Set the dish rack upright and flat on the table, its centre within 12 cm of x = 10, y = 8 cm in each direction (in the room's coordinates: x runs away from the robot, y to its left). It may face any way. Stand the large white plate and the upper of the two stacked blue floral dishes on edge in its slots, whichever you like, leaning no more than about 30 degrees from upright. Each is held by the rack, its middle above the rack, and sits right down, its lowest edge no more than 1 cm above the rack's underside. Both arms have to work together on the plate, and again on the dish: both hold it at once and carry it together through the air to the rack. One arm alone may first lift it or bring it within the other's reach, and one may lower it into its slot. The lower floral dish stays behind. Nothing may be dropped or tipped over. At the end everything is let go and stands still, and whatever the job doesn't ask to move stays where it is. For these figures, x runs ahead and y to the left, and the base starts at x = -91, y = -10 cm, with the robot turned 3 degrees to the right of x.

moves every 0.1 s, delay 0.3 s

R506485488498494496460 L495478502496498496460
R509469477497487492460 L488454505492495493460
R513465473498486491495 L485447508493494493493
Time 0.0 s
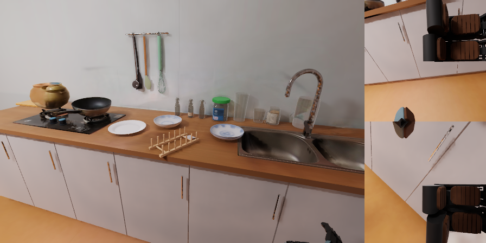C521 R608664352477570568403491476145e605633252 L406685325468548582594507533147e389639245 E500521

R513465474497486491500 L485448507493495493500
R513464473497485491500 L485447507493495493500
R512464473497485491500 L485447507493495493500
R513465473497486491500 L486447508493495492500e480487525
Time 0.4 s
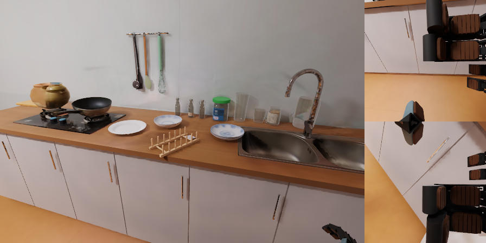C521 R614650341475577559409502458100e625628241 L402666326469564570592501540102e386637253 E500521

R513465473497486491500 L486447508493494493500e477485523
R513465472496486490500 L484447506493495494500
R513466473496486490500 L486447506494495493500
R512466473496486490500 L486446507494495492500
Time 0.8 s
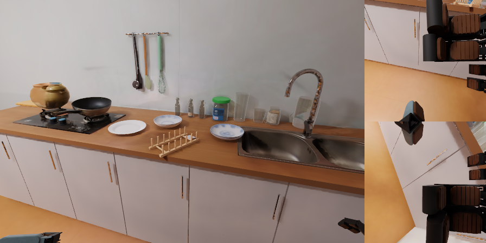C521 R619635330474583549422512439100e647611230 L396643328472577557587496548102e380631265 E500521

R512466474496486490500 L486447507493495492500e472475518
R508468479495486490500 L485447506493494493500e469473514
R504471483494486490500 L484449505493495494500
R497473490494486492500 L486448506493495493500
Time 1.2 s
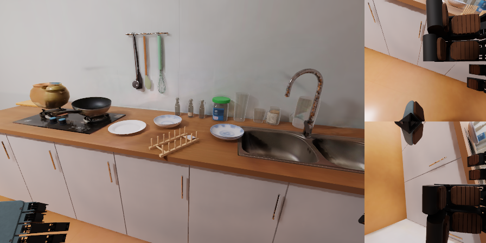C521 R625619318478589539438518423100e662579227 L391620331478587544582492556102e373621276 E500521

R493475496493486491500 L487447506493495493500
R488477503493487492500 L490452507493494494500e481469511
R483478509493487492500 L494456507493493494500e484473508
R486485509495491494500 L497472505495495496500
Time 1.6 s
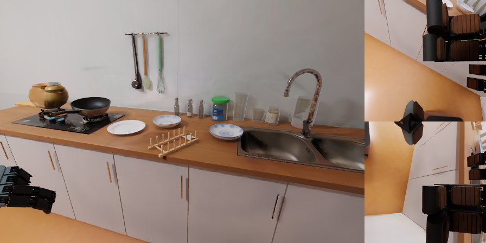C521 R625606314481594527458518411100e660543239 L385598333486594530577492564103e364609283 E500521

R489492508497495496500 L500485504498496499500
R490494507497496498500 L502489503498497499500
R490494507497496499500 L502489504498497499500
R490494507497496499500 L502489503498497499500
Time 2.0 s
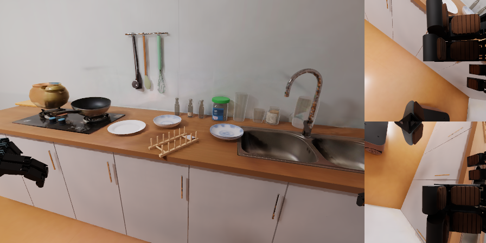C521 R619599317487598518472513405100e649523249 L384585335491598519570493571103e359600287 E500521

R491494507498496498500 L502490503498497499500
R495496504 L500494502
R494498504498499500500 L501495501499499500500
R491497507497498500500 L504495503498498499500
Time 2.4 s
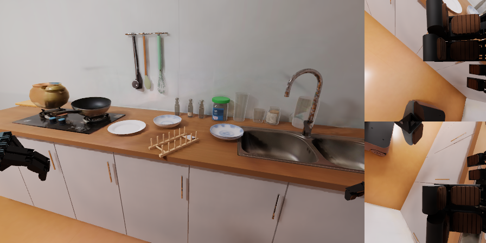C521 R614596321488598513478510403100e643517251 L386581337492599514567495574103e360598288 E500521

R490496508498497499500 L504495504499497499500
R490497508498497499500 L504495503499497500500
R490497508497497499500 L504494503498497500500
R490496508497497499500 L504494503498497499500
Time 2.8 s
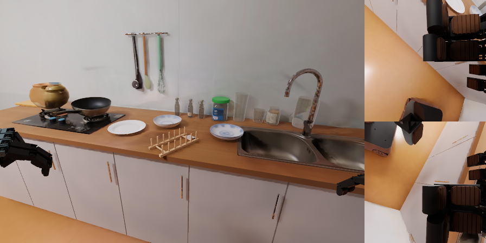C521 R611594324488599510481508402100e638513252 L387579339493599511564496576103e360597289 E500521

R490496508498497499500 L504495503499497499500
R492497507498497499500 L503496502499498500500
R492497507498497499500 L505496503499498500500
R491497507498497499500 L507497504498497500500
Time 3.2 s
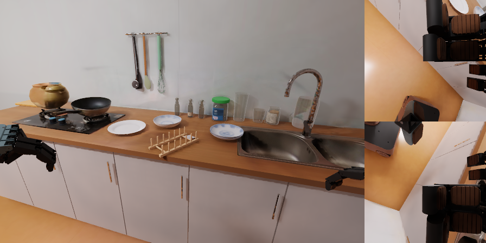C521 R607592328489599506486504401100e633509254 L389577340494600507561498580102e361596290 E500521

R490497508497497499500 L507498504498496500500
R490497508497497499500 L507498504499496500500
R491497508497498499500 L507498504498497501500
R491496508498498499500 L507498504498497500500
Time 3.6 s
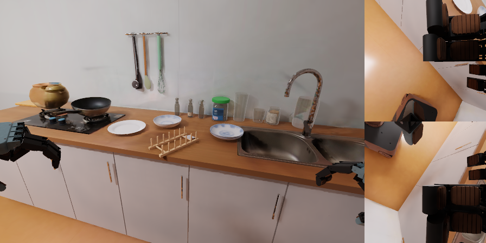C521 R603591331491600501491501400100e628507255 L392576342494600503557501582102e362596291 E500521

R491496508498497499500 L507497504499497500500
R492497506498497499500 L506498503498498500500
R492498506498497498500 L507499504498497500500
R492498508497497499500 L509500505498496501500
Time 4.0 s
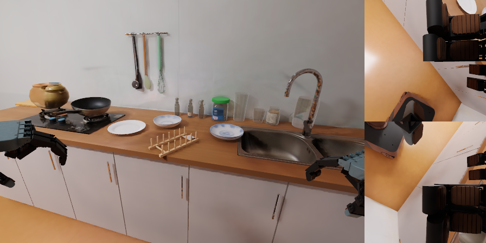C521 R599589335492600498494497400100e622504257 L396576344493600500553504585102e364596292 E500521

R491497508497497499500 L510500505499497501500
R491496508498498499500 L509500505499497500500
R491497508498497499500 L509500504498496500500
R491497508497497499500 L510500504498496501500
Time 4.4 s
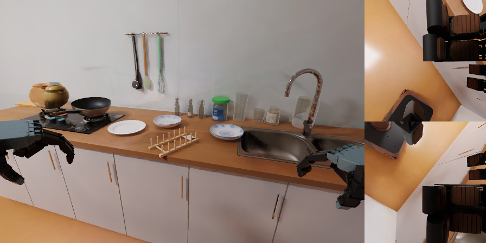C521 R595587339494600494499494400100e617503258 L400576346493600496548507587102e366596293 E500521

R491497508497497498500 L510500505498496501500
R493497507498498499500 L508500504498497500500
R493497507499498499500 L507500504498497500500
R492497507498497499500 L509500505498497501500
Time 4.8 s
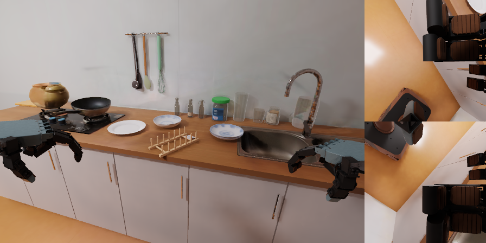C521 R590585342496599490503490401100e613502260 L405576349493599491543511590102e368597294 E500521

R492497508497497499500 L510501505498497501500
R492497509498497498500 L510500505498496500500
R491497508498497498500 L509500505499496501500
R492497508497498499500 L509501505499497501500
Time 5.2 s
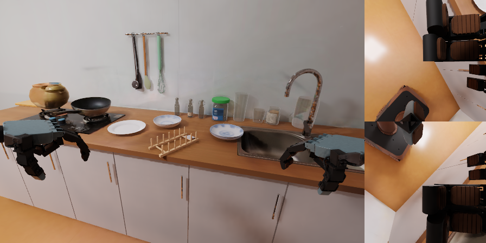C521 R586584346497599486507487401100e608501262 L409577351493599487538515591102e371596295 E500521

R492497508497498499500 L509500505498497500500e516499507
R493498507498498499500 L508500504498497500500e517498508
R494498506499498499500 L509499503498497500500
R495498506498498499500 L507499503499497500500
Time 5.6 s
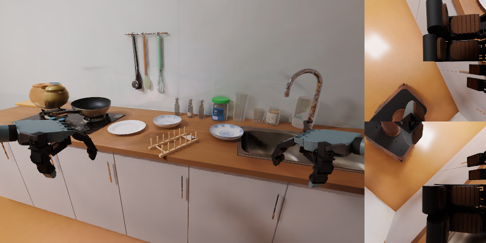C521 R582582350499598482511483402100e604501264 L414578353493598483533519592102e374596297 E500521

R496498506498498499500 L506499504499498500500
R496498505 L505500503499498501500e516498506
R496499504499499499500 L505500502499498501500e519499506
R497499504498498499500 L506499502499498499500
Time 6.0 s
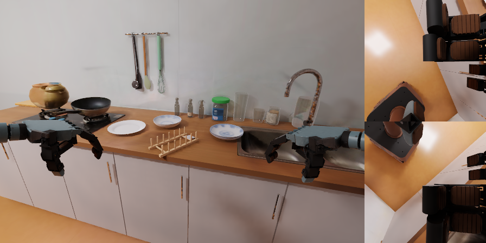C521 R579580352501598480515480403100e601502266 L417578355494598480529521593102e380596299 E500521

R498499504 L504499502
R498500503 L503500502499499500500
R498500502499499500500 L503500502e515498505
R498499502 L502499501499498500500e518498505
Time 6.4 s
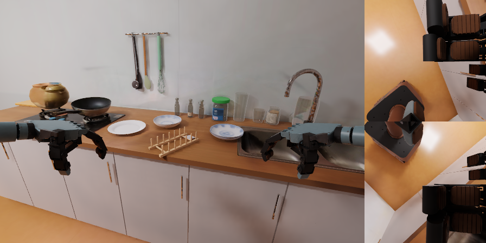C521 R577580354503598479516478404100e599503268 L420578356494598479527522594102e385595301 E500521

R499500503499500499500 L503498501
R500500502 L502499501
R500500502499499500500 L502500500
R500500502 L501500501499499500500e513498503
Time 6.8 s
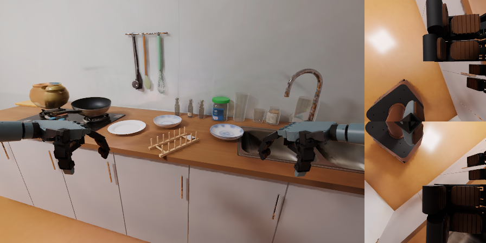C521 R575579355503597477518477404100e598503269 L421578357494597477525524594102e390595302 E500521

R500500501 L500500501e515497503
R500500501 L502498500
R500500501499500499500 L501499500500499500500
R500500501 L501499501
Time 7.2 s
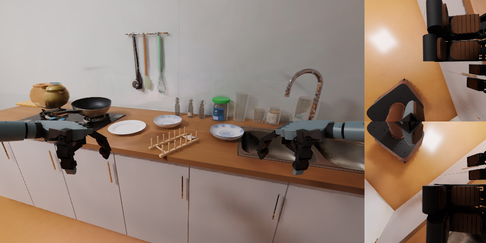C521 R575579356504597477519476405100e597504270 L422579358494597475524525594102e392594303 E500521

R500500501 L501499501
R500500501 L500500500500499500500e511498502
R500500502 L500500500e513498502
R500500501499499500500 L502499500499499499500
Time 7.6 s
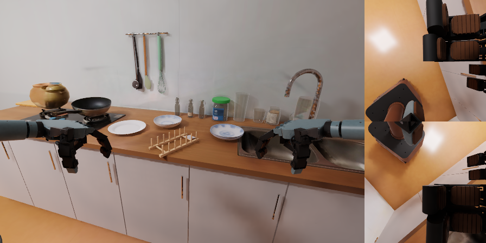C521 R574578357505597476519476405100e596504270 L423578358494597476523525594102e395594303 E500521

R500500501 L501499501
R501500502 L501499501
R501500501
hold
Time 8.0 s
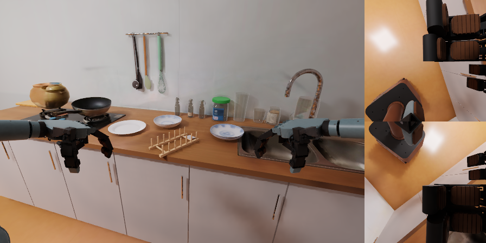C521 R573578357505597476520475405100e595504271 L424578358495597475521526594102e398594303 E500521

Le506499501
Le506499501
hold
hold
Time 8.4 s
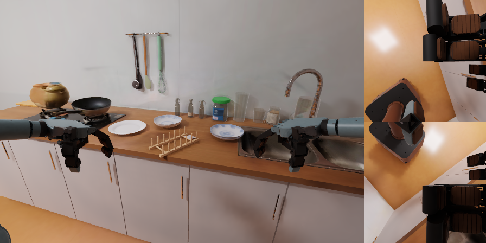C521 R573578358505597476520475405100e595504271 L424579358494597475521526594102e398593303 E500521

hold
hold
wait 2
B504503498
B508506497
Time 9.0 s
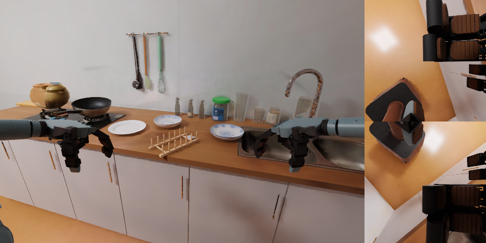C521 R573578358505597475520475405100e595504271 L424578358495597475522526594102e399593304 E500521

B512509496
B514511496
B515511495
B515511495
B515511495
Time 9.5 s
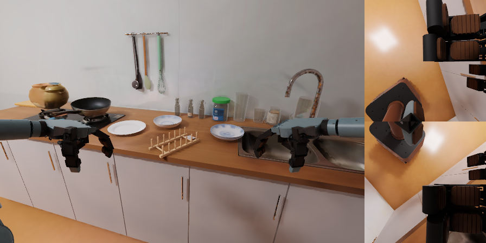C521 R572578358505597475520475405100e594504272 L424578360495597475522526594102e399593305 E500521

B515511495
B515511495
B515512496
B515512496
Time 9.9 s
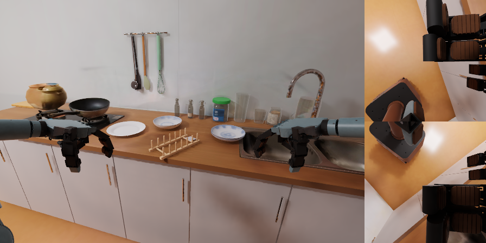C521 R574576363506597475521475405100e596502277 L425576363495597475521526594102e401591308 E500521

B515512495
B515511495
B515511495
B515511495
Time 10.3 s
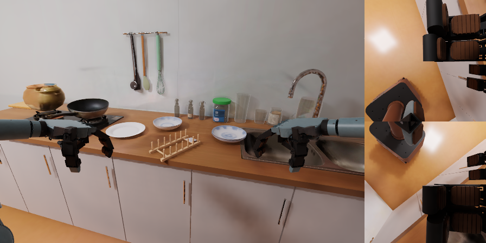C521 R574573363506597475521475406100e597499276 L425573361495597475520526594102e402588306 E500521

B515511495
B515512495
B515512495
B515512495
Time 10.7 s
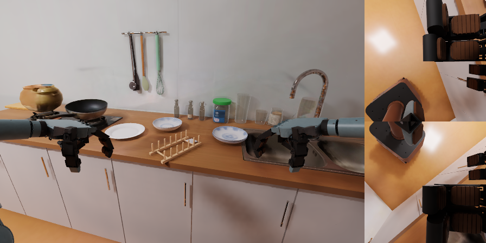C521 R576576362505597475520475405100e597502275 L427577363495597475522526594102e402591308 E500521

B515511495
B515511495
B515511496
B515511495
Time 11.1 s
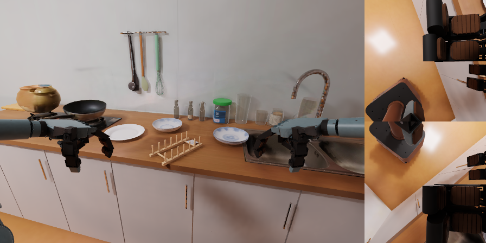C521 R572571361505597475520475405100e594497274 L423571361495597475521526594102e399586306 E500521

B515511495
B515511495
B515512495
B515512495
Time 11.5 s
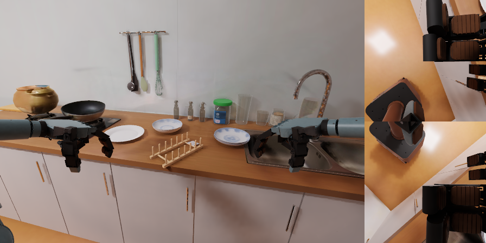C522 R576575359505597475520475405100e598501273 L427575359495597475521526594102e403590305 E500521

B515512495
B515511496
B515511496
B515511495
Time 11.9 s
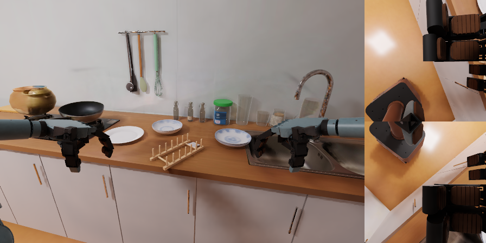C521 R575575361505597475519475405100e597502275 L427576363495597475522526594102e402590309 E500521

B515511495
B515512495
B515512495
B515512495
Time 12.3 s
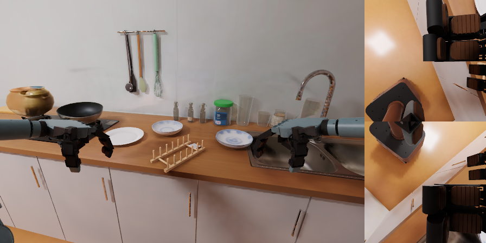C521 R575575363505597475520475405100e597501276 L426575364495597475522526594102e401590309 E500521

B515511495
B515511495
B515511495
B514511496
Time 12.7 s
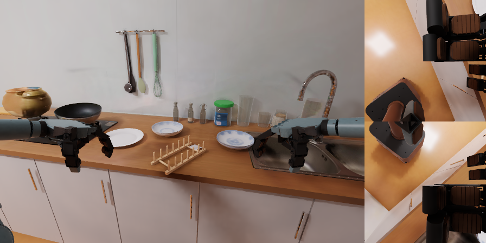C521 R574573363505597475521475405100e596500276 L425574363495597475521526594102e401588308 E500521

B514512495
B514512495
B515512495
B515511495
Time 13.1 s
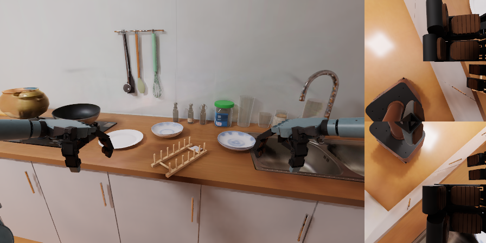C521 R575574365505597475521475405100e597500278 L426574365495597475521526594102e402589310 E500521

B515511495
B515511496
B515511496
B515512495
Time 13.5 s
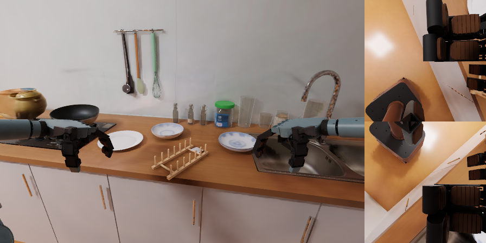C521 R576574365506597475521475406100e599501279 L427575364495597475520526594102e403589309 E500521

B515512495
B515512495
B515511495
B515511495
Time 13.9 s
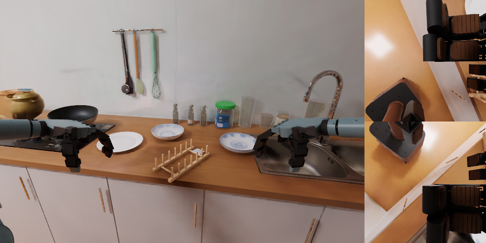C521 R574575364505597475521475405100e596501277 L425575364495597475521526594102e401590309 E500521

B515511495
B515511495
B515512496
B515512496
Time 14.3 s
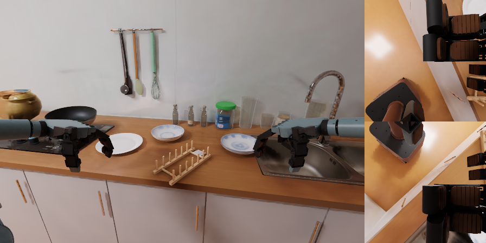C521 R575573362505597475520475405100e597500276 L426574363495597475521526594102e401588308 E500521

B515512495
B515511495
B515511495
B515511495
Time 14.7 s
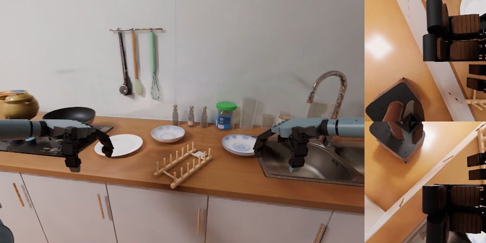C520 R579573364505597475521475405100e602499278 L431573364495597475521526594102e406588309 E500521

B514511495
B514512495
B514512495
B515512495
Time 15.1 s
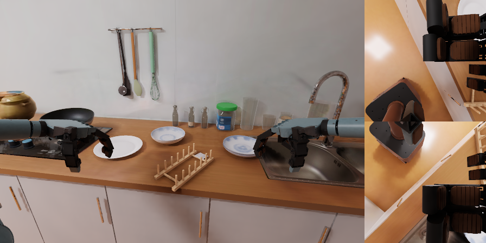C521 R575575364505597475520475405100e597501277 L427575365495597475522526594102e402590311 E500521

B515511495
B515511496
B515511496
B515511495
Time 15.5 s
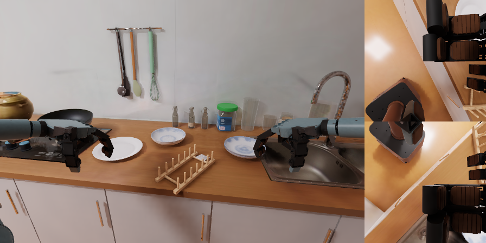C522 R574574363505597475521475405100e596500276 L425574363495597475521526594102e401589308 E500521

B515512495
B515512495
B515512495
B515511495
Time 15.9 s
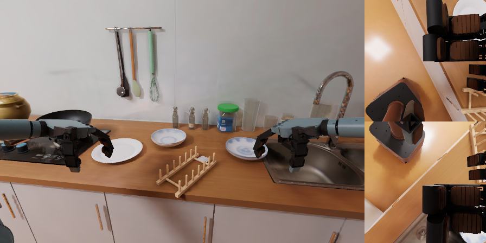C521 R577575358505597475520475405100e599502272 L428576359495597475522526594102e404591304 E500521

B515511495
B515511495
B515511496
B515512495
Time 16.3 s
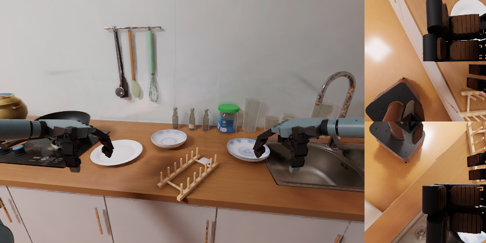C521 R576579365505597475521475405100e598505279 L427579365495597475521526594102e403594310 E500521

B515512495
B515512495
B515511495
B514511495
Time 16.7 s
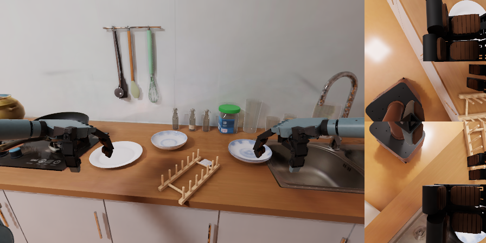C521 R574577363505597475519475405100e595503277 L425577365495597475522526594102e400592310 E500521

B514511496
B514511496
B515512495
B515512495
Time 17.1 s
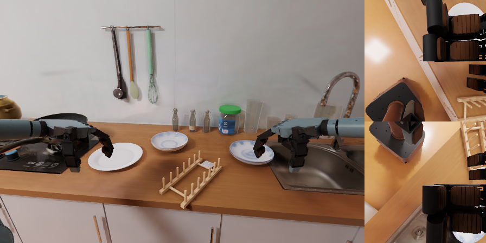C521 R575576362505597475520475405100e597502276 L427576363495597475521526594102e402591308 E500521

B515512495
B515511495
B515511495
B515511495
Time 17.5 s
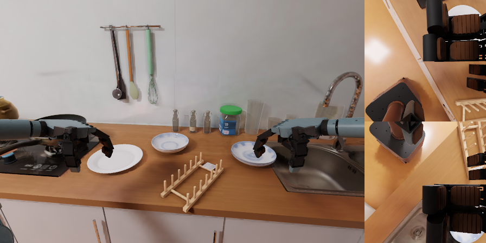C521 R575576364506597475521475406100e598502278 L427576364495597475521526594102e403591309 E500521

B515512495
B515512495
B515512496
B515511496
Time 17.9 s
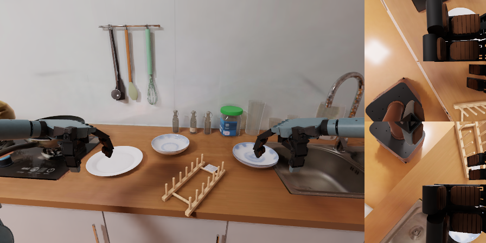C520 R571571363505597475519475405100e592498276 L422572365495597475522526594102e397587310 E500521

B515511495
B515511495
B514511495
B514512495
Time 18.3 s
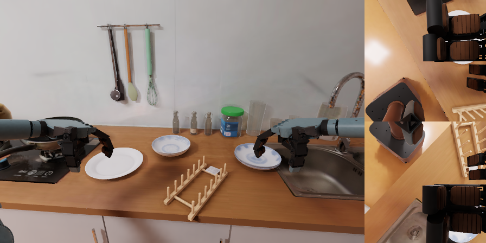C521 R576572364505597475521475405100e598499277 L427573364495597475521526594102e403587309 E500521

B514512495
B515512495
B515512495
B515511495
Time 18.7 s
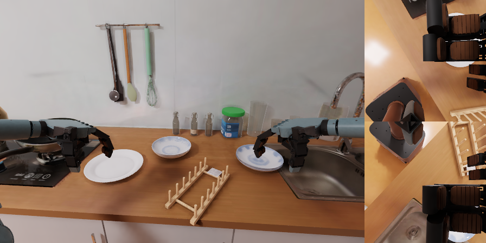C521 R575575362505597475520475405100e596501275 L426575362495597475522526594102e401590308 E500521

B515511495
B515511495
B515511496
B515512496
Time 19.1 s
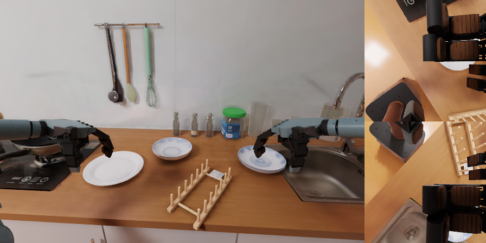C521 R575576363505597475520475405100e597503276 L426577364495597475522526594102e402592309 E500521

B515512496
B515512495
B515512495
B515511495
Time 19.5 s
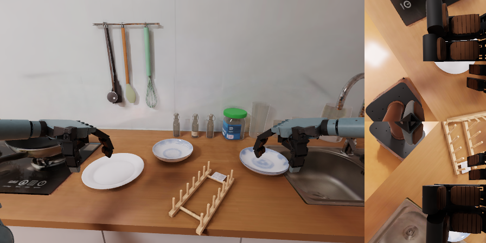C521 R574569362505597475519475405100e595496276 L425570364495597475522526594102e400584310 E500521

B514511495
B514511495
B514511495
B515512495
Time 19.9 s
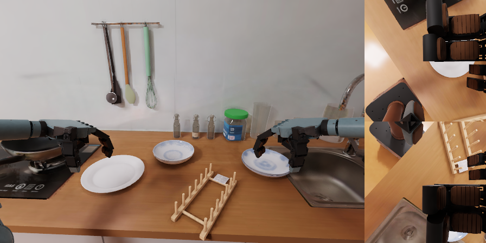C521 R576574362505597475520475405100e598500276 L427574363495597475522526594102e403589309 E500521

B515512495
B515512495
B515511495
B515511495
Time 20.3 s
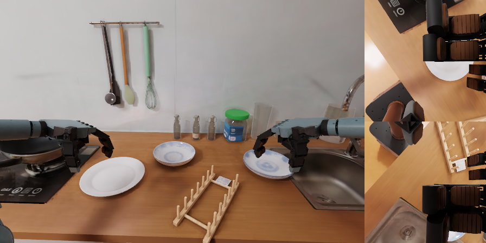C521 R574574365506597475521475405100e597500278 L426574364495597475521526594102e402589309 E500521

B515511496
B515512496
B515512495
B515512495
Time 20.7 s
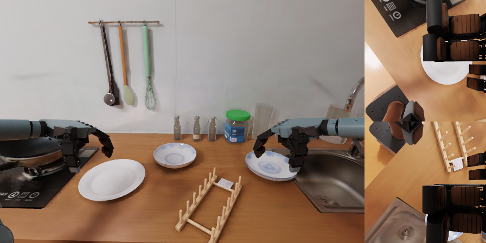C522 R574576362505597475521475405100e597502275 L426576361495597475521526594102e401591307 E500521

B514511495
B514511495
B514511495
B515512495
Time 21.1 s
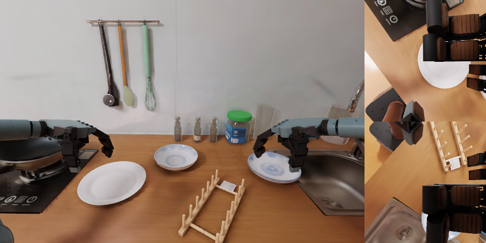C521 R576575362505597475520475405100e598501275 L428575363495597475522526594102e403590308 E500521

B515512495
B515512495
B515511495
B511508497
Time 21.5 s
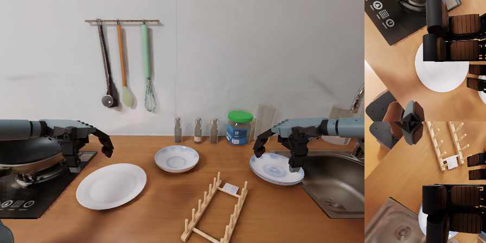C521 R576579363505597475521475405100e598506277 L427580363495597475521526594102e403595308 E500521

B507505498
hold
hold
hold
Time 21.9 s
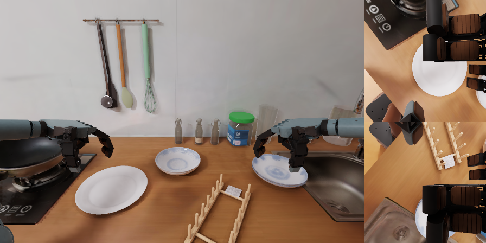C521 R578575367506597475521475406100e601502280 L429576366495597475521526594102e405591310 E500521

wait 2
E500625
E500625
E500579
E500520
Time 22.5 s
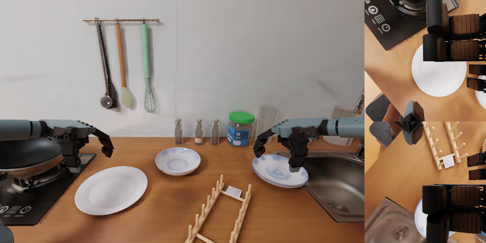C521 R576574361506597475521475406100e599500275 L427574360495597475521526594102e403589305 E500527

hold
hold
R495503499502498498538
R489506498505495495538
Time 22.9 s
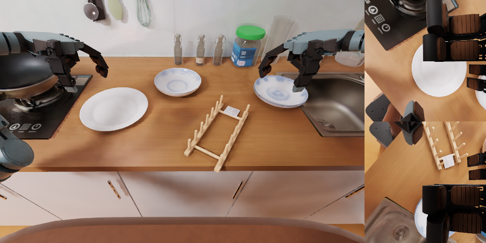C546 R576570358505597475521475405100e598496271 L427570358495597475521526594102e403585303 E500546

R487507497506495495515
R490505497504496496500
R489505497504496497500
R488506498506495496500
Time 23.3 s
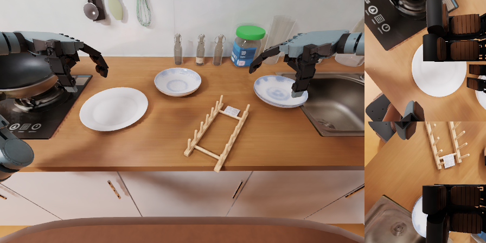C546 R573572357512598482524480405136e597496271 L427570358495597475521526594102e403585303 E500546

R488507497505495495500
R490506498504496496500
R489505498504496497500
R488506497505495495500
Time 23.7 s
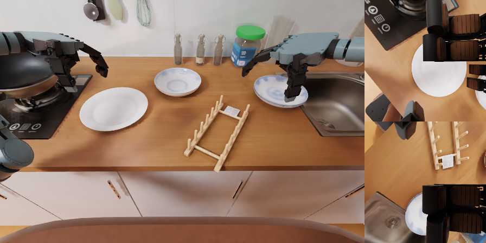C546 R568574356520598491530485406136e595495271 L427570358495597475521526594102e403585303 E500546

R488507497505495495500
R489506497505496496500
R489506497505496496500
R488506497505495496500
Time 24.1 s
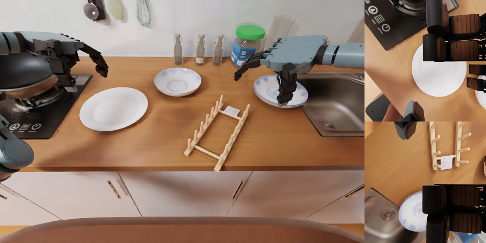C546 R564576355527596500535490407136e593496271 L427570358495597475521526594102e403585303 E500546

R488507497505495496500
R490506498504496496500
R489506497504496496500
R488506497505495496500
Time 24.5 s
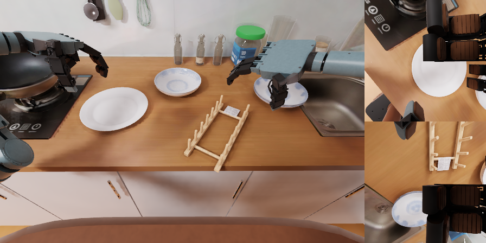C546 R559579354534594511541496409136e590496271 L427570358495597475521526594102e403585303 E500546

R488507497505495495500
R490506498504496496500
R489506497504495496500
R488506497505495495500
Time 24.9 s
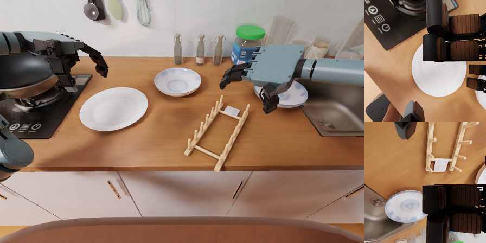C546 R554581354539590521548500412136e587497271 L427570358495597475521526594102e403585303 E500546

R488507497505495496500
R490506498505496496500
R491505498504497496500
R491505498503496497500
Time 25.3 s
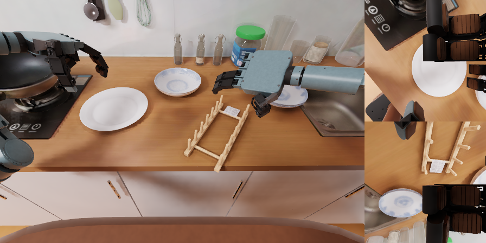C546 R549584353543585531554503416136e584498272 L427570358495597475521526594102e403585303 E500546

R492505498503496497500
R493504498503497497500
R493504498503498498500
R495504499503498498500
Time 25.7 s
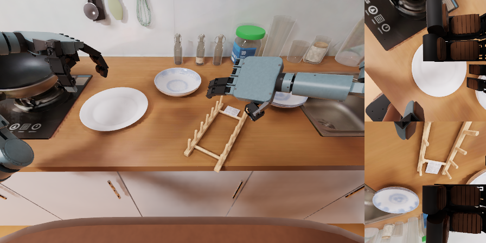C546 R546586352546580538559505419136e581499272 L427570358495597475521526594102e403585303 E500546

R496503498
R496502499501498499500
R496503499502498498500
R496503499502498498500
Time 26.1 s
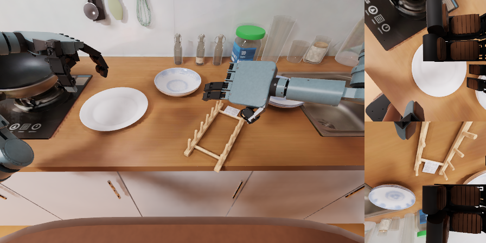C546 R543587351547577543561506421136e579500273 L427570358495597475521526594102e403585303 E500546

R496502499
R497502499501499499500
R497502499502499498500
R497502499
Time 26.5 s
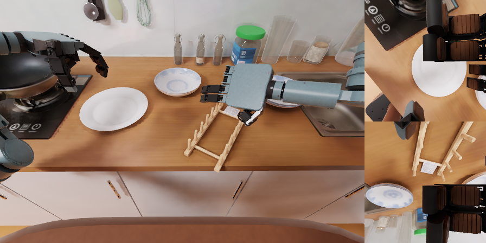C546 R542588351547575546564507423136e577500273 L427570358495597475521526594102e403585303 E500546

R497502499500499499500
R498501500501498499500
R498501500
R499502499
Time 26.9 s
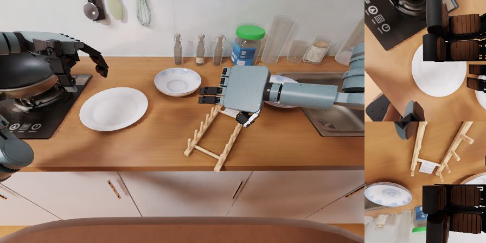C546 R540588351548573548565507424136e576501273 L427570358495597475521526594102e403585303 E500546

R498502499501499499500
R498501500
R498501499501499499500
R498501499
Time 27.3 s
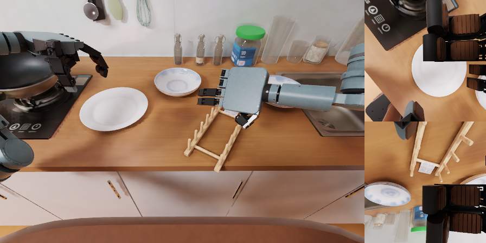C546 R540589351548572550566507426136e576501273 L427570358495597475521526594102e403585303 E500546

R497502499501499499500
R498502500
R499501500
hold
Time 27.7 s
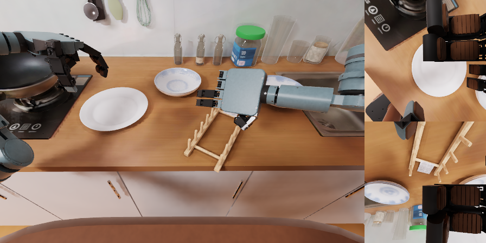C546 R539589350549570552568507427136e575501273 L427570358495597475521526594102e403585303 E500546

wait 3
R500506499
R500510499
R500511498500499500500
R501510498
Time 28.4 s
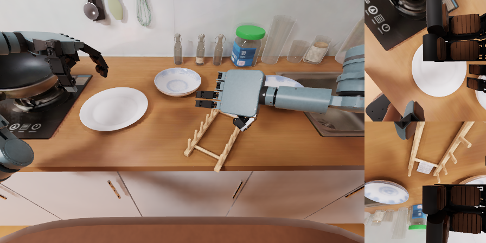C546 R538590350549570552568508427136e575502274 L427570358495597475521526594102e403585303 E500546

R501509499
R500508499
R500506499
R501505500
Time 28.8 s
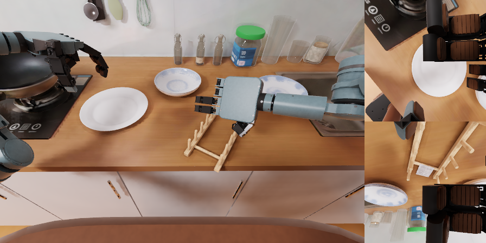C546 R538595350548570553569508428136e575504276 L427570358495597475521526594102e403585303 E500546

R501506500
R500506500
R500505500
R500504500
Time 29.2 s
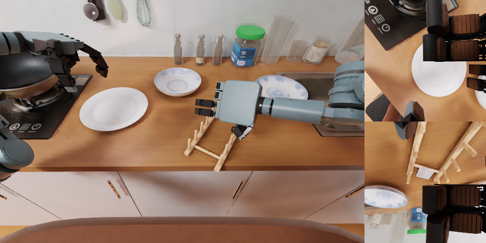C546 R538597349548570553569508428136e575505278 L427570358495597475521526594102e403585303 E500546

R500504500
R500504500
R501503499
R501503499
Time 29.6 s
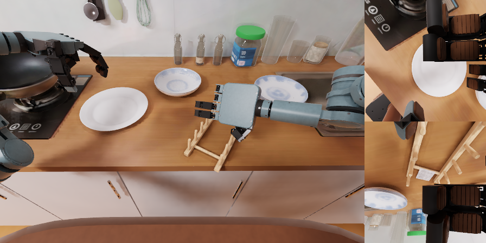C546 R538599349548570553569508428136e575506279 L427570358495597475521526594102e403585303 E500546

R500503500
R500503500
R500503500
R500502500
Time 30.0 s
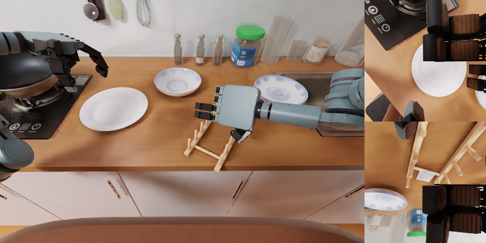C546 R539600349548570553569508428136e575507280 L427570358495597475521526594102e403585303 E500546

R500502500
R500503500
R500503500
R500503500
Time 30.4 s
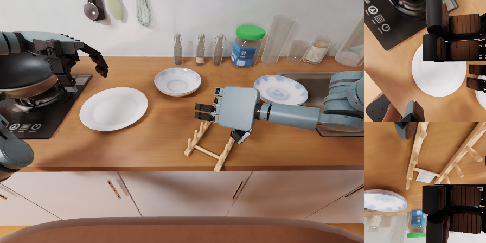C546 R538601349548570553569508428136e575508281 L427570358495597475521526594102e403585303 E500546

R500503500
R501502500
hold
hold
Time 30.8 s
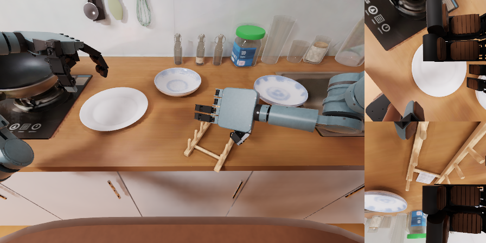C546 R538602349548570553569508428136e575508282 L427570358495597475521526594102e403585303 E500546

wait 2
R500501500501500500460
R500501500501500500460
R500501500500500500494
hold
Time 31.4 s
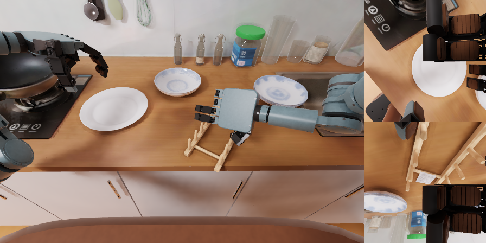C546 R539602349548570553569508428122e575509282 L427570358495597475521526594102e403585303 E500546

hold
hold
hold
hold
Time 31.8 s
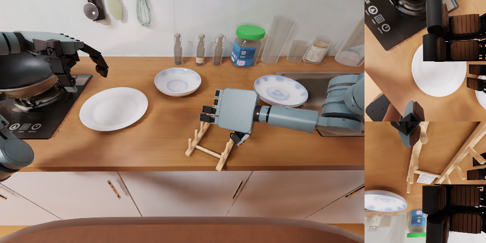C546 R539602349548569554569509428103e575508281 L427570358495597475521526594102e403585303 E500546

R500491500
R500482500
R500487500
R499496500
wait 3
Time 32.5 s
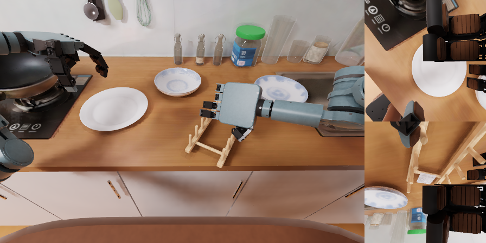C546 R539598349548570554569508428103e575506279 L427570358495597475521526594102e403585303 E500546

R494500502500497500500
R489499503500494500500
R487498503500494500500
R487499503500494500500
R487499503500494500500
R491499502500496500500
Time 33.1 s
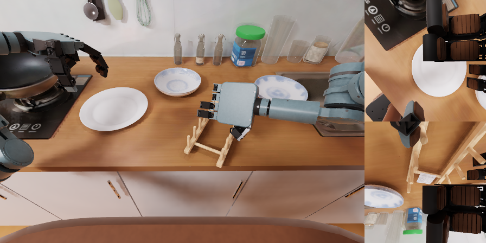C546 R535597350544570556573508432103e575507280 L427570358495597475521526594102e403585303 E500546

R491499502501496500500
R488499502500495500500
R486499503500494500500
R486499503500494500500
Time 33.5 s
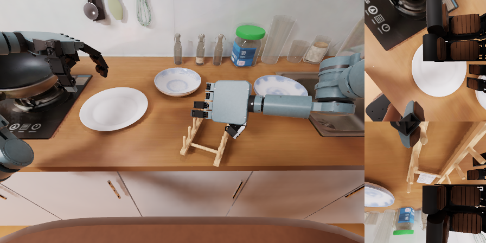C546 R530597351540569560578508438103e574508281 L427570358495597475521526594102e403585303 E500546

R487499503500494500500
R491499502501496500500
R491500502500496500500
R488501502500494500500
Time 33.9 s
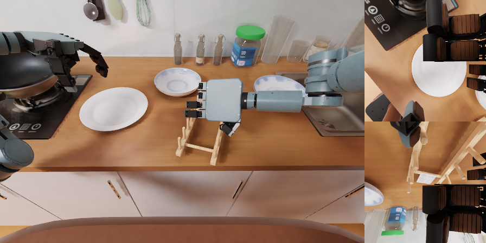C546 R524596352534570563583508445103e573510283 L427570358495597475521526594102e403585303 E500546

R487501503501494500500
R487501503500494500500
R486500503500494500500
R490500502500496500500
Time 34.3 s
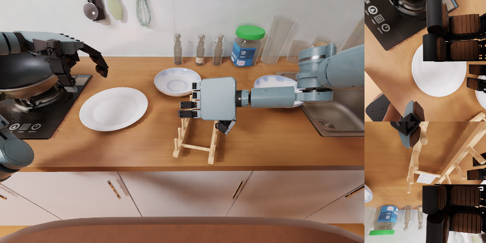C546 R520596353530570565587508452103e572513285 L427570358495597475521526594102e403585303 E500546

R491501502500496500500
R488502502500495500500
R488502502500495500500
R489501503500495500500
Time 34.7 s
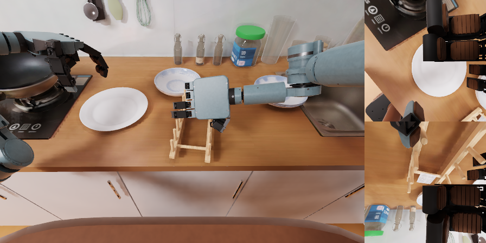C546 R515597354524570567591508458103e571516287 L427570358495597475521526594102e403585303 E500546

R490501502501496500500
R492502502501496500500
R494501501500497500500
R494502501500498500500
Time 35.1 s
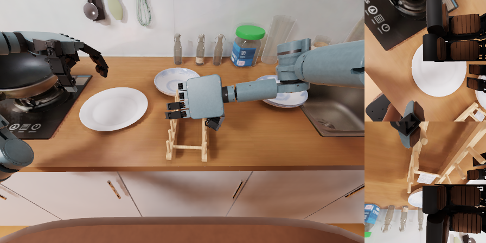C546 R510597355520570568593508465103e570520289 L427570358495597475521526594102e403585303 E500546

R494503501500497500500
R495503501
R495503501500498500500
R495502501
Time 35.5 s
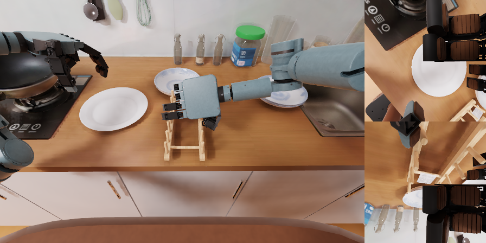C546 R507598355516570570595509469102e569522290 L427570358495597475521526594102e403585303 E500546

R496502501500498500500
R496502500
R497502501
R498501501500499500500
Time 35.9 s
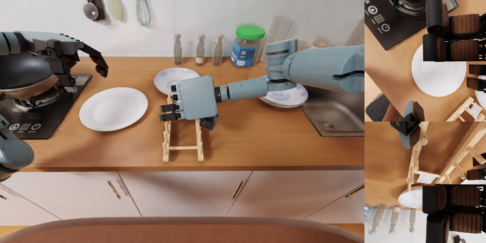C546 R505599356514570570596508472102e568524291 L427570358495597475521526594102e403585303 E500546

R498502500
R499503500
R500502500
R500502500
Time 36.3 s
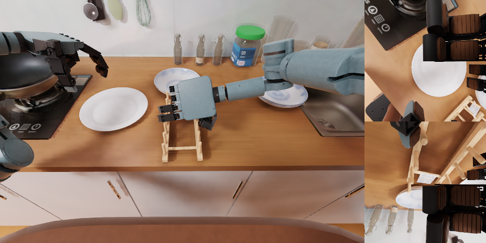C546 R504599356513570570596508473102e568526292 L427570358495597475521526594102e403585303 E500546

R499503500
R499503500
R500502500
R500502500
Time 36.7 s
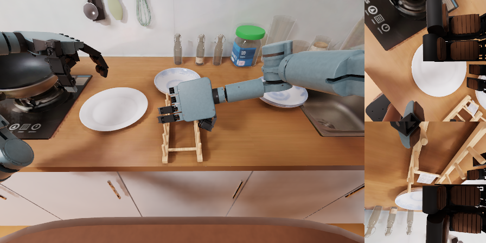C546 R504600355513570570596508473102e568526292 L427570358495597475521526594102e403585303 E500546

R499502500500499500500
R499503500
R500503501
hold
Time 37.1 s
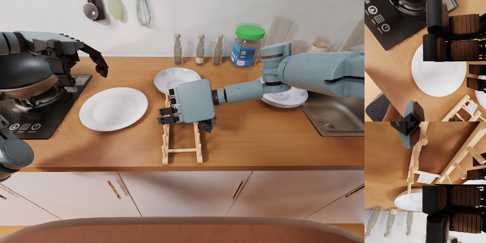C546 R504601356513570570596508474102e568527293 L427570358495597475521526594102e403585303 E500546

hold
hold
hold
hold
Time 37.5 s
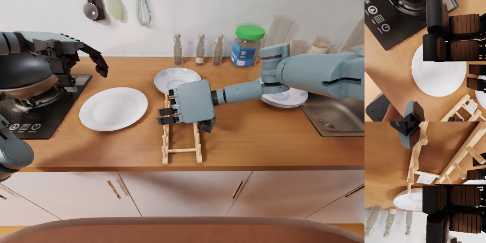C546 R503602356513570570596508474102e568528293 L427570358495597475521526594102e403585303 E500546

R500501500500500500535
R500501500500500500535
R500500500500500500513
hold
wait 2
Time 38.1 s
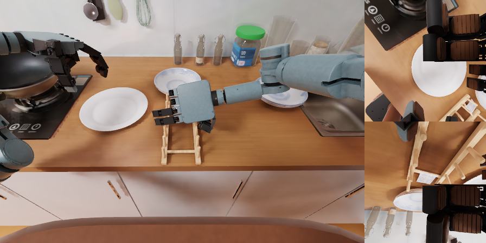C546 R503602356513570570596508474127e568527293 L427570358495597475521526594102e403585303 E500546

hold
hold
R500478500
R500455499
R499470501
R499493501
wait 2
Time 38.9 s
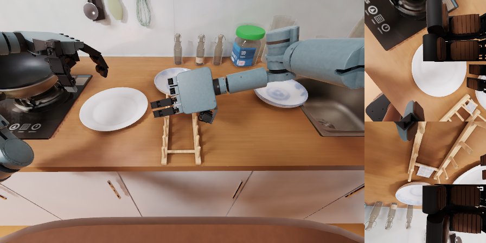C546 R503591356512570570596509474127e568523290 L427570358495597475521526594102e403585303 E500546

hold
R506500502499502501460
R512499503498504502460
R514498503497505503471
R513497503497505503478
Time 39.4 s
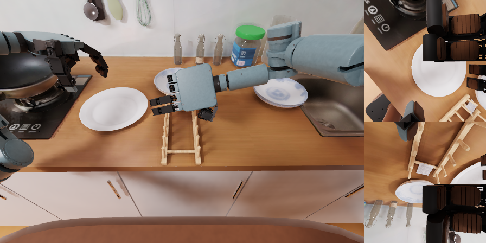C546 R504591355513571569596508474095e569521290 L427570358495597475521526594102e403585303 E500546

R513498503497504502500
R513498503497504502500
R508499502499503502500
R508499502499503501500
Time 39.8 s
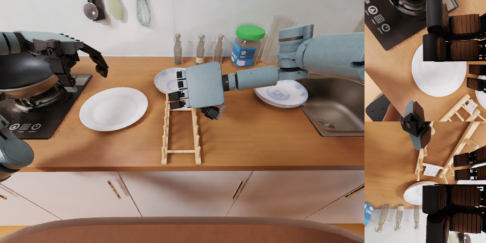C546 R510590357515574566594511466060e572520290 L427570358495597475521526594102e403585303 E500546

R512498503497504502500
R513497504497505503500
R513498503497505502500
R514498503497504502500
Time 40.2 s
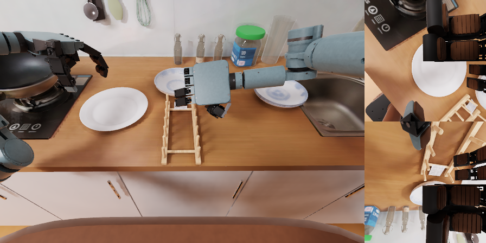C546 R514590358516576563592512462060e574518290 L427570358495597475521526594102e403585303 E500546

R513498504498504503500
R508499502499503502500
R508499501498503501500
R512498503497504502500
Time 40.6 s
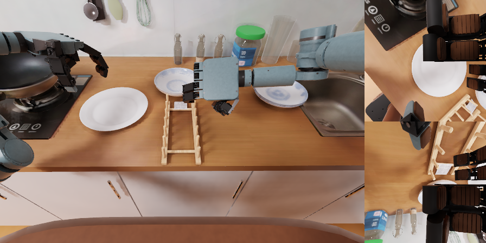C546 R520589360518580557588514454060e578517291 L427570358495597475521526594102e403585303 E500546

R513498504497505502500
R513498503498505502500
R513498503498504503500
R513498504497505503500
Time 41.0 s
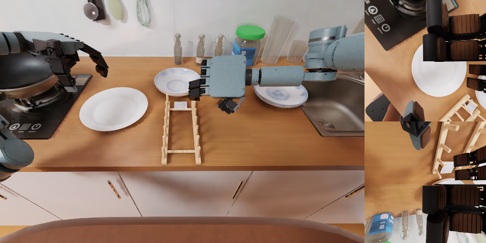C546 R525588361519582554585514449060e581516291 L427570358495597475521526594102e403585303 E500546

R508499502498503501500
R508498502498503501500
R512498503498504502500
R514498503498504502500
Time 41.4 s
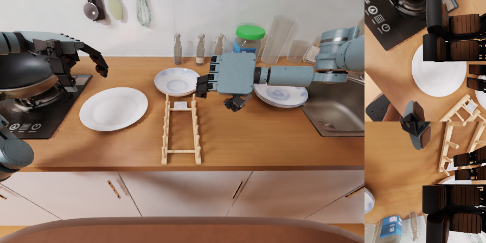C546 R529587362519585550581515443060e585514291 L427570358495597475521526594102e403585303 E500546

R514498503497505503500
R513498503497505503500
R513498503497505502500
R508499502499503501500
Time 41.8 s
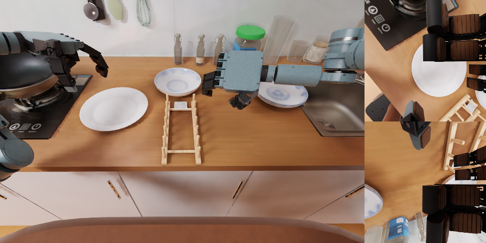C546 R535586363519587545577515438060e587513291 L427570358495597475521526594102e403585303 E500546

R508499502499502501500
R511498503497504502500
R513498504497505503500
R514498503498505503500
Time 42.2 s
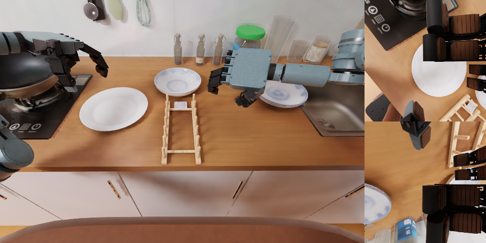C546 R539586364520589541573515433060e590512290 L427570358495597475521526594102e403585303 E500546

R514498503498504502500
R513498503497504502500
R508499502498503501500
R508498502499503501500
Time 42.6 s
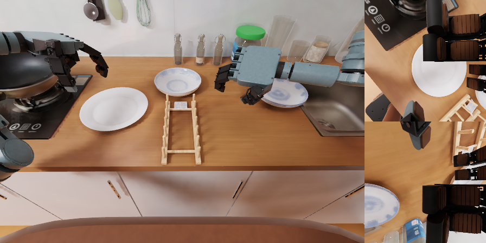C546 R545585366518592536567515427060e593512290 L427570358495597475521526594102e403585303 E500546

R511498503498504502500
R513498504497505503500
R514498504497505503500
R514498503498504502500
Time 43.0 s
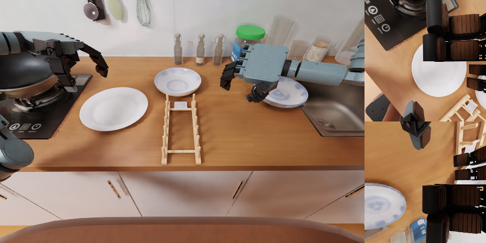C546 R549584367518593532563514423060e596511290 L427570358495597475521526594102e403585303 E500546

R513498503498504502500
R507499502498503501500
R508500502498503501500
R512499503498504502500
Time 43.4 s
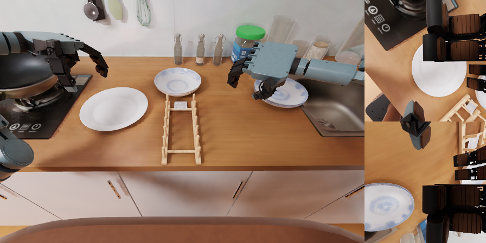C546 R555583368517595527557513419060e599510289 L427570358495597475521526594102e403585303 E500546

R514499503498505503500
R513499503497505503500
R513500503497505502500
R513500503498504502500
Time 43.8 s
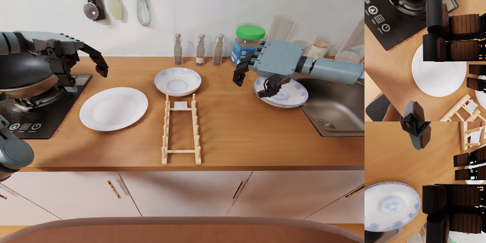C546 R560583369515596523552512415060e602510289 L427570358495597475521526594102e403585303 E500546

R508500502498502502500
R508501502498503501500
R512501503498505502500
R513501503498505502500
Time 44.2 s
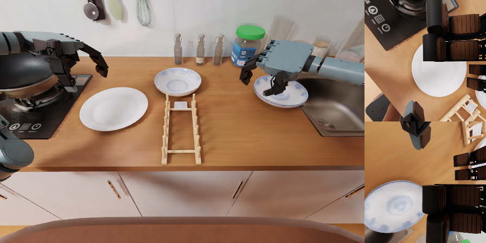C546 R565582371513598518546510412060e604510288 L427570358495597475521526594102e403585303 E500546

R513502503497504502500
R513502503497504503500
R514501504498505502500
R508501502498503501500
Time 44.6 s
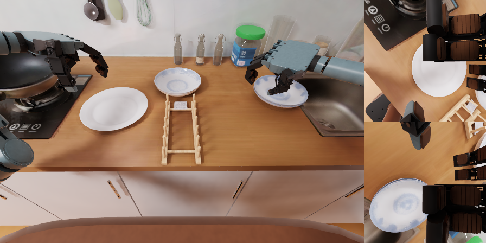C546 R570583372511599513540508409060e606510288 L427570358495597475521526594102e403585303 E500546

R508501502498502502500
R512502503498504502500
R513503503498505502500
R513502503497505502500
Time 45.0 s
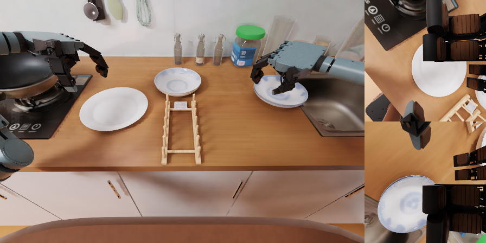C546 R574583373509599509534506406061e609510288 L427570358495597475521526594102e403585303 E500546

R513502503497505502500
R513502503498504502500
R508501502499502502500
R508501502498503502500
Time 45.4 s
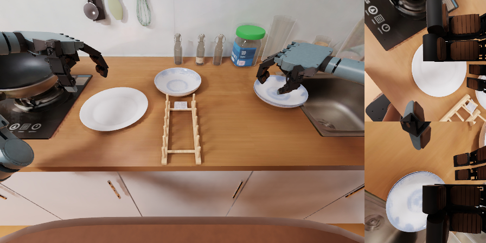C546 R580585374507600504527502404061e611511288 L427570358495597475521526594102e403585303 E500546

R512502503497505502500
R514502503498505502500
R513502503498504502500
R513503503497504502500
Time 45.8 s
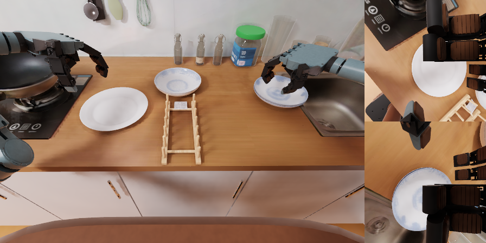C546 R585586375503600500522500402061e613512288 L427570358495597475521526594102e403585303 E500546

R513503503497505502500
R508501502499503501500
R508502502499502501500
R512504503497504502500
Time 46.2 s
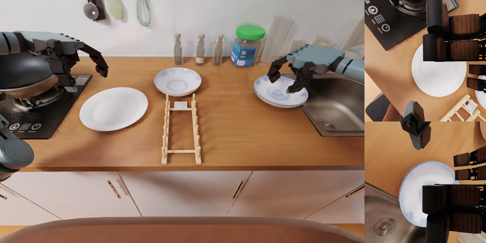C546 R590587377500600496515496401061e615512288 L427570358495597475521526594102e403585303 E500546

R513504503497505502500
R511504503498504502500
R510504502498503502500
R510503502498503502500
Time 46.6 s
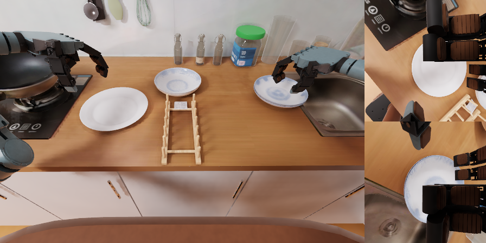C546 R595588378497600493510493401061e617513288 L427570358495597475521526594102e403585303 E500546

R508502502499503501500
R505505501
R502507501499501501500
R502507501
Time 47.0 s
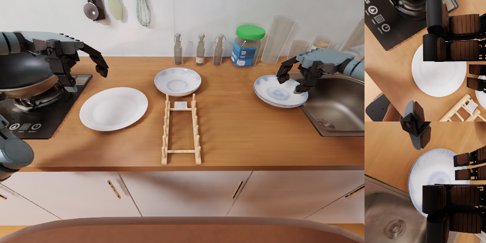C546 R599589379494599491505491401061e618514289 L427570358495597475521526594102e403585303 E500546

R503506500
R502505500
R501505501499501501500
R502505501
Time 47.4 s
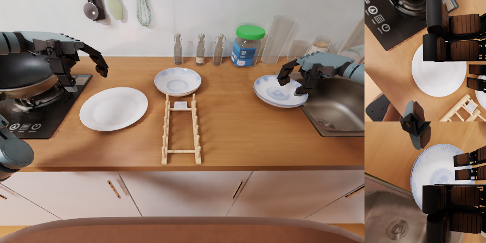C546 R600591379493599490504490401061e619516289 L427570358495597475521526594102e403585303 E500546

R502504500
R501503500
R501503500
R501503500500501500500
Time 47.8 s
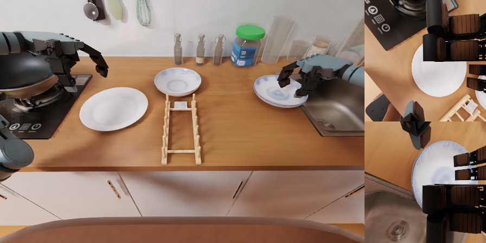C546 R601594379492599489503489401061e619517290 L427570358495597475521526594102e403585303 E500546

R501503500
R500502500
R501502501
R501502501
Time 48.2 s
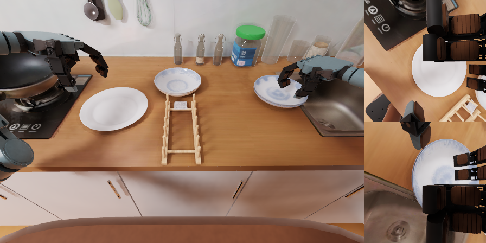C546 R601594379492599489503489401061e620518291 L427570358495597475521526594102e403585303 E500546

R501503500499501500500
R501503500
hold
R500502500
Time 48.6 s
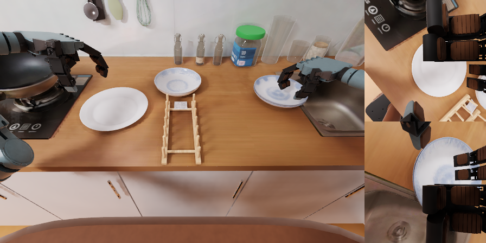C546 R602596380492599489502489401061e620518291 L427570358495597475521526594102e403585303 E500546

R501502500
R501502500
R500503500
hold
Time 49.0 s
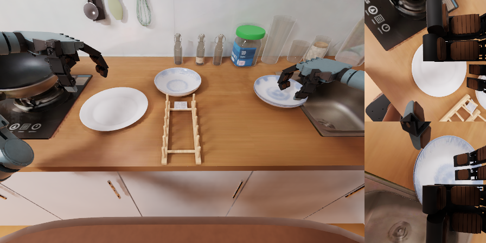C546 R602597379492599488501488401061e620519291 L427570358495597475521526594102e403585303 E500546

hold
hold
hold
R501503500500501501500
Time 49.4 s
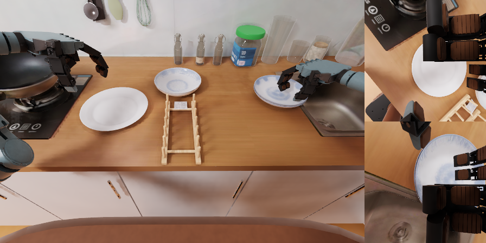C546 R602597379492599488501488401061e620519292 L427570358495597475521526594102e403585303 E500546

R502505499
R502506498
R502505499
R502505499
R502505499
R501503499
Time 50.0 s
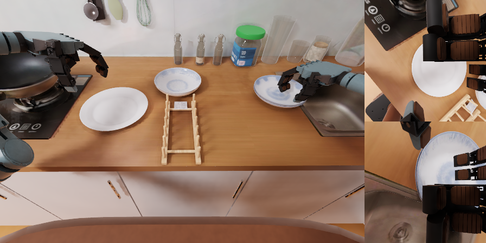C546 R603599379491599488501488401061e621520292 L427570358495597475521526594102e403585303 E500546

R501503499
R500503500
R500503500
R500503500
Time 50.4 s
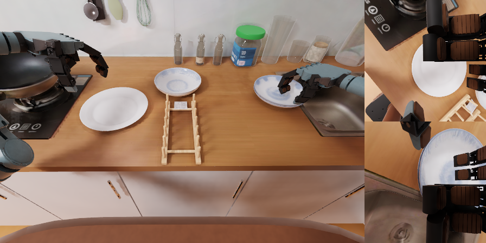C546 R604601379491599488501488401061e621521292 L427570358495597475521526594102e403585303 E500546

R500503500
R500503500
R500503500
R500503500
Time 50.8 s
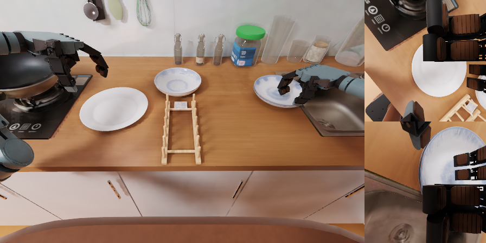C546 R604602379491599488501488401061e622522293 L427570358495597475521526594102e403585303 E500546

R500502500
R500502500
R500503500
R500503500
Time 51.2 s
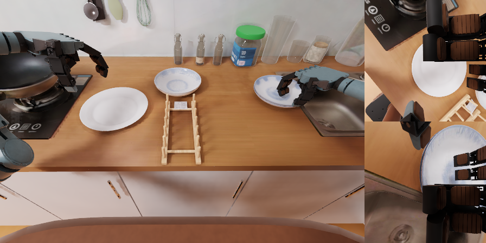C546 R603603379491599488501488401061e622523293 L427570358495597475521526594102e403585303 E500546

R500503500
R500502500
hold
hold
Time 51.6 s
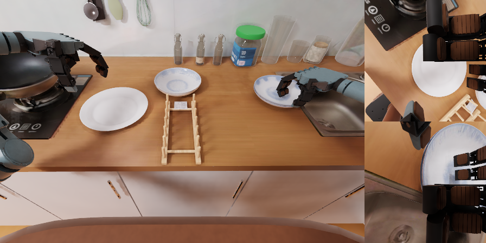C546 R603604379491599488501488401061e622523294 L427570358495597475521526594102e403585303 E500546

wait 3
R500502500
R500503500
R500503499
R500502500
R501503500
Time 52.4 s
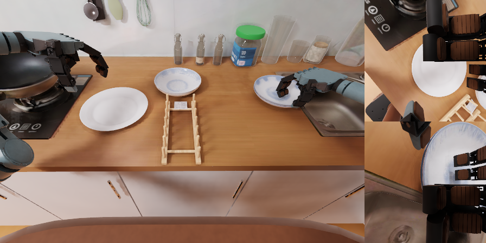C546 R603605379491599488501488401061e622524294 L427570358495597475521526594102e403585303 E500546

R500503500
R500503500
R500503500
R500503500
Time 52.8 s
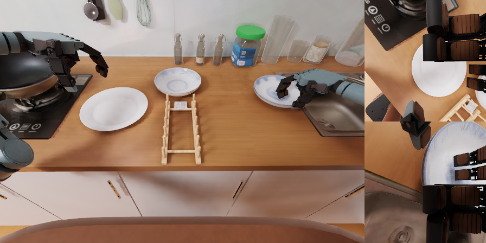C546 R604606379491599488501488401061e622525294 L427570358495597475521526594102e403585303 E500546

R500503500
R500502500
R500502500
R500503500
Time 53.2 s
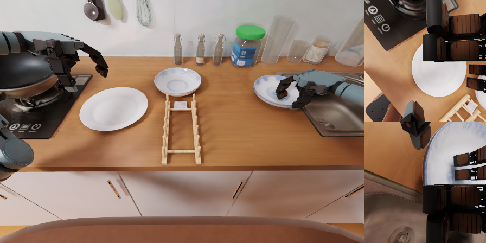C546 R604607379491599488501488401061e622525295 L427570358495597475521526594102e403585303 E500546

R500503500
R500503500
R500503500
R500502500
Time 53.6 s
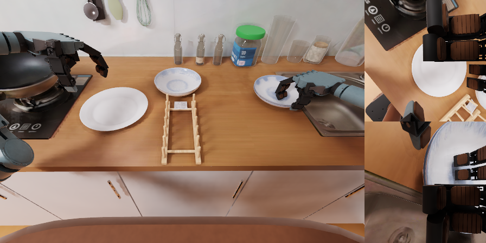C546 R604608379491599488501488401061e622526295 L427570358495597475521526594102e403585303 E500546

R501503499499500500500
R500500500500500500500
R500500500
hold
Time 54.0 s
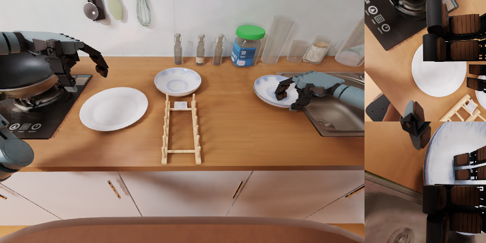C546 R603608379491599488501488401061e622527295 L427570358495597475521526594102e403585303 E500546

hold
hold
R500501503499500500460
R500501506499500500460
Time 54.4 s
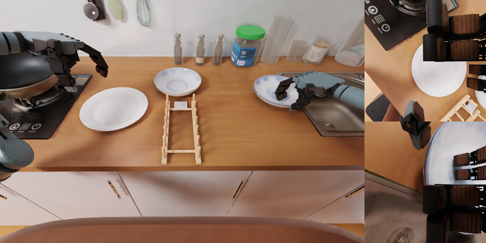C546 R604608379491599489501489401061e622527295 L427570358495597475521526594102e403585303 E500546

R500500504500500500475
R500500501500500500479
R500500500500500500492
hold
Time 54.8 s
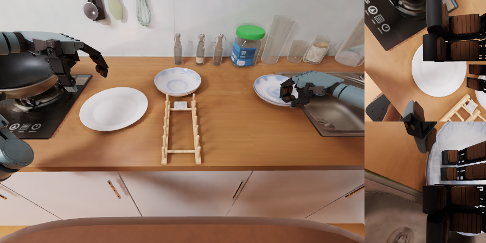C546 R604609380491599488500488401012e622527296 L427570358495597475521526594102e403585303 E500546

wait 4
R500496500
R500492500502500500496
R500490498505500500496
R500489496507500500496
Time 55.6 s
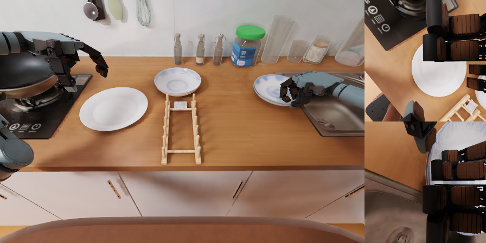C546 R604608380491599488500488401007e623527295 L427570358495597475521526594102e403585303 E500546

R500488493510500501497
R500488491511500501498
R501493492507501501499
R500497494504500501500
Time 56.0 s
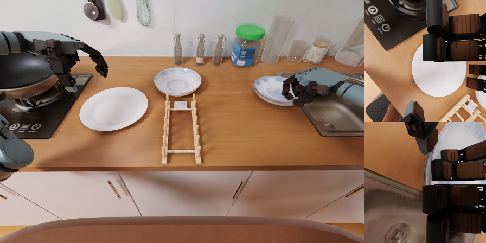C546 R604603378492600499501499400004e625525293 L427570358495597475521526594102e403585303 E500546

R500498496503500500500
R500499497503500500500
R499499497503500501500
R500499497
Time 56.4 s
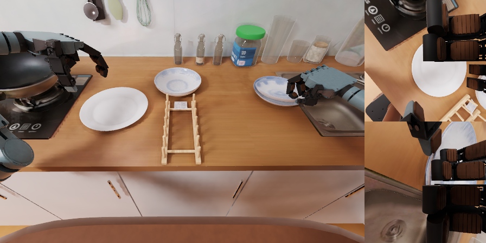C546 R604601376492599508501508400001e628525292 L427570358495597475521526594102e403585303 E500546

R500499497502500500500
R500499497
R500499497501500500500
hold
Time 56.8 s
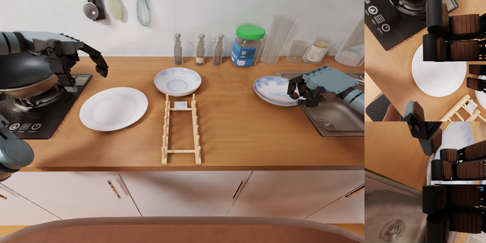C546 R604600375491599512501512401001e629526292 L427570358495597475521526594102e403585303 E500546

R500501499501500500500
R500501498
R500501498501500500500
R500501498
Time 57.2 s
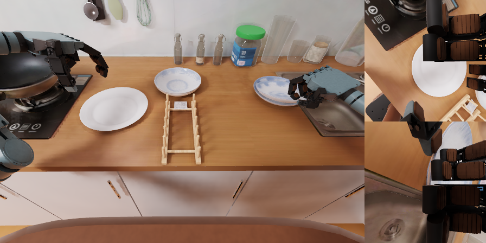C546 R604600374491599514501514401001e630526291 L427570358495597475521526594102e403585303 E500546

R501502498501500501500
R500502498
R500502498501500500500
R500501498
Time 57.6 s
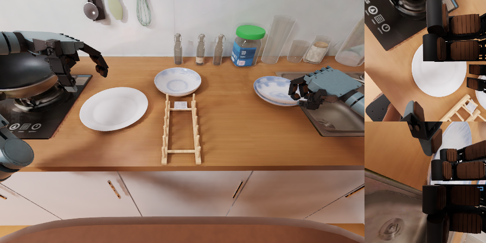C546 R604600373491598516501516401001e630526291 L427570358495597475521526594102e403585303 E500546

R500502498
hold
hold
hold
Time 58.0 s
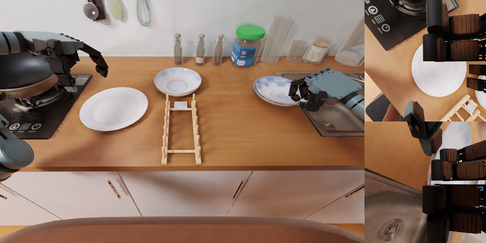C546 R604601372491598517501517401001e631527292 L427570358495597475521526594102e403585303 E500546

hold
R500500500501501500540
R500500500501501500540
R500500500500500500535
R500500500500500500518
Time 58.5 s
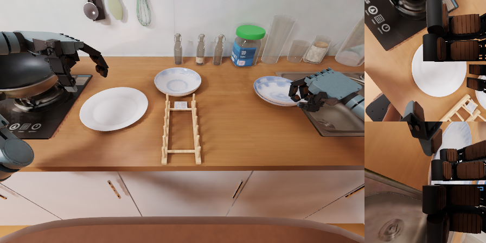C546 R604601372491598517500517402016e631527292 L427570358495597475521526594102e403585303 E500546

R500500500500500500507
hold
hold
hold
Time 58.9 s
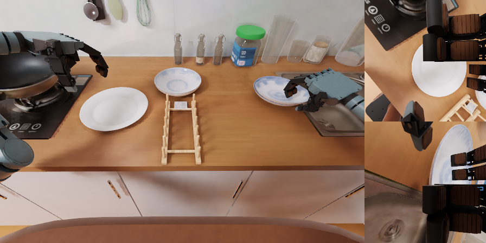C546 R604601372491598517500517402052e631528292 L427570358495597475521526594102e403585303 E500546

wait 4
R499502502501500499500
R498503504501500498500
R498503504500500498500
R498502503501500498500
R498502503501501498500
R498502503
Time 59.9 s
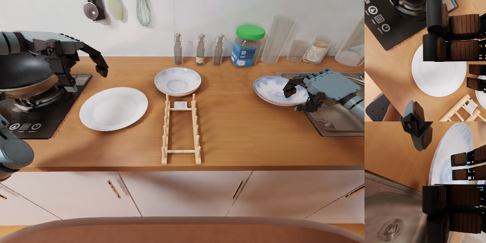C546 R603602373492598518501518402052e630528292 L427570358495597475521526594102e403585303 E500546

R499501502
R499502502501500499500
R499502502
R499502501500500499500
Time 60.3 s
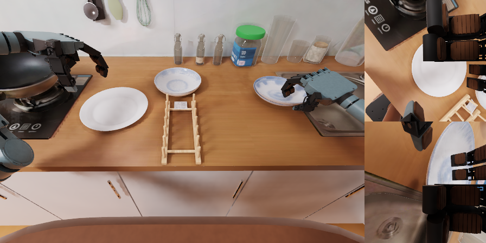C546 R603602374495598519500519402052e629529293 L427570358495597475521526594102e403585303 E500546

R499501502
R499501502500500499500
R499501502
R499501502501500499500
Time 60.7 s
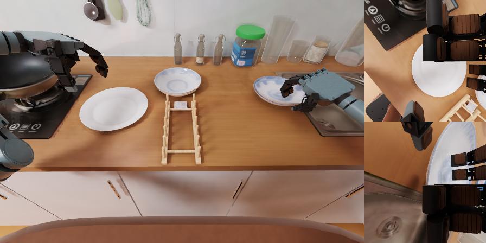C546 R602603375496598520500520402052e628529294 L427570358495597475521526594102e403585303 E500546

R499502502
R498502501500500499500
R498501501
R499501502500500499500
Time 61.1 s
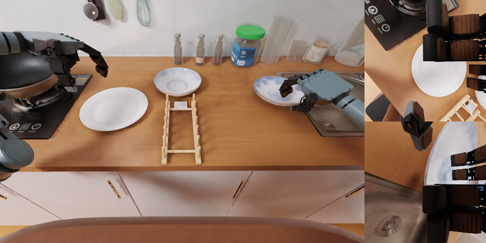C546 R602604376498598520501520402052e628530294 L427570358495597475521526594102e403585303 E500546

R499502502
hold
hold
hold
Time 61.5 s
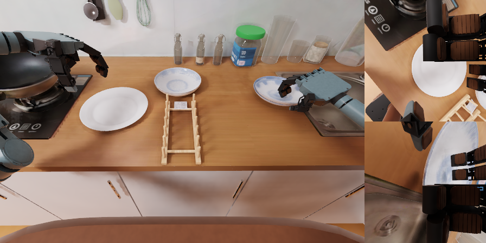C546 R601604377499598521501521402052e627530295 L427570358495597475521526594102e403585303 E500546

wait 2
R500500500501500499460 L500501500500499500460
R500500500501500499460 L500501500500499500460
R500500500500500500485 L500500500500500500490
R500500500500500500488 L500500500500500500493
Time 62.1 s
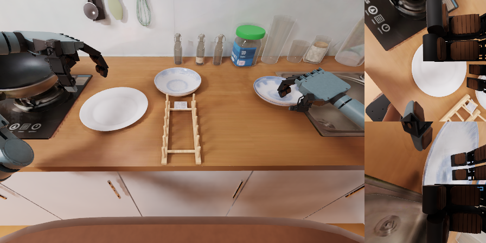C546 R602604377500598521501521402016e627530295 L427570358495597475521526594064e403585303 E500546

hold
hold
hold
hold
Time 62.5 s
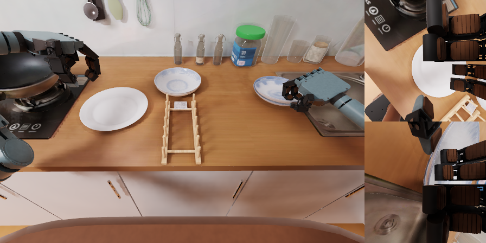C546 R602604377500598521501521402006e627530295 L427570358495597475521526594052e403585303 E500546

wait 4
R500494501 L505498501500501498500
R500488503 L510496502499502495500
R500486503 L511496502499502494500
R500486503 L511497502500502495500
R500487503 L511497502500502495500
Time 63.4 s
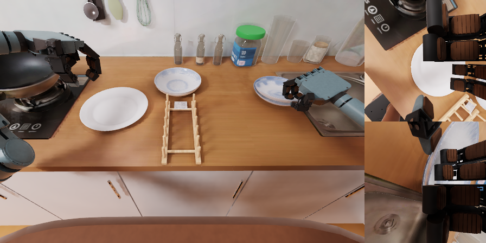C546 R602602377500598521501521402005e627528294 L429569358497597474522526594052e404585303 E500546

R500487503 L511496503500502495500e514498501
R500486503 L511496503500502495500e515497501
R500486503 L511496502499502494500
R500486503 L510497502499502495500
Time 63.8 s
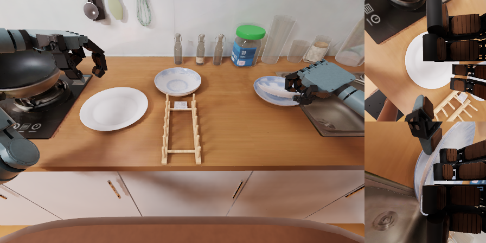C546 R601597378500598521501521402004e627525292 L433567359503597475526524594052e407584303 E500546

R500486503 L510497502500502495500
R500490502 L508497501500501497500
R500491503499501500500 L507498501499501497500
R500488504498501500500 L509497502500502495500
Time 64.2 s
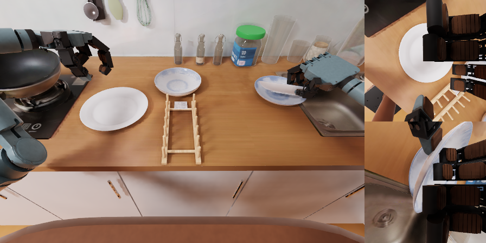C546 R601590379500598521501521402003e626520290 L438566360511596474532522592052e412584303 E500546

R500486505498500499500 L511497502500502495500
R500486505498500499500 L511496502499502495500
R500486505498500500500 L510496502500502495500e512497499
R500490504 L507498501500501496500e510498499
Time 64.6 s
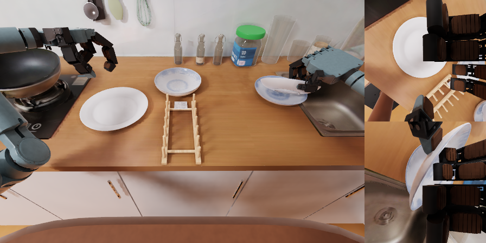C546 R602586381501598518500518402003e625517288 L442564361516595473535520592052e415584303 E500546

R500491505497500499500 L509497501499502495500
R500489507494500500500 L511496503500502495500
R500487508494500500500 L513496503500502494500
R500488508494500499500 L513496502499503494500
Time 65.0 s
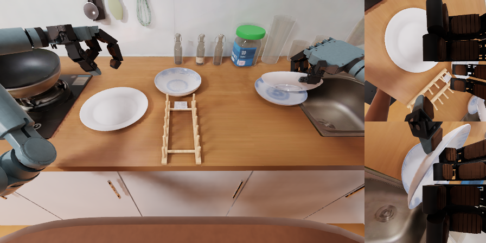C546 R601582383500599513500513401003e623513286 L446563362522593472539518590052e418583302 E500546

R500490507496499499500 L509497501499502496500
R500491506495500499500 L509496502500502495500
R500490506493500499500 L512496503500502494500
R500489506493499499500 L513496502499502494500
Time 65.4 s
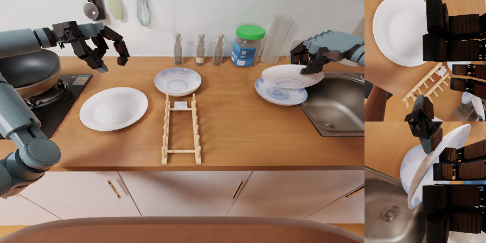C546 R601577386500600504501504400003e618511285 L451561363529591470543516589052e421583302 E500546

R501491506492500499500 L513496502499503494500
R500493505495500499500 L509497502500502496500
R500492504496500499500 L509497502500501496500
R500489503494500499500 L512497502499502494500
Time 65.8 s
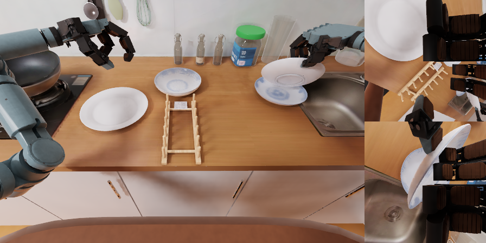C546 R601573388499600493501493400003e614510286 L456559364535588469547512588052e424582301 E500546

R501488503494499498500 L513496502499503493500
R501488503493500499500 L512496503500502494500
R501491503496500499500 L509497502500501496500
R497492499498500499500 L509497501499502496500
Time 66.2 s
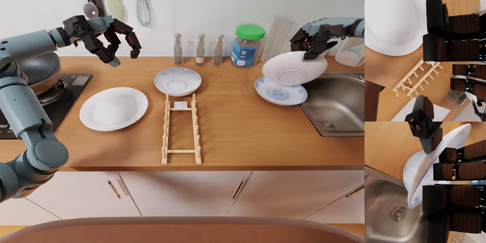C546 R601568389500598482501482402003e610511288 L461557365542584467551508586052e427582300 E500546

R494491496497500499500 L511496502499503494500
R492489496497500499500 L512496503500502494500
R493489496497500500500 L512496502500502494500
R494491496497500500500 L510497501499502495500
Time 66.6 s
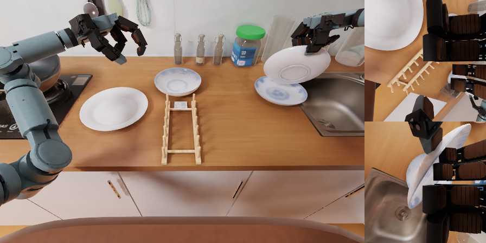C546 R600564389500597476500476403003e607512289 L466556366548581465554505584052e429582299 E500546

R493496495 L508498502499502496500
R490498494 L508497502500502496500
R488498493499500500500 L508497501500501496500
R487497493 L508498501499501496500
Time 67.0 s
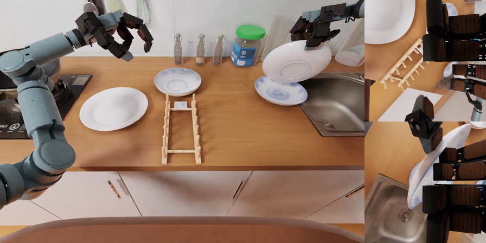C546 R597560387501596472500472404003e603510288 L470554367553577463556501583052e432581299 E500546

R488498493499501500500 L509498502499502496500
R488498493 L508497502500502496500
R489498494 L507498501500501497500
R489498494499500500500 L507498501500501497500
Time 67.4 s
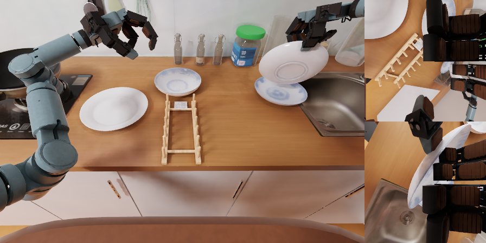C546 R592560384501596471500471404003e600507286 L473553368556574462558498582052e433580298 E500546

R489499493 L508497501499502496500
R488499493 L508498502499501496500e498503500
R488499493499500500500 L507497502500501496500e498504499
R488499493 L507499501500502497500
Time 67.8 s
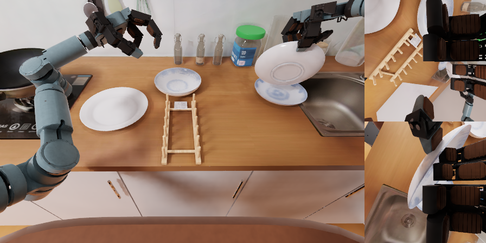C546 R587559381500595470499470405003e596505283 L476552368559570460559495580052e434580298 E500546

R488499493 L507498501500502497500
R488498493499501500500 L508497501500501496500
R491499495 L506498501499501497500
R491499495 L506498501499501498500
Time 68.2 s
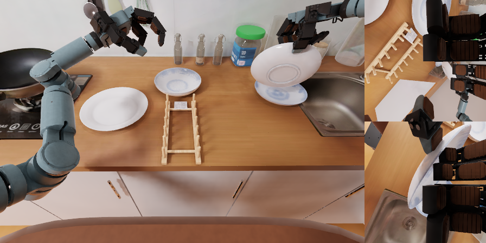C546 R582559378501595469499469405003e592502280 L480551369562566459561492579052e435580298 E500546

R489499493 L507498502500501497500
R488499493499500501500 L507498501500502496500e498502500
R488499493 L507497501499502496500e497503500
R488499493 L508498502500501497500
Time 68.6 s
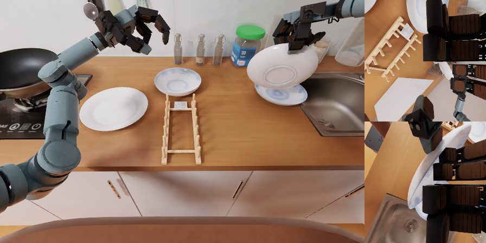C546 R577558375500595468498468405003e588501277 L483550370565564458562489578052e436579297 E500546

R488499493499501500500 L508498502500501497500
R488499493 L507498501499502496500
R491499495 L505498500500501497500
R491499495 L506498501500501497500
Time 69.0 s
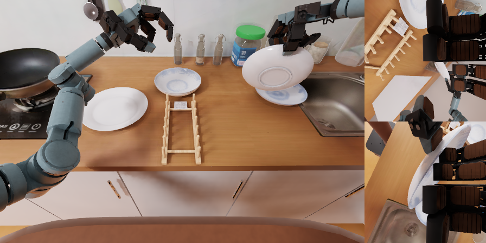C546 R572558372499594466498466406003e585499274 L486549370567559456563486577052e435579297 E500546

R489499493499500500500 L507498501499501497500
R488499493 L507497501499501497500
R489499493 L507498501500502496500
R488499493499501500500 L508498501500502496500e496500502
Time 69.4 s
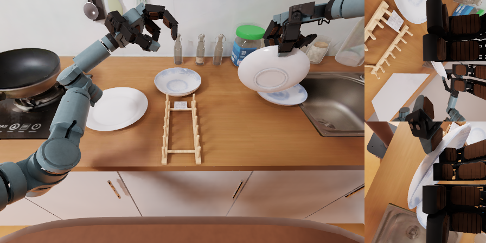C546 R568558369499594465497465406003e581498271 L489548371569556454563484576052e436577298 E500546

R488499493 L508498501500501497500e497500501
R488499493 L507499501500501497500
R491499495 L505498501499501497500
R491499495 L505500500499501498500
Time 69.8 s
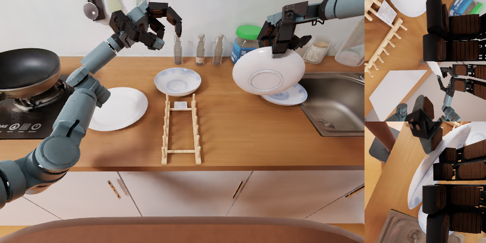C546 R563558366499593464496464407003e577498268 L492547371571552453564480575052e436576298 E500546

R489499494499500500500 L507501499
R488500493 L508502499500501498500
R489500493499500499500 L507502498
R489499493 L507502498500501498500
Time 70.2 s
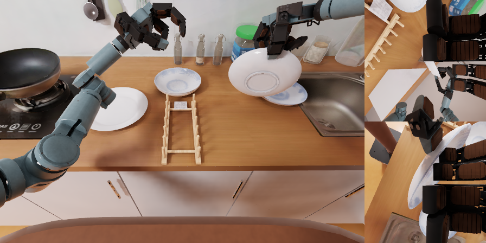C546 R558557364498593464496464407003e573498265 L495547371572550452564479574052e437575298 E500546

R488499493 L508502499500501497500
R488499493500501500500 L508501499499501497500
R492499495 L505501499
R492499495 L505504498e498505499
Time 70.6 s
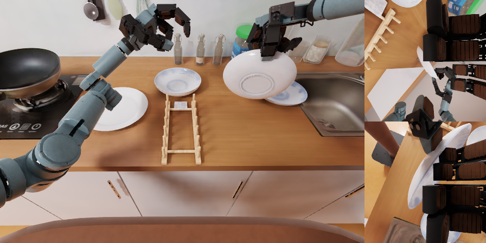C546 R553557361499593463496463407003e569498262 L498548371573547451564476573052e438575298 E500546

R489499493499500500500 L507506496e499507498
R488500493 L508508495
R488500493 L507507496500501499500
R488499493499501500500 L507506495
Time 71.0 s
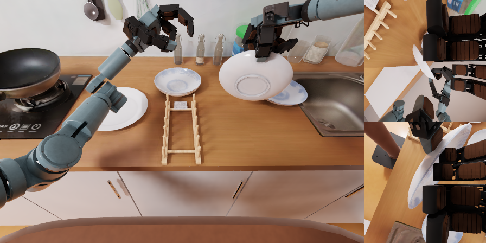C546 R549556358498592462495462408003e566499259 L501548370574545450564475573052e438575297 E500546

R488499493 L507506496
R489499494e499498493 L507507496
R492500495e502496495 L506505497
R492499495 L505505497
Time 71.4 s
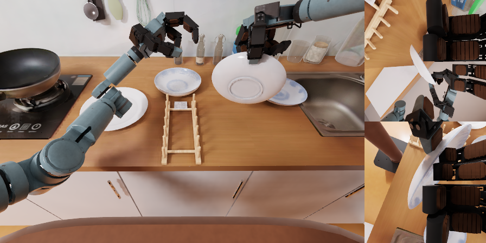C546 R544556355498592461494461408003e562499256 L504551368574545450564475573052e440577296 E500546

R492499495499500500500 L505506496
R492500495 L505506497
R493500496 L504505497
R494499497 L504504497e498508498
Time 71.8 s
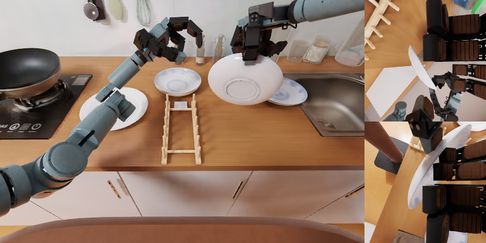C546 R540556353498592460494460409003e561499254 L506554367574545450564475572052e441578294 E500546

R495499497e503497497 L504504498e497508498
R495500497499501500500e505496497 L503505498
R495500497 L503504498
R497500498 L503503498
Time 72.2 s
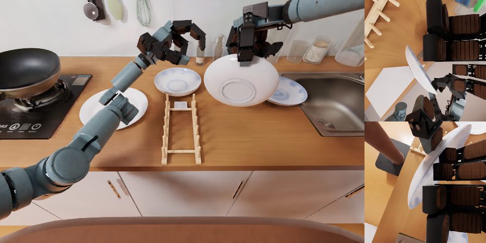C546 R537556351499592460494460409003e559500252 L508555366574545450564474572052e442580293 E500546

R496499498 L502503498
R497500498 L502503499
R497500498 L502502499
R497500498 L502501499
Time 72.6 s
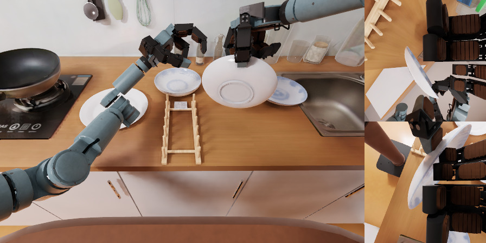C546 R536555350498591459493459409003e560499251 L509557365574545450564475572052e442581293 E500546

R498500499e505496499 L501502499
R498500499e506496500 L501502499e496506499
R497500498 L501502499e496506500
R498499499 L501503499
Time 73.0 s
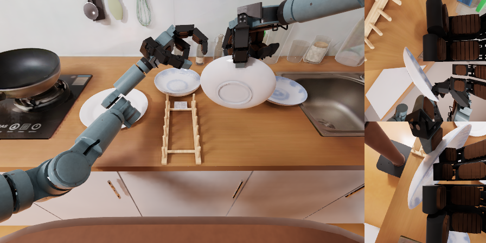C546 R535556349498591459493459409003e559499250 L510557365574545450564475572052e442582292 E500546

R498499499 L502502499
R498500499 L502501499
R498500499 L501501499
R498500499 L501501499
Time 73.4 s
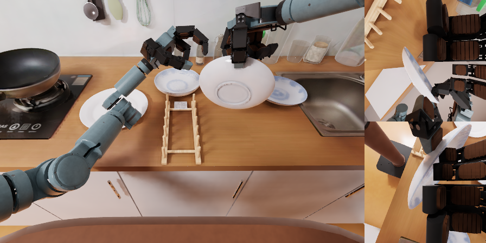C546 R534555349498591459493459409003e560498250 L510558364574545450564475572052e441583292 E500546

R498500499 L501502499
R498500499 L501502499
R498500499e504498500 L501502499
Re504497500
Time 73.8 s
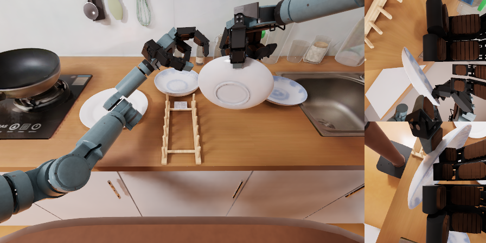C546 R533555348498591459493459409003e560498249 L511558364574544450564475572052e441583292 E500546

Le495504501
Le495503501
hold
hold
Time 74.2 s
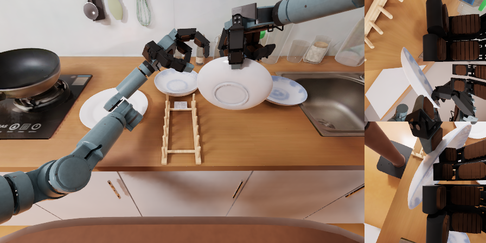C546 R532555348498591459493459409003e560498249 L511559363574544450564475572052e441584291 E500546

hold
hold
hold
hold
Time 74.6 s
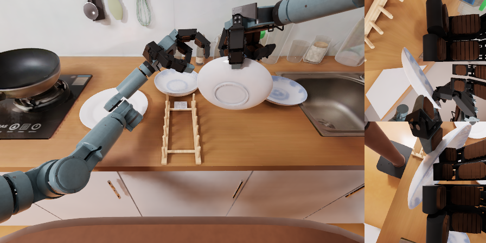C546 R532555348498591459493459409003e560498249 L511559363574544450564475572052e441584291 E500546

hold
L504503497
L508506494499499499500
L508506493
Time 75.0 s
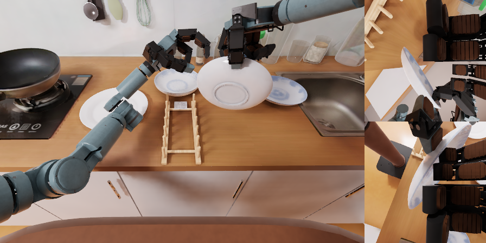C546 R532555348498591459493459409003e560498249 L511559363574545450564475572052e441585291 E500546

L507506493
L506506494
L505505495
L505504496500499500500
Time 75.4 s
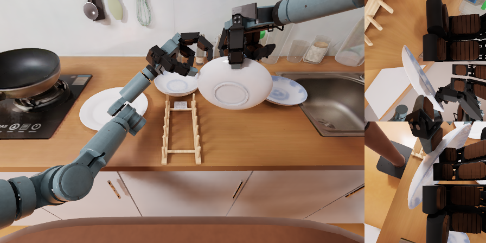C546 R532555348498591459493459409003e560498249 L514561361575543450563475573052e443587288 E500546

L503502498e497508497
L503502497e495507499
L504504496
L504503497
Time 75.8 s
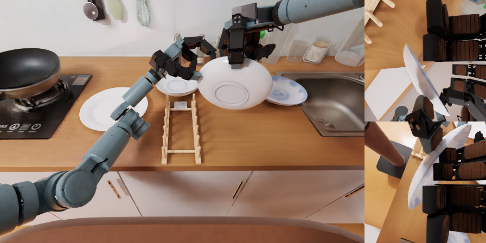C546 R532555348498591459493459409003e560498249 L516563359575543451563475574052e444589286 E500546

L504503498
L504502498
L503502498
L503502498
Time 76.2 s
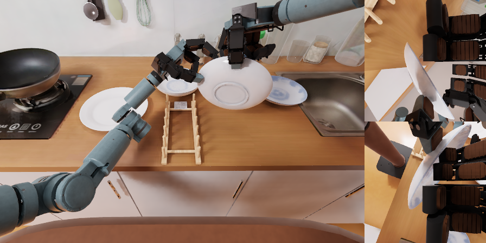C546 R532555348498591459493459409003e560498249 L518564358575544451562475574052e444590285 E500546

L503501498e496505499
L502501498e495506499
L502502498
L502501498
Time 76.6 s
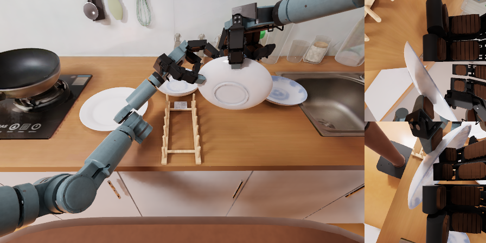C546 R532555348498591459493459409003e560498249 L519564357576543451562474574052e444591285 E500546

L502502498
L502502499
L502501499
L501501499
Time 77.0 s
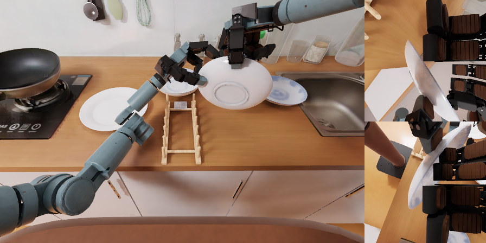C546 R532555348498591459493459409003e560498249 L520565357575544451563475574052e443592285 E500546

L501501499e495505500
L502501499e495505500
L503502498
L502502498
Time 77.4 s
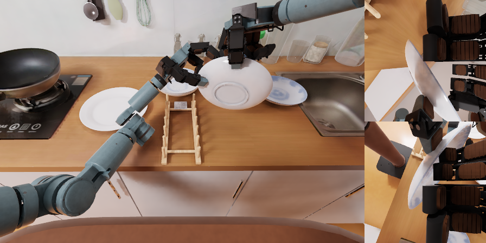C546 R532555348498591459493459409003e560498249 L520565356576543451562475574052e443592284 E500546

L501502499
hold
hold
hold
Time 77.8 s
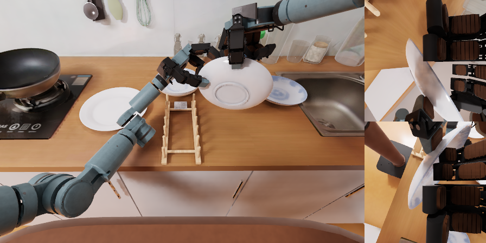C546 R532555348499591459493459409003e560498249 L521566356575544451562475574052e443593284 E500546

hold
L500500500500500500460
L500500500499500500460
L500500500499500500485
L500500500500500500490
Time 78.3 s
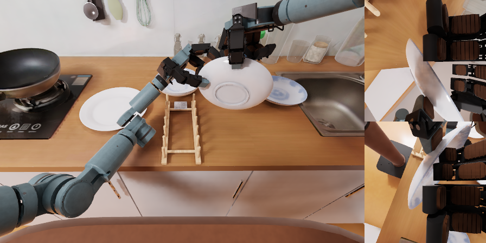C546 R532555348498591459493459409003e560498249 L521566356575544451563474574018e443593284 E500546

hold
hold
hold
hold
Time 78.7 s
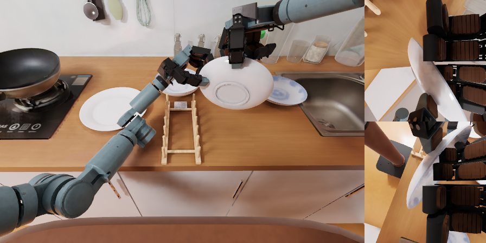C546 R532555348498591459493459409003e561498249 L521566356575543451563475574008e442594284 E500546

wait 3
R497499501499498503500 L495498501500498503496
R494497503499496507500 L490495502500496507496
R492497504499496508500 L488493501501495508496
R494498503500498505500 L492497501501497505496
R495498503500497506500 L492497502501497505496
R493497504500496508500 L490495502500496507496
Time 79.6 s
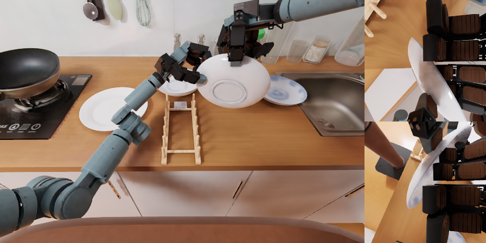C546 R531554349494591459499459409003e564496252 L519564356574547453561480576008e440597283 E500546

R493497505499496509500 L488495502501495509496
R495499503499498505500 L493497501501497506496e480504507
R495498503499498505500 L493497502502497506496
R493498505500495507500 L489495503501496508496
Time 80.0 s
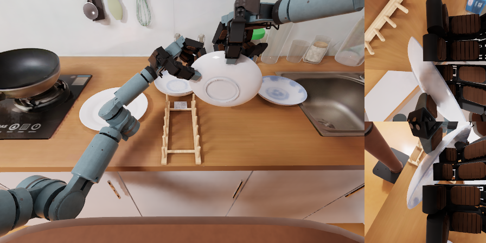C546 R527553351487590458510459409003e572494257 L514562357572554456558487580008e432601284 E500546

R492498505500496509500 L488494502502495509496
R491499505499496509500 L488494503501495508496
R491499506498495509500 L487496504501495509496
R491500507498496508500 L487496504501495509496
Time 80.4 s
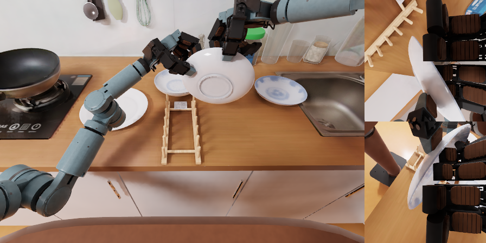C546 R525552353481589457518461410003e578494263 L510559358568561460555493583008e423600289 E500546

R495500504499498505500 L492499504502496506496e529505491
R494502504499497505500 L491496504499496503496e532503490
R490502506499496506500 L489497503498496505496
R490502507498496507500 L488496505499496505496
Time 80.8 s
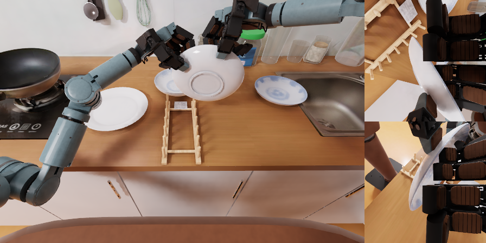C546 R521552355474585455528461412003e584496270 L505557359563570467550496587008e420598291 E500546

R492502505499497505500 L491497502499497504496e521493497
R493503505499498504500 L492498502499497504496e518493497
R492502505498497505500 L492499503498497504496
R492503505498497504500 L492499503499498504496
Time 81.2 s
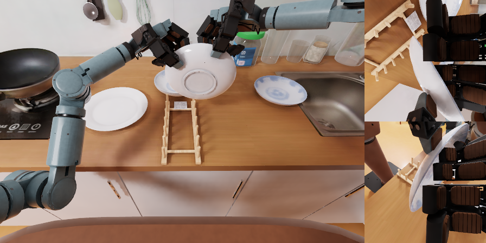C546 R517553357470582452536463414003e586499277 L501557360558574468545503589008e430597289 E500546

R493503504499498504500 L492499503500498503496
R494502504499498504500 L493499503499497503496e517492496
R495502504499498503500 L494499502499498503496e521490495
R497502502 L497498500
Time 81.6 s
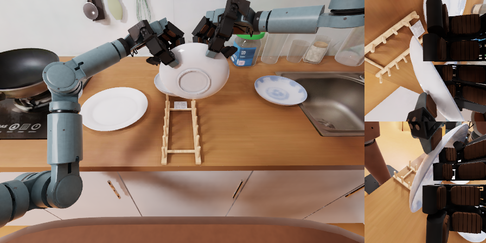C546 R514554360467579449541464416003e587503282 L498557362555577468542507591007e435595289 E500546

R497502502499499502500 L497499501499499501497
R496502503 L496500502499498502497e514491497
R496502503499499502500 L496500502500499502497e518490495
R497501502500498502500 L498498500499499501497
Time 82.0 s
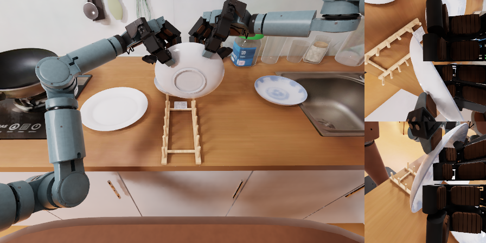C546 R512554361465578448545465418003e587505285 L496557362553578468539510591007e440592288 E500546

R497502502 L497499501
R497501502499499501500 L497499501500499501497
R497501501499499502500 L498500501e508494498
R498502502 L498500501500499501497e509493497
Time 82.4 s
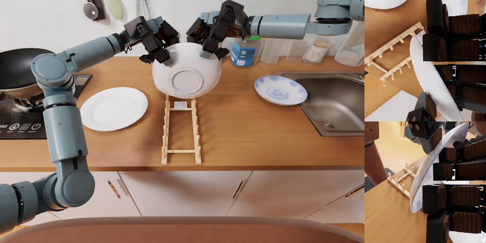C546 R511554362464576446547465419003e587508287 L494557363551580469537511592007e444589287 E500546

R498501502 L498499500
R498501501500499501500 L498500501500500501497
R498501501 L498500501499499502497
R498501501499499501500 L498500500
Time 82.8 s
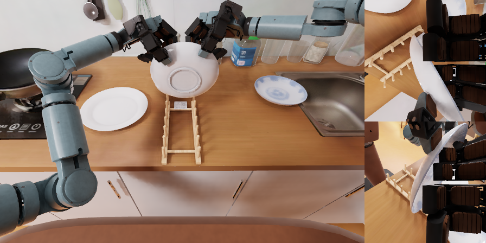C546 R509554362463575445549466420003e587509288 L493557364551581470536512593007e445587287 E500546

R498501501 L498500501
R499502502500499501500 L498500501
R498501501 L498500501500499501497e505496499
R498501501 L498500501e505495499
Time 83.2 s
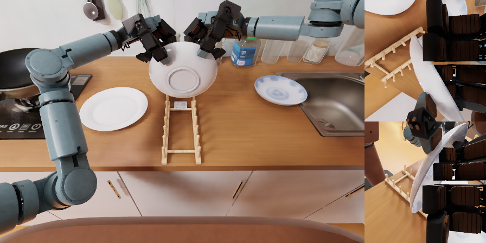C546 R509555363462574444550466421003e587511289 L492557364550581469535514593007e445587287 E500546

R498501501500499501500 L499499500499499501497
R498501501 L498501501
hold
hold
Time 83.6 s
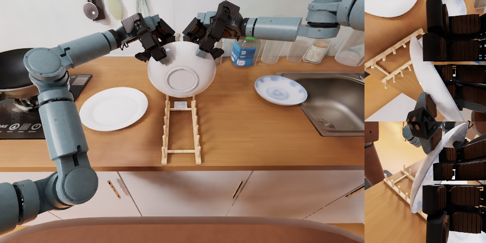C546 R508555364462574444552467421003e586512290 L491557364549582469533515593007e446586287 E500546

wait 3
R498505500496500501500 L498504500496500500497
R497509500492500501500 L497508499492500500497
R498512501494500499500 L498511500495500501497
R499513501 L499512501498500500497
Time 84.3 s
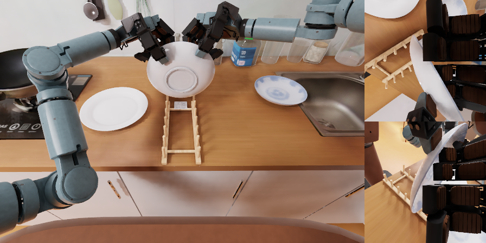C546 R507555364461571442552465422003e586513291 L491557364549581468533517593007e446585287 E500546

R499513501499500500500 L499512500
R500507501 L499508500e505500497
R500507500 L500507501e505499497
R500508500 L501507500
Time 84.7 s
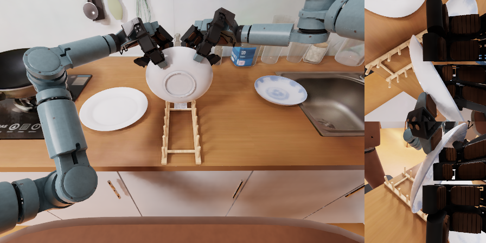C546 R507559364461568438552461424003e584516293 L490561364548580464533522592007e446585287 E500546

R500508501 L501509500
R500508501 L500508501
R500507500 L500507500
R500507500 L501507500
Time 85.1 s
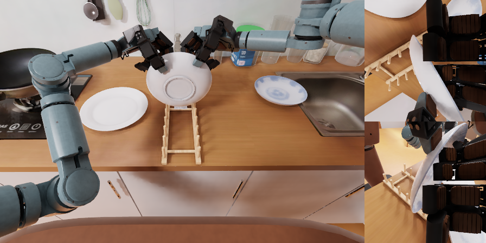C546 R506563364462568438552460424003e585517294 L490565365548579463533522592007e447587286 E500546

R500505500 L500505500
R500504500 L500504500
R500505500501500500500 L500505500
R500505500 L500505500
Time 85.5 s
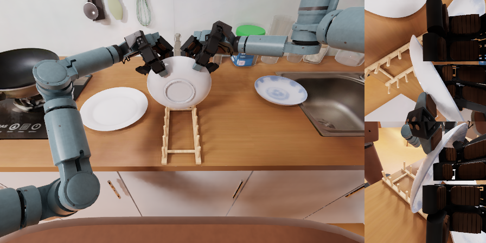C546 R506566364462568438552460424003e585519295 L490568365548579463533522592007e447589285 E500546

R500504500 L501504500501500500497
R500503500 L500504501e495506500
R500503500 L500504500e494506501
R500503501 L500504500
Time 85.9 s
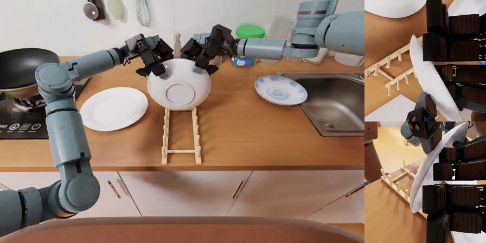C546 R506568365462569439552461424003e585519296 L490569365548580464533522592007e447590284 E500546

R500503501 L500503500
R500503500 L500502500
R500503500501500500500 L500502501
R499502500 L500503500
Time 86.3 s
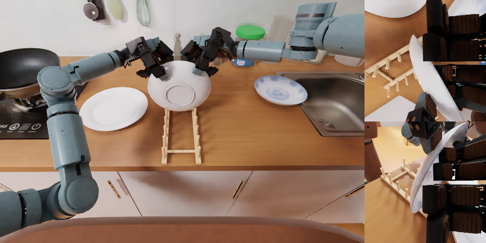C546 R506569365462569438552461424003e585520296 L490571365548580464533522592007e445592284 E500546

R500502500 L500503500
R500503500 L500503500501500500497
R500503500 L501503500
R500502500 L501502500
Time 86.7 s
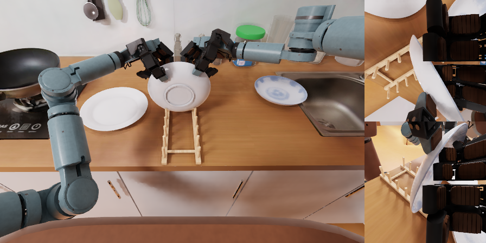C546 R506570365462569439552462424003e586520296 L490572365548580464533521592007e445592284 E500546

R500502500 L500502500
R500503500 L500503500
L500502500
hold
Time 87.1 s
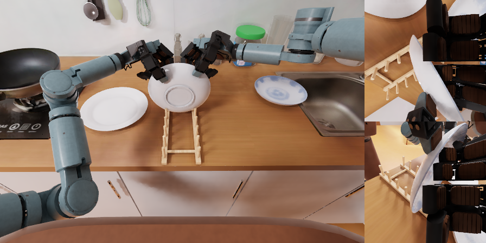C546 R506571365462569439552462424003e586521297 L490572365549580465533521592007e445593283 E500546

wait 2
L500501500
R500502500 L500502500
R500503500501500500500 L500503500
R500503500 L501503500
R500502500 L500503501
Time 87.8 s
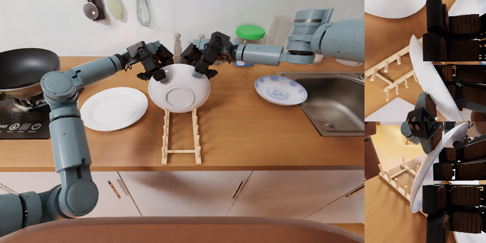C546 R506571365462569439552462424003e586521297 L490573365549580465533521592007e445593283 E500546

R500502500 L500503500
R500502500 L500503500
R500503500 L500503500e494505501
R500503500 L500502500e494505501
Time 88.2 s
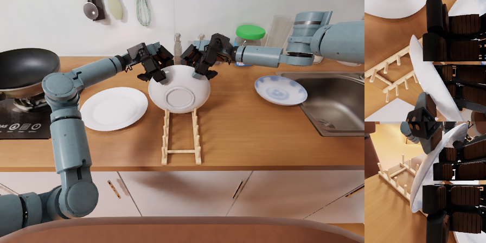C546 R506572365462570440552462423003e586522297 L490574366549580465533520592007e445594283 E500546

R500502500 L500503501
R500502500 L500503501
R500503500 L500503500
R500503500 L500503500501500501497
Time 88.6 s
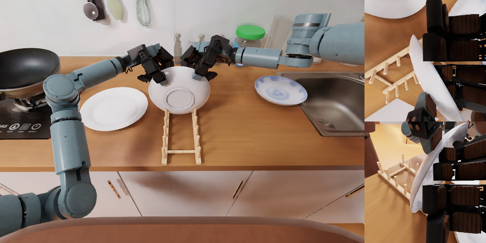C546 R506573365462570440552462423003e586522298 L490575366549580465533520592007e443595283 E500546

R500502500501500500500 L500503500
R500502501 L500502500
R500502500 L500502501
R500502500 L500503501
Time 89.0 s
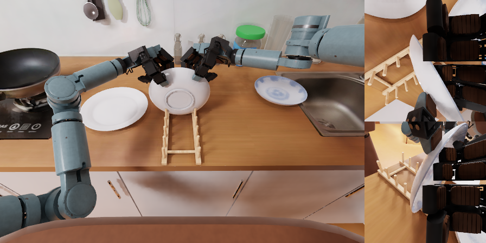C546 R506574365462571440552463423003e586523298 L490576366548580465533520592007e443596282 E500546

R500503500 L501503500
R499503500 L501503500
R500500500 L500500500
R500500500 L500500500
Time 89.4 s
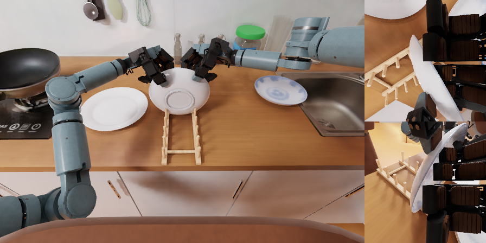C546 R506575365461570440552463423003e587523298 L490576366548581466533519592007e443596282 E500546

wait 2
R500501500500500500538 L500501500500500500534
R500500500500500500538 L500500500500500500534
R500500500500500500519 L500500500500500500518
hold
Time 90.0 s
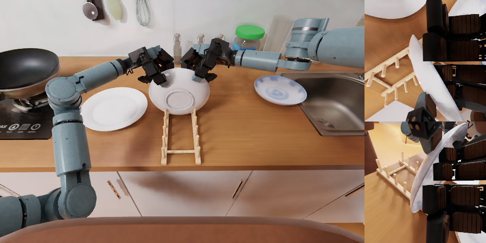C546 R506575365461570440552463423016e587523298 L490576366548581466533519593018e443596282 E500546

hold
hold
hold
hold
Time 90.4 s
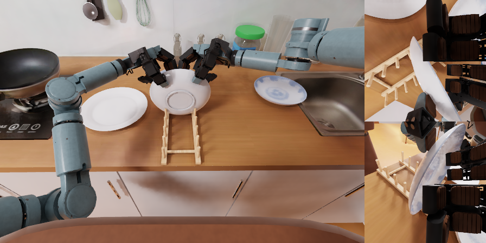C546 R506575365461570440552463423034e587523298 L490576366548581466533519593035e443596283 E500546

hold
R505493503 L495492501
R510485507 L490484503
R512483509 L488481504
R512483508 L488481504
R507490505 L493489503
R502499502 L498498501
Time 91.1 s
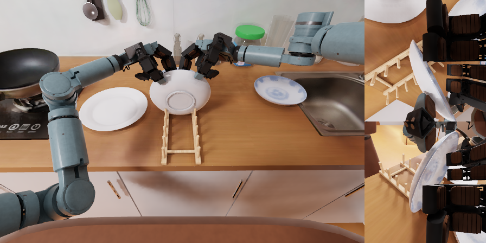C546 R509570367461569439552463423035e587522298 L487572367548581466533520592037e442594285 E500546

hold
hold
hold
hold
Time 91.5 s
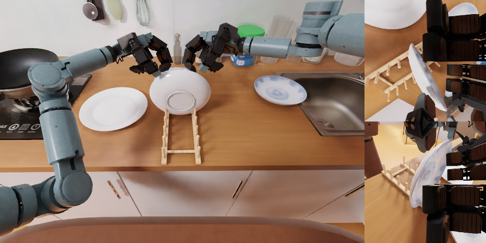C546 R511567369461570440552463423035e587522298 L485568368548581467532519593037e441592287 E500546

R503496503500500499515 L495501498500500501540
R506492506501499499515 L489502496501501503540
R506491507502499499507 L487502495501501504528
R506492507 L487502495501501504515
R507492507502500499500 L487502496501501504506e501497502
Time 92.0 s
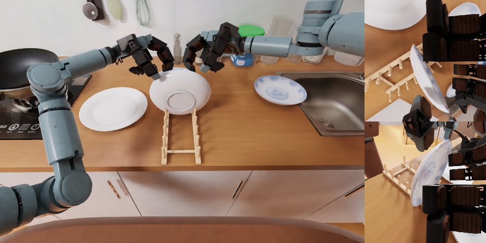C546 R513565370462570440552463423048e587522298 L483570367546582466533520592073e440592288 E500546

R506494506 L490502497e504496500
R504497502502499498500 L491500496501500502500
R505499499503498496500 L489502496501501504500
R505499499503499496500 L488502496501501503500
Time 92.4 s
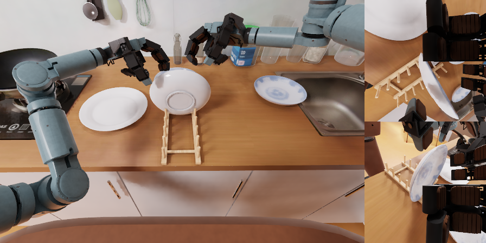C546 R515562373463572441552464423049e587523298 L477571365541585466533521592086e438592289 E500546

R505498499503499497500 L487502496501501503500
R505498499504499497500 L487502496501501504500
R504499500503499497500 L490501496501500503500e501497502
R503500498502498497500 L490502496501500503500e502497501
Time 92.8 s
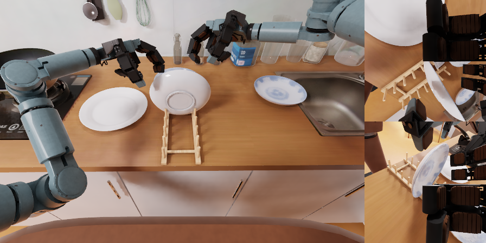C546 R517562372468576444552465422049e587522298 L472572363536587466534522592086e436592290 E500546

R504501497504498496500 L489502495500501503500
R505502496504499496500 L487502496501501503500
R505501496504499496500 L487502496501501503500
R504501496504498496500 L487502496501501504500
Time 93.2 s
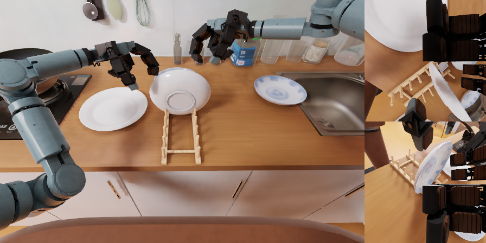C546 R519562371474581447552466422049e587521297 L467573361531589467533522592086e434592291 E500546

R503500497503499497500 L490501497501501503500
R504501497503499497500 L490501497501501502500e500497502
R504501496504498496500 L488502496501501503500e500497502
R504501496504498496500 L488501495500500503500
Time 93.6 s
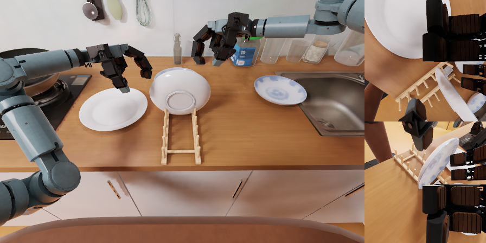C546 R521563369480585451552467421049e588518295 L462574359526591468534523591086e431592293 E500546

R505501496503498496500 L488502495501500504500
R505501496503499496500 L488502496501501504500
R503501497503499497500 L490502497
R503501497503499497500 L490502497501501503500
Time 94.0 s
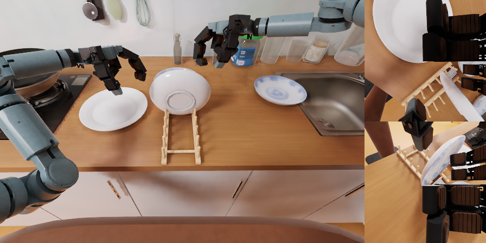C546 R523563368486589456552469421049e588515293 L457574357521593469534523591086e430591294 E500546

R505501497504498496500 L488502496501501504500
R505501496504498496500 L487501495501501503500
R504501496504499496500 L487502495501501504500
R504501496504499496500 L487502496501500504500
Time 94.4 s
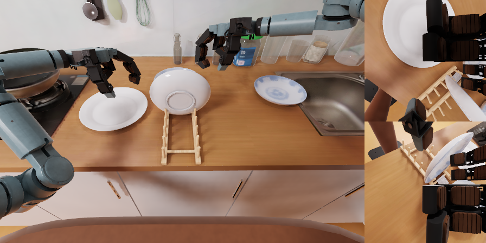C546 R524564367492592461552470420049e588513291 L452575355516594469534524591087e426592296 E500546

R503501497503498497500 L490501497
R503501497503498497500 L490502497501501503500
R505501496504499496500 L488503496501501504500
R505501496503499496500 L488502495501501503500
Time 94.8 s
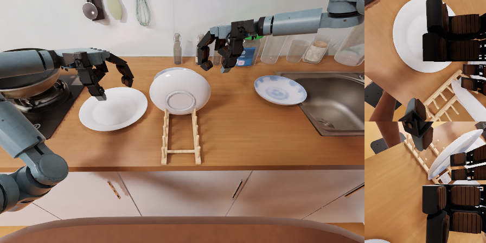C546 R526565365499594466553472420049e588510289 L447576353511595470534524591087e422592297 E500546

R504501496503498496500 L488502496501501503500
R504501496504498496500 L487502496501501504500
R504501497503499497500 L490501496501501503500
R504501496503499497500 L490502497501500503500
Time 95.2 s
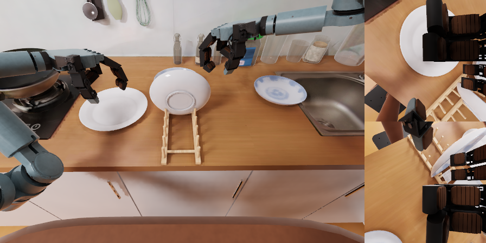C546 R528565364505596472553473419049e588508287 L442577351505596472534525591087e419592298 E500546

R504501496504498496500 L488504496501500503500
R505502495505498495500 L488504496500501503500
R505502495505498495500 L488505496500501504500
R504501495504498496500 L488504496501501503500
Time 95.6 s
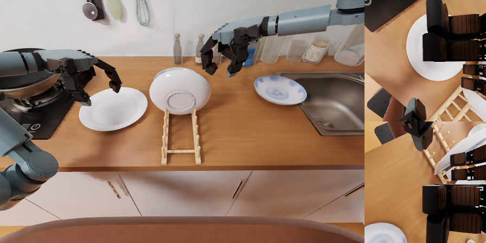C546 R530565362512597478553475419049e588505284 L437578350500596474534525591087e415592299 E500546

R505501496504498496500 L490507497501500502500
R506502495505498495500 L492510498501500502500
R506502495505498494500 L493511498500501502500
R506501494505498495500 L492512498500501502500
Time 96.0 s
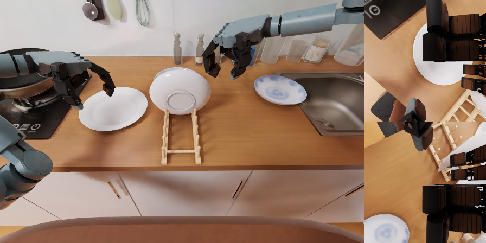C546 R532566360519597485554477419049e588503281 L432580348496597474534525591087e412592299 E500546

R503501497503499497500 L495508498
R502501497502499497500 L498508499e505504497
R505501497504498496500 L499512501e506507496
R505502495504498496500 L500513500500500500500
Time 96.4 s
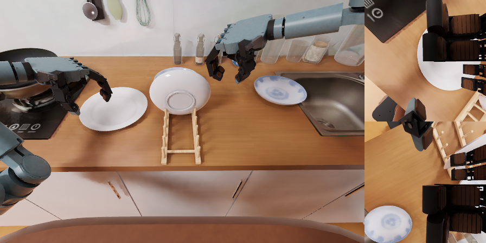C546 R535567358527596493555478419049e588500278 L429584347493597475535526590087e411595298 E500546

R504501496504499496500 L499512500
R503501497503499497500 L500511500
R503501497502499498500 L500509500
R502501498501499498500 L500506500
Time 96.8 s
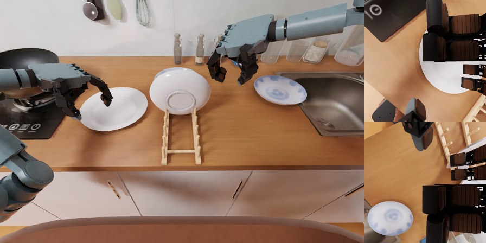C546 R537568356533594499555480419049e588498276 L429589347492597475534526590087e411598296 E500546

R502500498502499498500 L500506500
R502501498502499498500 L500507501
R502501498502500498500 L500507500
R502500498 L500506500
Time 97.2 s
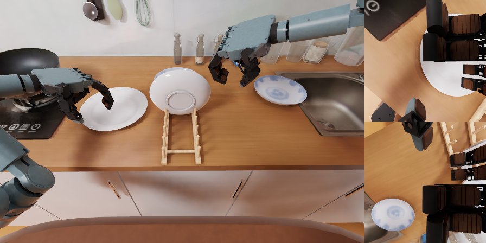C546 R538568356537593503556481420049e588497274 L428592347492597475534526590087e412601294 E500546

R501500498501499499500 L500506500
R502501499 L500505500
R501501499501499499500 L500504500
R501500499502499498500 L500504500
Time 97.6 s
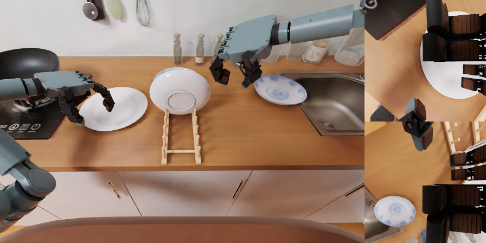C546 R539568355539592506556481419049e588496273 L428595347492597475534526590087e412602293 E500546

R501500499 L501504500
R501500499 L501504501
R501501499501500499500 L500503500
L500503500
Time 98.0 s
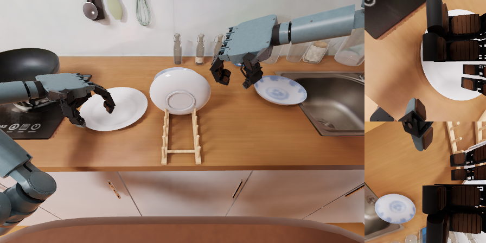C546 R539568354540591508557482420049e588496272 L428597348492597475534526590087e412603292 E500546

R501500499 L500503500
R501500499501500499500 L500502500
L500502500
R501500500 L500503500
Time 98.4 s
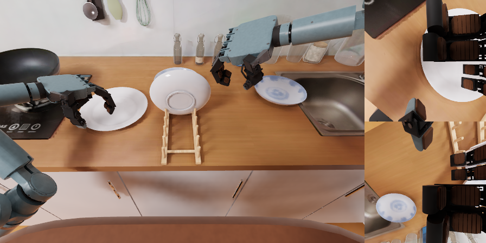C546 R540569354541591509557482420049e588496271 L428598348492597476534526590087e413604291 E500546

R501500500501499499500 L500503500
R501500499 L500502500
L501502500
R501501499 L501503500
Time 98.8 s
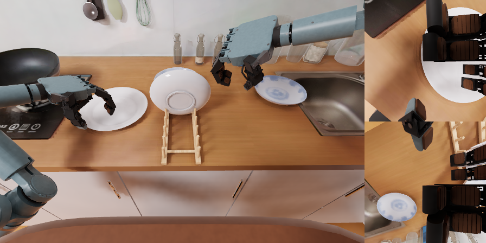C546 R540569354542590510557482420049e588495271 L428599348492597476534526590087e413605291 E500546

R501501499501500499500 L500503500
Re495500497
hold
hold
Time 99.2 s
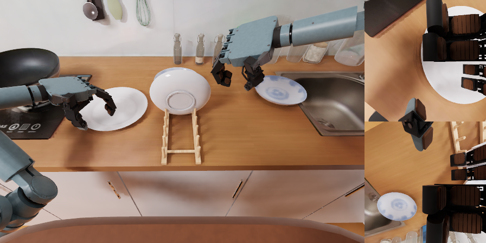C546 R540569353543590511557482420049e587495270 L428600348492597476534526590087e413605290 E500546

hold
hold
hold
hold
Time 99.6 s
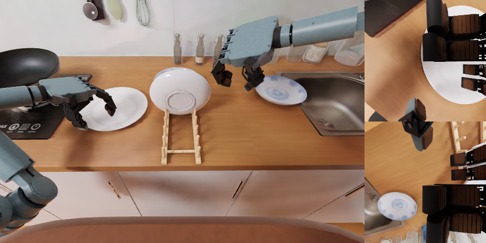C546 R540569353543590511557482420049e587495270 L428600348492597476534526590087e413606290 E500546

hold
hold
L500504499500499501500
L499507498
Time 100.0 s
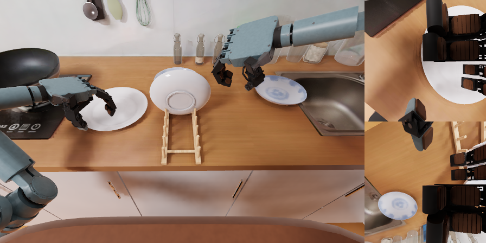C546 R541569354543589511557482420049e587495270 L428600348492597476534526590087e413606290 E500546

L499506497
L500506498
L500506498
L499505498
L499504499500499500500
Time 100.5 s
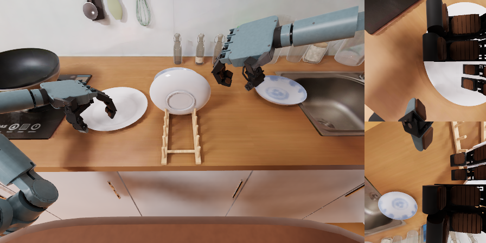C546 R541569354543589511557482420049e587495270 L428602347491597475533526591087e413607288 E500546

L500503499
L500503499
L500504500
L500504500
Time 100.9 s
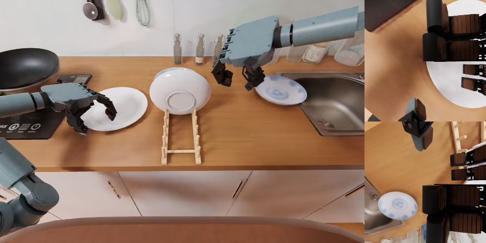C546 R541569354543589511557482420049e587495270 L428604346492597475533526591087e414609287 E500546

L500503499
L500502500
L500502500
L500503500
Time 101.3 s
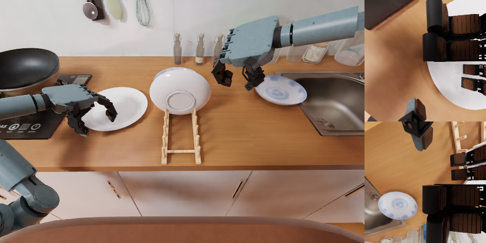C546 R541569354543589511557482420049e587495270 L428605346492597475533526591087e414610286 E500546

L500503500
L500503499
L500502499
L500502500
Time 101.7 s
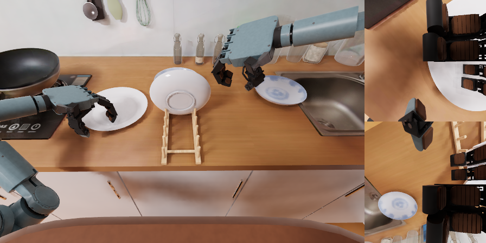C546 R541569354543589511557482420049e587495270 L428606346491597475533526591087e414610286 E500546

L500503500
L500503500
L500502500
hold
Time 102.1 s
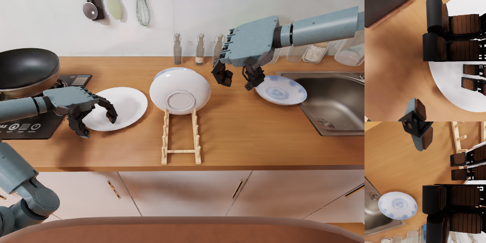C546 R541569354543589511557482420049e587495270 L428607346492597475533526591087e414611285 E500546

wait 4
L500501500
L501502494
L501502487
L501502486
L501502491
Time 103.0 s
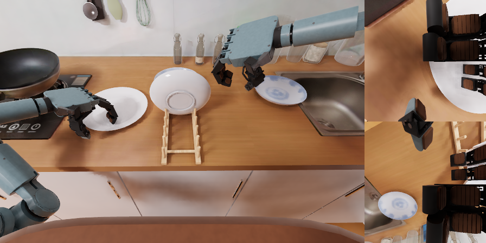C546 R541569354543589511557482420049e587495270 L428608345491597476533526591087e414612284 E500546

L501501491
L501500488
L501501487
L501501486
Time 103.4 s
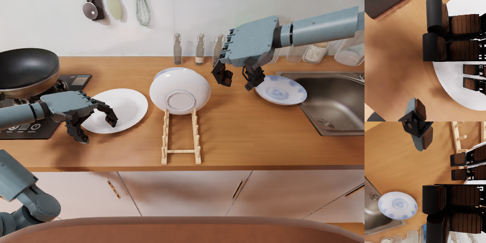C546 R541569354543589511557482420049e587495270 L429608340492597476533525591089e415613282 E500546

L501501487
L501501488500501501500
L501501487
L500501486499502500500
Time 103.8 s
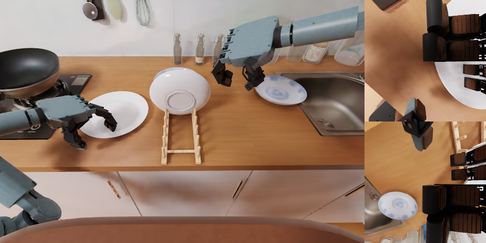C546 R541569354543589511557482420049e587495270 L429608334492597476533525591090e415615280 E500546

L500501486
L501500487500502500500
L500501490
L500501490500502500500
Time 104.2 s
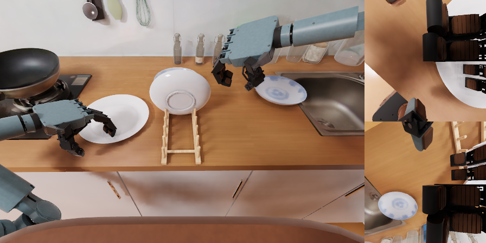C546 R541569354543589511557482420049e587495270 L430608328492597476535526590091e415616279 E500546

L500501487500504500500
L499501486500504501500
L499501486500503501500e485506495
L500500487500504500500e482507493
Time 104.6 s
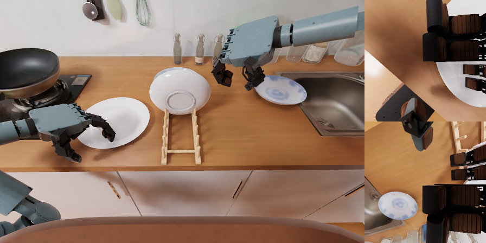C546 R541569354543589511557482420049e587495270 L430607323491597476539525588091e414617278 E500546

L499501489500504501500
L499501489500503501500
L499501487500504500500
L500501488500504500500e483506493
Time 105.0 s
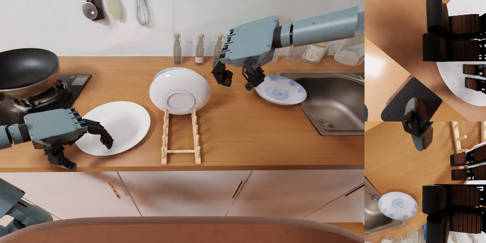C546 R541569354543589511557482420049e587495270 L430607318490597477544525586090e409619277 E500546

L500501489500504500500e480507491
L498502489500504501500
L499501490500503501500
L500501492
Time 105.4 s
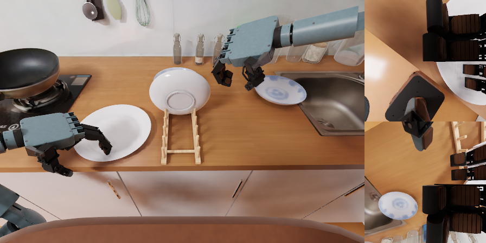C546 R541569354543589511557482420049e587495270 L430607313489597478548525584090e406620276 E500546

L500501493500502500500e486504493
L500500493500503500500e484504492
L499502493
L500501494500502500500
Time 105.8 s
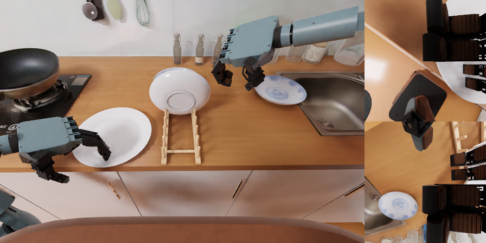C546 R541569354543589511557482420049e587495270 L430607309488597478551525582090e402620274 E500546

L500500494
L500501495500502500500
L500501496e491502496
L500500496e490502496
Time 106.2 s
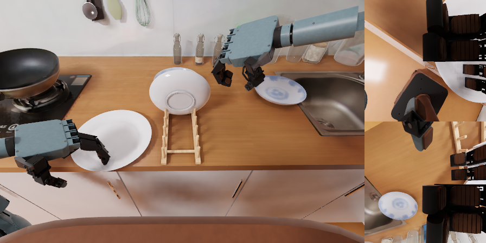C546 R541569354543589511557482420049e587495270 L430607306487597478554525580090e399621272 E500546

L499502496500501501500
L499501496500502501500
L500501497
L500501498
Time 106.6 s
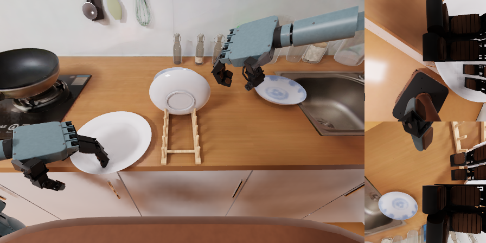C546 R541569354543589511557482420049e587495270 L430607304487597479556525579090e397622271 E500546

L500500497
L500500497500501500500
L500501498
L500501498499501500500e494501497
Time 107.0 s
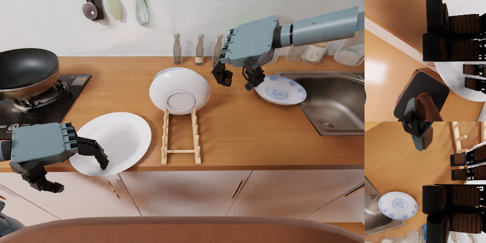C546 R541569354543589511557482420049e587495270 L430607303486597479556525579090e396622271 E500546

L500501497e493501497
L499501497500501501500
L499500498
L500500498500501500500
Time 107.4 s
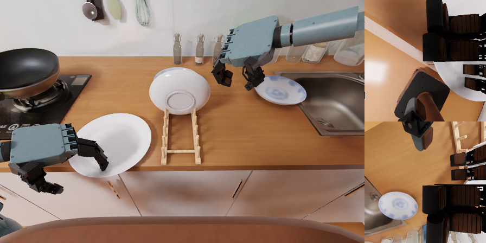C546 R541569354543589511557482420049e587495270 L430607302486597479557525578090e395622271 E500546

L500501497
L500501498
hold
hold
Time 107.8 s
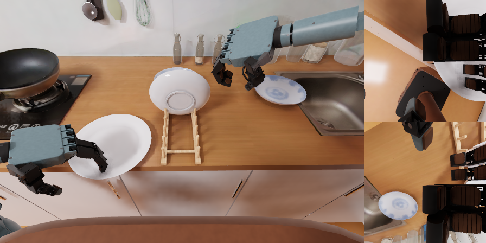C546 R541569354543589511557482420049e587495270 L430607301486597479558525577090e394622271 E500546

hold
hold
L500500500
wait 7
L503502504506498496471
L505504509512495493471
L506505508511494491500
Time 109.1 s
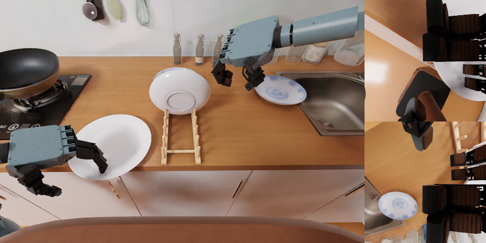C546 R541569354543589511557482420049e587495270 L430607301486597479558526577090e395623269 E500546

L506505508511495491500
L504503504506497495500
L504503503504498496500e506506477
L504504507507497495500e510507472
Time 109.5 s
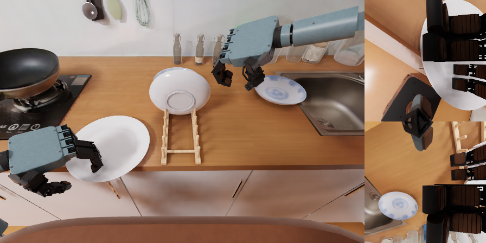C546 R541569354543589511557482420049e587495270 L432609305496600498554504584058e403628258 E500546

L505506505505497495500
L504503503503498496500
L503502503503498497500
L503503505505498497500
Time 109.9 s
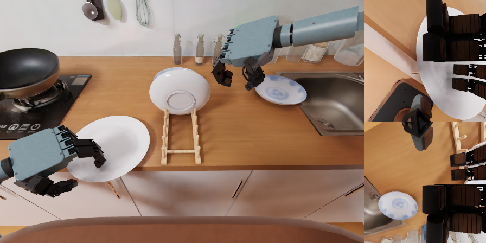C546 R541569354543589511557482420049e587495270 L433610308502600507551493586058e409631248 E500546

L503503505504499497500e508501484
L503503504503499497500e505501486
L502504503503499497500
L502503503502498497500
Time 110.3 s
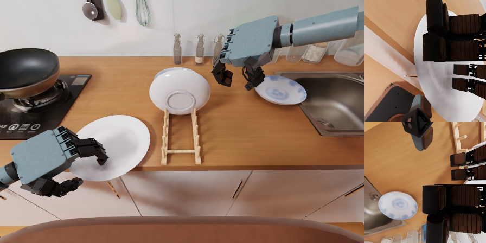C546 R541569354543589511557482420049e587495270 L435611310506599514548485586058e415631243 E500546

L502502502502499498500
L502501502502499498500
L502501503
L502502502502499499500
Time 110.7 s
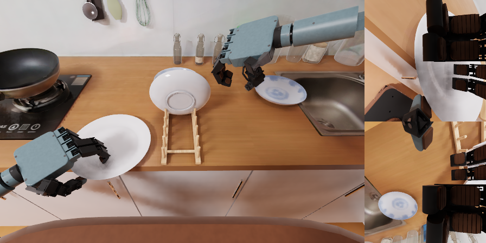C546 R541569354543589511557482420050e587495270 L435612311509598518546480587058e419630239 E500546

L501501502503499499500
L501501502
L501501502501500498500
L501501502502499498500
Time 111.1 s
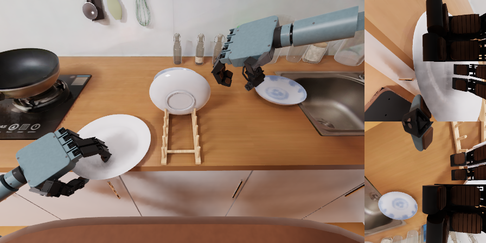C546 R541569354543589511557482420050e587495270 L436613312510597521544476587059e421630238 E500546

L501501502
L501501501501500499500
L501501502502500499500
L501502502501499499500
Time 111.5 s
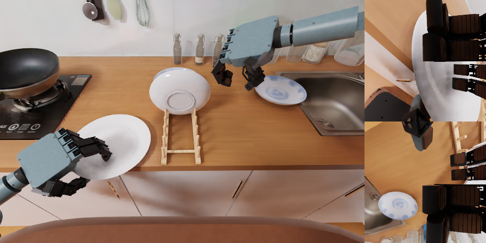C546 R541569354543589511557482420050e587495270 L437613313511597523543474586059e423629237 E500546

L501502501501499498500
L501501501
L501501502501499499500
L501501502
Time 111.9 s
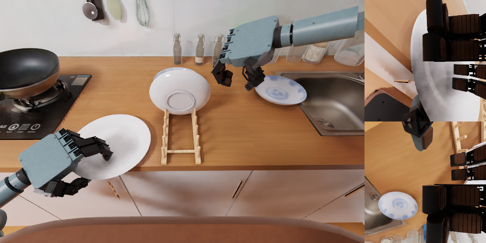C546 R541569354543589511557482420050e587495270 L437614314513596526542471586059e425629236 E500546

hold
hold
hold
hold
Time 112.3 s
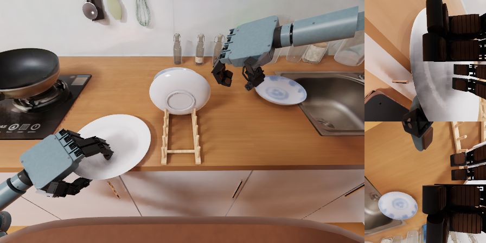C546 R541569354543589511557482420050e587495270 L437614314513595527541470586059e426628236 E500546

L500500500501500500460
L500500500501500500460
L500500500500500499475
L500500500500500500480
L500501500500500500490
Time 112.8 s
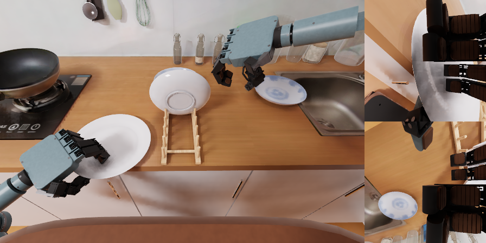C546 R541569354543589511557482420050e587495270 L437614314513595529541468586024e427628235 E500546

L500500500500500500493
L500500500500500500493
L500500500500500500493
hold
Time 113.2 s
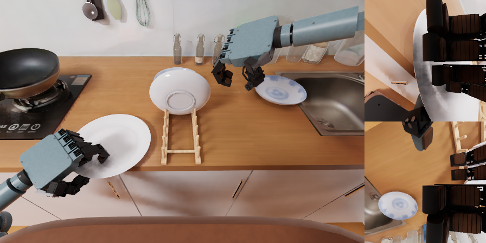C546 R541569354543589511557482420050e587495270 L437614314514595528540468586011e426628236 E500546

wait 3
R490491502497499507500 L501484503
R479481503494499513500 L503467505501500500493
R478479504494500515500 L504462508502500501495
R478479504493500515500 L504463510
R478479505493500515500 L504464513
R477480505493500515500 L505464514
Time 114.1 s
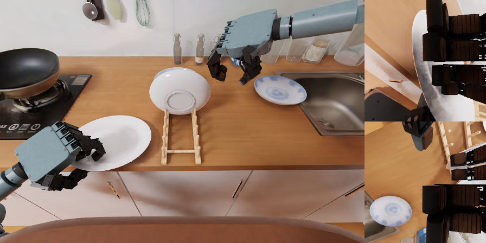C546 R533563354529596505560486421050e588497273 L439603316515595526541470586004e424628243 E500546

R478480504493499515500 L506465516
R478480504493499515500 L507465518
R477480504493500515500 L509467519
R477480504493500515500 L510468521
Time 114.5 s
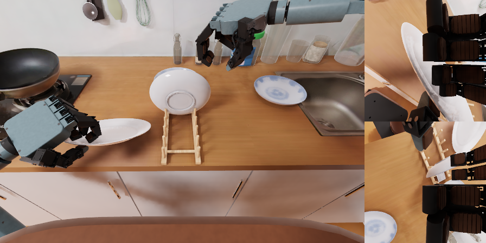C546 R523553356505600494563492423050e591500279 L441588322515595526540470586003e419625259 E500546

R478480504493500515500 L511469523497500502500
R477480504493500515500 L512472525493500504500
R477480504493500515500 L512475526491500506500
R477480504493499515500 L513477526488501507500
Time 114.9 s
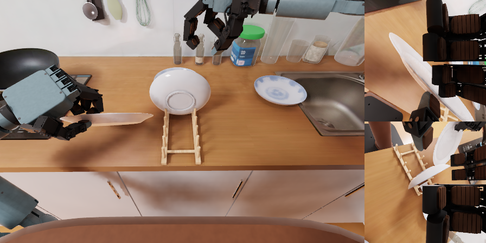C546 R513543357482597482565498424050e591504284 L446575331513596524541473587003e418615277 E500546

R477480503493499515500 L510476523490500507500
R477481503493500515500 L509475518491500506500
R477480503492500515500 L506471510493498503500
R477480503493500515500 L503467503496496502500
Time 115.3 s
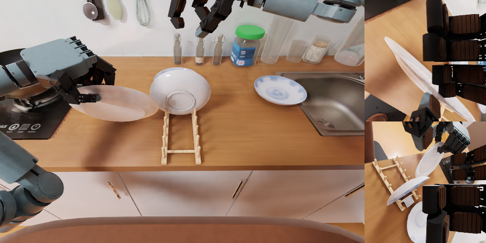C546 R503534359460587472565505424050e590509289 L451565342504600506543493590003e418598294 E500546

R481489502495500511500 L502474500498494502500e514470509
R486497500496499507500 L502483498498493501500e519478504
R487498499497499506500 L503485497498493500500
R488498499497500505500 L502486497498493500500
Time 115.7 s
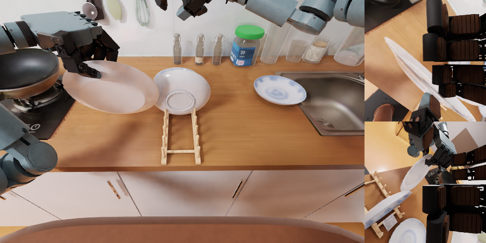C546 R493526360443573463563510423050e587514293 L453554344499600498538503593003e419583301 E500546

R490503497498500503500 L501489498498494501500e517484499
R491509495 L501491498499495501500e521484497
R491510495499500501500 L504490497498495499500
R491510496 L502491498498495500500
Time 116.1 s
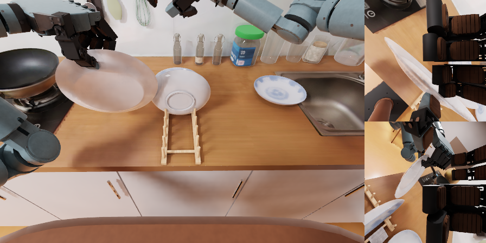C546 R489525360438568461562512423050e585517295 L453549343498600493528507596003e424576302 E500546

R492510496499500502500 L501492498499495501500
R492510495 L501492498499495501500e518486495
R495506497 L501495499499497501500e520489494
R496505498 L503495498499498499500
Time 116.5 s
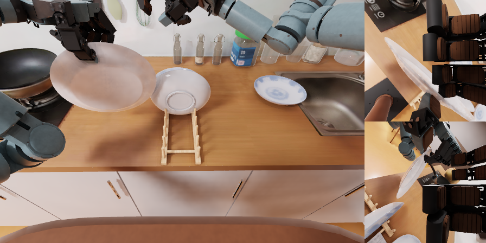C546 R485530358437567461562513422050e584518295 L454545343499599489520511598003e430570302 E500546

R496507497 L501495499499497500500
R495508497 L501495499499497500500
R496507497 L500496499499498500500
R496506497 L500497499499498500500e509494496
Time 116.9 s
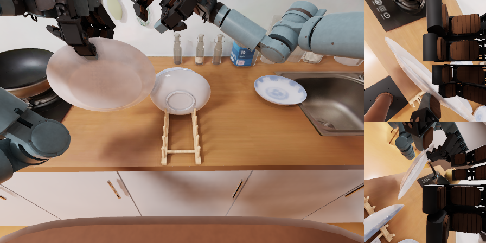C546 R483532357436566460562513422050e583520296 L454543342499599488514512598003e434566300 E500546

R496505498e494502499 L501497500499498500500e510494496
R497505498 L502496499499498500500
R498506498 L500497499
R497504498 L500498499500499500500
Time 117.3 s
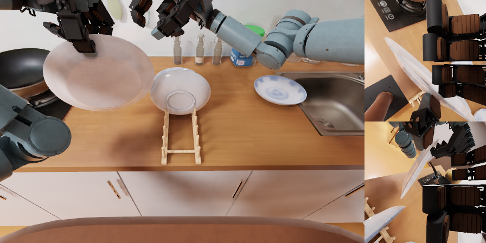C546 R481535356436566460561513422050e583521297 L454542342499599486511514598003e436564300 E500546

R497504499 L500498500
R498504499 L501498500500498500500
R498503498 L501498500
R498503499 L500498499
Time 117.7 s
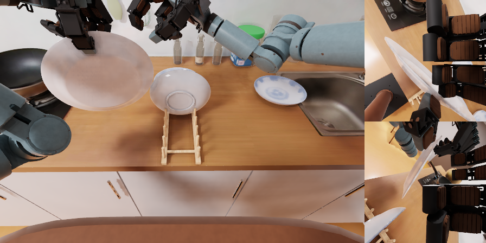C546 R480537355436566460562513422050e581521297 L454540341499599486509514599003e437562299 E500546

R499503499 L500498499499499500500e506496497
R499502499 Le507497497
R499502499
R499502499 L500499500
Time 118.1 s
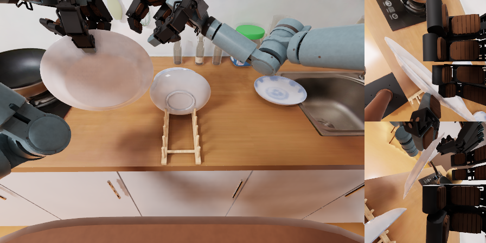C546 R479538354436566460562513422050e581522297 L454540341499599485507515599003e438562299 E500546

R499502499 L500498500500499500500
R499502499
R499502500 L500499500
R498502500 L501499500500499500500
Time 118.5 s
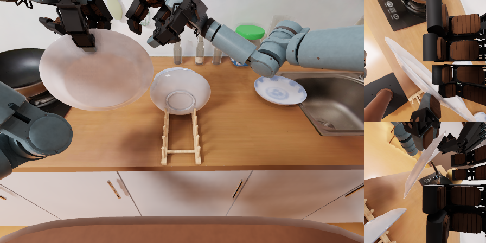C546 R479539354436566460562513422050e581522297 L454539341500599485506515599003e439561298 E500546

R498502499 L501499499
R499503499 L500499499500499501500
R499503499
L500499500
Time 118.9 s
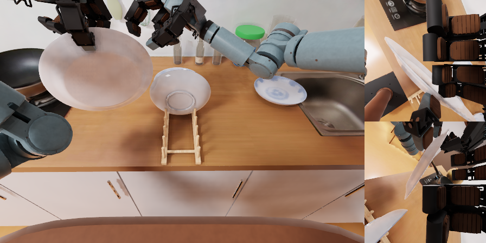C546 R478539354436566460562513422050e581523297 L454539341500599484505516599003e439560298 E500546

hold
hold
hold
hold
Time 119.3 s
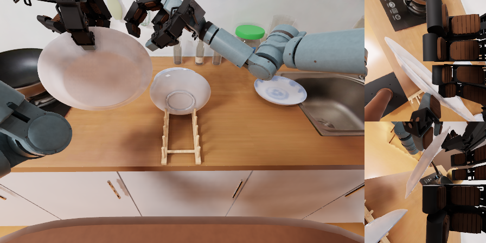C546 R478540354436566460562513422050e580524297 L454539341499599484504516599003e439560298 E500546

R496504500500497500500
R493506500500495500500
R493508500501495500500
R494507500501495500500
R494507500500496500500
R495506500500497500500
R497504500
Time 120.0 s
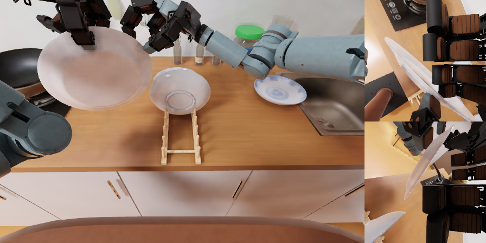C546 R475542353439565455568513428050e577529299 L454538341499599484504516599003e439560298 E500546

R497503499
R497503498
R497504498500499500500
R497504498
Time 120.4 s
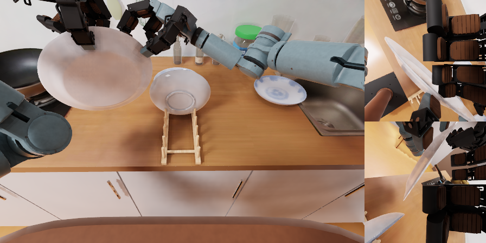C546 R473544353440565453570513430050e574532299 L454538341499599484504516599003e439560298 E500546

R497503498
R498503498
R498503499
R498503499
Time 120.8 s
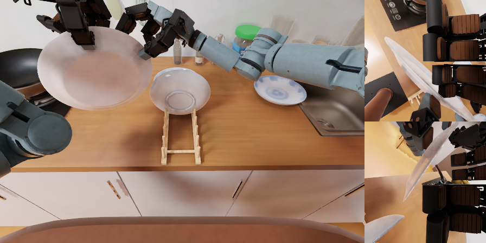C546 R472545352441566453570513430050e573533299 L454538341499599484504516599003e439560298 E500546

R498502499
R499501499
R499501499
R498502499
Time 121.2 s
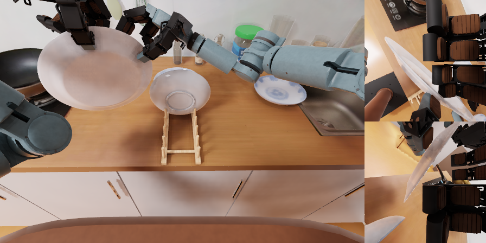C546 R471547352441566453570513430050e573534299 L454538341499599484504516599003e439560298 E500546

R498502499
R499502499500499500500
R499502499
R498502499
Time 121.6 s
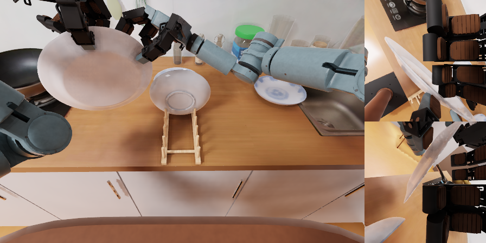C546 R471547351441566453570513430051e573534299 L454538341499599484504516599003e439560298 E500546

R498502499
R499502499
R499502499
hold
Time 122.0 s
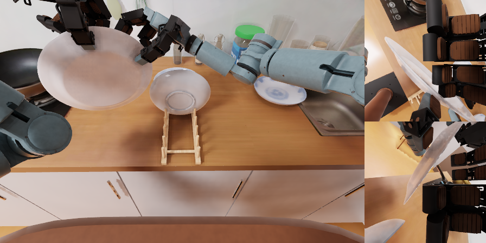C546 R470548351441565452571513431051e572535299 L454538341499599484504516599003e439560298 E500546

hold
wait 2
R500500500500500500460
R500500500500500500460
R500500500500500500489
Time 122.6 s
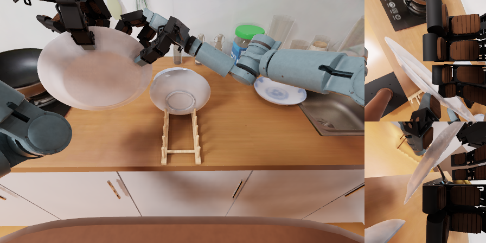C546 R470548351441566453571513431051e572535300 L454538341499599484504516599003e439560298 E500546

R500500500500500500491
hold
hold
hold
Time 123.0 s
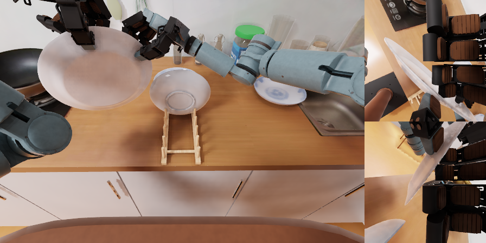C546 R470548351441566453571513431004e572535300 L454538341499599484504516599003e438560299 E500546

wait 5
Le487502506
Le473503512
L498501501e468502513
L498501501e468500511
L498501501e480499506
hold
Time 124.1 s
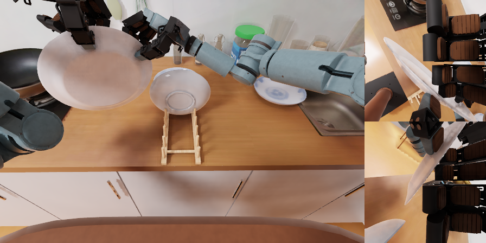C546 R470548351441566453571513431004e572535300 L455538341500599485504515599003e432561301 E500546

hold
hold
hold
R505498498501502496499 L503500499500502496500
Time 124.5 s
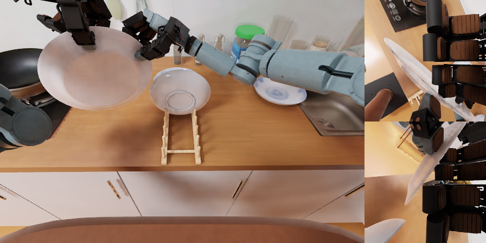C546 R470548351441566453571513431004e572534299 L454538341498599485504515599003e426561304 E500546

R510495496502504492499 L507500498501504492500
R511493496502504492499 L507501498501505492500e516512494
R511493496501505492499 L507502498501505491500e520512492
R512493495502505491499 L510501497501505489500
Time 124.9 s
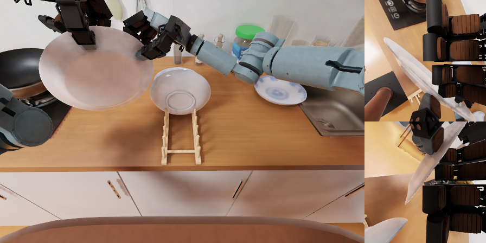C546 R472547350444570455569510429004e574529298 L456538341504599485508514599003e428563303 E500546

R511493496502504492499 L508501498501505492500
R510494496502505492499 L508501499502505492500e517509491
R511494495502506491499 L509502498502506490500e521510488
R509494496501504493499 L509501497501505491500
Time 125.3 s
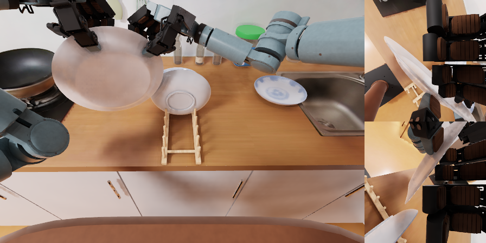C546 R477545348451578461565503424004e579516292 L459539340516598486516511598003e435568300 E500546

R509494496502504492499 L508501498501505492500
R511494495502506490499 L509502498502507490500
R508495496502504493499 L507501498502505492500
R508495496502504492499 L508503499501505492500
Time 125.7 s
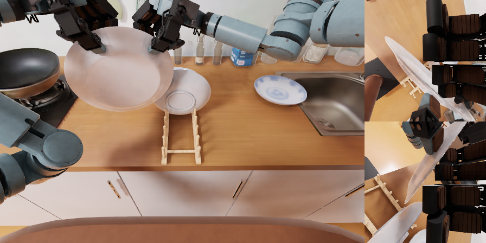C546 R481543347459585467559497419004e580507284 L462539340528595487524505597003e441572296 E500546

R512496496501506490500 L511503499502507490500
R508496497502504493500 L509502498501506493500
R508498497501504494500 L510503498501505493500
R512500497500505492500 L513504499501506491500
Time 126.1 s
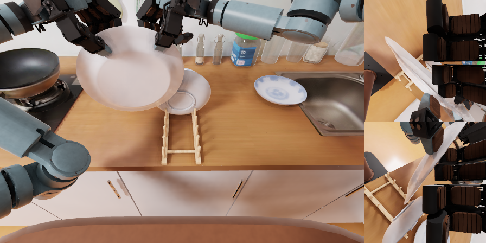C546 R486541345468591472551491415004e580500276 L465540340540591488532498595003e444577292 E500546

R511499497501505492500 L512505498500506492500
R510500498501504492500 L512505498500506493500e495519494
R510501498500504493500 L513505499500506493500e493522495
R511501499501504493500 L512506499500506494500
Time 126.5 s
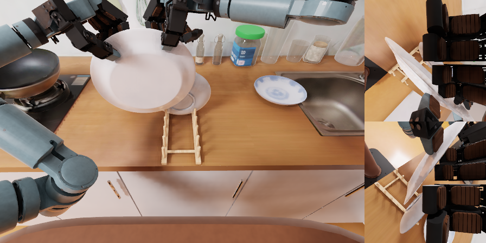C546 R490541344477594474544486411004e579495268 L469543341549586485538494593003e447583288 E500546

R509501499500503494500 L511504498500505495500
R507501499501503495500 L510503498500505495500
R507502499501503495500 L510504498500505495500e490518497
R507502499500503495500 L509503498500505495500e487520497
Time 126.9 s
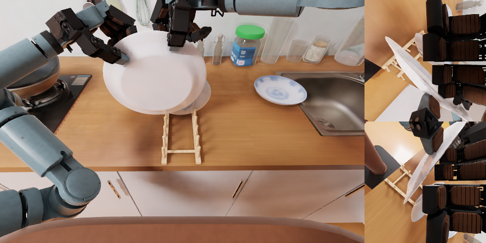C546 R495542343484595474537481409004e576493262 L474545342557580481542491590003e447589285 E500546

R507501500500502495500 L508504498500504496500
R506501500500502496500 L508503497500504496500
R505501500501502496500 L507502497500504496500e490513498
R504501500501501497500 L505500496500504498500e486513501
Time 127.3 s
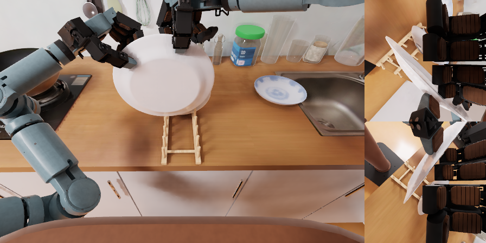C546 R497543343489596474532479408004e573493257 L477547342561576479545489589003e446593283 E500546

R503501500500501498500 L505502496500504499500
R503501500500502498500 L505501497500503497500
R503501500 L506500496500503497500
R503501500500501498500 L505500496500504498500e489510500
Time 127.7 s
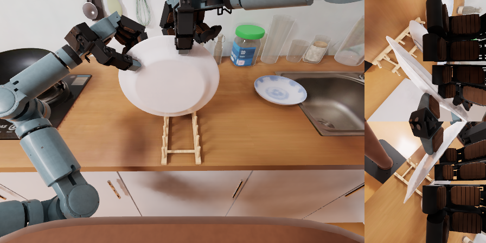C546 R499543343493596475528477407004e569493253 L479548343563574477547487587003e445597281 E500546

R503501500 L505500496500504498500e486512501
R503501500500501498500 L504502496500503498500
R502501499 L504501496500503498500
R502501500501501498500 L504500496500503499500
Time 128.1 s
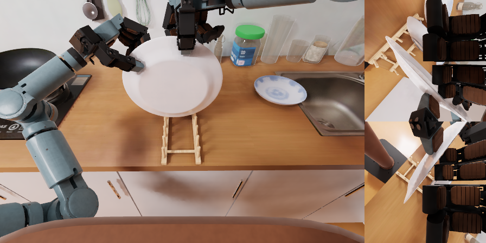C546 R501544343496597475526477406004e567494251 L480549343565572476548485586003e444599280 E500546

R502500500 L504499496500503498500
R502500500500501499500 L503499496500503498500e490509501
L503500496500503498500e488509501
R502501500500500498500 L504501496500503499500
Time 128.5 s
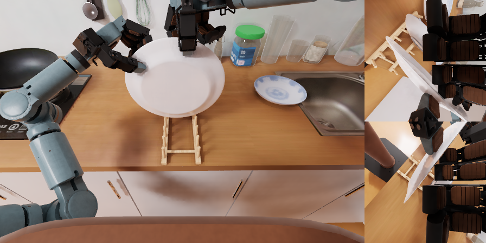C546 R502544343497597475524477406004e565494250 L482550344566571476549484586004e443600279 E500546

R502501500 L504500495500503499500
R502500500500501499500 L503500496500503499500
L503499496500503498500
R501501500500501499500 L503499495500503498500
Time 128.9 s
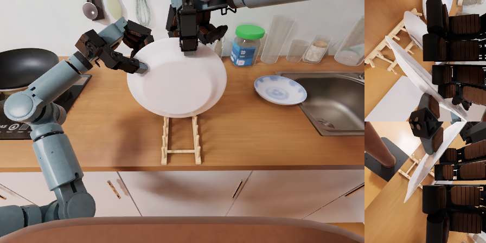C546 R503544343499597475523475406004e564495249 L482550344567570475549483585004e442601279 E500546

R502501500 L504500495499503498500e489508501
R502500500501501498500e503498500 L504500496500503498500e488509501
L502501496500503500500
L501499495
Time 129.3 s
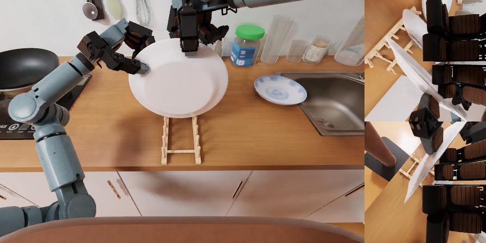C546 R503544343500597475521475405004e563495248 L483551344568568474550483585004e442602278 E500546

L501499495
L501499496
L502499496
L501499497
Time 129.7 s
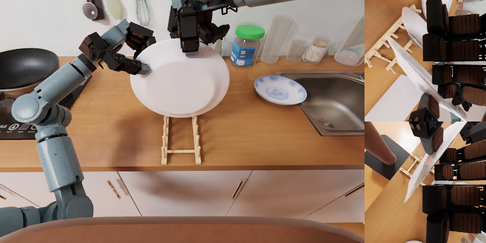C546 R504544343501597475520475405004e564495248 L484551344568568473550482585004e440603278 E500546

L500499498
L501500498
L501500498
R500506500499499500500 L501505497
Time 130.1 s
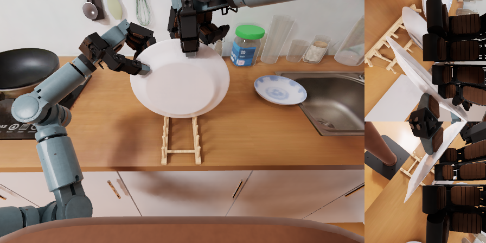C546 R504544342501597475520475405004e564495249 L484551344568568473551482584004e440604278 E500546

R500512500 L501511497500500499500
R500513500499499501500 L502512497
R501511499 L502511497499500500500
R500509499 L501510497
R500509499500499500500 L501509497e490511494
R500509499 L501508497e489512495
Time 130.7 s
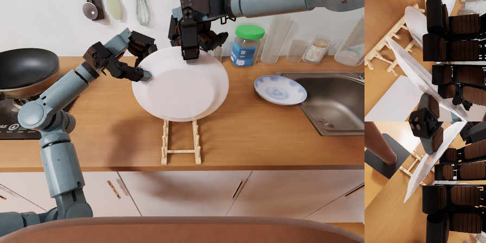C546 R504549342502597474522475406004e567494251 L484556344569568473550483585003e440607275 E500546

R499507499 L501508497500500500500
R500507499 L501507497
R500506499501499501500e513497509 L501506498
R499504499e511498508 L501504498
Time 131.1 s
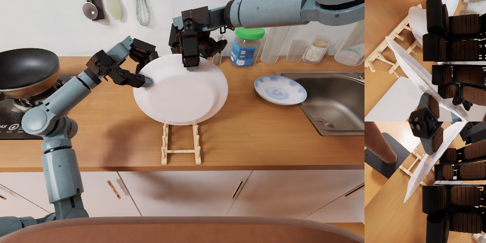C546 R504553342502597475523475406004e570493254 L484560343569568474549483585003e438609273 E500546

R500504499 L501504497e490508498
R500505499 L501505497501501500500e489509497
R499504499 L501505497
R500504499501500500500 L500503498
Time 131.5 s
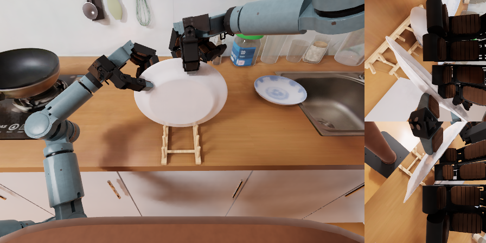C546 R504555342502597476524476406004e574492257 L484562343569568475548482586003e437611271 E500546

R500504499e519498514 L500503498501501499500
R499503498 L501503497
R499502499 L501503497
R499502499 L501502497e491505499
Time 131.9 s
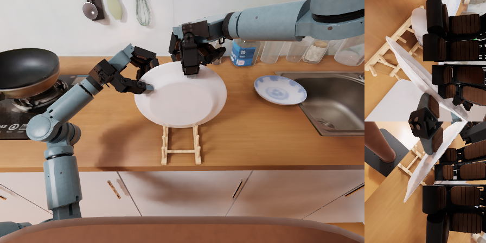C546 R504557342502597477523477406004e578492260 L484563343569569477549480585003e435613270 E500546

R500502499501500500500e522503519 L501502498e490506500
R499502499e524504521 L501503498
R498502498499501503500 L501502497501501500500
R500503499 L501502497
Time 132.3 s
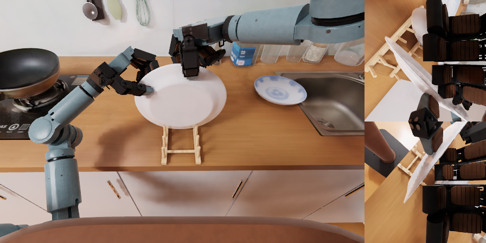C546 R504558342504598479524479405004e583492264 L484565342569569477548480585003e434614269 E500546

R500503500e502501503 L501503498
R500502500e500501501 L500502498
R500502499 L501502497
R499502499 L501502498
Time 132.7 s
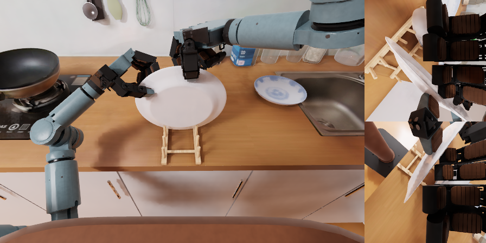C546 R504559342501598478523478405004e590493271 L484566342569569478548479585003e433615269 E500546

R500502500501500500499 L501502498
R500502499 L501502498501501499500
L500501498
L500500497
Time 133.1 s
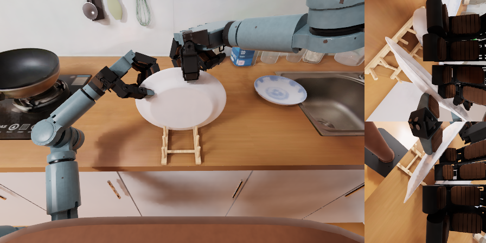C546 R504559342501598479522479405004e590494271 L484566342569569478548479585003e433615268 E500546

L501500498
hold
L501499498
L500499498
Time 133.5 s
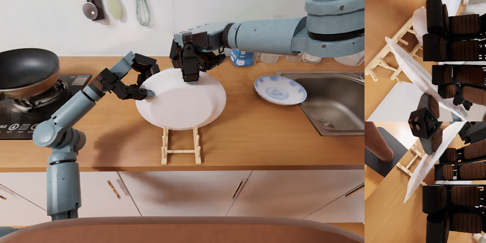C546 R504560341502598479523479405004e591494272 L484567342569569478548478585003e433615268 E500546

hold
L501500498
L501500498
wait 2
R500501500 L500501499
R500501501 L500502499
R500502501 L501502498
R499502500 L501502499
R499502500 L500503499
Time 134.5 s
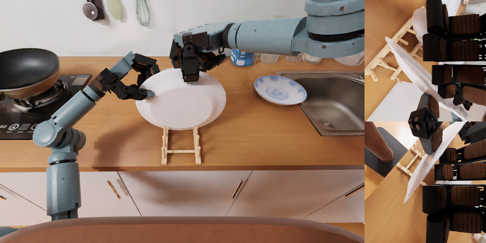C546 R504560341501598479523479405004e591494273 L484567342569569478548478585003e433615268 E500546

R500503500 L500503499
R500503500501500500499 L500502499
R500502500 L500502499
R499502499 L501502499
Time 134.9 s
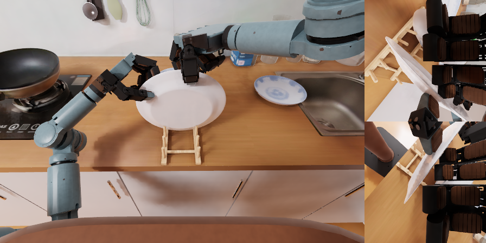C546 R504561342501598479523479405004e591495274 L484568342569569479548478585003e433616267 E500546

R500503500 L501502498
R500503500 L500502498
R500500500 L500500500
hold
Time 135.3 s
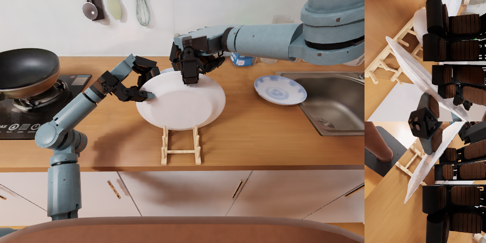C546 R504562342501598480523480405004e592496275 L484569342569569479548478585003e433616267 E500546

L499500499
hold
hold
R500501500500500500537 L500501499500500500538
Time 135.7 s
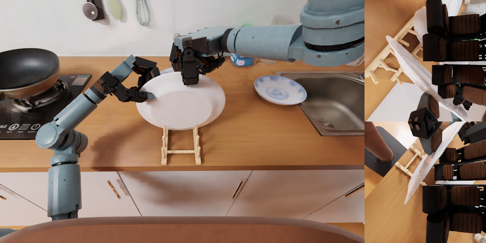C546 R504562341501598480523480405005e592496275 L484569342569569478549478585003e433616267 E500546

R500501500500500500537 L500500499500500500538
R500500500500500500519 L500500499500500500517
hold
hold
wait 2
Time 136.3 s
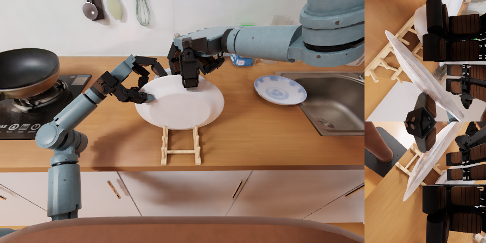C546 R504562341501598479523480405035e592496275 L484569342570568477549478584035e433616267 E500546

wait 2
R501490500 L491493501
R501481500 L482486501
R502482502 L483489502
R504488501 L487493501
R504490500 L488494500
R504490500 L488494500
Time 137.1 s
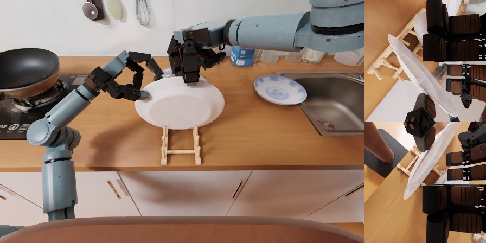C546 R504556341501598479523479405036e590493269 L479565342569568477549478584036e430616270 E500546

R504490500 L488494500
R505491500 L488495500
R507492500e508490502 L487496500
R508492500e519491510 L487496500
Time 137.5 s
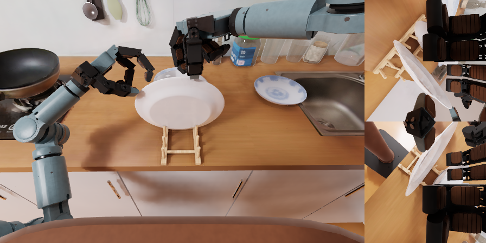C546 R506553341500598479523480405036e588490263 L474562342569568477549479584036e426615273 E500546

R506489498 L487494499e498494504
R507491499 L487495499e499491501
R507492499e511491503 L488494500
R507491499e516496505 L489494500
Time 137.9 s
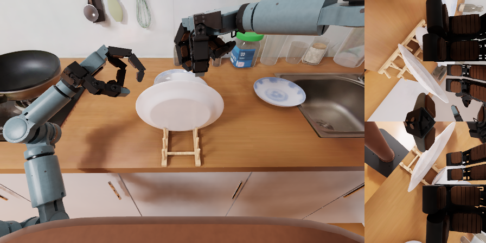C545 R507549345500598480523480405036e588486266 L467561346569569476550479584036e421613279 E500546

R503495500 L494497500
R503496499 L495497500
R505495499 L492497499
R505494499 L492497499
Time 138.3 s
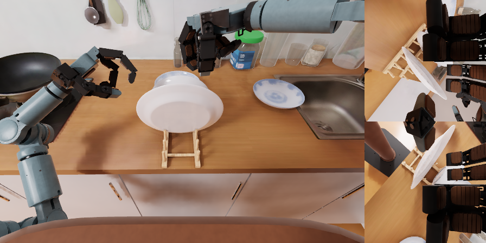C546 R510549343501598481523481405036e594488266 L463562344569568477549478584036e421615277 E500546

R504495499 L493497500e502497504
R504495499 L493497500e503496504
R504496499 L494497500
R503496499 L495498500
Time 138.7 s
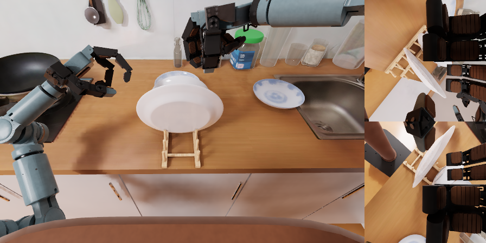C546 R513547342501598480523480405036e601490270 L460561343569568477550478584036e419614278 E500546

R503496499 L495498500
R503497500 L495498500
R503497500 L496498500
R502498499 L497498500e505496503
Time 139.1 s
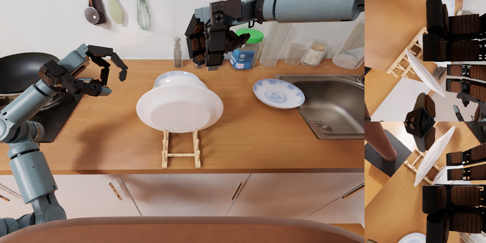C546 R514546342501598480523480405036e604490271 L458560343569568477549478584036e419613280 E500546

R502498500 L497498499e507496503
R502498500 L497498499
R502498499 L497498500
R501498499 L498498500
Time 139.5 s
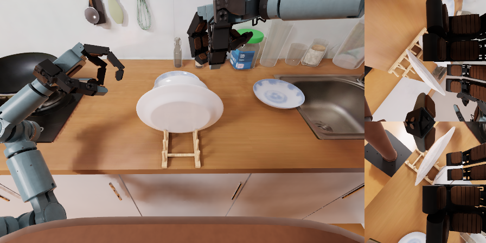C546 R515545342501598480523480405036e606491271 L456559343569568477550478584036e419613281 E500546

R501498500 L498499500
R502498500 L498499500
R502498500 L497499500e506496503
R501498500 L497499500e507495504
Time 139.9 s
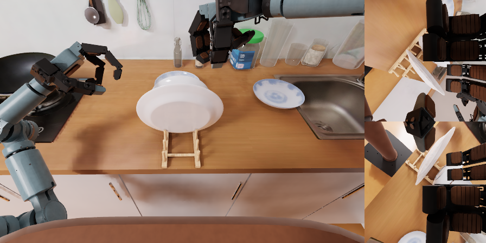C546 R516544342501598480523480405036e608491271 L455559343569568477550478584036e420612281 E500546

R501498500e499498496 L498497500
R502498500e499498495 L498498500
R502498500 L498499500
R501498500 L498499500
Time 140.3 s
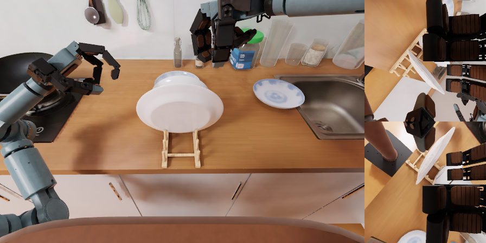C546 R517544342501598479523479405036e609491271 L454558343569568477550478584036e420611282 E500546

R501498500 L498499500
R501498499 Le506496503
Le506496502
L500498500
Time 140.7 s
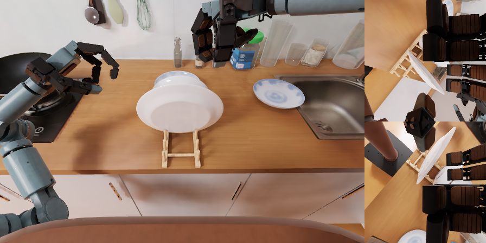C546 R517543341501598480523480405036e609491271 L453558343569569477549478584036e421611283 E500546

hold
hold
hold
hold
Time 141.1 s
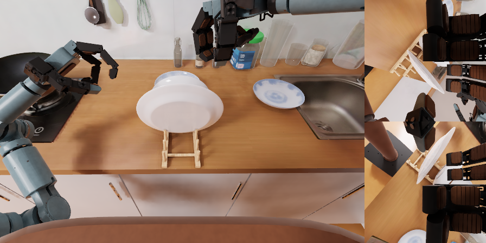C546 R517543342500598479523480405036e609491271 L453558342569568477550478584036e421610283 E500546

hold
hold
hold
hold
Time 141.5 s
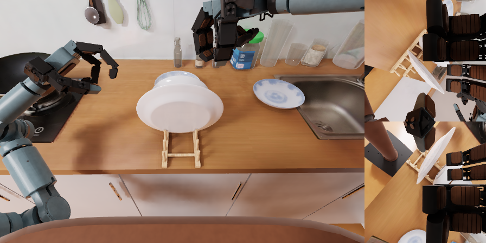C546 R517543342500598479523480405036e609491271 L453558342569568477550478584036e421610283 E500546

hold
hold
hold
hold
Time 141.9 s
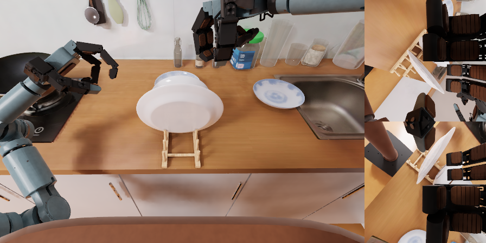C546 R517543342500598479523480405036e609491271 L453558342569568477550478584036e421610283 E500546

hold
hold
hold
hold
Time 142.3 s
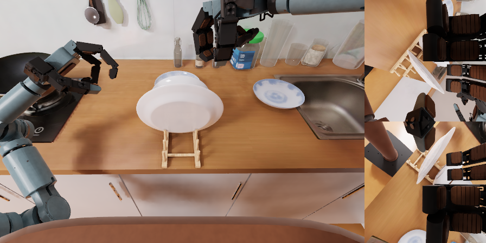C546 R517543342500598479523480405036e609491271 L453558342569568477550478584036e421610283 E500546

done
